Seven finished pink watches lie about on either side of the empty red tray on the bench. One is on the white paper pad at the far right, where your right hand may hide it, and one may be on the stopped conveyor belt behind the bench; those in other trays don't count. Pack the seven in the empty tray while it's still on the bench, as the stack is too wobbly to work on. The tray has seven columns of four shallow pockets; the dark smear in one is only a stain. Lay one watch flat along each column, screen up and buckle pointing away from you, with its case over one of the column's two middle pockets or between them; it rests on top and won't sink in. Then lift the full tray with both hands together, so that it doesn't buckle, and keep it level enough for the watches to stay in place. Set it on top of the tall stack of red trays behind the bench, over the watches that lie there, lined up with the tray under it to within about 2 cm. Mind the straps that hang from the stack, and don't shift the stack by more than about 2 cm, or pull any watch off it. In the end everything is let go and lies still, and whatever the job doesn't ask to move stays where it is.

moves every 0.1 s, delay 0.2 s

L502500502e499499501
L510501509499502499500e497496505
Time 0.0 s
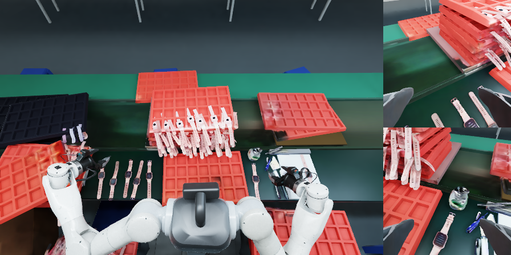C555 R607755360468560574592502538083e596754253 L380750380539556573588501452083e395736269

L521503518498504498500e493491510
L529505525498505497500e491487514
L536509528496506496500e489483518
L542515528493506496500e488479522
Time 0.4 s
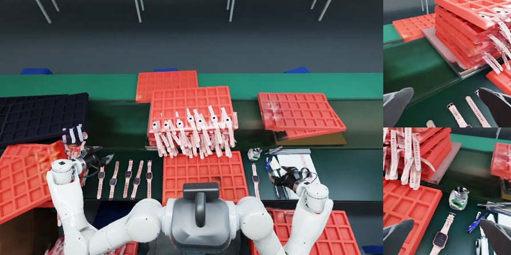C555 R607755360468560574592502538083e596754253 L386751385543556570586498449083e393733272

L544521525491505497500e489476525
L543529520488504497500e490472526
L539536514485502498500e491468528
L531543505482499501500e494466528
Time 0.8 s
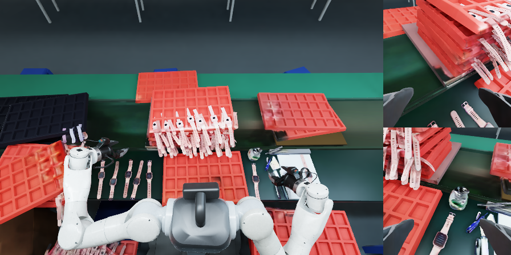C555 R607755360468560574592502538083e596754253 L404758396552560561581487443083e389724281

L520549495480496503500e497465527
L509552485478494505500e500464527
L495555476477492508500e503463526
L478549470478489512500e506460524
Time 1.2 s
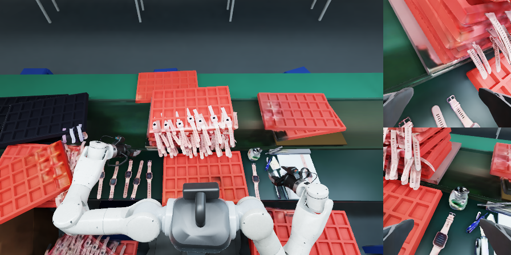C555 R607755360468560574592502538083e596754253 L416779397549577541584471454083e387708294

L466543462478487514500e508463521
L458534457479487515500e510466518
L453524457482487516500e511469516
L452515458484487515500e511472513
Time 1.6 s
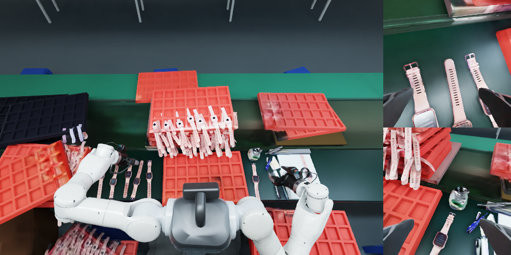C555 R607755360468560574592502538083e596754253 L405795384530593524594476477083e389695302

L455507460487489514500e511476510
L460501467490491512500e509481507
L471498475492493509500e507486505
L483498485495496505500e505492504
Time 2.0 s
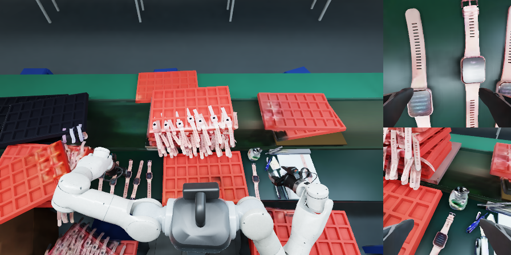C555 R607755360468560574592502538083e596754253 L386801367507600506600493498083e393684307

L493499495e502497501
L498500499
hold
hold
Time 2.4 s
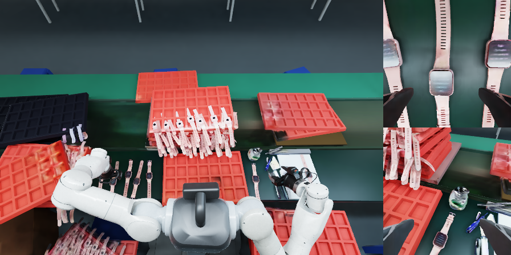C555 R607755360468560574592502538083e596754253 L380800362500600500600500503083e395680309

hold
R500501501e502499501
R501503505499499502500e507497503
R503507511498497505500e515493507
R506512516496497508500e521490511
R507518519494497509500e525487514
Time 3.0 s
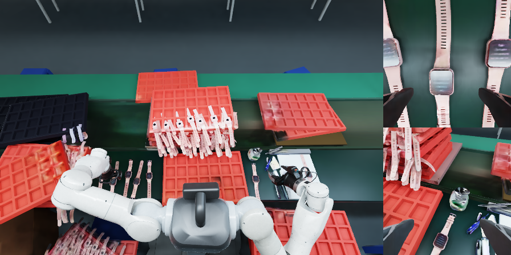C555 R607755362466559573592504540083e598753254 L380801362500600500600500503083e395680309

R509523522492498510500e528483518
R512529524490499510500e531479521
R516534524487500509500e532476525
R521539522485502508500e531473529
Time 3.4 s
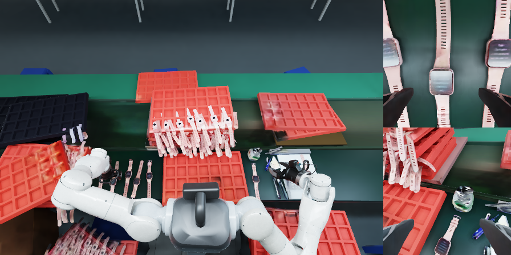C555 R610762370455560566588520542083e608747261 L380801362500600500600500503083e395680309

R527542519484505506500e528470531
R534545514482507503500e525468533
R542543510482509499500e522467535
R550538506483511496500e518467536
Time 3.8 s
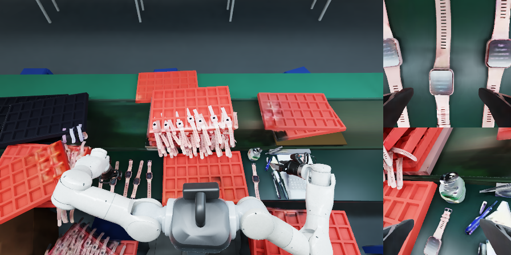C555 R619777380451567555587537532083e620735273 L380801362500600500600500503083e395680309

R556532502484511493500e514467536
R561524498485512490500e510469535
R563514496487513489500e506471532
R561505496489512488500e503474530
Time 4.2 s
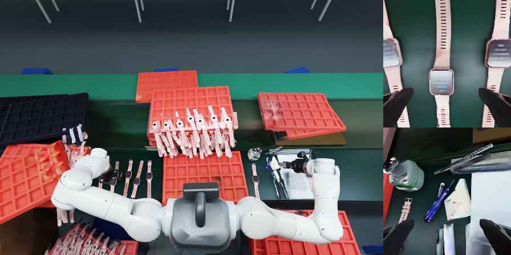C555 R640791383463582545593536510083e627721288 L380801362500600500600500503083e395680309

R557498496491510488500e501477526
R548493496494508489500e500482521
R536493496496506491500e499489513
R521495498498504495500e499493508
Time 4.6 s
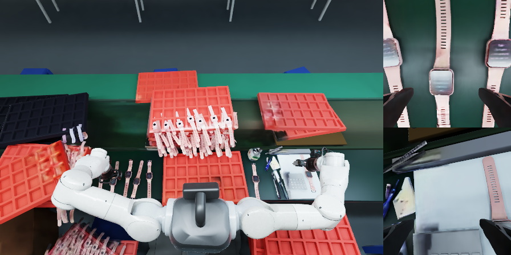C555 R663791382484591537597521491083e629711299 L380801362500600500600500503083e395680309

R509497500e499495505
R503499500
hold
hold
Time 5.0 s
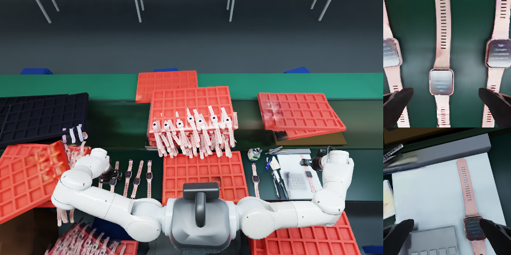C555 R671790382491593535598515486083e628708302 L380801362500600500600500503083e395680309

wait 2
R503503498499499499500e499497504
R508510491495497498500e498491514
R515517482491495496500e495487525
R521520479489493493500e492489533
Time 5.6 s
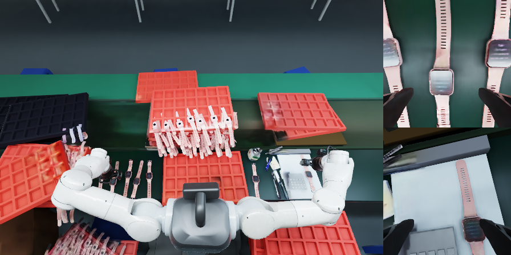C555 R672790382492594534598514487083e628707304 L380801362500600500600500503083e395680309

R522517481488492491500e490494536
R518513487490491492500e489499533
R511509493493493494500e492502522
R506505494496497497500e497502509
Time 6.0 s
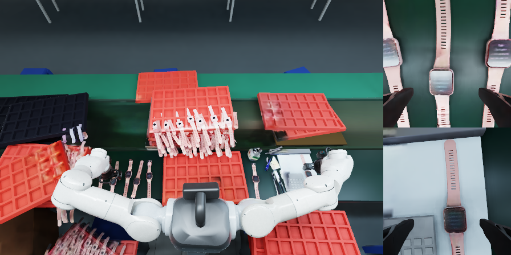C555 R678796377497597522600504497083e625703316 L380801362500600500600500503083e395680309

R502502497
R501501498
hold
hold
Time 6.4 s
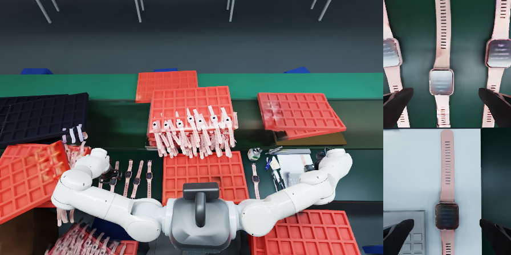C555 R680798375500598518600500501083e623704321 L380801362500600500600500503083e395681309

hold
R500504500500500500464 L500504500500500500476
R501508500500500500464 L499508500500500500476
R501509501499500500478 L498509500500500501486
R501508501 L498508501e504499510
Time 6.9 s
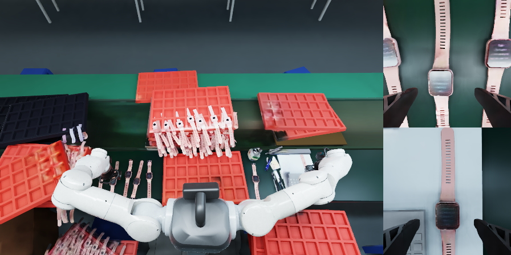C555 R680799375499598518600500501060e623705321 L380802362501600500600499503067e395681309

R501508501 L499507501e505498511
R501507500 L498506500
R500506500 L499506500
R500505501 L499505501
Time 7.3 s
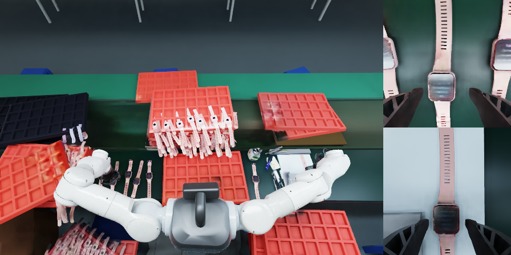C555 R681803375499599517600500501048e622708324 L380805362500600499600500503058e395682312

R501505501 L499505500
R501504501 L499504501
R501504500 L499504501e503499506
R500503501 L499503501e503499506
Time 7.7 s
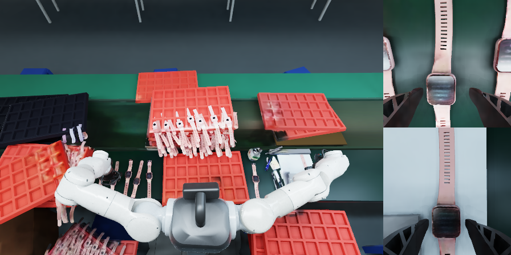C555 R681805375499599517600500501048e622710325 L380807362500600499600500503058e395683313

R500503501 L499503500
R500503501 L499503500
R500503501e498499504 L499503501
R499503501e498499504 L499503501
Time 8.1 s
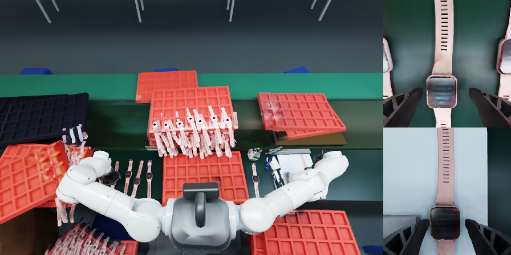C555 R681806375500599517600500501048e621712326 L380809362500600499600500503058e395684315

R501503498 L499503500
R501503499 L499502500
R501503500 L499502501
R501503499 L499503501
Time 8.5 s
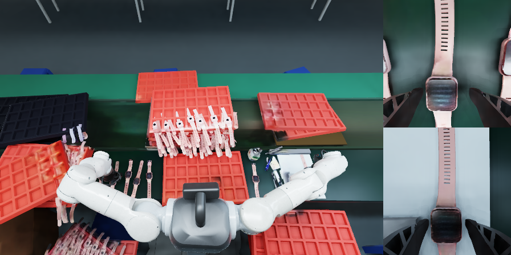C555 R681807376499598517600501501048e620712327 L379810362500600499600500503058e395685315

R501504499 L499503500
R501505499 L499503500
R500504499 L499502501
R500502499
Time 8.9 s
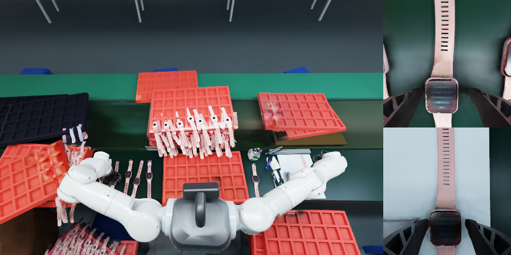C555 R681808376500598518600500501048e620712328 L379811362500600499600500503058e395685315

hold
hold
hold
hold
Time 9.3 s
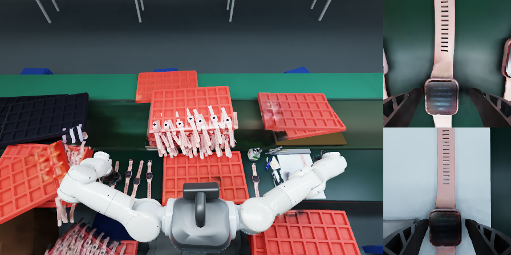C555 R681808376500598518600500501048e620712328 L379811362500600500600500503058e395686316

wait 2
R500500500500500500460 L500500500500500500460
R500500500500500500460 L500500500500500500460
R500500500500500500467 L500500500500500500460
R500500500500500500467 L501498500500500500467
R500500500500500500467 L501498500500500500467
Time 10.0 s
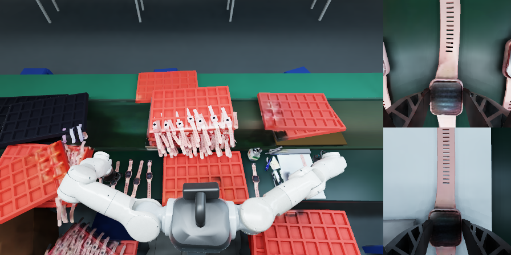C555 R681809376500598517600500501034e620713328 L379811362500600500600500503034e395686316

L500498500500500500467
R500495498 L500493499
R500489497 L500487499
R501485497 L501484500
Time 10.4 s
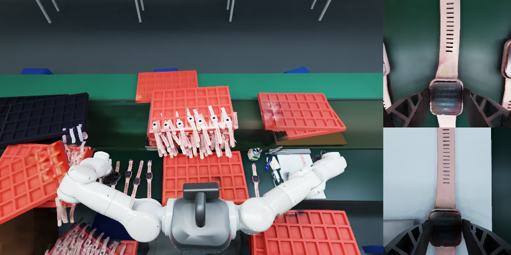C555 R681809376500599517600500501034e620712328 L379810362500600500600500503034e395685315

R501485497 L501485498
R500486497 L501485498
R500486497 L501485499
R500486497 L501485499
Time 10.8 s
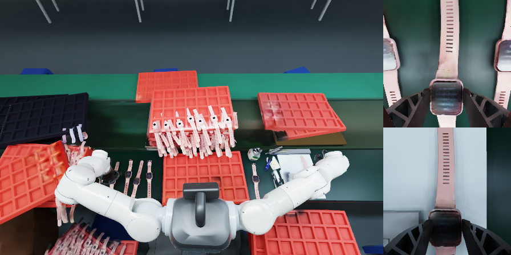C555 R681803374500599517600500502034e621706326 L379805362499600500600501503034e396681313

R501486497 L501485498
R501486497 L501485498e509485501
R501486496 L501485499e510485502
R501486496 L500485499
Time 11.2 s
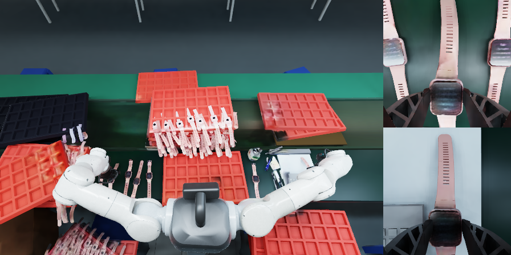C555 R681798373500599517600500502034e622700323 L379799361499600500600501503034e398677312

R501486496 L501486499
R500487497 L501485499
R500487497 L501485498
R500486496 L500485498e510486500
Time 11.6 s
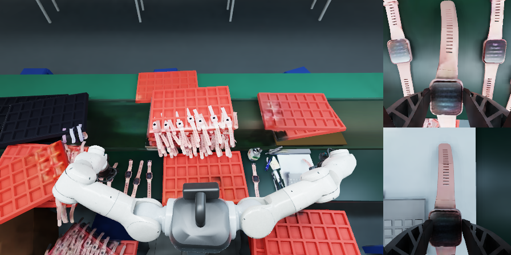C555 R681793371500599517600499501034e622696320 L379793361499600500600501503034e401671311

R500486497 L500485498e511486502
R500491499 L500491499
R500497500 L501498499
hold
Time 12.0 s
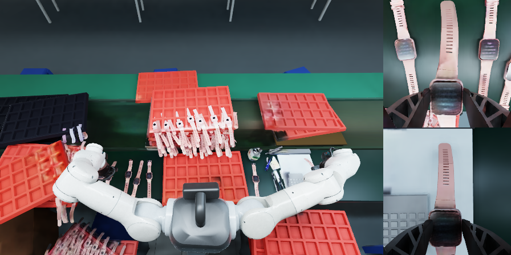C555 R681788370500598517600500501034e623692318 L379787361499600500600501503034e404667311

hold
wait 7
R496500500500497500490 L500499500500523500490
R492500500500493500490 L500500500500545500490
R490499500500492500490 L502500499500551499490
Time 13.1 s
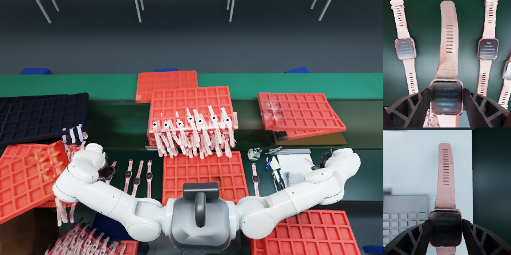C555 R681788369500598517600500502034e622691318 L379787361499600500600501496034e404666311

R489499500500492500490 L501500498499550499490
R490499500500492500490 L500501498499550500490
R490499500500492500490 L500502498499550500490
R490499500500492500490 L500501497499550500490
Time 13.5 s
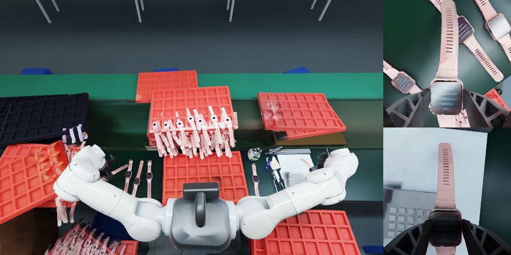C555 R676788369498599517599500514034e622688317 L379786361500600501562501422034e406665312

R490500501500492500490 L500501498500550500490
R490500500500492500490 L500501499500549500490
R490500500500492500490 L500501499499549500490
R490499500500492500490 L500501499500550500490
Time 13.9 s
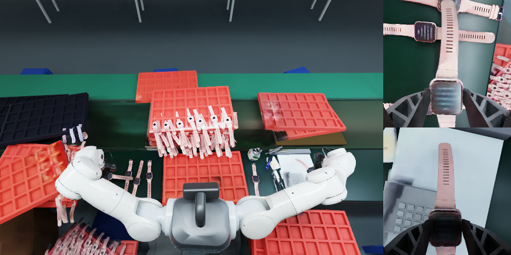C555 R672788369496599516597500524034e621686316 L379786361500600501499501400034e407664313

R490499500501492500490 L500501500500550500490
R490499500501492500490 L502500501500550499490
R490500500500492500490 L502500503501550499490
R490500500500492500490 L501499504501552499490
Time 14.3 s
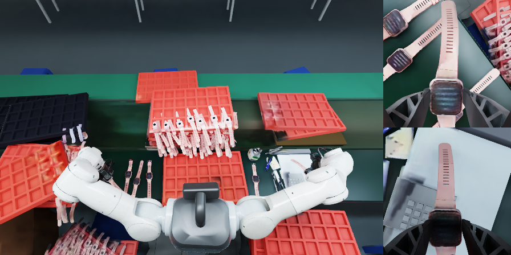C555 R668787369494598516593500536034e620683316 L379787360499600499430499429034e404666310

R490500500500492500490 L502499503501555499490
R489499500500491500490 L507499503500538499490
R488499500500490500490 L513499500499521499490e510490511
R489500500500491500490 L516499501501504499490e516483516
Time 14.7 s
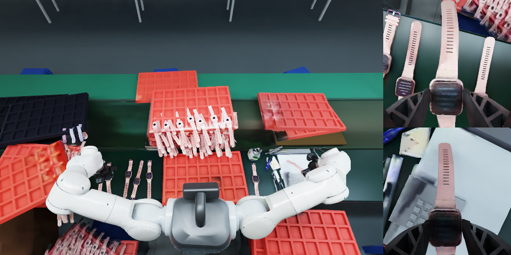C555 R664788369492598515588500547034e620681316 L379787360499600500401499484034e399670303

R489500500500491500490 L514502497
R492499500500494500490 L510503497
R492499500500494500490 L510501500
R490500500500491499490 L513500501e510491510
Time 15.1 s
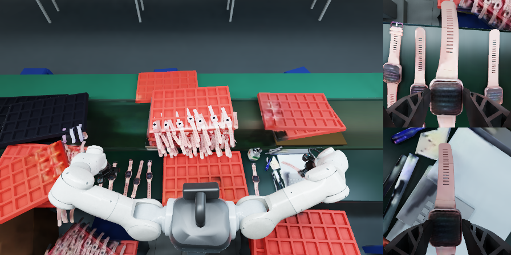C555 R659788368490599514582500558034e618679316 L385787361500600500400500494034e402667306

R488500500500491500490 L516500501e512490511
R488500500500491500490 L515501498
R492499499500494500490 L511502499
R492499500500494500490 L511501501
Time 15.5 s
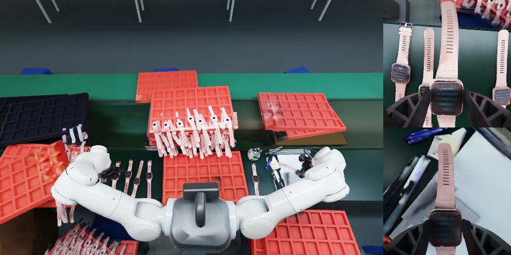C555 R655788368489599513574500567034e617677316 L390786361500600500400500494034e405664309

R490500500500491500490 L514500501
R488500500500490500490 L516500500e508494507
R488499500501491500490 L516500501e509494507
R492499501501494500490 L511501500
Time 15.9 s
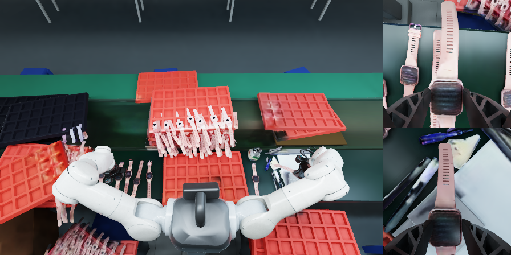C555 R651788368487599511565500576034e616675317 L395786361500600501400500494034e407662309

R492500500500494500490 L511501500
R490500500500492500490 L513501500
R487500500500491501490 L515501500
R487499501500490500490 L515501500
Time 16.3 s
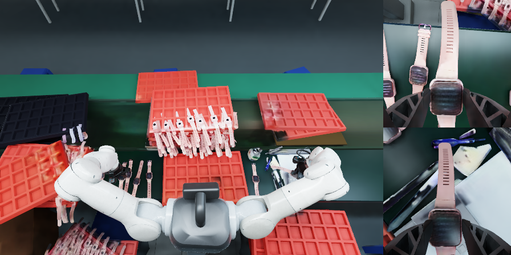C555 R648788368487599510558500582034e615673317 L400786361500600501400500494034e409661311

R491499502500493500490 L511500500
R491499502501494501490 L511501500
R489500501500492500490 L514501501
R487499501500491500490 L516500500
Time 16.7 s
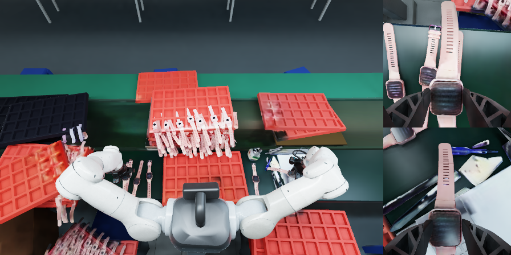C555 R643788367485599508548500588034e614672318 L405786361500600500400500494034e410660311

R487499501500490500490 L515500500
R491500500500493500490 L511501500
R491499502501494501490 L511501500
R489499501501492501490 L513501500
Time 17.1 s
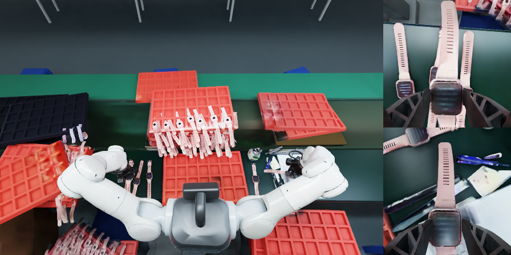C555 R639788367485599506537500593034e613670318 L410786361500600501400500494034e412659312

R487499501500490500490 L515501500
R486499501500490500490 L516501500
R490500502501494500490 L511500500
R491500501500494500490 L511500500
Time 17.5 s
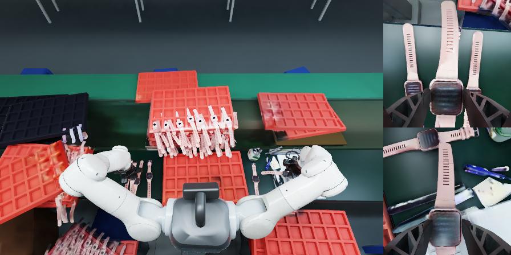C555 R635787367484599504525500597034e612669318 L415786361500600501400500494034e413658313

R489499501500491500490 L513501500
R487499501500490501490 L516501500
R487500500500491501490 L516501499
R491500501500494500490 L511501500
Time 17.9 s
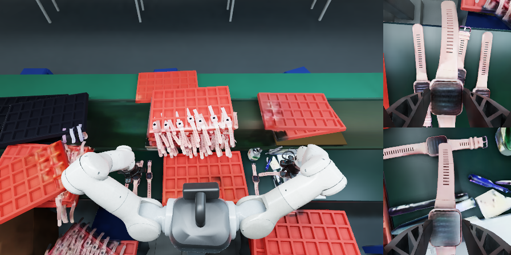C555 R631787367484599502515500599034e610668319 L420786361500600501400500494034e415657315

R490500501500493500490 L510501500
R488500501500491500490 L513500500
R486500500500491501490 L516500500e509497508
R487500500500491501490 L515501500e509497508
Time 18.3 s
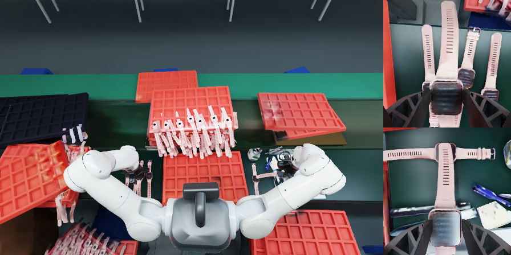C555 R628787367484599500504500600034e609667320 L425786361500600501400500494034e417656316

R491500500500494500490 L510501499
R490500501500493500490 L511501499
R488500500500491500490 L514501500
R487500501501491501490e500499498 L516501500
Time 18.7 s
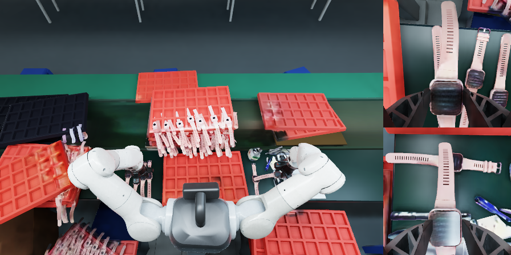C555 R623787366484599498492501600034e608666320 L430786361500600501400500494034e420655318

R487500500500491501490e500499498 L515501500
R490499501500494501490 L510501500
R489500501500493501490 L511501499
R488500501500491500490 L514500500
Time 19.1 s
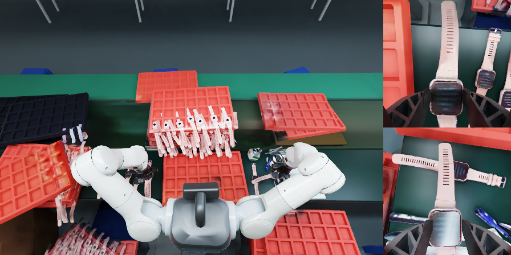C555 R619788366484599496480501598034e608665320 L435786361500600501400500494034e422655320

R486499501501491500490 L515500500
R487500500500491501490 L515501500
R490499500500493501490 L511501499
R491500501500493500490 L511501499
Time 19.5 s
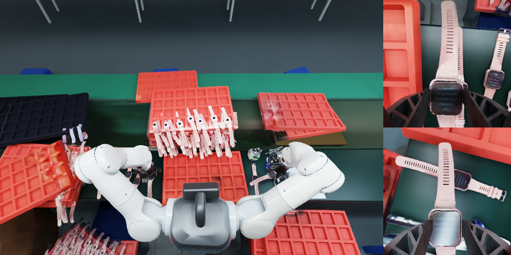C555 R615788366485599495469500595034e607664320 L441786361500600501400500494034e424654321

R488500500500491500490 L513501500
R486500500500491501490 L515501500
R486500499500491501490 L515501500
R491500500500493500490 L511501500
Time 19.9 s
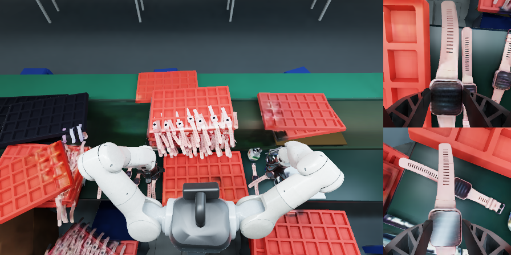C555 R611787366485599493458500591034e606664321 L445786361500600501400500494034e427654323

R490500500500493500490 L511500499
R488500500500492501490 L514500500
R486500500499491501490 L515501500
R487500500500490500490 L515501500
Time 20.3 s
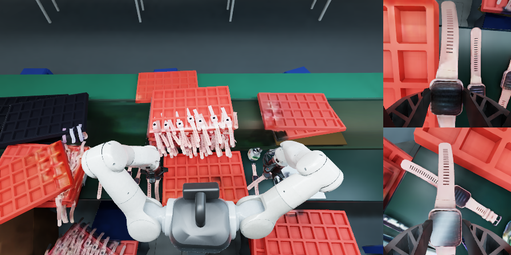C555 R607787366486599492449500586034e606663321 L450786361500600501400500494034e429654325

R490500500500493500490 L511501499
R490500499500494501490 L511501500
R489500500500492501490 L513501500
R486500499499490501490 L515500500
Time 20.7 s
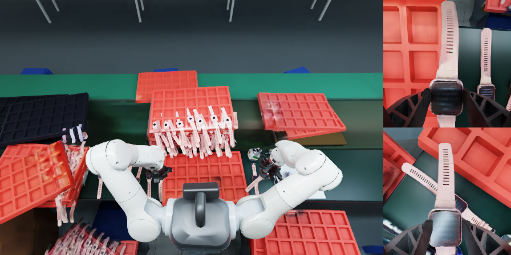C555 R603787365487599490439500579034e605663322 L455786362500600501400500494034e432653327

R486500500500490500490 L515500500
R490500500500494500490 L511501500
R490500499500494500490 L511501501
R489500499500491500490 L513501501
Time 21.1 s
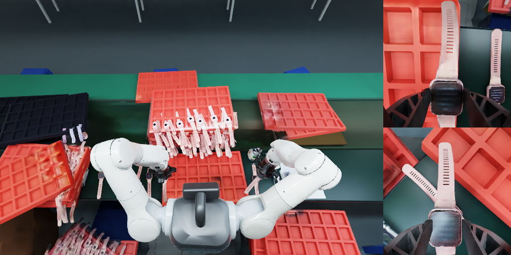C555 R599787365488599488430500571034e604663322 L461786362500600500400500494034e435653329

R487500500499490501490 L515500501
R487501500499491501490 L515500501
R491501500500494500490 L511501501
R490500499500493500490 L511501501
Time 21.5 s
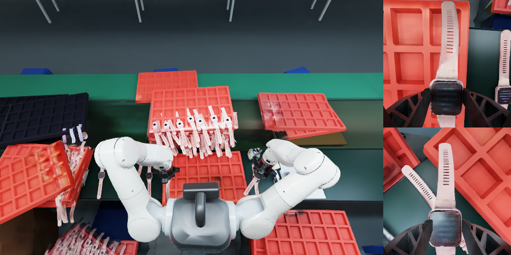C555 R595787365490599487422500562034e604663323 L466786362500600500400500494034e438654330

R488500500500491500490 L514500501
R486500500499491501490 L516500501
R487501499499491501490 L515501501
R491501500500493500490 L510501501
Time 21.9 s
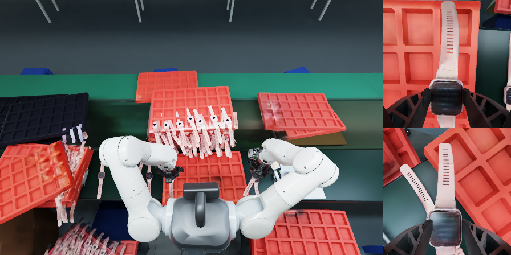C555 R591787365492599486415500553034e603662324 L471786362500600500400500494034e441654332

R490500499500493500490 L511500501
R488500500500492500490 L514500501
R486501500499491501490 L516501501
R487501499499490501490 L515501501
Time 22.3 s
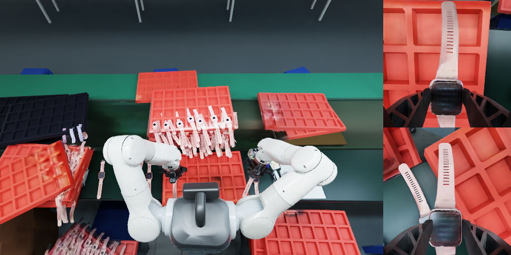C555 R587787365494599485410501544034e602663325 L475786362500600500400500494034e444654334

R491500499500493500490 L511500501
R490500500500493500490 L511500501
R489500501499492500490 L514500501
R487501500499491501490 L516501501
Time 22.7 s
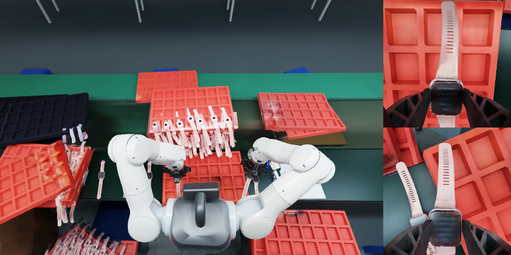C555 R583787365495599484406501533034e601663327 L480786362500600500400500494034e447655335

R487501500500490500490e500503504 L516501501
R490501499500493500490 L511500501
R490501499499494501490 L511500501
R489503500499492501490 L514500501
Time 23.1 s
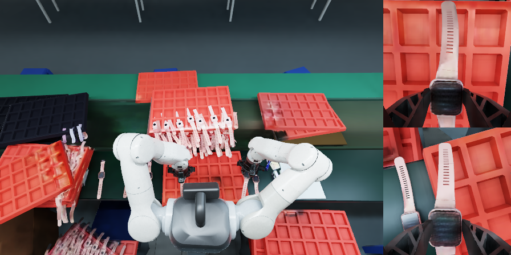C555 R579787366498599484402501521034e600663329 L486786363500600500400500494034e450655336

R487503502500491500490 L516501501
R488503501499491500490 L516501501
R490502500499493500490 L512500501
R493506501500495500490 L511503502
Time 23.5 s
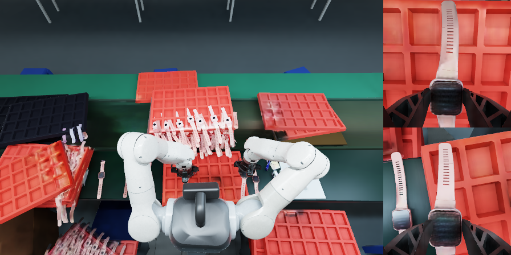C555 R575788366499599483400501510034e599664331 L491786363500600500400500494034e453656338

R494509503500495500490 L512507503
R493511503499496501490 L513509502
R494510505500496501490 L513509503
R494510504500496500490 L513509503
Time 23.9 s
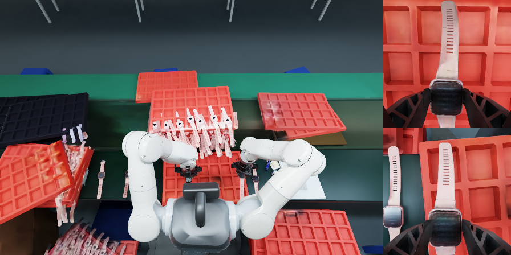C555 R572791367500599483400501502034e598666334 L495788364500600500400500494034e457658340

R494510504500496500490 L513508503
R495509504500496500490 L511507502
R497509504 L507508502
R498509504 L503510503
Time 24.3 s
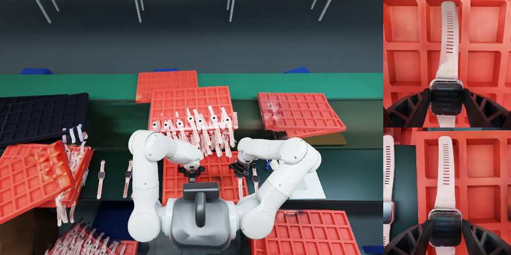C555 R570795369501599483400501495034e597669338 L500792365500600500400500494034e461661343

R499508503 L502510503
R499507503 L501510503
R499507503 L501509503
R499506503 L501508502
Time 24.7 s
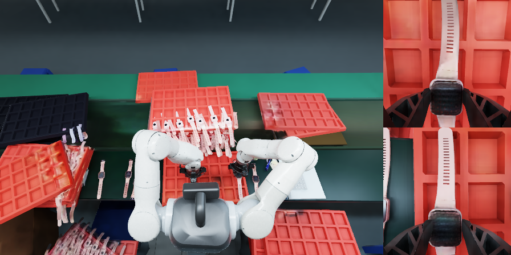C555 R570798370502599483400501495034e596671341 L501795366500600500400500494034e462664345

R499505502 L501507502
R499505502 L501506502
R499505502 L501506502
R499504502 L502506502
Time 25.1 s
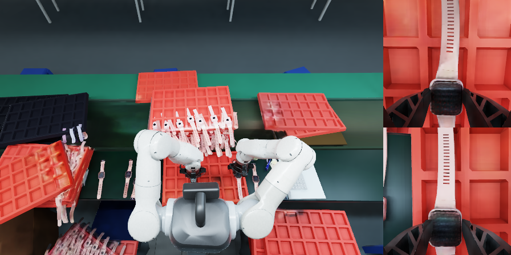C555 R569800370502599483400501495034e596673342 L501798367500600500400500494034e463666347

R499504502 L501505502
R499504502 L501504502
R499503502 L501504501
R499503502 L501504501
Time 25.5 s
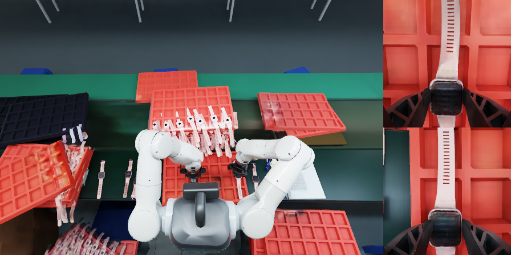C555 R569802371502599483400501495034e595674343 L501800367500600500400500494034e464667348

R499503502 L501504501
R499503501 L501504501
R499502501 L501503501
R499502502 L501503502
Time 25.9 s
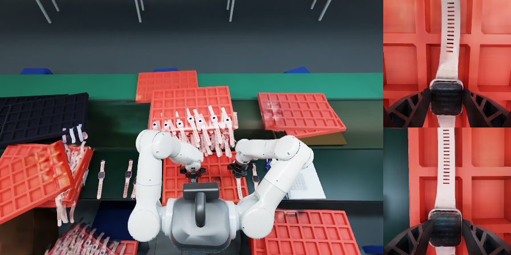C555 R569803371502599483400501495034e595675344 L501801368500600500400500494034e464669348

R499503502 L501504502
R499503502 L501504501
R499503501 L501503501
R499502502 L501503501
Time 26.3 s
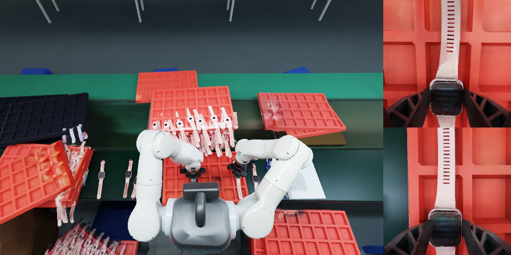C555 R569804372502599483400501495034e595676345 L501802368500600500400500494034e465669349

R500502501 L501504501
R499502501 L501503501
R499502501 L501502500
hold
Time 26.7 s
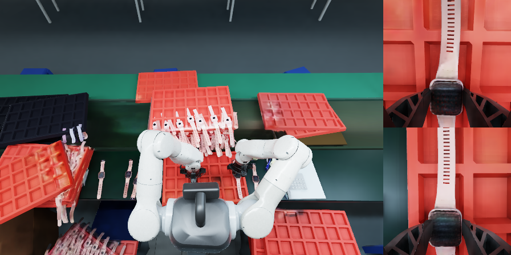C555 R569804372502599483400501495034e595676345 L501803368500600500400500494034e465670350

hold
hold
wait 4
R500500500500500500525 L501500501500500500525
R500500500500500500525 L501500501500500500525
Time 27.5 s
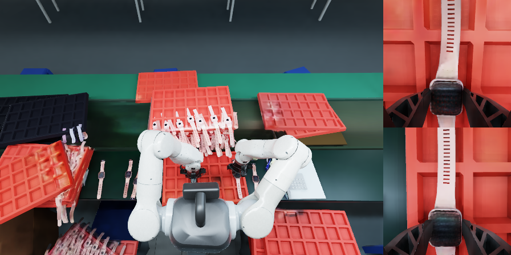C555 R569805372501599483400501495034e595677345 L501804368500600500400500495034e465671350

R500500500500500500520 L500500500500500500520
hold
hold
hold
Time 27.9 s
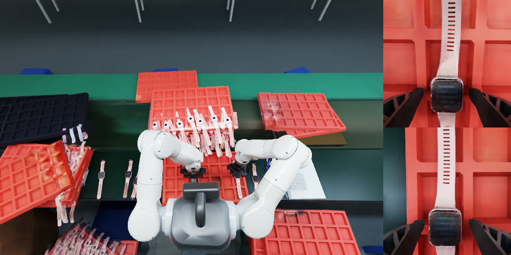C555 R569805372501599483400501495057e595676345 L501804369500600501400500494057e465670350

hold
R500494500 L500494500
R500488500 L500488500
R500484500 L501484501
R501485499 L501484501
R502485499 L501484500
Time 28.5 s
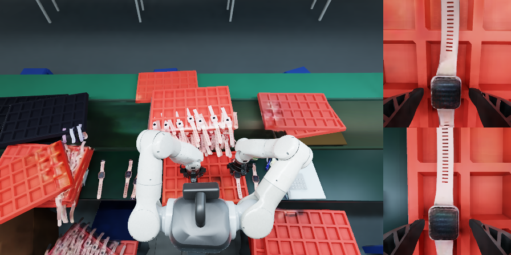C555 R569802373501599483400500495057e595675344 L501801368500600500400500495057e464669348

R502485498 L500484500
R501485499 L500485500
R501491499 L501491501
R501497499 L501496501
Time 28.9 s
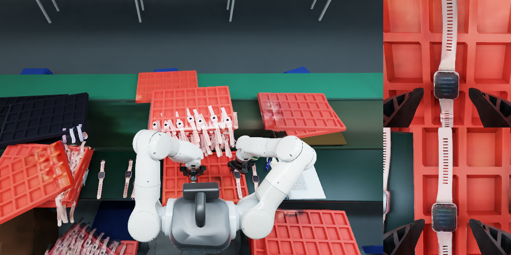C555 R569796373501599483400500495057e595671341 L501795368500600500400500495057e462665346

R501500498
R501500498
R502500498
R501500498
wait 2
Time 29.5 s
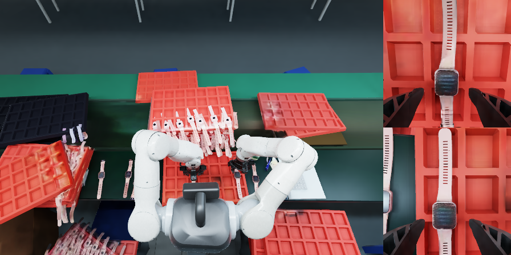C555 R569794373501599483400501495057e595670340 L501794368500600500400500495057e462663345

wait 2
L495500504e498500500
L481501514502499500500e491499500
L462503527504498500500e482499500
L444504532505498500500e475498499
L429505529504498501500e469498497
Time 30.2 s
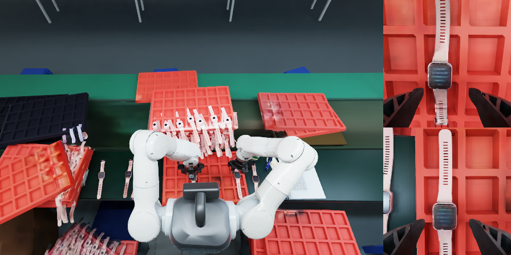C555 R569794372501599483400501495057e595670340 L496794372501600502400501494057e459663345

L419506519502497501500e465499495
L416508506500497501500e464500493
L418509492498497501500e465501492
L426510481496497500500e468502491
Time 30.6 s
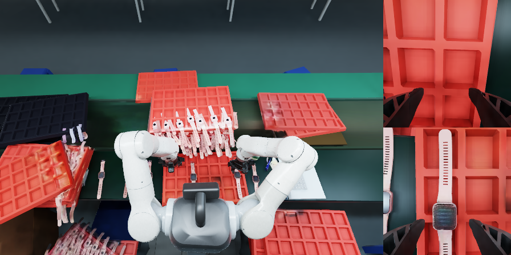C555 R569794372501599483400501495057e595670340 L466796383500600507400501492057e446663343

L438510475495497500500e473503492
L455508476495498500500e480503493
L474505483497499499500e488502496
L490502493e496500498
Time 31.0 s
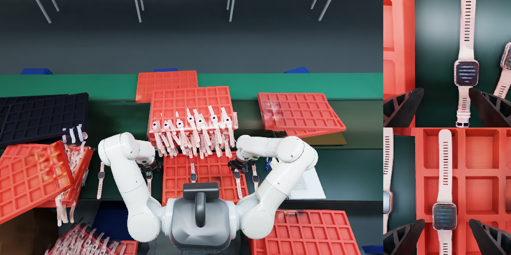C555 R569794372501599483400501495057e595670340 L438800375499600502401500489057e434663340

L498500498
hold
hold
hold
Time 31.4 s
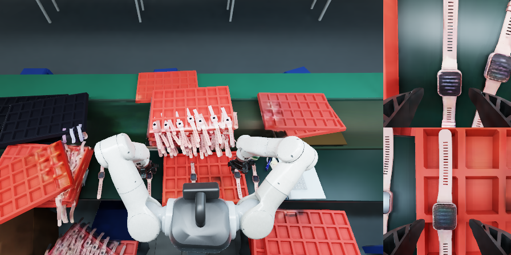C555 R569794372501599483400501495057e596669339 L433800372500600500401500488057e431664339

R509501501501501500500e503500497
R529504503505503499500e512499489
R549507503508506498500e521499480
R558510497509507499500e526501473
R554512491509505501500e526502471
R541512486507504502500e521503475
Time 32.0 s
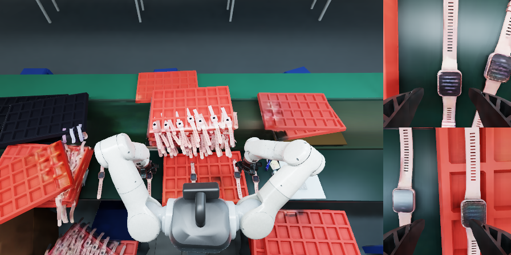C555 R583796374502600492400502500057e601669334 L433800372500600500401500488057e431664339

R524508488504503501500e513503484
R509503494e506502493
hold
hold
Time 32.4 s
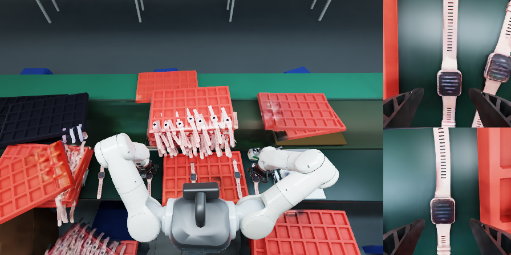C555 R598800369501600500400501505057e609671326 L433800372500600500401500488057e431664339

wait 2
R500505501 L499505500
R500509500 L499509500
R500510500 L499511500
R501509501 L500510500
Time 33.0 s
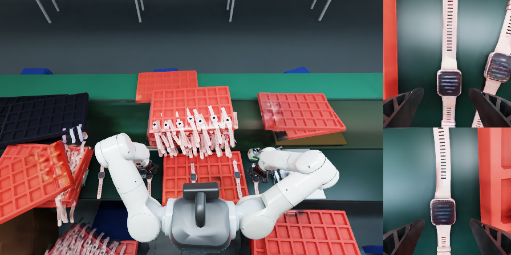C555 R598801369500600500400500505057e609671326 L433801372500600500401500488057e431664339

R501508501 L501509501
R501507500 L501508500
R501507501 L501507501
R501506501 L501506500
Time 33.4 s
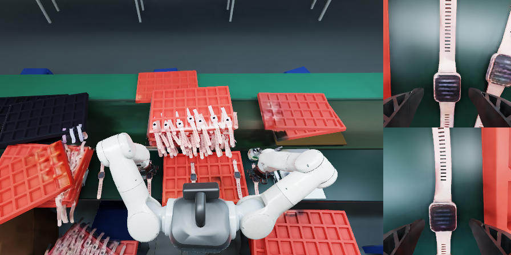C555 R598805369500600500400500505057e610674328 L432805372500600500401500488057e431667341

R501506501 L501506500
R501505501 L501506500
R501505501 L501505501
R500504501 L501504501
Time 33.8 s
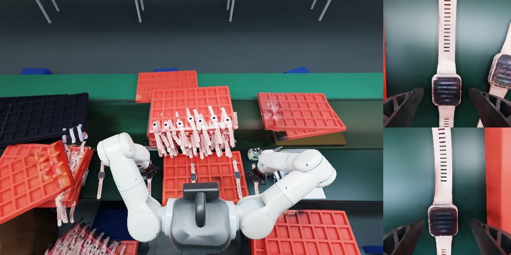C555 R598807369500600500400500505057e610676329 L432807372500600500401500488057e430669343

R500504501 L501504500
R501503501 L501504500
R501503501 L501504500
R501503501 L501504501
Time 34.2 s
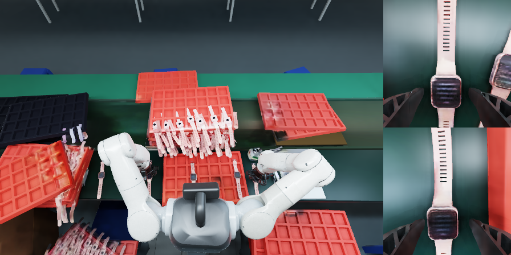C555 R598809369500600500400500505057e610677329 L432809372500600500401500488057e430670343

R500503501 L501504500
R500503501 L501504500
R501504501 L501504500
R501504501 L501504500
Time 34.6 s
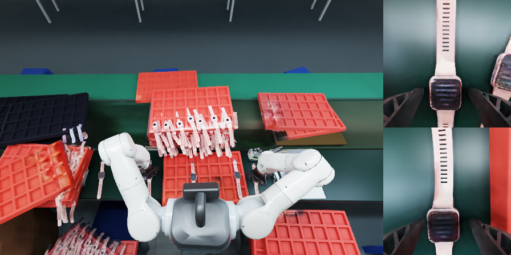C555 R598810369500600500400500505057e611677330 L432810372500600500401500488057e430671344

R500503501 L501504500
R500503502 L501504500
R501503501 L501503501
R501502501 L502502501
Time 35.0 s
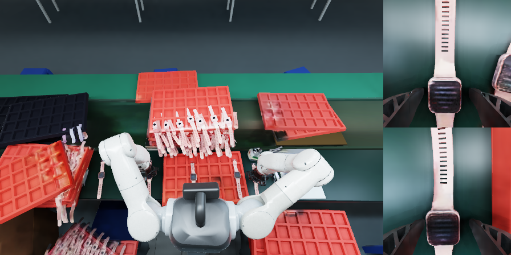C555 R598811369500600500400500505057e611678330 L432811372500600500401500488057e430672345

L502501500
hold
hold
R500500501500499500460 L501501500500500500460
R500500501500499500460 L501501500500500500460
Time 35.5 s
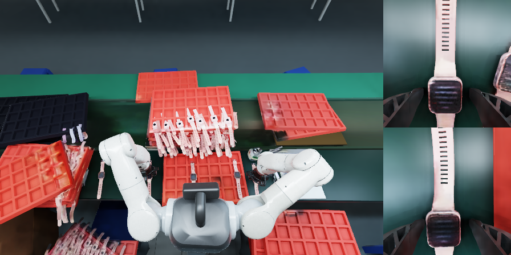C555 R598812369500600500400500505057e611679331 L432812373500600500401500488057e430673345

R500500500500500500460 L500501499500500500460
R500500500500500500467 L500501499500500500467
R500500500500500500467 L500500500500500500467
R500500500500500500467 L500500500500500500467
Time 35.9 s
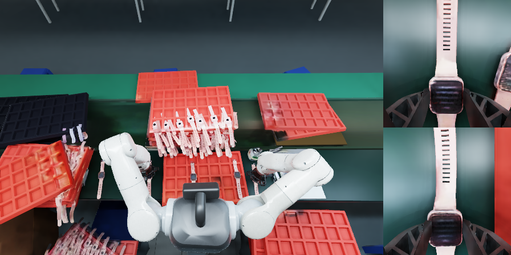C555 R598812369500600500400500504035e611679331 L432812373500600500401500488034e430672345

R500494499 L500495498
R500488499 L500489497
R500485498 L499485497
R500485498 L499485496
R500486498 L499485496
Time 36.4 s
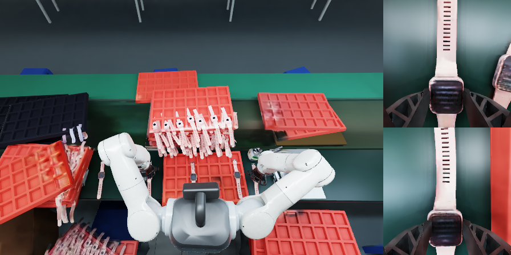C555 R598809369500600500400500504035e611677329 L432809372500600500401500488034e430670343

R500489499 L499489497
R500488499 L499489497
R500486498 L498487496
R500485498 L498485497
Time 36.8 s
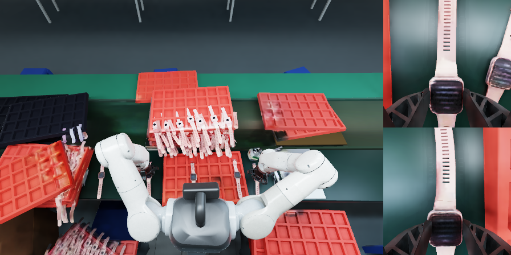C555 R598804369500600501400500504035e610673326 L433804371501600500401501488034e430666340

R500486498 L499485497
R500486498 L499485496
R500488498 L499488497
R500488498 L499488497
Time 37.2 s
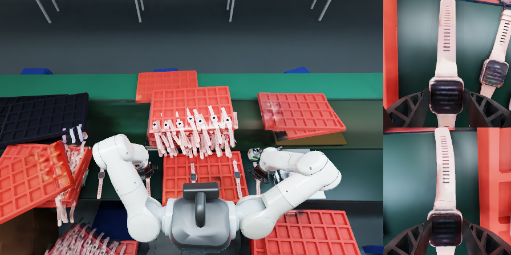C555 R598798368500600501400500504035e609669323 L433798369500600500401500488035e431661336

R500487498 L499487497
R500486498 L499485497
R500485498 L499485496
R501485498 L499485496
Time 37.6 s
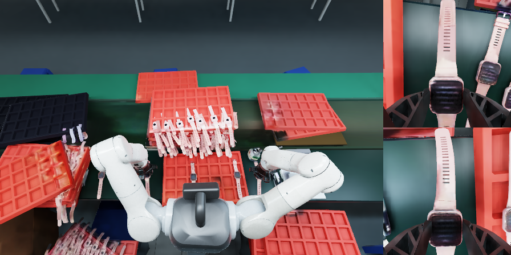C555 R598793367500600500400500504035e608665320 L433793368500600500401500488035e431658332

R501489499 L499489497
R500495499 L499495499
R500498498 L498498500
R500499498 L498499500
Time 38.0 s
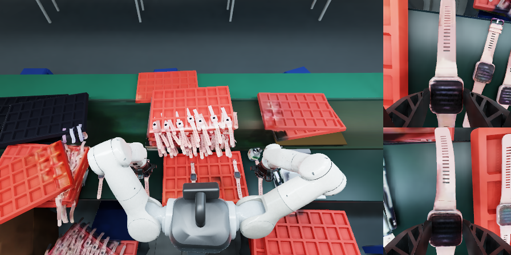C555 R598788367501600501400501504035e606662317 L433788367500600500401500488035e432654328

hold
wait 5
R494500500 L506500499
R489500500500499500490 L512500497
R487501501 L515500497
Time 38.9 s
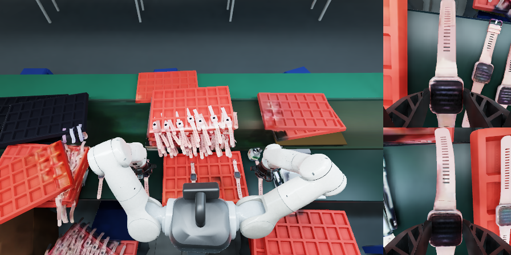C555 R598788367500600500400500505035e606662317 L433788366500600500401500488035e433654328

R487501500 L515500497
R486500500500499500490 L515500497
R486500500 L515500496
R486501501500498500490 L515500497500501500490
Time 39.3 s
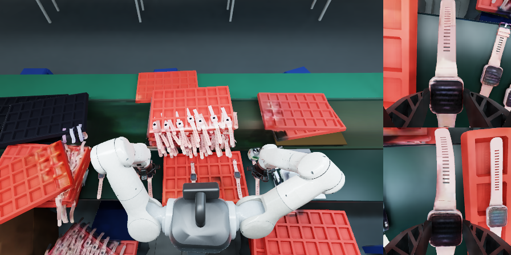C555 R593788366500600500400500504035e605661319 L438788365500600500401500488035e435653328

R490501501 L511500498
R490500500 L511500498
R488500500 L513500498
R486501500 L515500497500502500490
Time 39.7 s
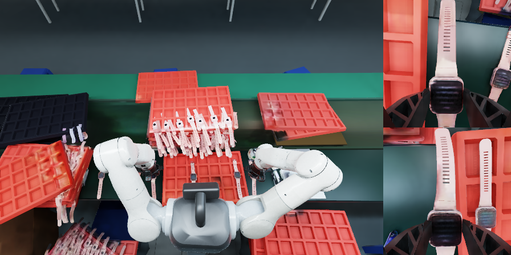C555 R588788366500600500400500502035e603661320 L443788364500600500401500489035e438652329

R487501501500498500490 L515501497
R487501500 L515501497
R486500500 L515501497
R486500500 L515501496
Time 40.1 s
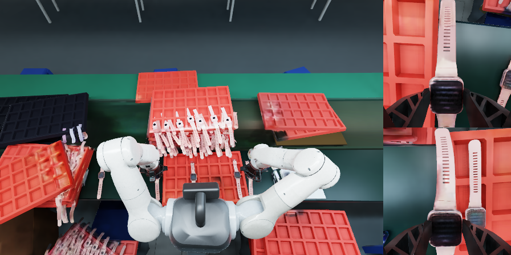C555 R583788366500600500400500501035e602660322 L449788364500600501400500490035e440652329

R490501501500498500490 L511501497
R490501500 L511501497
R488501500 L513501498499501500490
R486500500 L515501498
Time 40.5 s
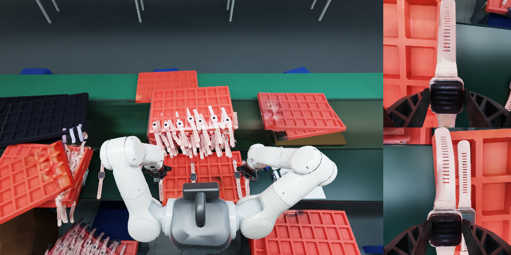C555 R578788366500600500400500500035e600660324 L454788363500600501400500490035e443652330

R486500500 L515501498
R486501500500498500490 L515501499
R487501500 L515501499
R487501500 L515501499500501500490
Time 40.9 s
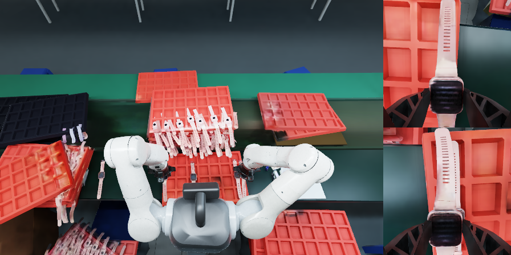C555 R573788366500600500400500500035e598659326 L460788363500600500400500491035e446652331

R490500501 L511500499
R489501500500498500490 L511501499
R488501500 L513501500500501500490
R486501500 L515501500
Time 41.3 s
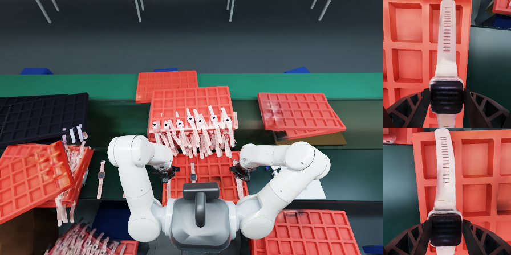C555 R569788366500600500400500498035e596659328 L465788363500600500400500492035e449652332

R486501501 L515501500
R486502500501498500490 L515501500
R487502500 L515500500499501500490
R487501499 L515500500
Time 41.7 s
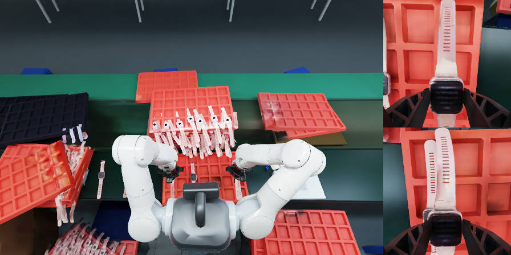C555 R563788366500600500400500497035e593659331 L471788363500600500400500492035e452652333

R490501500 L511501500
R492505502 L509505501
R492509503 L510509502
R492511504 L512510502500501500490
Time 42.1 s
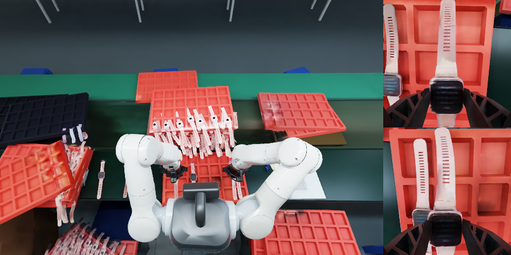C555 R559789366500600500400500496035e591659333 L476788363500600500400500493035e455653334

R492511504500499500490 L512510502
R493511505 L511510502
R493511505 L511509502
R493510504 L510508502
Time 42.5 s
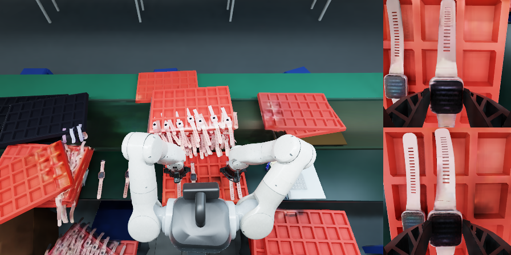C555 R556793367500600500400500495035e589662338 L480792364500600500400500494035e458656337

R495509504 L506509502
R498509504 L502510502
R499509504 L501510501
R499508504 L500509501
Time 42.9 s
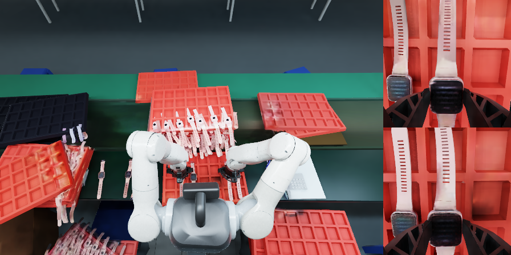C555 R554797368500600500400500495035e587665342 L483795365500600500400500494035e460659341

R499507504 L500508501
R499506503 L501507502
R499505503 L501507501
R498505504 L500506501
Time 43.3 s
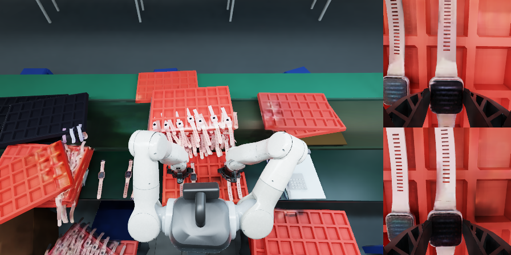C555 R554800369500600500400500495035e586667344 L483799366500600500400500494035e461661343

R498505504 L500506501
R499504503 L500505501
R499504503 L500505500
R499504503 L500504500
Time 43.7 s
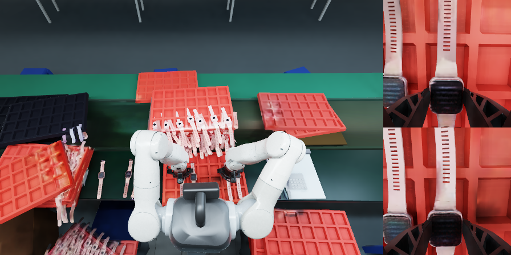C555 R554802369500600500400500495035e586669346 L483801367500600500400500494035e461663344

R499503503 L500504500
R499503503 L500504501
R499503503 L500504501
R499503502 L500504500
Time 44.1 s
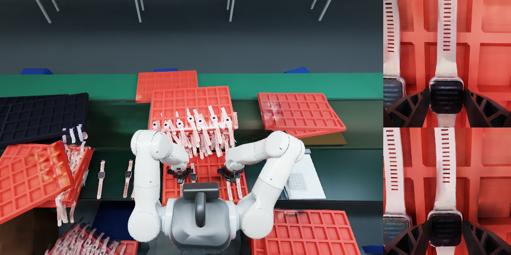C555 R554803370500600500400500495035e585670347 L483802367500600500400500494035e461664346

R499502502 L500504500
R499502503 L500504500
R499503503 L501503501
R499503503 L501503500
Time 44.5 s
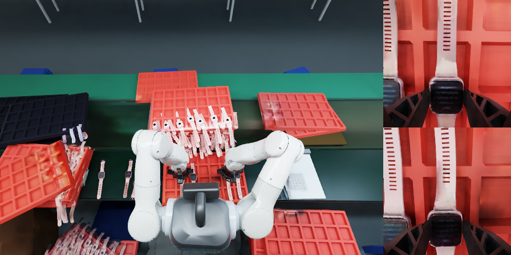C555 R554804370500600500400500495035e585670347 L483803367500600500400500494035e462665346

R498503503 L500504500
R498503503 L500504500
R499502502 L500503500
R499501502
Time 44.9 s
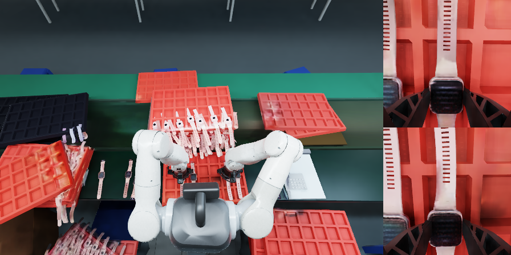C555 R554805370500600500400500495035e585671348 L483805368500600500400500494035e462666347

R499501502
R499501502
R499500502
hold
hold
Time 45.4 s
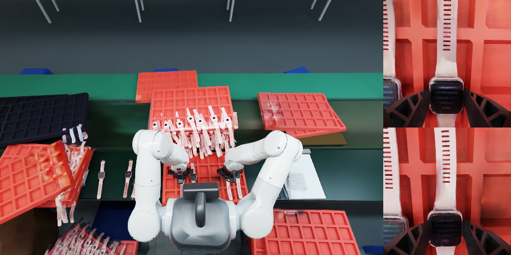C555 R554805371500600500400500495035e585672348 L483805368500600500400500494035e462666347

hold
hold
hold
R500500500500499500525 L500500500500501500525
R500500500500499500525 L500500500500501500525
R500500500500500500520 L500500500500500500520
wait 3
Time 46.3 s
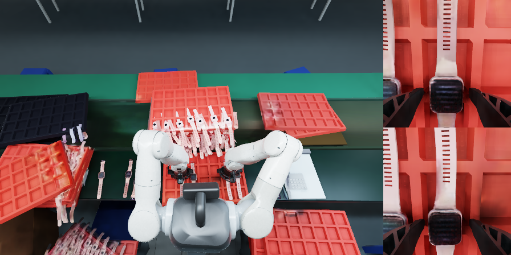C555 R554805371500600501400500495057e585671348 L483805368500600500400500495057e462666347

hold
R500494500 L500496500
R500488500 L500491500
R500485500 L500488501
R501485499 L501488500
R501486499 L501490500
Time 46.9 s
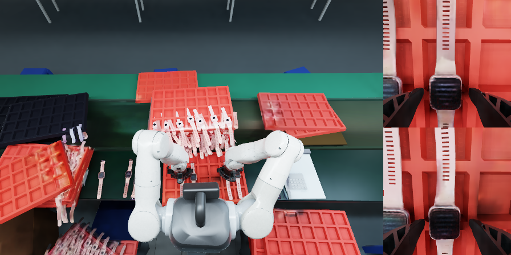C555 R554802371500600501400500494057e585670347 L483803368500600500400500495057e462665346

R501486499 L501490500
R501486499 L501489500
R501485499 L501488500
R501485499 L501488500
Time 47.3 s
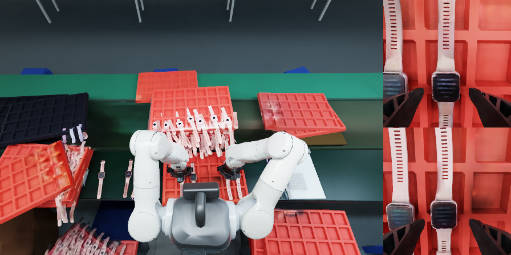C555 R553797371500600501400500494057e586665343 L483799368500600500400500495057e461662344

R501486500 L501489500
R502492500 L501494500
R502498499 L501498500
R501500498
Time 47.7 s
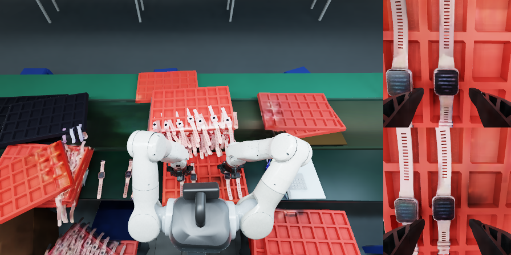C555 R553791372500600501400500494057e587662339 L483795368500600500400500495057e460659341

R501500498
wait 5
R499501501500500501500e501501500
R493502502500500504500e506504500
R486503505500499509500e514509500
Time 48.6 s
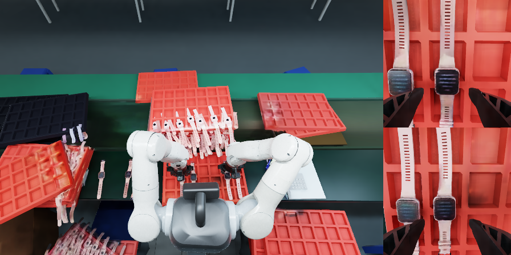C555 R554791371500600501400500494057e588662339 L483795368500600500400500495057e460659341

R480503508501499514500e521514499
R477502510501500518500e526519497
R475501510501500521500e530524495
R475499512502501523500e534529492
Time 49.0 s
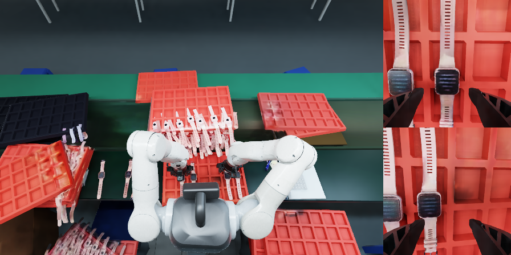C555 R547792373484599501401484493057e594667338 L483795368500600500400500495057e460659341

R478496512503501525500e536533488
R484494512503502526500e537536483
R492492510503504526500e536540477
R500492508504505526500e535542471
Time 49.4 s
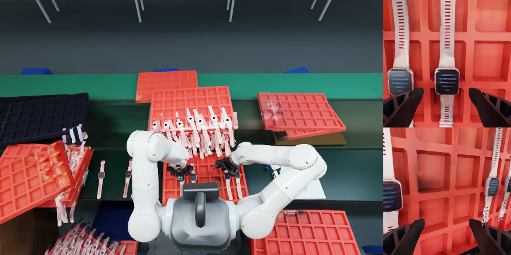C555 R537790378451587504413451492057e608679334 L483795368500600500400500495057e460659341

R509492504504505525500e531543465
R519495499504506523500e527543460
R527497493503507522500e522541454
R533501484502508520500e517539449
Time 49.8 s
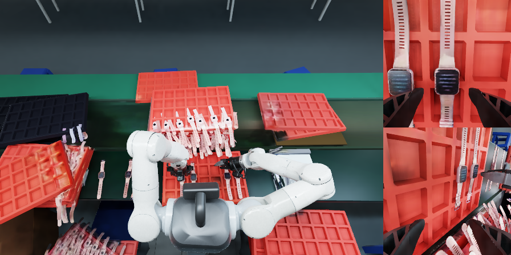C555 R538786380422562512437423492057e622696321 L483795368500600500400500495057e460659341

R538504478502509518500e511535445
R540506470501509517500e505532443
R542510463500510514500e499526442
R539510458499510513500e494522443
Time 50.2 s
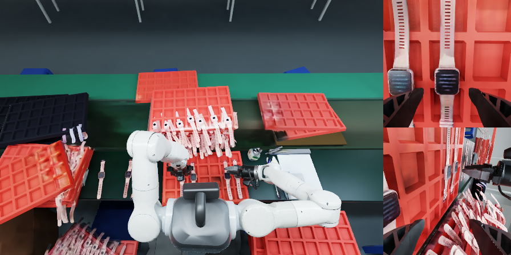C555 R551786372410536523462408493057e628711299 L483795368500600500400500495057e460659341

R537509453497509511500e489517445
R534510451497509510500e486512448
R529508452497509509500e483508453
R524507453496509507500e482504458
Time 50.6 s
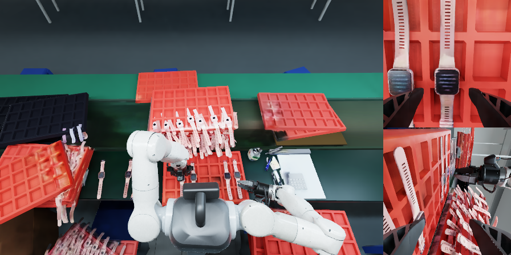C555 R566789353408519534480402499057e626720276 L483795368500600500400500495057e460659341

R520504457496508506500e482501463
R516503462496506505500e483500470
R512502469496506504500e486500477
R509501477497505503500e489499483
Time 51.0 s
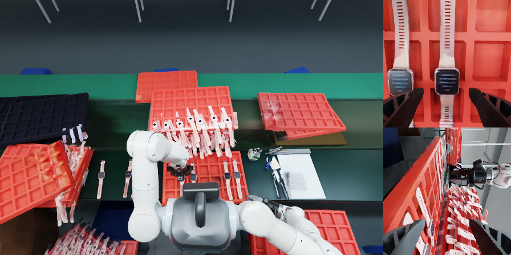C555 R575791334410510543491401505057e619722259 L483795368500600500400500495057e460659341

R506501486499502502500e494500491
R504501495e498500497
hold
hold
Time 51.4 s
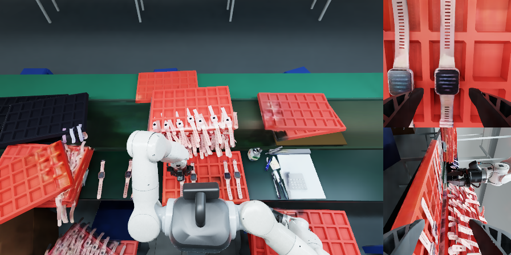C555 R578791326412508547495400508057e615722253 L483795368500600500400500495057e460659341

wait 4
L496500503e498500500
L484500511502500500500e492500500
L467501522505499500500e484500500
L452501526505498499500e478501500
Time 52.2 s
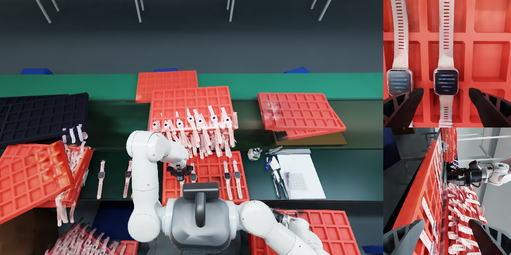C555 R578791326412508547495400508057e615723253 L482795368500600500400500495057e458659341

L439502524505499500500e473502499
L428504517504499501500e469503499
L423507505e467504497
L421509492499499501500e467506496
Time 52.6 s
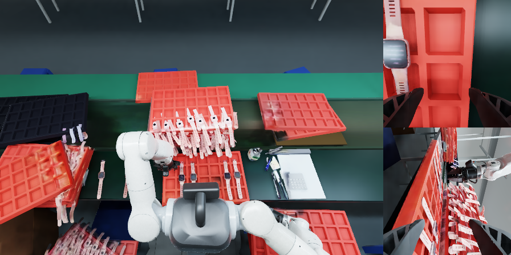C555 R578791326412508547495400508057e615723253 L461796378501600507400501495057e449659341

L425510479497499501500e469506495
L434510471495499501500e472506495
L446509468495500500500e477506495
L461507471496500500500e483505496
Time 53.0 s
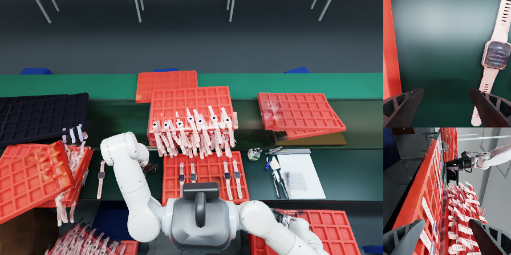C555 R578791326412508547495400508057e615723253 L429799373500600506400500495057e436661339

L476505480497499500500e490503498
L491502493e496502500
L497501499
hold
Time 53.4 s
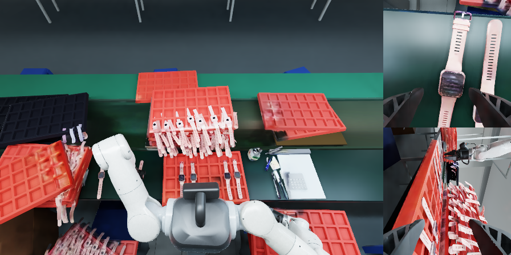C555 R578791326412508547495400508057e615723253 L416801363500600501400500494057e429663337

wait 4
L500500499500479500500
L500500500500457500500
L501499500499452500500
L502499501500452500500
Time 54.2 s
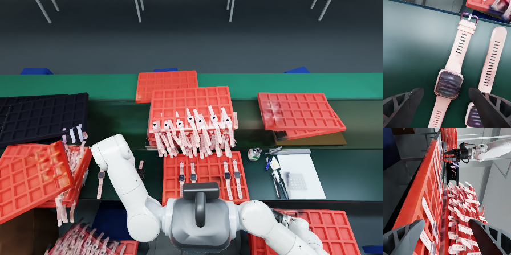C555 R578791326412508547495400508057e615723253 L415802363500600500404500471057e428663337

L502499500500452500500
L502499499500453500500
L502499501500453500500
L502499500500452499500
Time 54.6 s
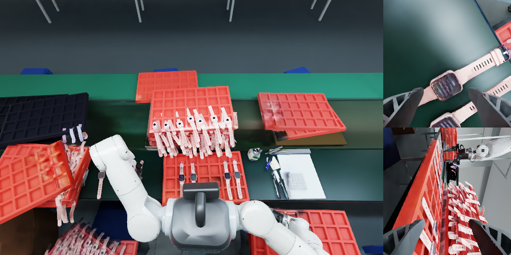C555 R578791326412508547495400508057e615723253 L415801363500600500450500414057e427663336

L501499501500452500500
L502499501500452500500
L503499502501452500500
L502499502501452500500
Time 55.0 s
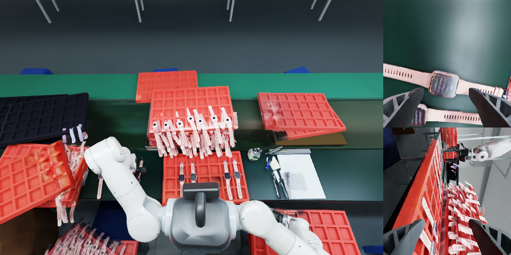C555 R578791326412508547495400508057e615723253 L415802362499600499522500402057e423664333

L502499502501453499500
L501499502501452499500
L501498502500452500500
L502498503500452500500
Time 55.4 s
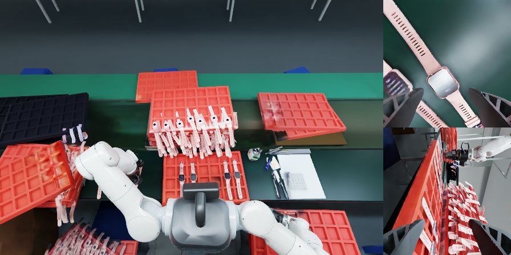C555 R578791326412508547495400508057e615723253 L415802362500600500583500443057e416666329

L501507504501474500500
L499514503501496500500
L500515500
L500512501
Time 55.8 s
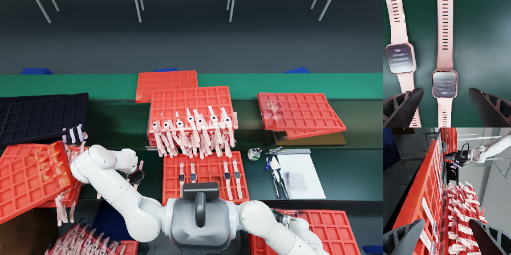C555 R578791326412508547495400508057e615723253 L415804363500600500600500491057e412669328

L500510502
L500507502
L500506502
L500505501
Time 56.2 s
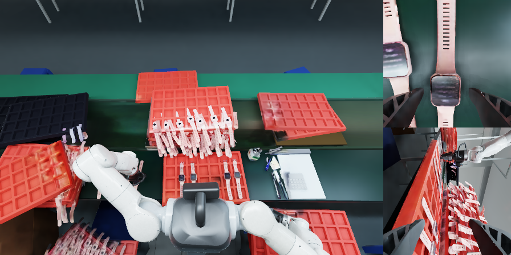C555 R578791326412508547495400508057e615723253 L414809363500600500600500491057e411673330

L501505501
L501505502
L501505501
L501503501
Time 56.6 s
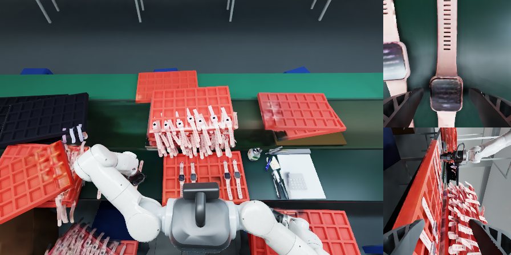C555 R578791326412508547495400508057e615723253 L414811363500600500600500491057e411674331

hold
hold
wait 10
L501501501500500499460
L501501501500500499460
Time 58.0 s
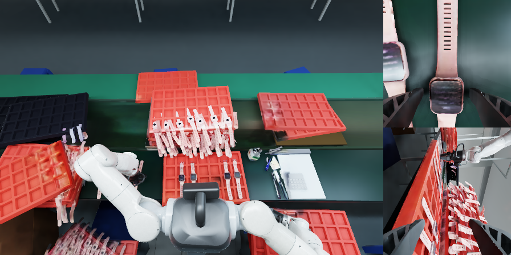C555 R578791326412508547495400508057e615723253 L414812363499600500600501491057e411675332

L500499501500500500460
L501498500500500500467
L501499500500500500467
L500499501500500500467
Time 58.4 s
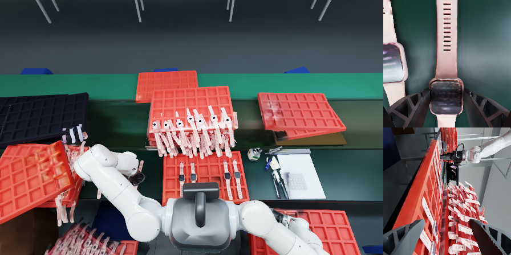C555 R578791326412508547495400508057e615723253 L414812363500600500600500491034e410675332

L500475500
L501452498
L502442500
L502443497
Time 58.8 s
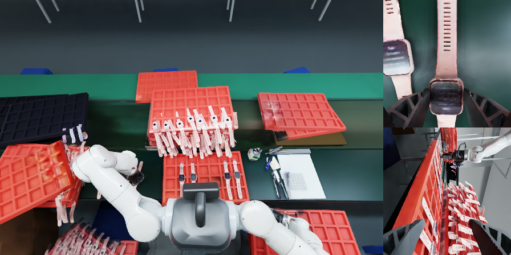C555 R578791326412508547495400508057e615723253 L414805362500600499600500491034e411671328

L502467500
L502490501
L502500498
hold
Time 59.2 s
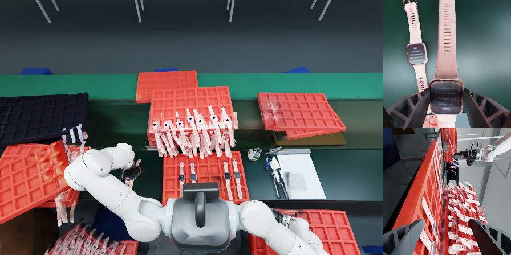C555 R578791326412508547495400508057e615723253 L414788362500600500600500491034e415659318

hold
hold
hold
hold
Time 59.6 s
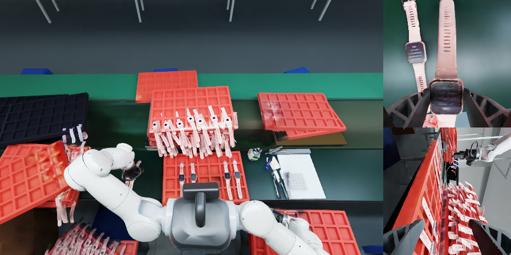C555 R578791326412508547495400508057e615723253 L414788362500600500600500491034e415659317

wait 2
L500500501500521500490
L500500500500543500490
L502500500500548499490
L502499501500548499490
L501500500500548500490
L500500499500549500490
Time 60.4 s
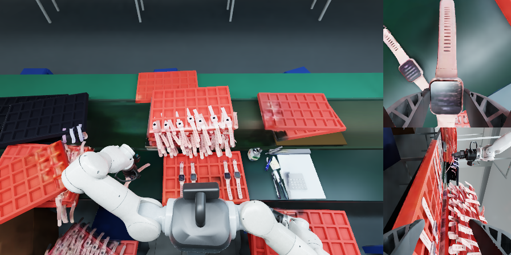C555 R578791326412508547495400508057e615723253 L414788362500600500577500436034e414659316

L500501498499548500490
L499501498499548500490
L500501498500548500490
L499501498500548500490
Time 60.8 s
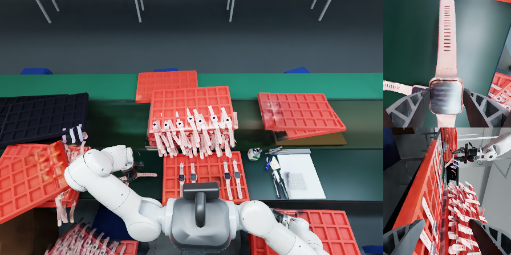C555 R578791326412508547495400508057e615723253 L414787363500600500503500400034e417657317

L500501499500548500490
L500501499500548500490
L500501499499548500490
L500500500500548500490
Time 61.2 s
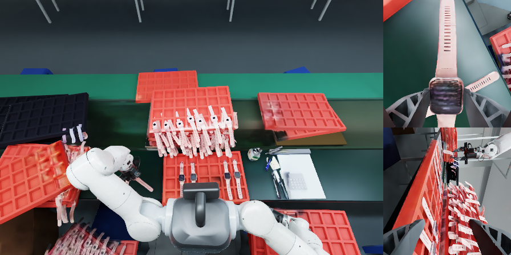C555 R578791326412508547495400508057e615723253 L414787362500600500441500419034e418656318

L501500502500548499490
L502500502500548499490
L517500503501526499490
L533499502501505499490
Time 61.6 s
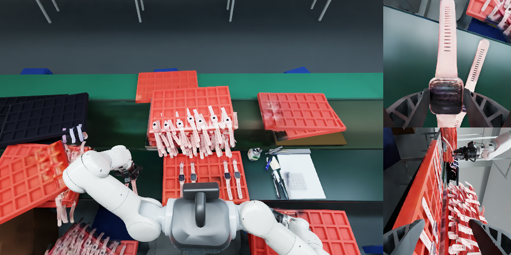C555 R578791326412508547495400508057e615723253 L414788361499600499402499481034e415658316

L538500499
L522501498
L522501498
L531501499
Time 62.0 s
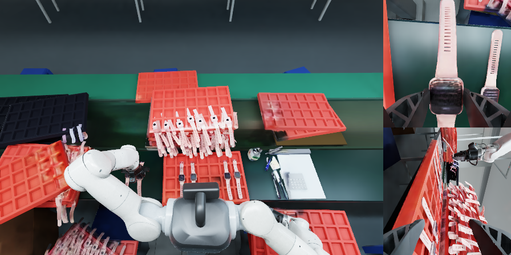C555 R578791326412508547495400508057e615723253 L425787362500600500400500494034e417657317

L538501498
L522501498
L522501499
L530501500
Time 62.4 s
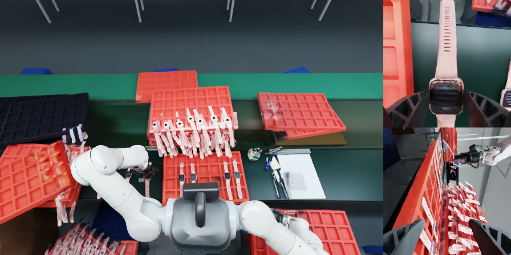C555 R578791326412508547495400508057e615723253 L436787362500600500400500494035e421656321

L537501499
L522501498
L522501499
L531501500
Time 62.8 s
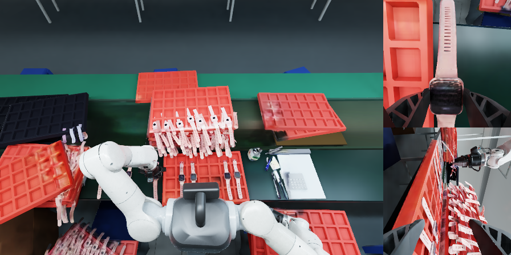C555 R578791326412508547495400508057e615723253 L447787362500600500400500494035e427655325

L537501499
L521501499
L522501500
L531501500
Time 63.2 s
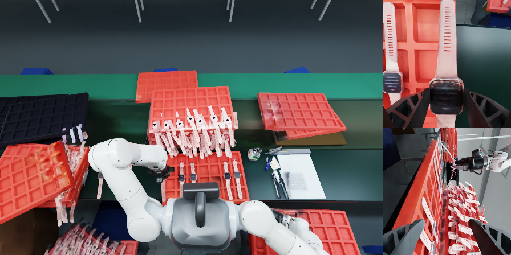C555 R578791326412508547495400508058e615723253 L459787362500600500400500494035e433655330

L537500501
L522500501
L522501502
L531501501
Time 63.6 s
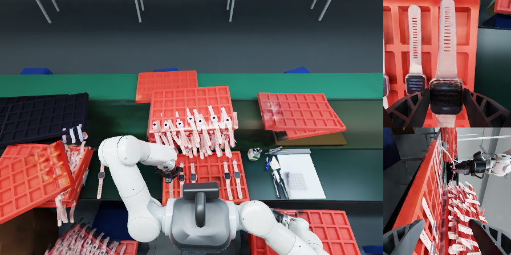C555 R578791326412508547495400508058e615723253 L470787362500600500400500494035e440655333

L537500501
L522500501
L522501502
L531501502
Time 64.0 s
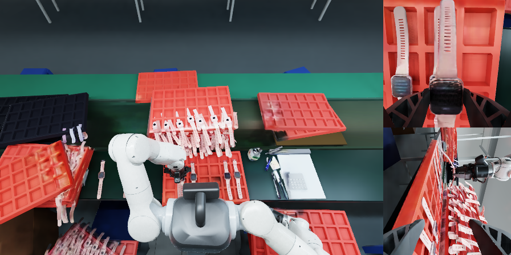C555 R578791326412508547495400508058e615723253 L482787363500600500400500495035e448656337

L538500502
L523500501
L523500501
L531500501
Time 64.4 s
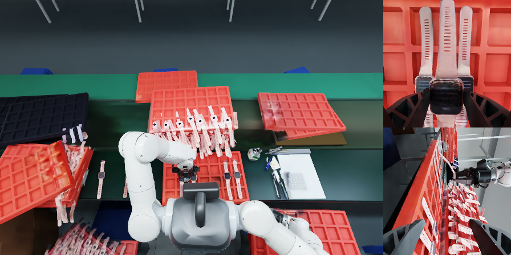C555 R578791326412508547495400508058e615723253 L492787363500600500400500494035e454657339

L538500502
L523500502
L523500502
L531501501
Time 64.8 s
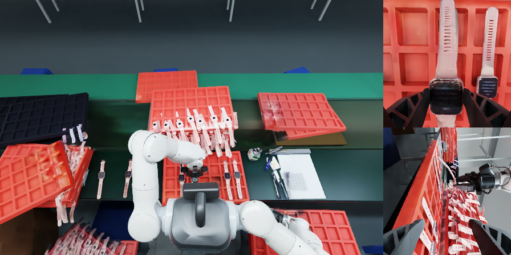C555 R578791326412508547495400508058e615723253 L504787364500600500400500495035e461659341

L539500501
L523500501
L524500502
L532500501
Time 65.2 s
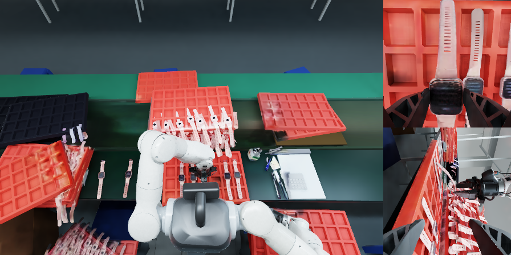C555 R578791326412508547495400508058e615723253 L515788364500600500400500495035e469662343

L539500501
L523500502e504513509
L520509504e503520514
L525518506
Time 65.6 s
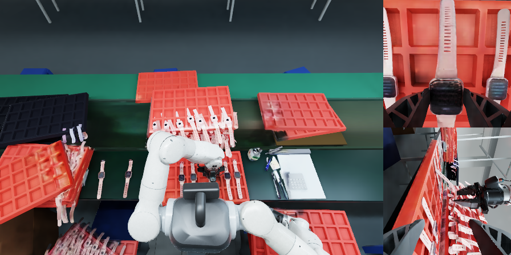C555 R578791326412508547495400508058e615723253 L526788365499600500400499495035e476666344

L527519505
L515510505
L505512505e494520513
L501516506e491524516
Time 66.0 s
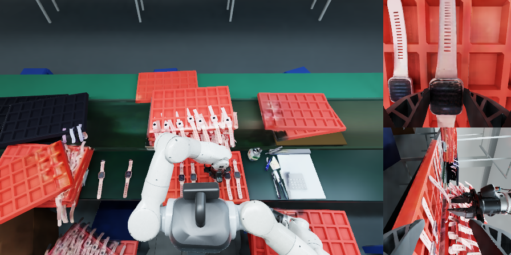C555 R578791326412508547495400508058e615723253 L535794366500600500400500495035e479674348

L502516502
L502512504
L501510504
L502509502e494515508
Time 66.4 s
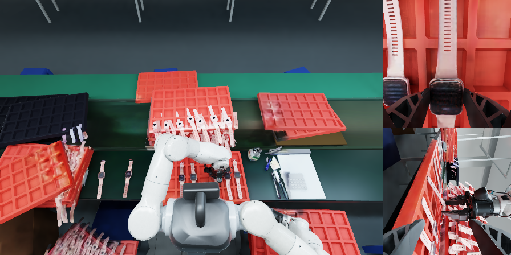C555 R578791326412508547495400508058e615723253 L535799368500600500400500495035e478681352

L502507502e492516509
L502506500
L502505501
L502505502
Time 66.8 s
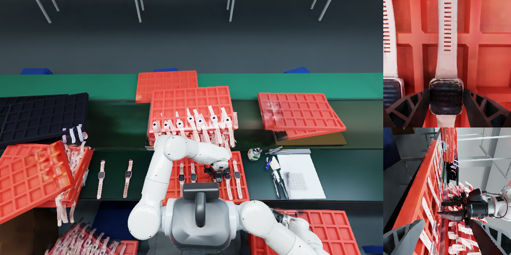C555 R578791326412508547495400508058e615723253 L535803369500600500400500495035e477686355

L501506502
L501504501e497508504
L501502501e496506503
hold
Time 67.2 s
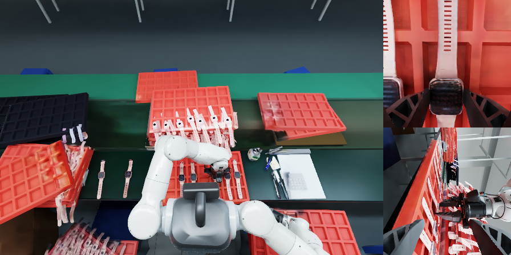C555 R578791326412508547495400508058e615723253 L535804370500600500400500495035e477687355

hold
hold
hold
hold
hold
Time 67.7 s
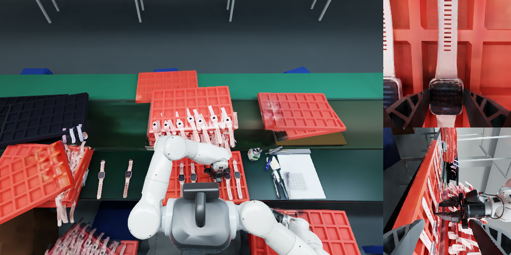C555 R578791326412508547495400508058e615723253 L535805370500600500400500495035e476689356

hold
L500500500500500500525
L500500500500500500525
L500500500500500500520
hold
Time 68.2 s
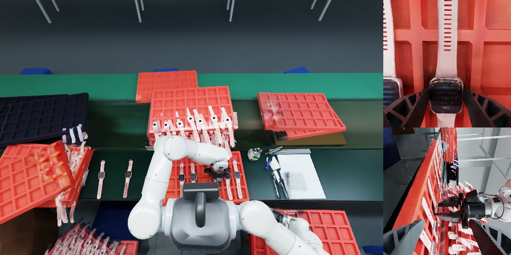C555 R578791326412508547495400508058e615723253 L535805370500600500400500495046e476689356

hold
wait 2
L493479499
L486459498
L476470499
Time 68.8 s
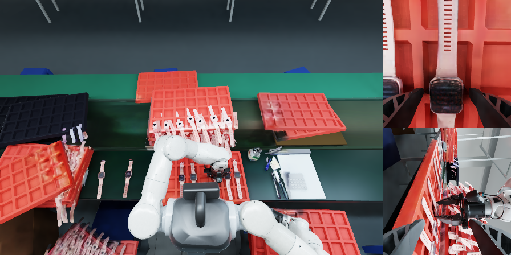C555 R578791326412508547495400508058e615723253 L535803370500600500400500495058e475687356

L467492495
L462501494
L475500497
L475500497500499501500
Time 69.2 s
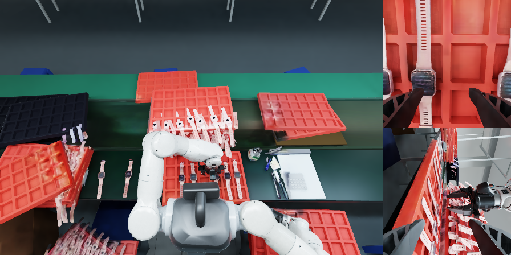C555 R578791326412508547495400508058e615723253 L525794369501600500400501495058e465679354

L469500496
L463500496
L475500496
L475500497
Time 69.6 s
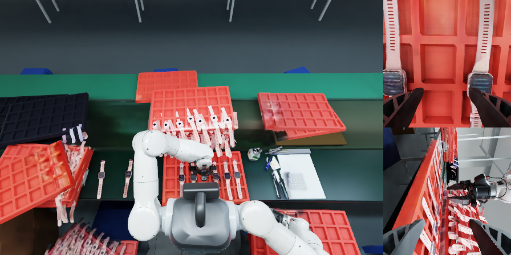C555 R578791326412508547495400508058e615723253 L513794368500600500400500494058e456675353

L468500497500499500500
L462500496
L476500496
L476500496
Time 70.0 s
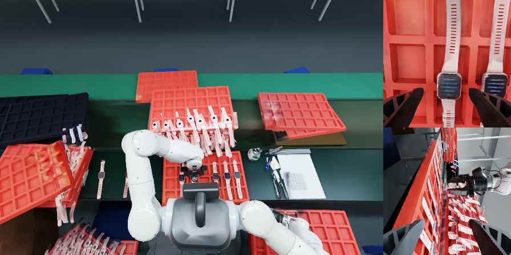C555 R578791326412508547495400508058e615723253 L500794367500600501400500493058e447673351

L469500496
L463500495
L476500496
L476500497499499500500
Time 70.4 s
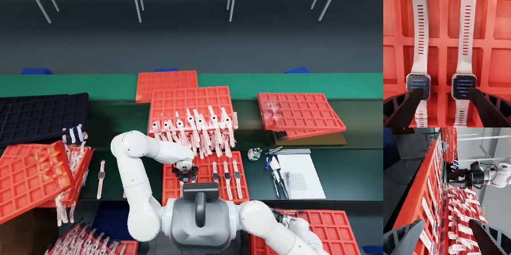C555 R578791326412508547495400508058e615723253 L488794366500600501400500493058e439670347

L469500496
L463500496
L476499496
L476499497500498500500
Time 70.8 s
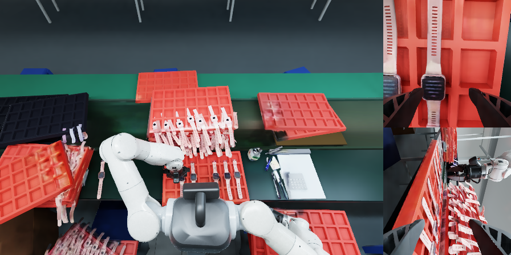C555 R578791326412508547495400508058e615723253 L476794364500600500400500492058e430669342

L469499497
L464500496e483493482
L477500497e491494488
L476499499
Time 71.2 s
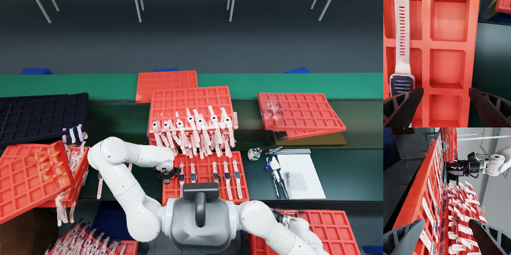C555 R578791326412508547495400508058e615723253 L464794363500600500400500491058e422668336

L469499500
L464500501
L476500501
L476499502500498500500
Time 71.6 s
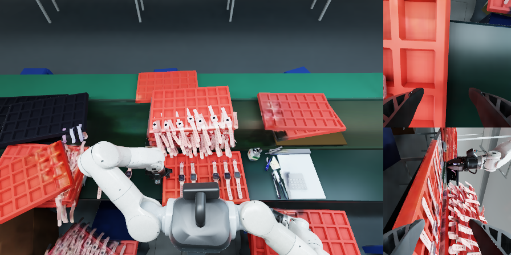C555 R578791326412508547495400508058e615723253 L452794363500600500400500491058e417667330

L469499503
L464499505
L476499504
L476499504
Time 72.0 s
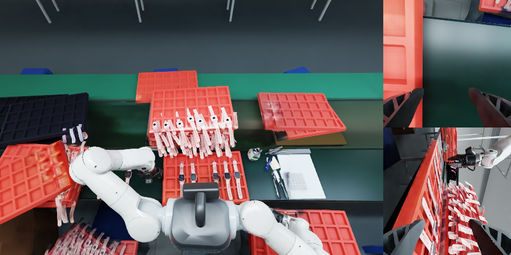C555 R578791326412508547495400508058e615723253 L441795363500600499400500491058e411667324

L469499504
L463500505501498500500e493500489
L476499504e498498494
L475499503
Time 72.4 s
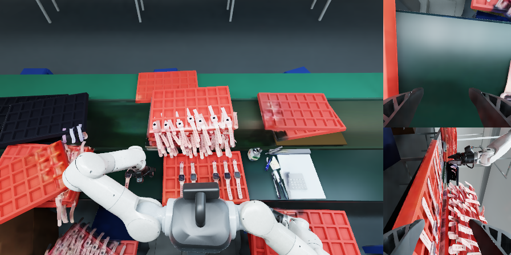C555 R578791326412508547495400508058e615723253 L429795365500600499400500490058e407668320

L469499504
L463499505
L476499504
L475499504500498500500
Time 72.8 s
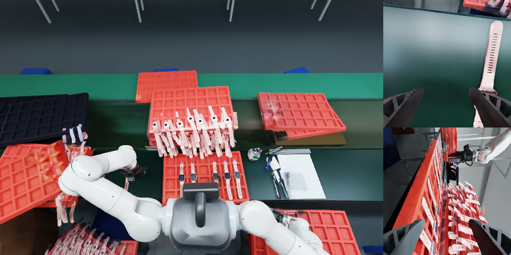C555 R578791326412508547495400508058e615723253 L417795366500600500401500490058e405669316

L469499504
L462499506
L475499504
L475499504e502499503
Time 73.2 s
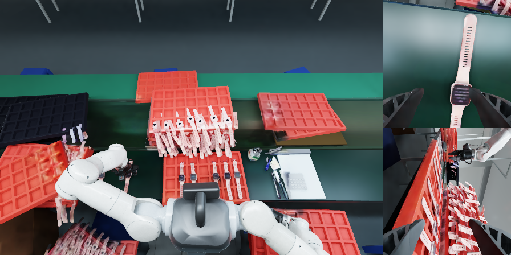C555 R578791326412508547495400508058e615723253 L405795367500600499401500489058e402671314

L469499504500499500500e502500505
L461500503
L475500502
L475500502500498500500
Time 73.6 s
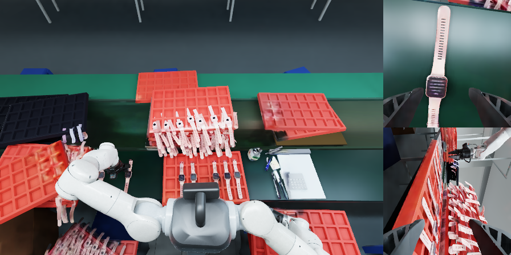C555 R578791326412508547495400508058e615723253 L393794369500600500401500488058e401672315

L469500503e502503510
L463500504e504504514
L473500502
L473500502
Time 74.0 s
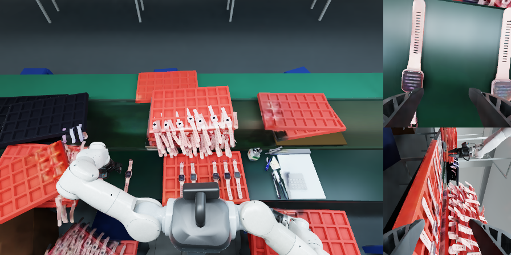C555 R578791326412508547495400508058e615723253 L382794370501600500401501487058e400675316

L469500503
L467499504501498501500e502509513
L475499504e505506514
L481505501
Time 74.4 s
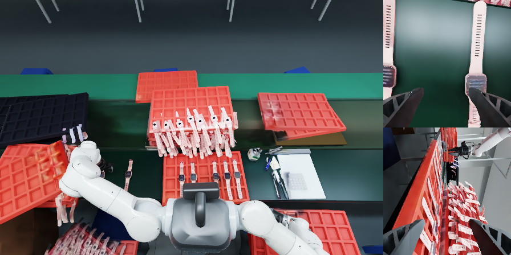C555 R578791326412508547495400508058e615723253 L370794371501600500401501487058e400679319

L486509501
L490509501
L492507502
L494506501e502507509
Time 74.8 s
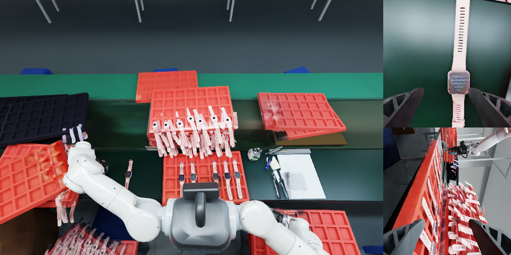C555 R578791326412508547495400508058e615723253 L362797372500600500401500485058e400682324

L495505501e503506509
L494504500
L495503500
L497503501
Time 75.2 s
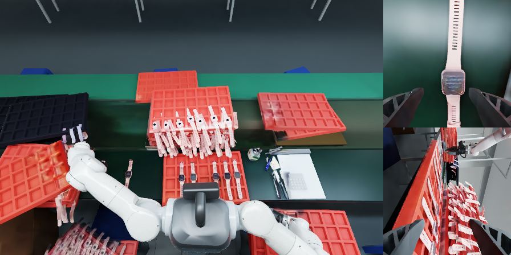C555 R578791326412508547495400508058e615723253 L360799372500600500401500486058e400685326

L497504501
L498503501
hold
hold
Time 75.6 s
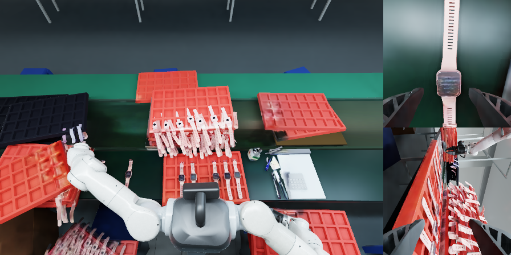C555 R578791326412508547495400508058e615723253 L358801372500600500401500485058e400687327

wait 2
L499508500
L499515500
L499516499
L498512500
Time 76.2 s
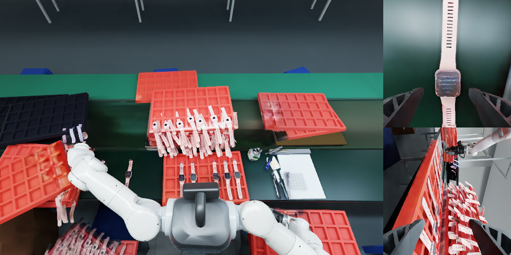C555 R578791326412508547495400508058e615723253 L358803373500600500401500486058e400689328

L498509500
L499508500
L499506500
L499506500
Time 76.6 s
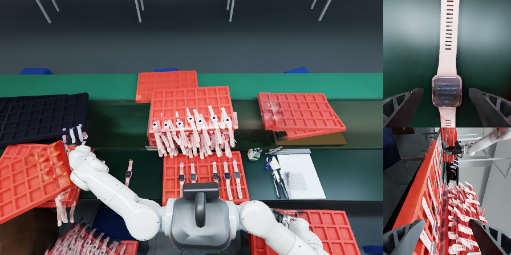C555 R578791326412508547495400508058e615723253 L357808373500600500401500486058e400693329

L499506501
L499506500
L499504500
L499502500
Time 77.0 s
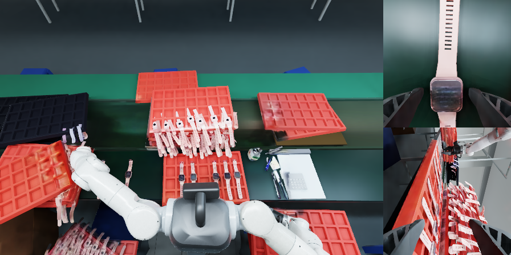C555 R578791326412508547495400508058e615723253 L357811373500600500401500486058e400695330

hold
hold
hold
L500500500500499500460
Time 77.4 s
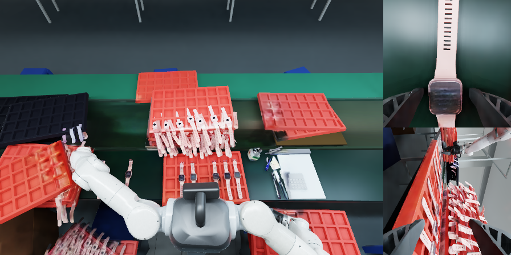C555 R578791326412508547495400508058e615723253 L357811372500600500401500486058e400696330

L500500500500499500460
L500500500500500500460
L500500500500500500467
L500500500499500500467
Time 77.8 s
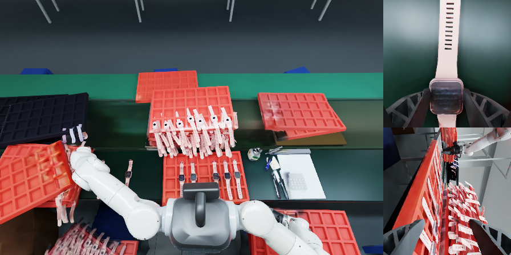C555 R578791326412508547495400508058e615723253 L357811373500600500401500485034e400696330

L500500500499500500467
L500484496
L500468492
L500461492
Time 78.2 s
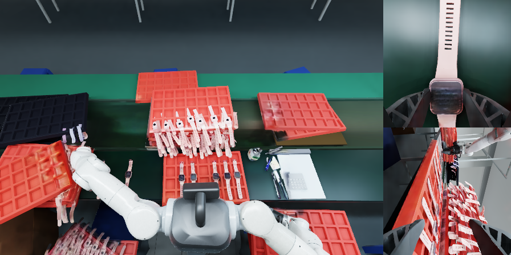C555 R578791326412508547495400508058e615723253 L357810372500600499401500485034e400695329

L501463490
L501462490
L501462490
L501477494
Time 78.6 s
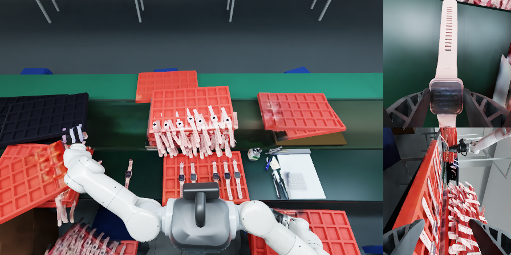C555 R578791326412508547495400508058e615723253 L357795368500600500401500485034e400683324

L500493498
L500500498
hold
hold
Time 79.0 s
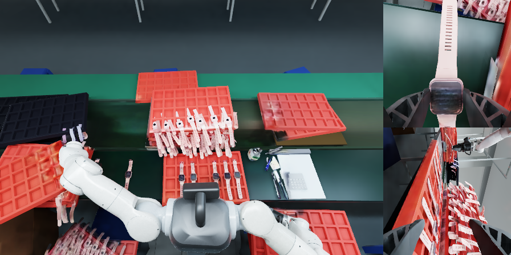C555 R578791326412508547495400508058e615723253 L357788367500600500401500485034e401677320

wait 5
L515500499
L530500498
L539500499
L525500498
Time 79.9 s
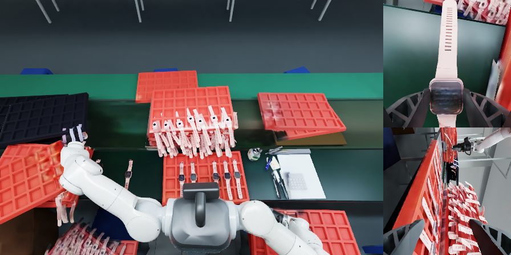C555 R578791326412508547495400508058e615723253 L361788366499600499401499485034e402675320

L525500498500501499490
L531500499e513485502
L538500499e515483503
L523500497
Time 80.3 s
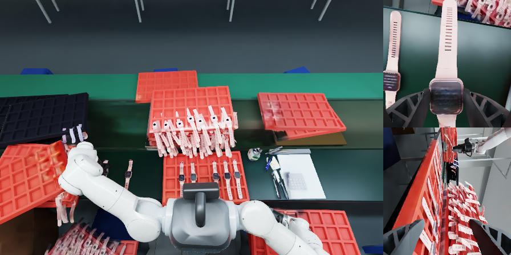C555 R578791326412508547495400508058e615723253 L373788366500600499401499485034e405669318

L524500498500501499490
L531500500
L538500499501502500490
L525499499
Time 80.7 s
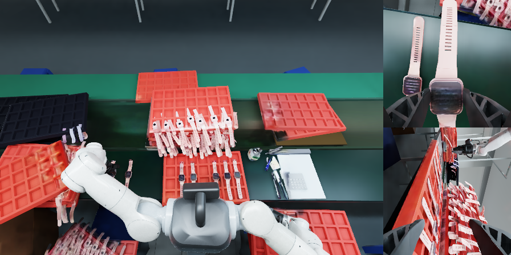C555 R578791326412508547495400508058e615723253 L384788365500600499401500486034e409665319

L526499499
L532499500
L539500500
L525500499
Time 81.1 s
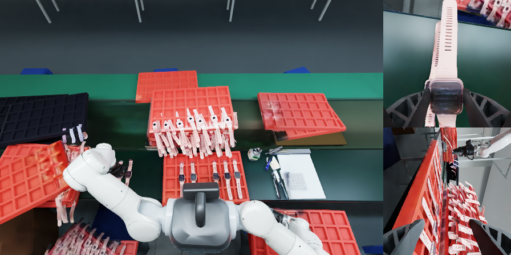C555 R578791326412508547495400508058e615723253 L396788364499600500401499487034e413661319

L525500499
L531499500500501500490
L538499499
L524500499
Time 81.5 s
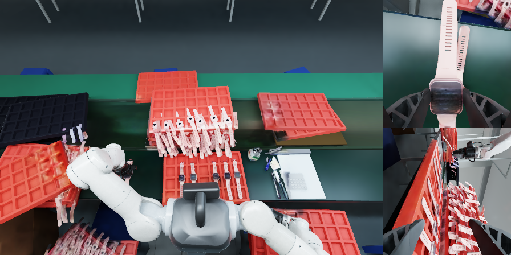C555 R578791326412508547495400508058e615723253 L407788364499600500401499487034e417658320

L524500498
L531500498500501500490
L538500497
L524501498
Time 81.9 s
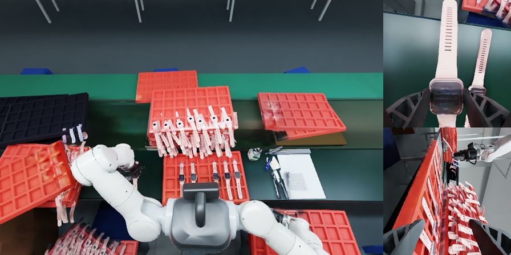C555 R578791326412508547495400508058e615723253 L419787364500600500401500488034e421656321

L524501498
L531500498
L538500497500502500490
L523500497
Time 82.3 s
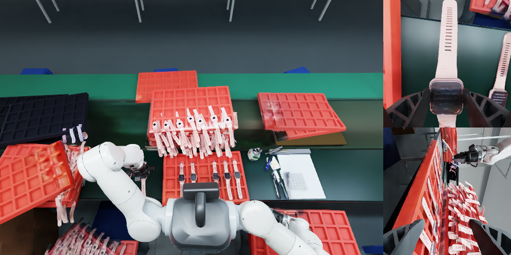C555 R578791326412508547495400508058e615723253 L431787363500600500401500488034e426654324

L523500497
L531500499
L538501498
L523501498
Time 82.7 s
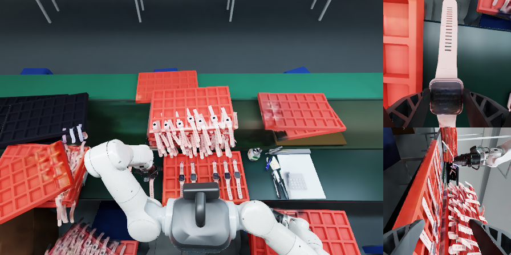C555 R578791326412508547495400508058e615723253 L443787363500600500401500489034e432653326

L523500498500502500490
L531500499
L537500499
L523500499
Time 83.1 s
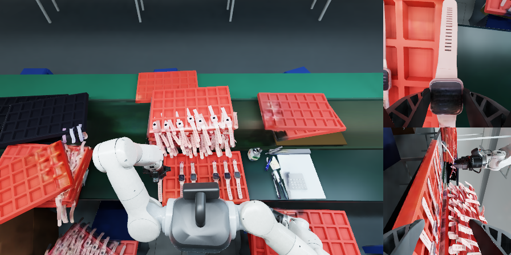C555 R578791326412508547495400508058e615723253 L457787363500600500400500490034e438653329

L523500500
L530500501500501500490
L536500502
L523500501
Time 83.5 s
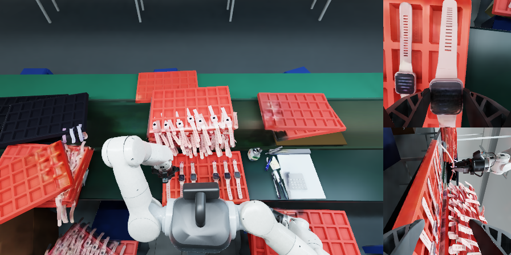C555 R578791326412508547495400508058e615723253 L466788362500600500400500491034e444653332

L523500501
L531500502
L537500502500502500490
L523500502
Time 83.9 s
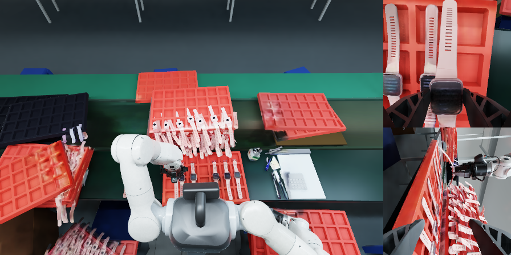C555 R578791326412508547495400508058e615723253 L478788363500600500400500491035e451654334

L523500502
L531499501
L537499501
L523500502
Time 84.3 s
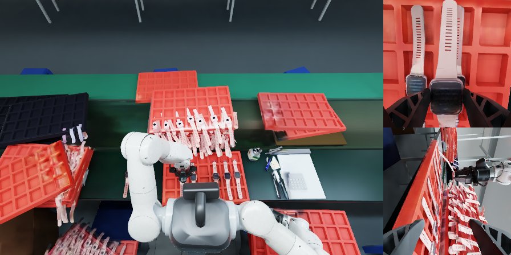C555 R578791326412508547495400508058e615723253 L490788363500600499400499493035e458655337

L523500502501501499490
L531500502
L537499501
L523499502
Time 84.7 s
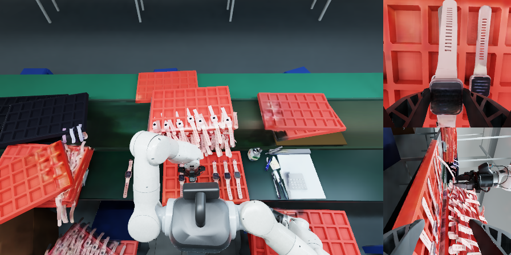C555 R578791326412508547495400508058e615723253 L501788364500600500400500493035e464657338

L521507504500501500490
L526515505
L529517505
L517509504e501516513
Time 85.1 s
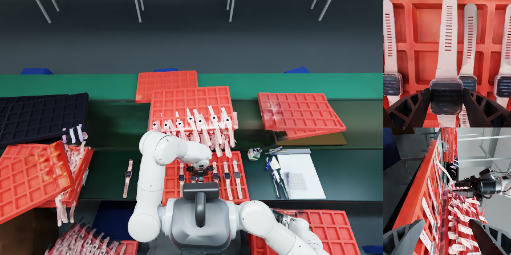C555 R578791326412508547495400508058e615723253 L512790365500600500400500494035e471661341

L506511503e493516515
L502516504
L501516503
L501513504
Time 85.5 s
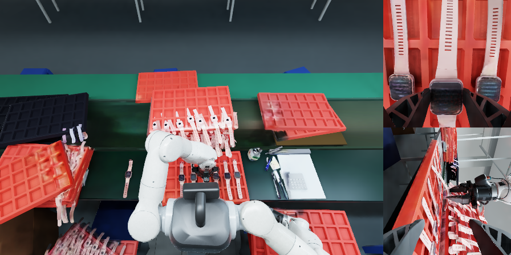C555 R578791326412508547495400508058e615723253 L518796367500600500400500495035e473668346

L501510503e493514511
L500508503e490513511
L502506501
L502505501
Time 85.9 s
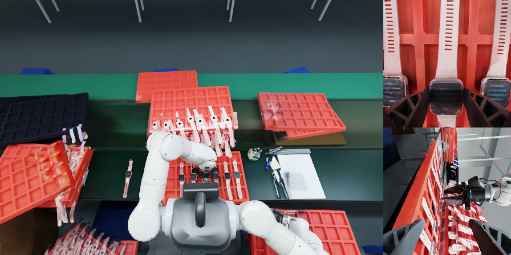C555 R578791326412508547495400508058e615723253 L518801368500600500400500495035e473673350

L501505502
L500506502e493509507
L500505502e492510507
L501503500
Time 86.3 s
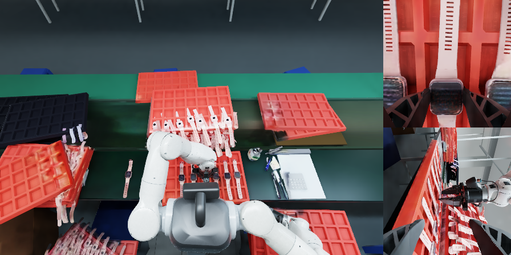C555 R578791326412508547495400508058e615723253 L518803369500600500400500495035e472676351

hold
hold
hold
hold
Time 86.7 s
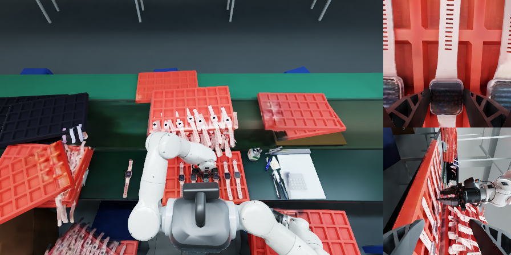C555 R578791326412508547495400508058e615723253 L518805369500600500400500494035e471678353

hold
hold
L500500500500501500525
L500500500500501500525
L500500499500500500520
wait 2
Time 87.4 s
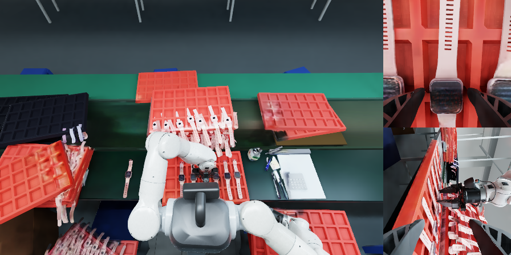C555 R578791326412508547495400508058e615723253 L518804370500600500400500495056e470678353

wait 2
L496480499
L492461499
L480471500
L468491497
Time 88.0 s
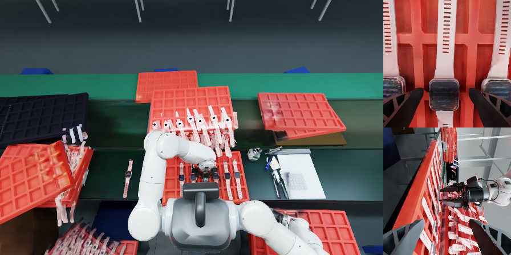C555 R578791326412508547495400508058e615723253 L517799369500600500400500495058e468675352

L465499495
L467499496
L465500495
L466501495
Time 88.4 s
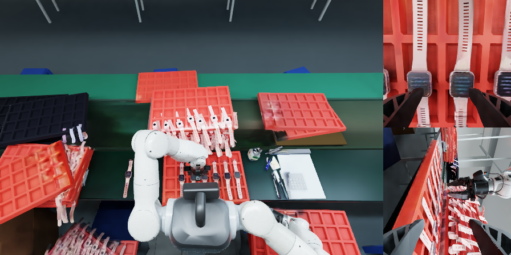C555 R578791326412508547495400508058e615723253 L506794368500600500400500495058e459668348

L466500496500501501500
L465500496
L467500496
L467500495
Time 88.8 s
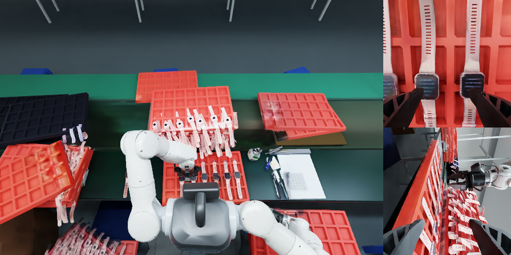C555 R578791326412508547495400508058e615723253 L492794366500600501400500496058e450665345

L466500496
L469500496
L481500497
L485500498499501500500
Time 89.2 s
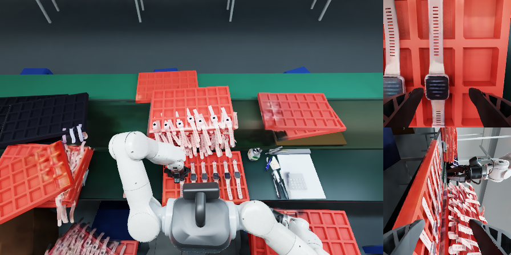C555 R578791326412508547495400508058e615723253 L478794365500600501400500496058e442662342

L483500498
L483500499
L487499499
L490499499
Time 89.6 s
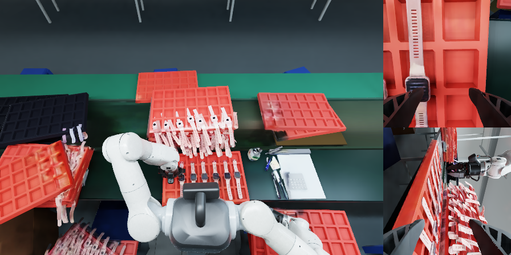C555 R578791326412508547495400508058e615723253 L471794364500600500400500497058e438662340

L492500499
L493500499
L493500500
L493500500
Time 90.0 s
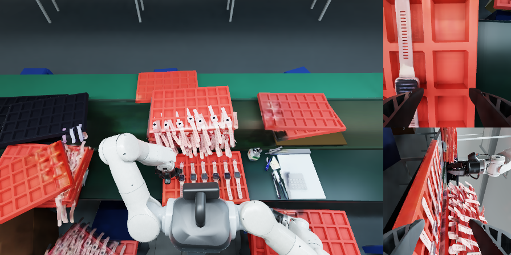C555 R578791326412508547495400508058e615723253 L468794363500600500400500497058e435661338

L493500499
L494500499
L497500500
hold
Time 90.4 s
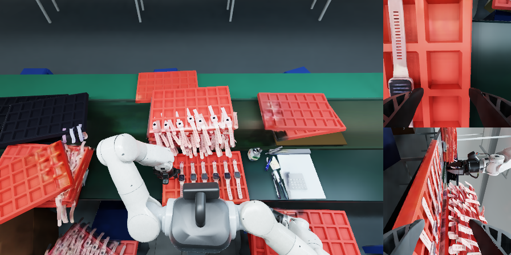C555 R578791326412508547495400508058e615723253 L465794363500600500400500497058e434661337

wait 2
L496500505501500499500e498500499
L488503516503499498500e494502499
L475506529505499497500e491505500
L461509536505499496500e488508501
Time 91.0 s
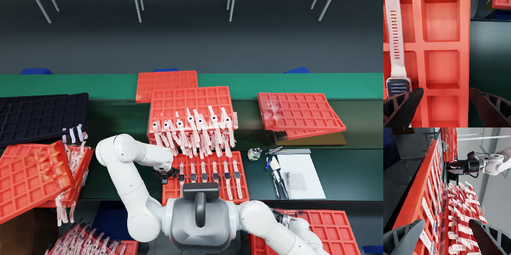C555 R578791326412508547495400508058e615723253 L464794364501600501400501497058e433661337

L444510536504499498500e485510501
L429511531503499500500e483511501
L420510519501500501500e483512500
L415509505499500503500e484511499
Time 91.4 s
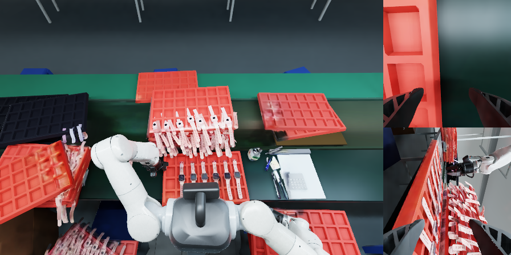C555 R578791326412508547495400508058e615723253 L446798378506600507400506498058e428664337

L417507494497500504500e485511499
L426504485495500504500e487510499
L442501484495500504500e491507499
L465500489496500502500e494505500
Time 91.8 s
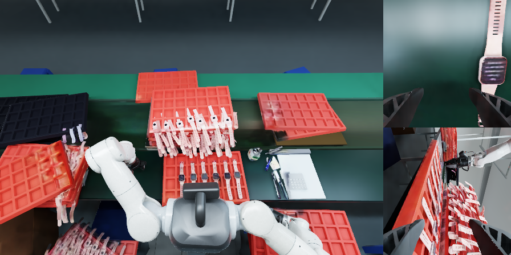C555 R578791326412508547495400508058e615723253 L412801378503600504400503499058e421668337

L486501495e498503500
L496501499
hold
hold
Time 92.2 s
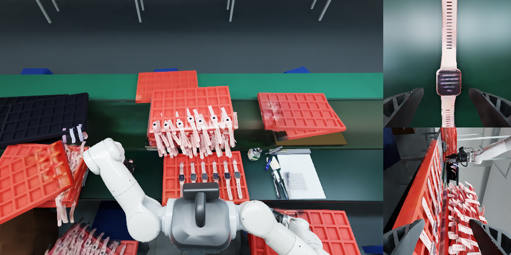C555 R578791326412508547495400508058e615723253 L400801375501600500400501499058e419671336

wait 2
L499509499
L499515499
L500516499
L500512502
L500510501
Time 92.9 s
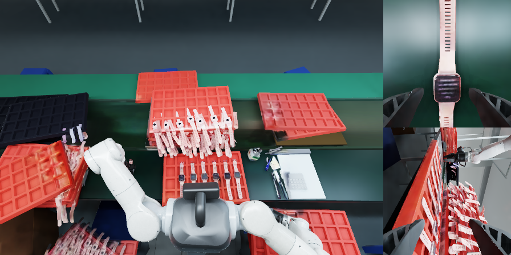C555 R578791326412508547495400508058e615723253 L399805374500600499400500500058e418673338

L500508501
L500507501
L500506501
L500506501
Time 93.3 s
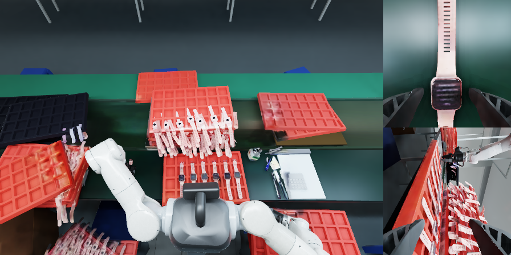C555 R578791326412508547495400508058e615723253 L399809374500600499400500500058e417676339

L501506501
L501505501
L500502501
hold
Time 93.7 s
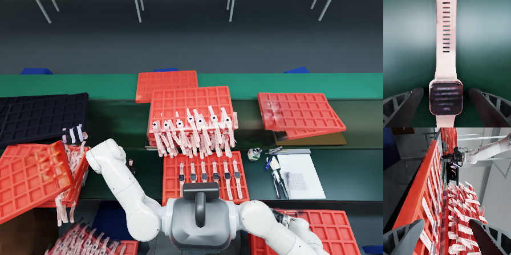C555 R578791326412508547495400508058e615723253 L399811374500600499400500500058e417678340

hold
hold
L501501501501500500460
L501501501501500500460
L502500499500500500460
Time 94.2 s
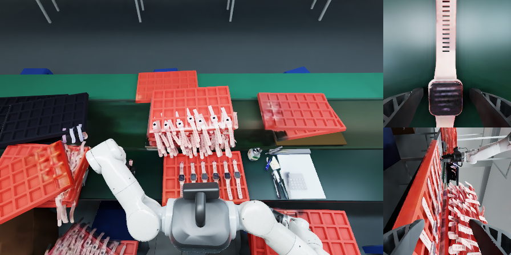C555 R578791326412508547495400508058e615723253 L399812374500600500400500500051e417678340

L502500499500500500467
L501500500500500500467
L501500500500500500467
L501484495
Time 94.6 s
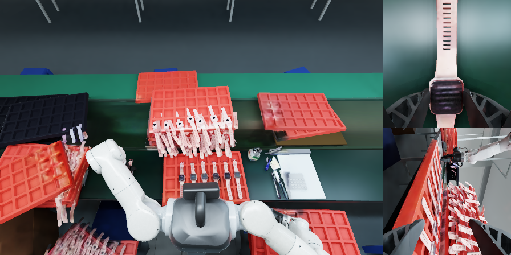C555 R578791326412508547495400508058e615723253 L399812374500600500400500499035e417677340

L501469491
L498461492
L499461491
L498461491
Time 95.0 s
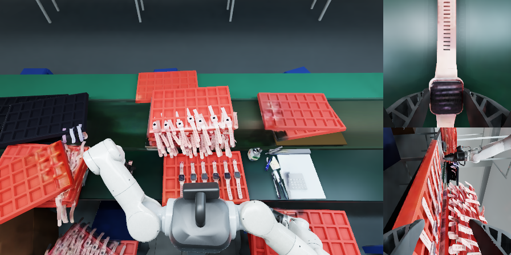C555 R578791326412508547495400508058e615723253 L400804372500600500400500499035e418671336

L498461491
L498477495
L498493500
L498499500
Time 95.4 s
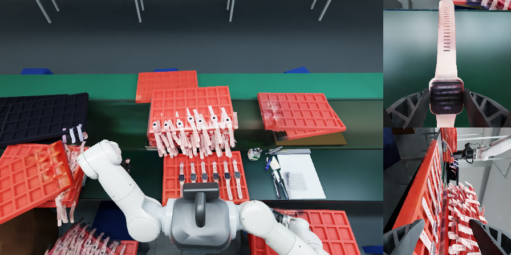C555 R578791326412508547495400508058e615723253 L400789368500600500400500499035e422661328

L497499500
L498499500
L497499500
L498499501
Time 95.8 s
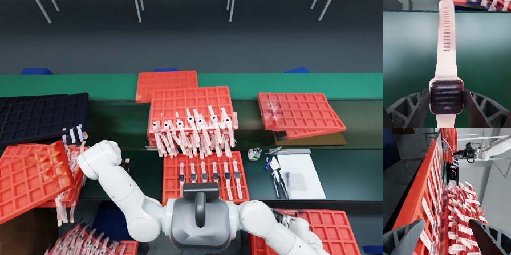C555 R578791326412508547495400508058e615723253 L400788368500600500400500499035e422660327

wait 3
L514500499
L530500497
L539500496
L524500497
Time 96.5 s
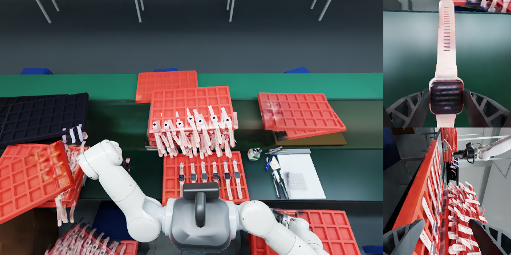C555 R578791326412508547495400508058e615723253 L403788368499600500400499499035e423659327

L524501497500500499490
L531501497
L538500496499500500490
L523500497
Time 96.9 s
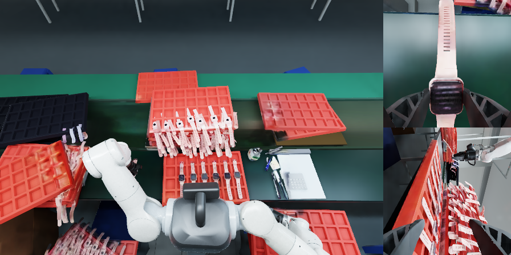C555 R578791326412508547495400508058e615723253 L415788367500600500400500498035e428656328

L524500497
L531500497500499500490
L538500496
L523501497
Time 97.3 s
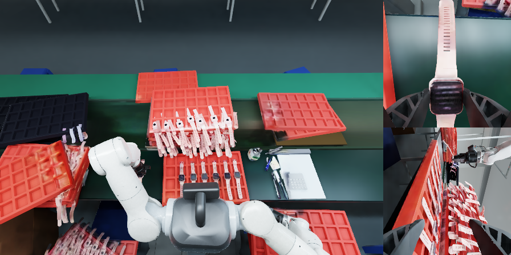C555 R578791326412508547495400508058e615723253 L426788366500600500400500497035e433654329

L523501497
L530500496500499500490
L537500495
L523501497
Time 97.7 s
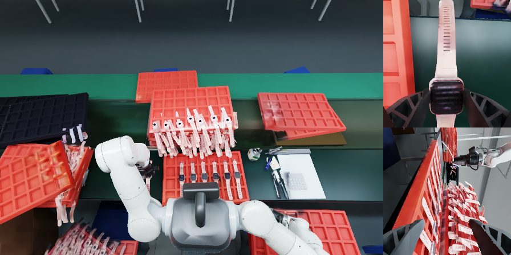C555 R578791326412508547495400508058e615723253 L438788365500600500400500496035e439652329

L523501497
L531501496
L537501494500500500490
L522501495
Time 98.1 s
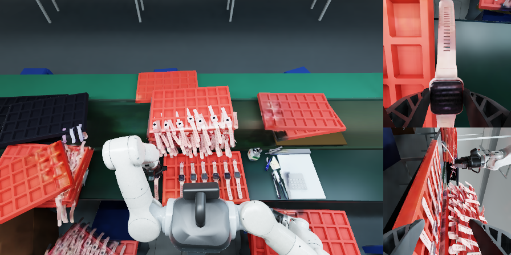C555 R578791326412508547495400508058e615723253 L450788364500600500400500496035e445652330

L519510498
L525518501
L528519500
L515511500
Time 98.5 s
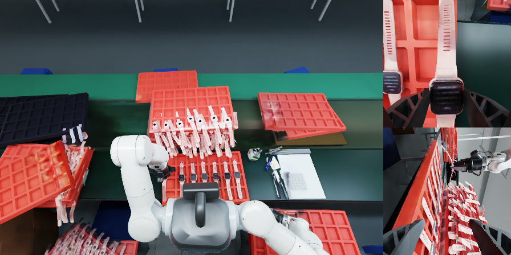C555 R578791326412508547495400508058e615723253 L460790364500600501400500495035e450652333

L504513502
L501517504
L501517503
L500513503
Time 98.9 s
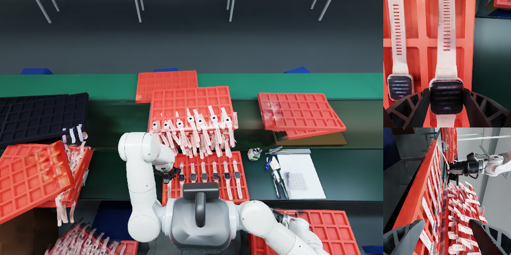C555 R578791326412508547495400508058e615723253 L466796365500600500400500496035e454657339

L500511502
L500510502
L500508501
L500506501
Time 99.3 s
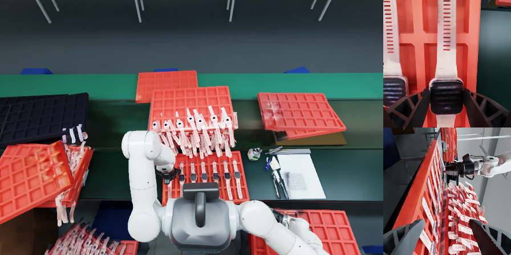C555 R578791326412508547495400508058e615723253 L466801366500600500400500496035e454661343

L500506501
L500507501
L500507501
L500504500
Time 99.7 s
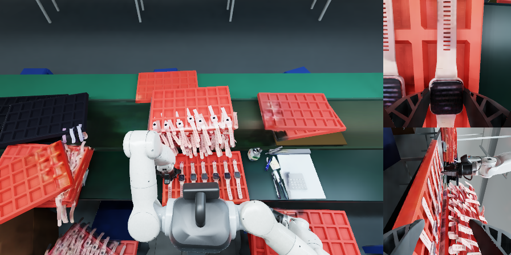C555 R578791326412508547495400508058e615723253 L466804367500600500400500496035e455663345

hold
hold
hold
hold
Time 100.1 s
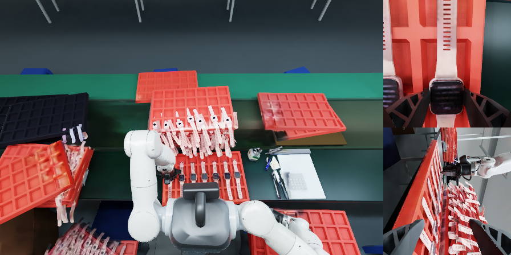C555 R578791326412508547495400508058e615723253 L466805367500600500400500496035e455665346

L500501499500499500525
L500501499500499500525
L500500500500500500520
hold
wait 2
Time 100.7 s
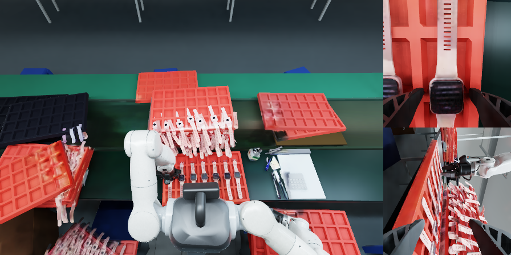C555 R578791326412508547495400508058e615723253 L466805367500600500400500495057e455664345

hold
L500479500
L500458500
L501470503
L502492501
L501500498
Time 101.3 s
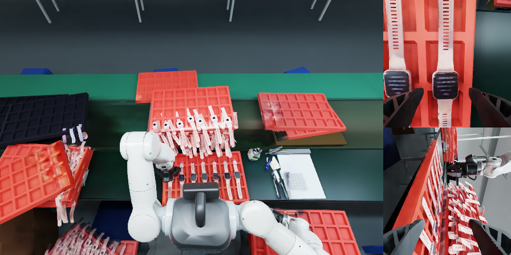C555 R578791326412508547495400508058e615723253 L466796367500600500400500495057e454658340

hold
hold
hold
hold
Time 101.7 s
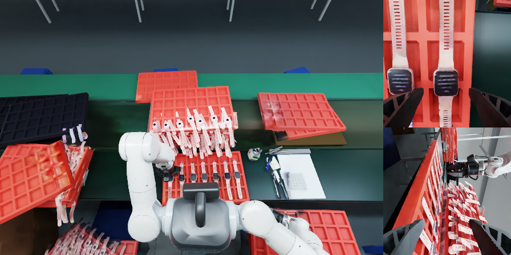C555 R578791326412508547495400508058e615723253 L466795367500600500400500495057e453657339

L500500502500499499500e497500500
L498500507502497496500e490501500
L494499514504494493500e481502499
L488500519506492490500e473503499
L484500523509490487500e465505497
L478500522510487486500e458508495
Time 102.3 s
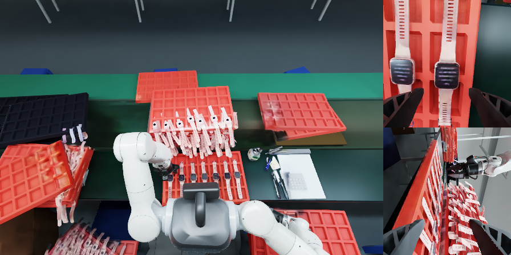C555 R578791326412508547495400508058e615723253 L465794371508600505401508490057e447657338

L472501520511486484500e453512492
L467503516512486483500e449517488
L463506508512485483500e446522484
L463508499512485482500e447526480
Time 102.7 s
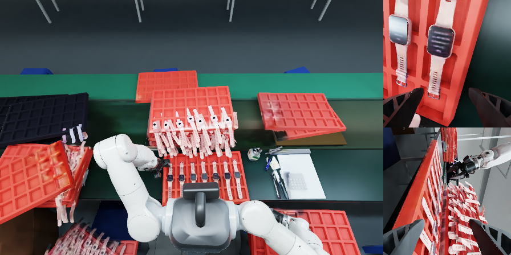C555 R578791326412508547495400508058e615723253 L455794380527593524409533476057e429662335

L464511488511486482500e448531475
L467514476511486482500e450536470
L475515465511487482500e455540466
L485515454510488483500e461542463
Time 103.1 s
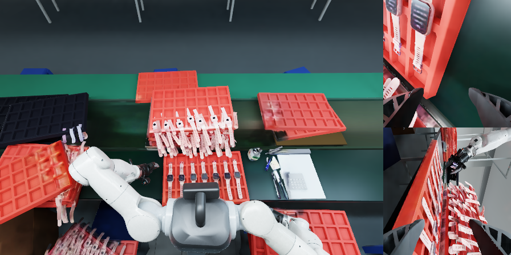C555 R578791326412508547495400508058e615723253 L441797379543576548428561468057e407674325

L496513448510489483500e467544460
L507509443510491482500e474545459
L517504440509492482500e481545459
L525499441508493483500e487542459
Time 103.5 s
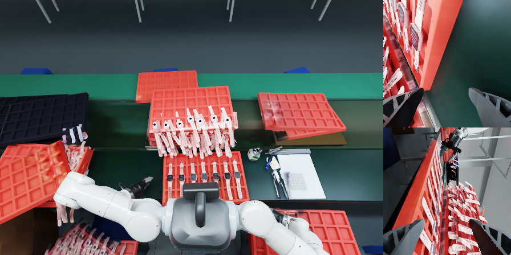C555 R578791326412508547495400508058e615723253 L438802360552553567453583470057e391691309

L531493444508494484500e493540461
L533487450508495485500e498536465
L532484457508495486500e501532469
L530482465507496487500e503528473
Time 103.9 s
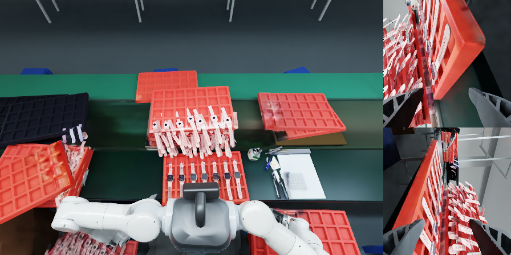C555 R578791326412508547495400508058e615723253 L449800335555530578478595479057e386709292

L525483471506497490500e504521478
L517487478504498493500e504515484
L510493487502499496500e502508492
L504498494e501503497
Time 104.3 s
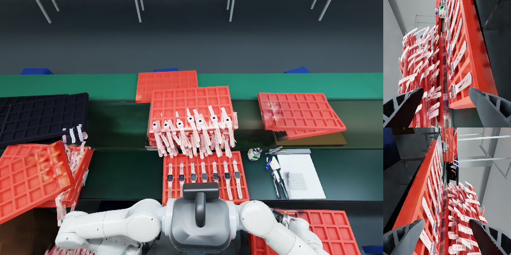C555 R578791326412508547495400508058e615723253 L461792322554512583496599489057e387720282

hold
hold
hold
hold
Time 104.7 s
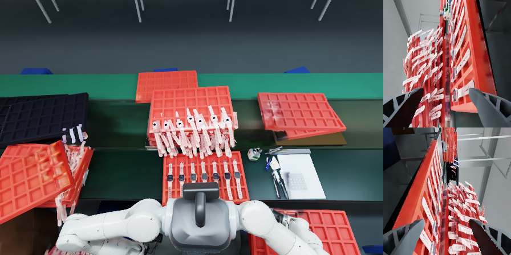C555 R578791326412508547495400508058e615723253 L463791320554510584498599489057e388722280

R500505500500500500525 L500505500500501500525
R500510500500500500525 L500512500500501500525
R500509500500500500513 L499511500500500500513
R500509501 L499510501
R500511501 L500512501500501500500
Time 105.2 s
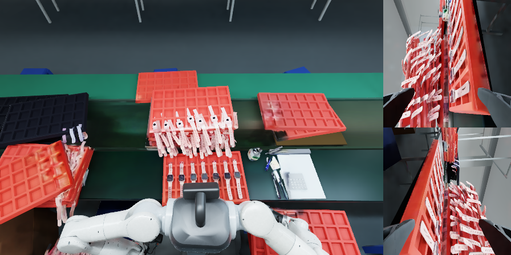C555 R578793326412508548495400508081e615724253 L463794319554510583498599489081e388723279

R500508500 L500510501
R500508500 L499511501
R500511500 L500513501500501500500
R500509501 L499510501
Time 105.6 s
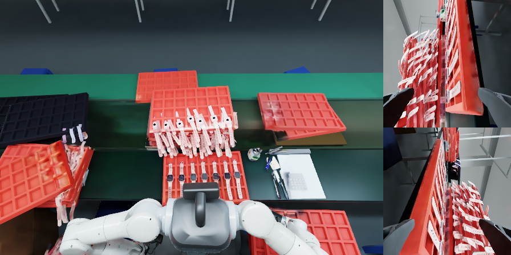C555 R578797326412508548495400508082e615727255 L463798319555510583498599490081e389726277

R500509501 L499510502500502501500
R500512500 L500513503
R500509500 L499509504501501500500
R500507503 L499504507501503499500
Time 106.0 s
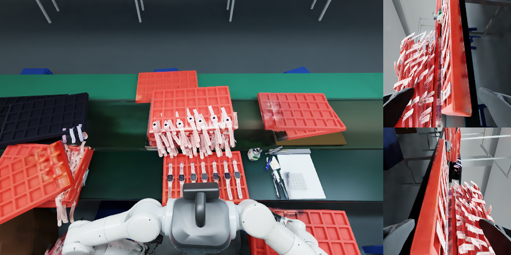C555 R578801326412508548495400508082e615730256 L463803320557510582498599489081e390729275

R500507505e504504509 L499503511501504499500
R500506505e505503510 L499502511501503500500
R500504506 L499501509
R500502507500500501500 L499501509501502500500
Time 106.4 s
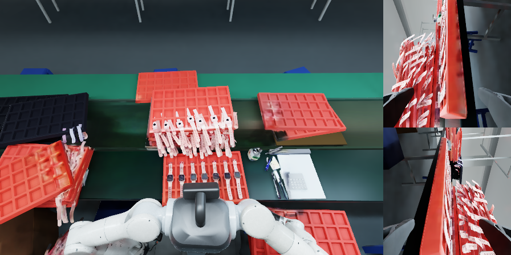C555 R578804327412508548496400508082e615733259 L463805323560508580499600491081e391731276

R500500508 L499500510
R500500507501500501500 L499500509
R500500506 L500500507501501500500
R500500505 L500500507
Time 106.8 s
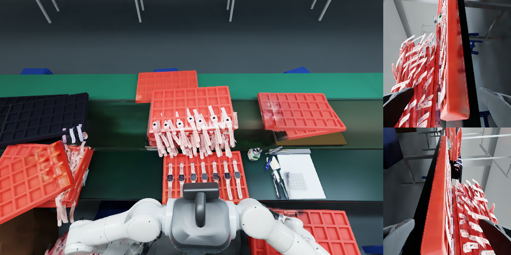C555 R578805330412507548497400508082e616734261 L463805326562507578499600492081e391731277

R500500505500500501500e504500508 L499500507
R500500505e505500508 L499500506
R500501504 L499500505e501501496
R500501504 L499500505e501501495
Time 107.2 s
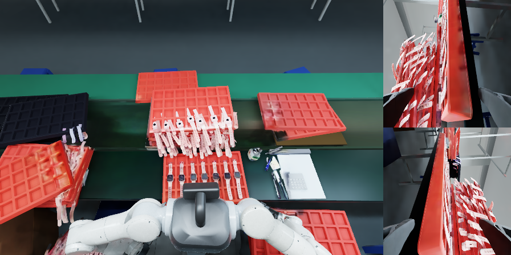C555 R578804332412505548498400507082e616735262 L463805328562506578499600493081e391731277

R500501503 L500501502
R500500503 L501500502500500499500
R500500503500500501500 L501500503
R500500503 L500500504
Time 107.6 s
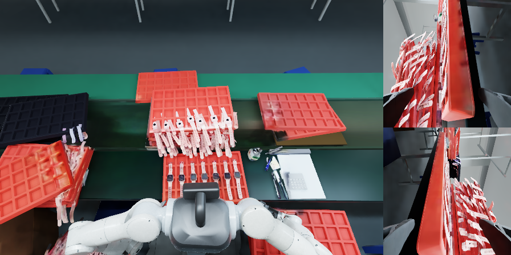C555 R578805333412505548498400507082e617735263 L463805330562506578499600493081e391731276

R500501503 L499500504
R500500502e503499506 L499501503
R500500502e504498506 L500501504
R500501502 L500500504
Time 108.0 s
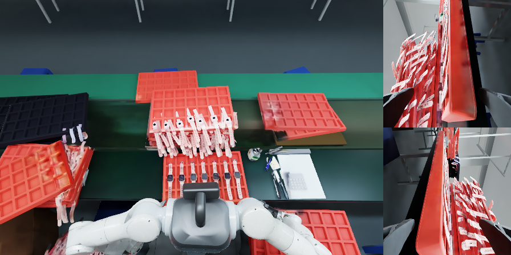C555 R578804334412504548499400507082e617736264 L463805331562506578500600493081e391731276

R500501502 L500500504501500499500
R500500503501500501500 L500500504
R500500503 L499500504
R500501503 L499499504
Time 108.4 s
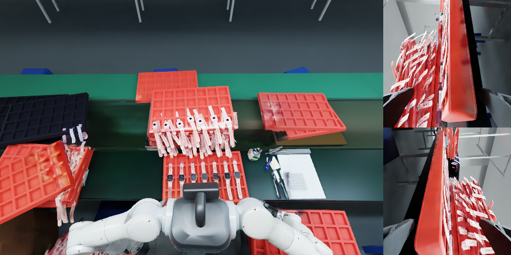C555 R578804335412504548499400506082e618735265 L463805332562505578500600493081e391732276

L499500503
hold
hold
hold
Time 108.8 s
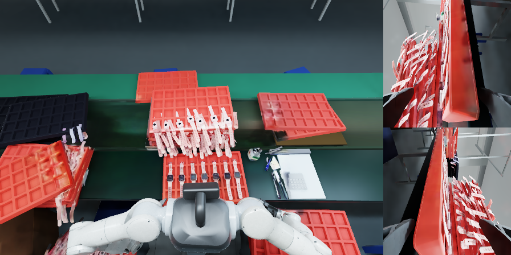C555 R578804336412503548500400506082e617736266 L463805333563504578501600494081e391732276

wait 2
R500500500500500500460 L500500500500500500460
R500500500500500500460 L500500500500500500460
R500500500500500500460 L500500500500500500460
R500499500500500500460 L500500500500500500460
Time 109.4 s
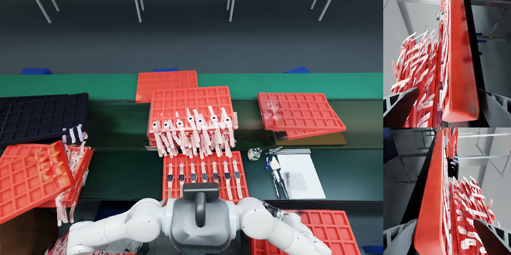C555 R578805336412503548500400506058e617736266 L463805333563504578501600494059e391732276

R500499500500500500464 L500500500500500500464
R500500500500500500476 L500500500500500500476
R500500500500500500476 L500500500500500500476
R500500500500500500476 L500500500500500500476
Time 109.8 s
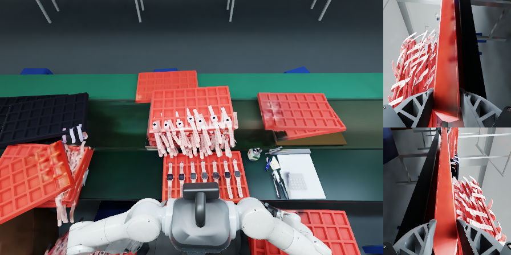C555 R578805336412503548500400506025e617736266 L463805333563504578501600494025e391732276

R500497500502500500490 L500497500502500500490
R500494499504500500490 L500494499504500500490
R501495500503500500490 L500495499503500500490
R501498501 L500498500
hold
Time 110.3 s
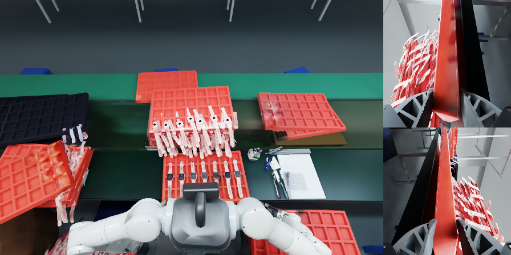C555 R578804336412502548500400504025e617736266 L463804333563503578500600496025e391732276

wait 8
R496499495 L496499496
R493499491 L493499492
R491500488 L491500490
R492500489500501500490 L492501491
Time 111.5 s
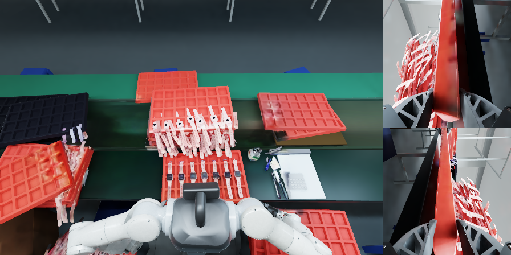C555 R577803335412502548500400503025e617736265 L462803332563502578500600498025e391732276

R492501489 L492501491500501500490
R491501488 L491501490
R491500488 L491500489
R492500489 L492500491
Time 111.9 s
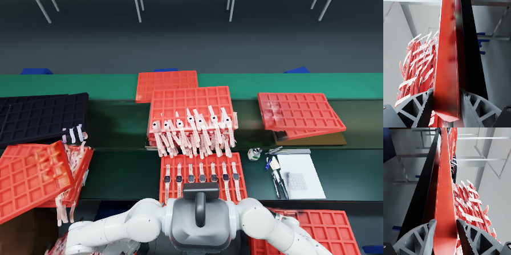C555 R573803330412501548500400502025e616734262 L458803328563501578500600498025e391730276

R492500489500501500490 L492500491
R491501488 L491501490
R491501488e500494497 L490501490500501500490
R492500490e502494499 L492501491
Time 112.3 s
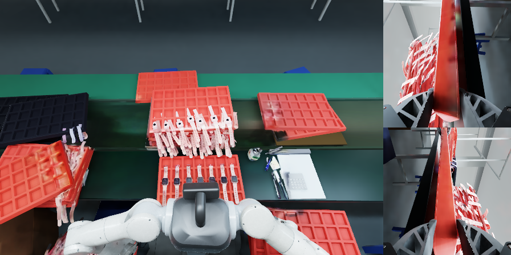C555 R571803326413501549500400502025e615733259 L455803325563501577500600499025e390729276

R492500489 L492501490
R491501488500501500490 L491500489
R490501487 L490500489
R492501489 L492501491e501497493
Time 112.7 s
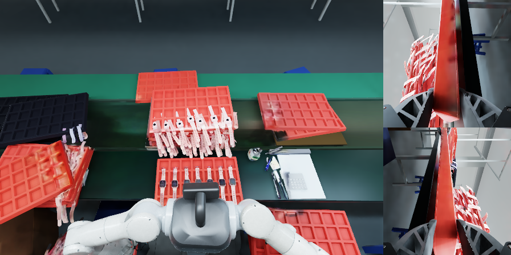C555 R567803322413501549500400501025e615731258 L452803322564500577500600499025e390729275

R492501489 L492501491e501498492
R491500488 L490501490500500500490
R490500487 L490501490
R491500489 L491501492
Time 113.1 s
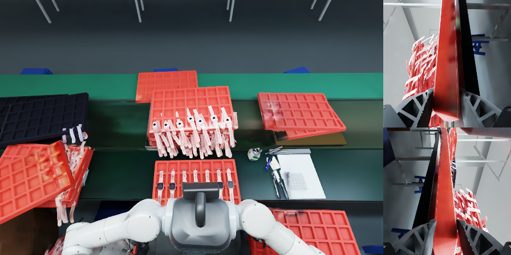C555 R564802318413501550500400501025e614730255 L449802318564500577500600500025e390728274

R490500490500501501490 L490500493500501501490
R488499490501501501490 L488498493501501501490
R487498491e500497498 L487498492
R490498493501500500490e502496500 L489499493501500500490e503498487
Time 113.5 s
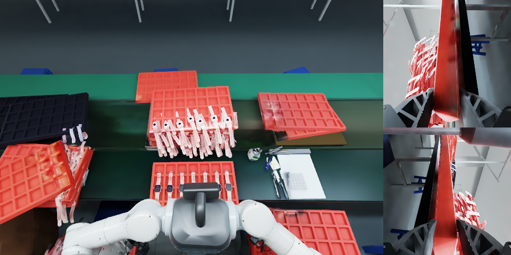C555 R560802314414500550500400499025e613729253 L445802315565499576500600501025e391727273

R493494494502500500490 L492495495502500500490e504495480
R494489495502500500490 L493490495502499500490
R494487496502500500490 L494488496502499500490
R496490497 L496491498
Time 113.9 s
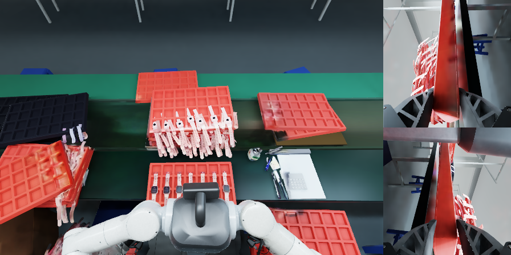C555 R557800311414498550500400497025e612728252 L441800312565497576500600504025e392726268

R498490499502500500490 L498490500502500500490
R499487499503500500490 L499487501
R500486499503500500490 L499486500502499500490
R500488500 L500489500e503492491
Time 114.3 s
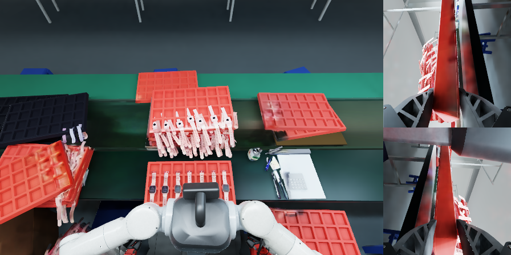C555 R555796310414497550500400493025e613724251 L440795311565495576500600507025e393722263

R500488500502500500490 L500489501502499500490
R500486500 L500487501
R500485500502500500490 L499486501502500500490
R500488500 L499488501e504492490
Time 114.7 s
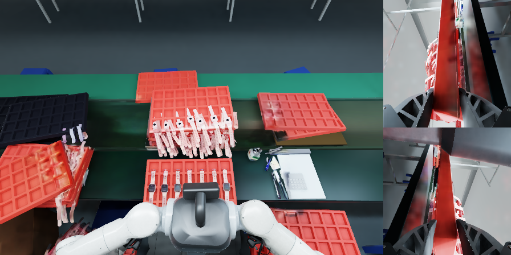C555 R555790310414495550500401490025e613721250 L440790311565492576499599510025e393718260

R500488501 L500489501
R500486501501500500490e491492488 L500487501501499500490
R500485501e487494484 L500485501e555502425
R499487500 L497486502e541502453
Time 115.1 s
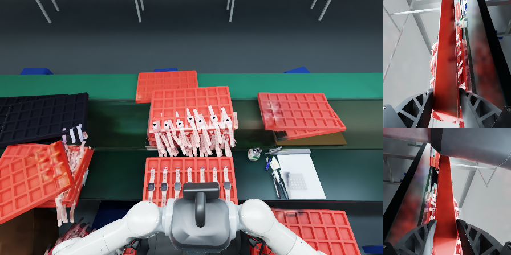C555 R555785311413494550500401488025e613716249 L440785311565490575500599513025e396715255

R499487501 L498487504
R500486501 L499487503
R500485501 L499486503
R500487501 L499487504
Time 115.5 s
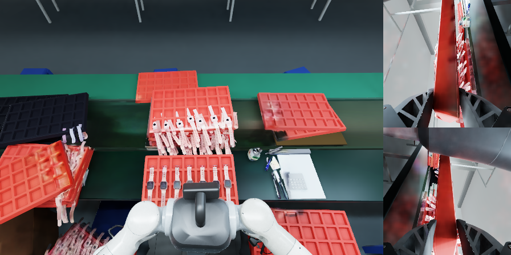C555 R555780311413493550500401487025e608714243 L440779311565490575500599513025e413715235

R500487502 L499487504
R500486502 L499487504
R500485502 L499486504
R499487502 L499487503
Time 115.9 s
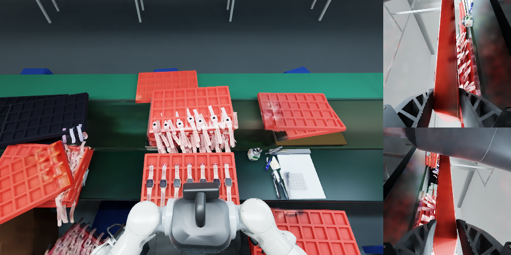C555 R555774312413493550500401487025e600714236 L440774312565490575499599513025e421715229

R499487502 L499487503
R500486502 L499487504
R500485503 L499486504
R500487503 L499487504
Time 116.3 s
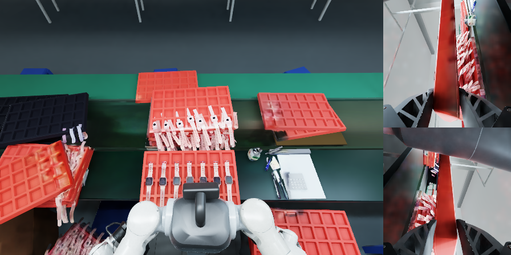C555 R555769312413493550500401487025e593714232 L440768313565490576499599513025e428714225

R500487502 L499487504
R500486502 L500487503e516505495
R500485503 L499486503e516505495
R500486503 L499487504
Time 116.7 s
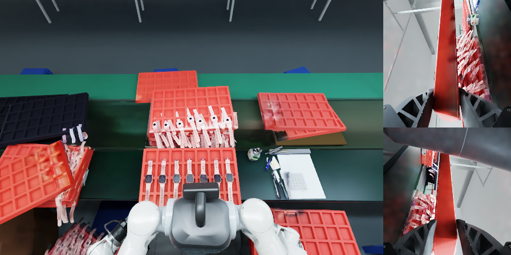C555 R555764313413493550500401487025e588714229 L440763314565491575499599513025e433714223

R500487503 L500487504
R500486503 L500486504
R500485502 L499486503
R500486502 L499487503
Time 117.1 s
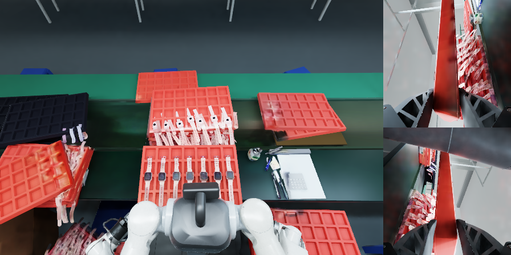C555 R555757315413493550500401487025e583714227 L440757315565490575499599513025e439714222

R500487503 L499487503
R500486503 L499486504
R500485503 L499486504
R500486503 L499487504
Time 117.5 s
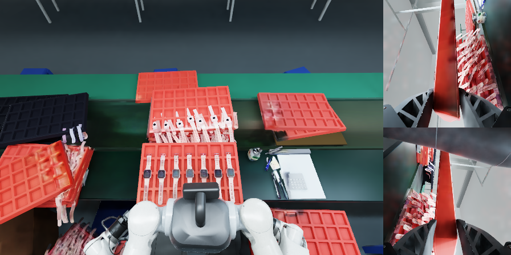C555 R555752316413493550500401487025e579713225 L440751317565490575499599513025e442714221

R500488506 L500489507
R500489509 L500490510
R500489511 L499490511
R500489511e508496502 L499490511
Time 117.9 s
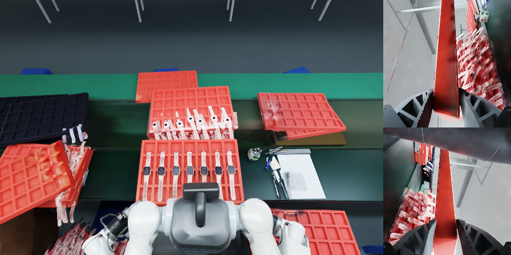C555 R555747318413494550500401487025e577713225 L440747319565491575499599513025e444714220

R500492507e508493502 L500494507
R500495508 L500497508500500499490e495500501
R500496512 L500497512e492502502
R501495514e513500505 L500496514
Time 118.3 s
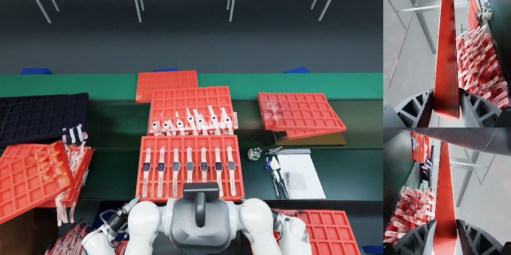C555 R555744321414494550500401487025e580713226 L440744322565490576499599513025e444715220

R501494514500500500490e516496505 L500496514499500499490
R500495513 L500497513
R500496509 L500497509
R500496510500500500490e511498504 L500497510e490497502
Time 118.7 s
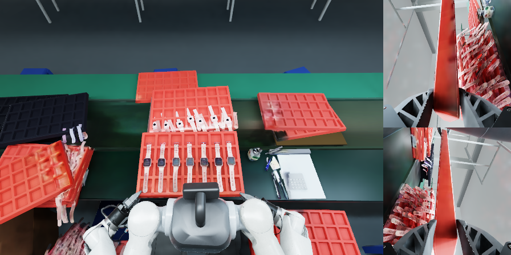C555 R555742327413494550500401488025e584715227 L440742328565491576500599512025e441716221

R501496513e514496506 L500497513e487496503
R501496513 L501498513
R501496513499500500490 L501497513499500500490
R500495514 L500496514
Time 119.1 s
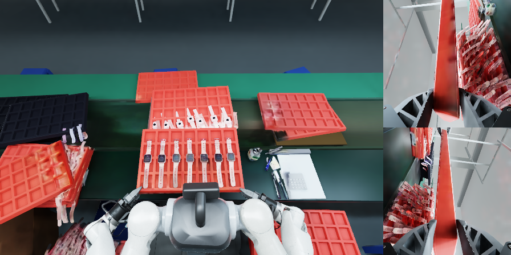C555 R555741332413495550499401488025e589715229 L440741332565491576500599512025e437717222

R500495514 L500496514499500499490
R500496510499500500490e513496507 L500498511
R501496510e513494507 L501498510
R501496512 L501497513
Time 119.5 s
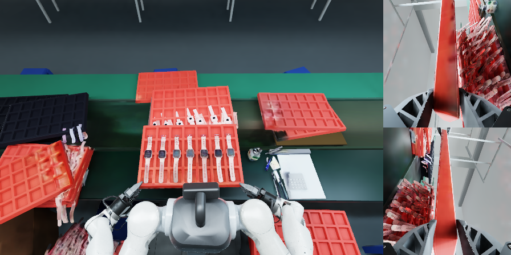C555 R556739337413495550499401489025e594717232 L440740338565492576501599510025e432717224

R501495514 L501496514
R500495514500500500490 L500496514
R500496513 L500497514499500500490e493509505
R501496513499500500490 L501497514e494510504
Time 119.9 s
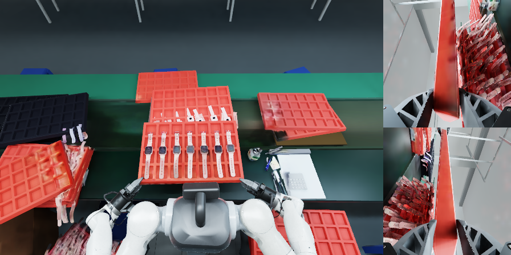C555 R556738342413496550499400490025e599716236 L440739343565492576501600510025e428718226

R501496511 L501497511
R501496511e507508507 L501498511
R501497513499500500490e508510508 L501498512
R501496514 L501497513499500500490e493509506
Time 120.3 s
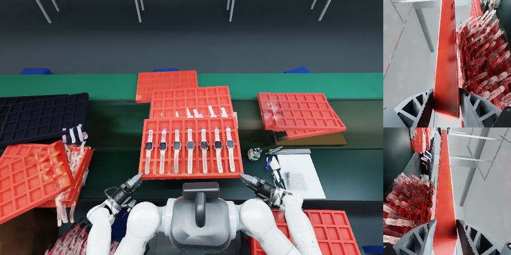C555 R556736347413497550498400491025e604715240 L441738348565492576501600509025e425720228

R501496514 L501497514e493511506
R501495514500500500490 L501497514
R501495514 L501498514
R500497511499500499490e505510508 L500499511499500499490
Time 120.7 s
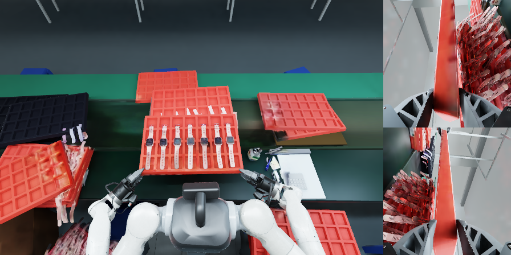C555 R556735353413497550498400492025e608718244 L441736353564493576502600508025e421723230

R500498511e504512508 L500500511e495510506
R501497513 L501500512e495513507
R501498515 L501499514
R501498515 L501500514
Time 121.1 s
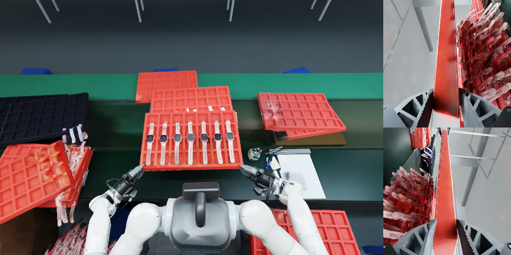C555 R556733359413499550497400492025e612719249 L441736359564493576502600508025e416725234

R501498514 L501500514
R501498514499500500490e507508513 L501500514
R500498512e504510510 L501500511499500499490e495509507
R500499512 L500501511e496510507
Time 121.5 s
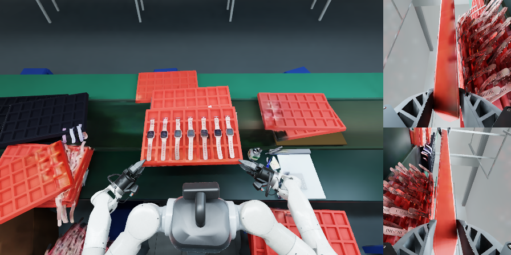C555 R556732364413499550497400493025e616719254 L441735364564493576502600508025e412726238

R500499513 L500502513
R501499514499500500490 L501502514
R501500514 L501502514
R501500515 L501502514
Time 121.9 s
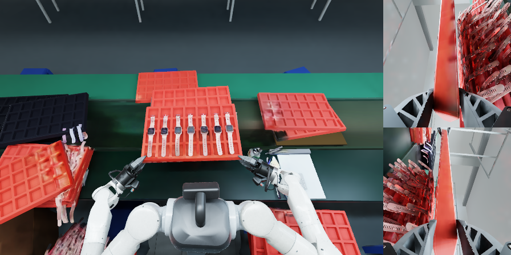C555 R556732369413500550497400493025e619721259 L441735369564493576503600507025e409729242

R500500515e506504515 L501502514499500499490
R500500511499500499490e504505511 L501502511
R501499511 L501502511
R501500513 L501502513
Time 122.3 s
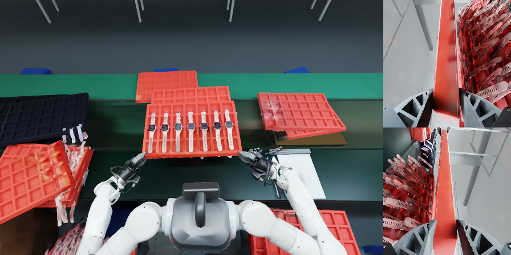C555 R557732375413500550496400494025e622721265 L441736375564493577504600507025e404729247

R500501515 L501502514
R500501515 L501502514
R501500515 L501502514499500500490
R501500515 L501503514
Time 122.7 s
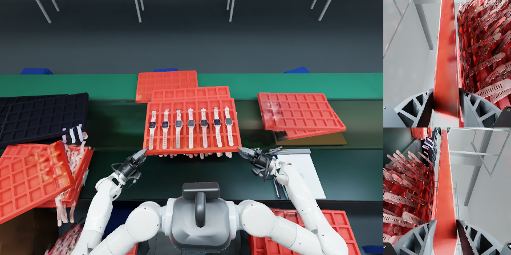C555 R557732380413501549495400494025e624721270 L441736380564492577504600507025e400730252

R500500511 L501503511
R500500511499500499490 L501503511499500499490
R501500514 L501503513
R500499515 L501502514
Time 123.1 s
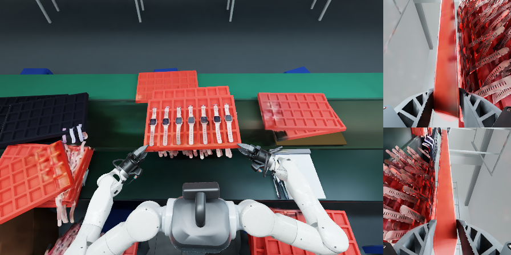C555 R557732386413502549495400495025e626719277 L442737385564493577504600506025e397729258

R500500515 L501502514
R501501514 L501502514
R501500514 L501502514
R500500512 L501502511
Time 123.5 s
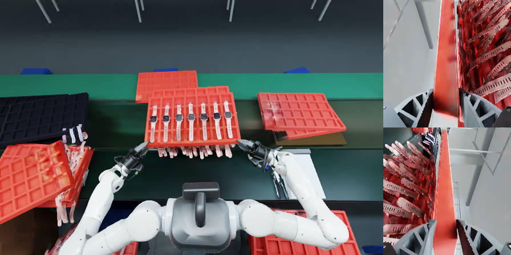C555 R557731392413502549494400495025e628717283 L442737391564492577505600506025e394728264

R500500512 L501503511499500499490
R501500513499500499490 L501503513
R500499514 L501503514
R500499515 L501502514
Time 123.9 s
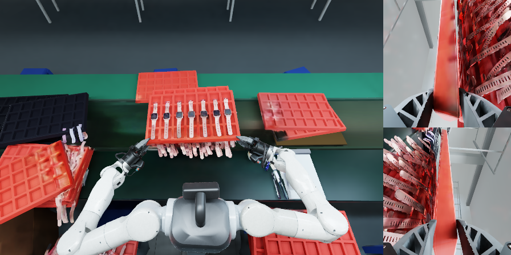C555 R557732397413503549494400495025e629715289 L442738396563492577506600505025e391726270

R500500515 L501502514
R500501514 L501503514
R500501511 L501503511499500500490
R500500511499500499490 L501504511
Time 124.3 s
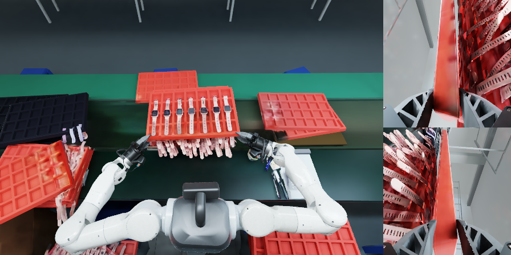C555 R557731403413504549493400495025e629712295 L442739402563492577507600505025e388722278

R500500513 L501505512499500499490
R500500514 L500504514
R500500514 L500504514
R499501514500500499490 L500505514499500499490
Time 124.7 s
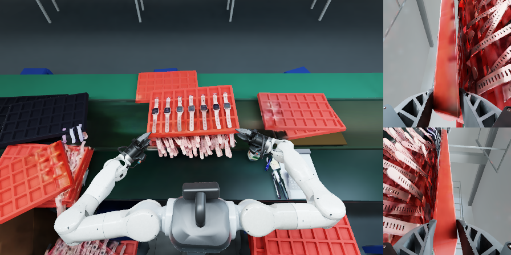C555 R557731408413505549492400496025e629710301 L442740407563492577508600505025e387716286

R499501514 L500506513
R500502508 L500505507
R500502508 L500505507
R500502510499500499490 L501506510499501499490
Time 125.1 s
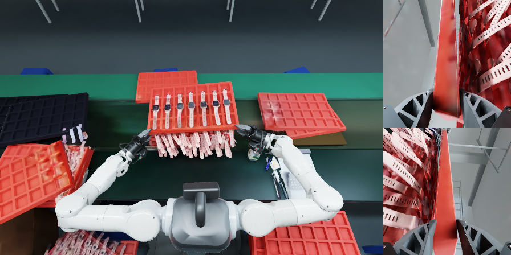C555 R557730414413505549491401495025e628707307 L442740413563491577509599505025e386708296

R500501511 L500506511e505485525
R500501510 L500506509
R500501509 L500505509
R500501508500500499490 L500506508
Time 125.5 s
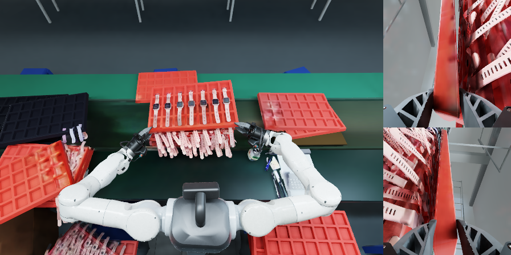C555 R557730418413506549490401495025e627706310 L442741417563490577510599505025e388704304

R500501508 L500505507500500499490
R500502507 L500505506
R500502506 L500504505
R500501505 L500503505
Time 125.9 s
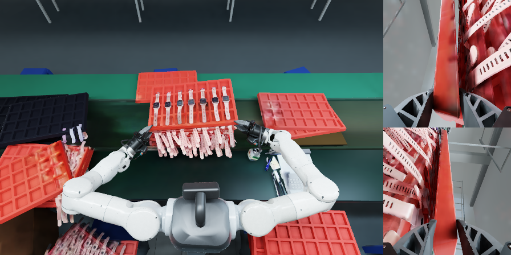C555 R557731421413507549489401495025e626704314 L442743420563489577511599505025e389702310

R500501505 L500504505
R500501504 L500503504
R500502502 L500504502
R500503501 L500505501
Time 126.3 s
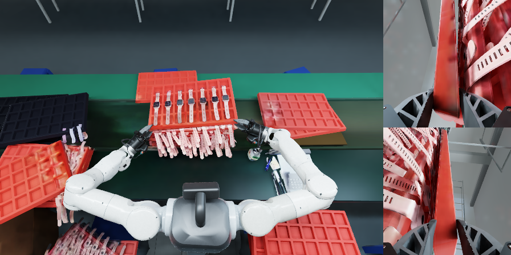C555 R557731423413507549489401495025e625704316 L442744422563489577511599505025e390701313

R500503501e499495502 L500505501
R500503500e499495502 L500504501
R500501500 L500504500
R500502501 L500504500
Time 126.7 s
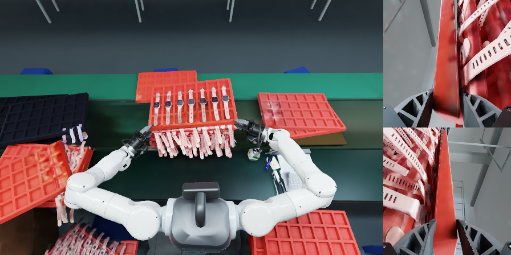C555 R557733423413507549489401495025e625703317 L442745423563489577511599505025e391701315

R500502501 L500504501
R500503500499500500490 L500504501
R500503500 L500505500
R500503501 L500505500
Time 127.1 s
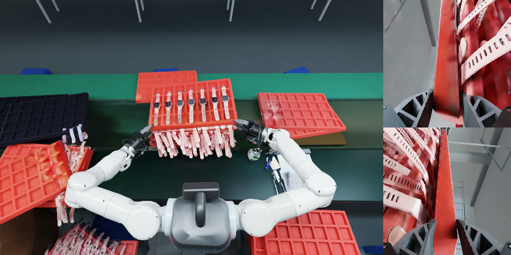C555 R557733424413508549489401495025e624703318 L442746423563489577511599505025e391702316

R500504501 L500504501
R500504500 L500504501
R500504500 L500504501
R500503500 L500504500
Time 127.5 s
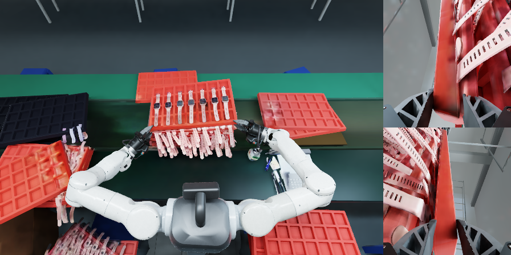C555 R557734424413508549489401496025e624703318 L442747423563489577511599505025e391702316

R499502499 L500504500
R499502499 L500504500
R500503499 L500504500
R500502499 L500504499
L500503499
L500503500
L500503500
L500503499
L500502499
L500502500
L499503500
L500503499
L500502499
hold
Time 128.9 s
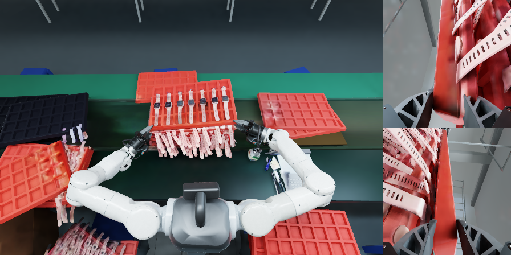C555 R557735424413508549489401496025e624703319 L442747423563489577511599505025e392702317

hold
R500499500501500500517 L499501500500500500522
R500499500501500500517 L499501500500500500522
R500500501500500499514 L500500500500500500518
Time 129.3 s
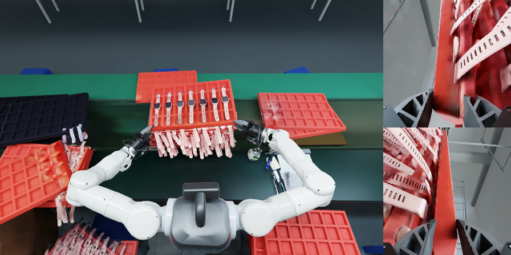C555 R557735424413508549489401496026e624703319 L442748423563489577511599505026e392702317

L501502500499500500505
L501503500
L501504500
L501504500
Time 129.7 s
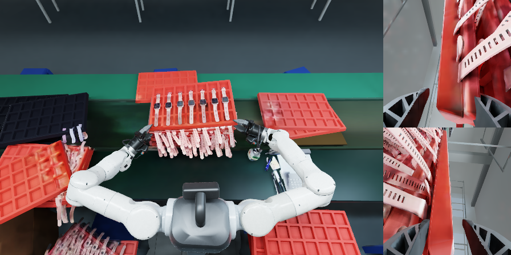C555 R557735424413508549489401496041e624703318 L442747423563488577512599506043e391702317

R505499497 L497504495
R510499494 L493505490
R513499493 L491505488
R513500493 L492504489
R509500495 L495501492
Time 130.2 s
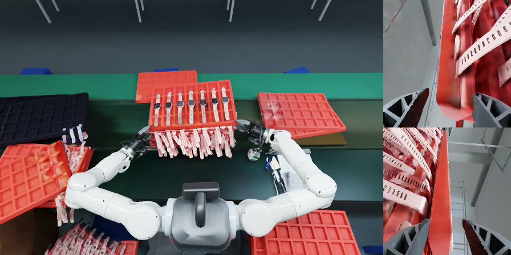C555 R559734422413508549488401496041e625703317 L439748421562489577512599505044e391702314

R509499496 L496497493
R511499494 L494498491
R513500494 L493499490
R511499495 L494498492
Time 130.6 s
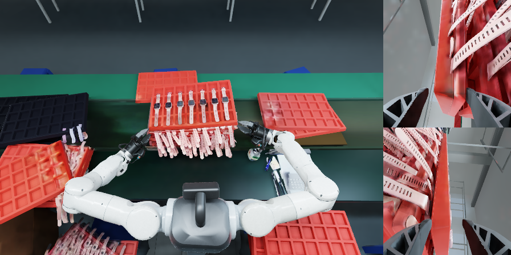C555 R563734420413508549488401496041e626704314 L437750417562490577511599504045e389704310

R510499495 L495498493
R506499497 L498498496
R507495497 L498494495
R508491496 L496490493
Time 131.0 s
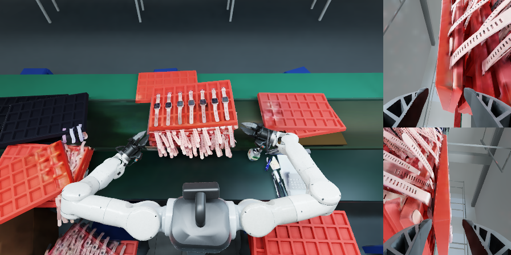C555 R567734418413508549488401496041e627705310 L434750414562490578511599504045e388705305

R510489496 L494488493
R509489495 L495487493
R510489495 L495487493
R509489495 L495487493
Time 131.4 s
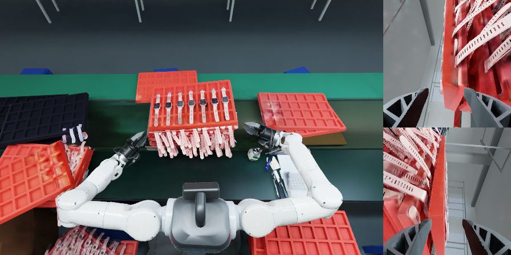C555 R570731416413509549488401496041e628706308 L431748411562490578511599504045e387708298

R505493498 L498490496
R502497499 L501492499
L502495500
L501496501
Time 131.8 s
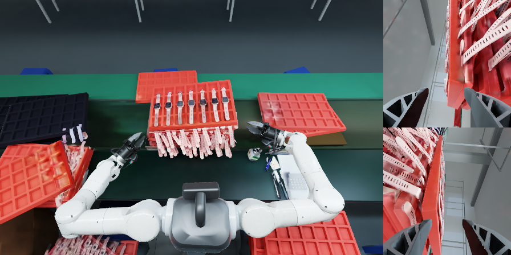C555 R573727415413508549488401496041e628707305 L430745409562490578511599504045e386713291

L501496501
L501497500
L500498500
L500498500
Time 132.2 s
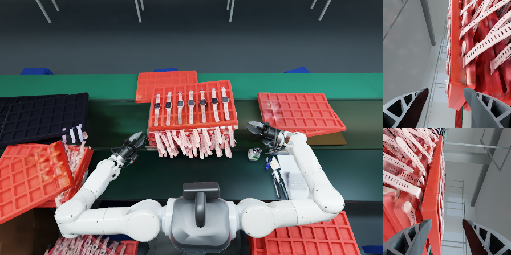C555 R573727415413508549488401496041e628707305 L430745409563490577511599504045e386713291

hold
hold
hold
hold
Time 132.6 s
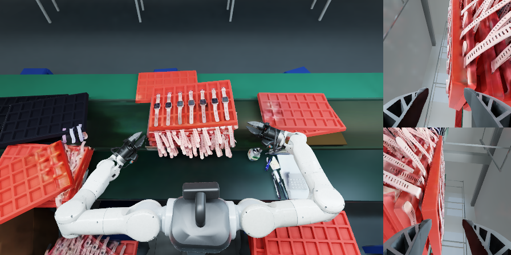C555 R573727415413508549488401496041e628707305 L430744409563489577512599504045e386713291

hold
hold
hold
hold
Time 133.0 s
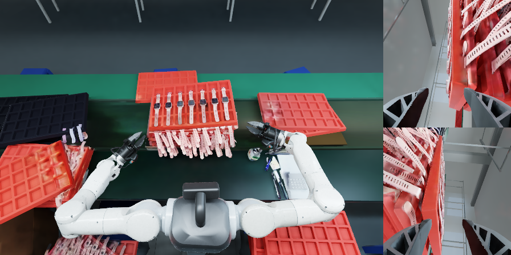C555 R573727415413508549488401496041e628707305 L430744409563489577512599505045e386713291

hold
hold
hold
hold
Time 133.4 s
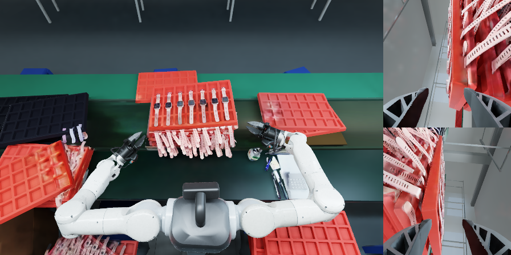C555 R573727415413508549488401496041e628707305 L430744409563489577512599505045e386713291

done
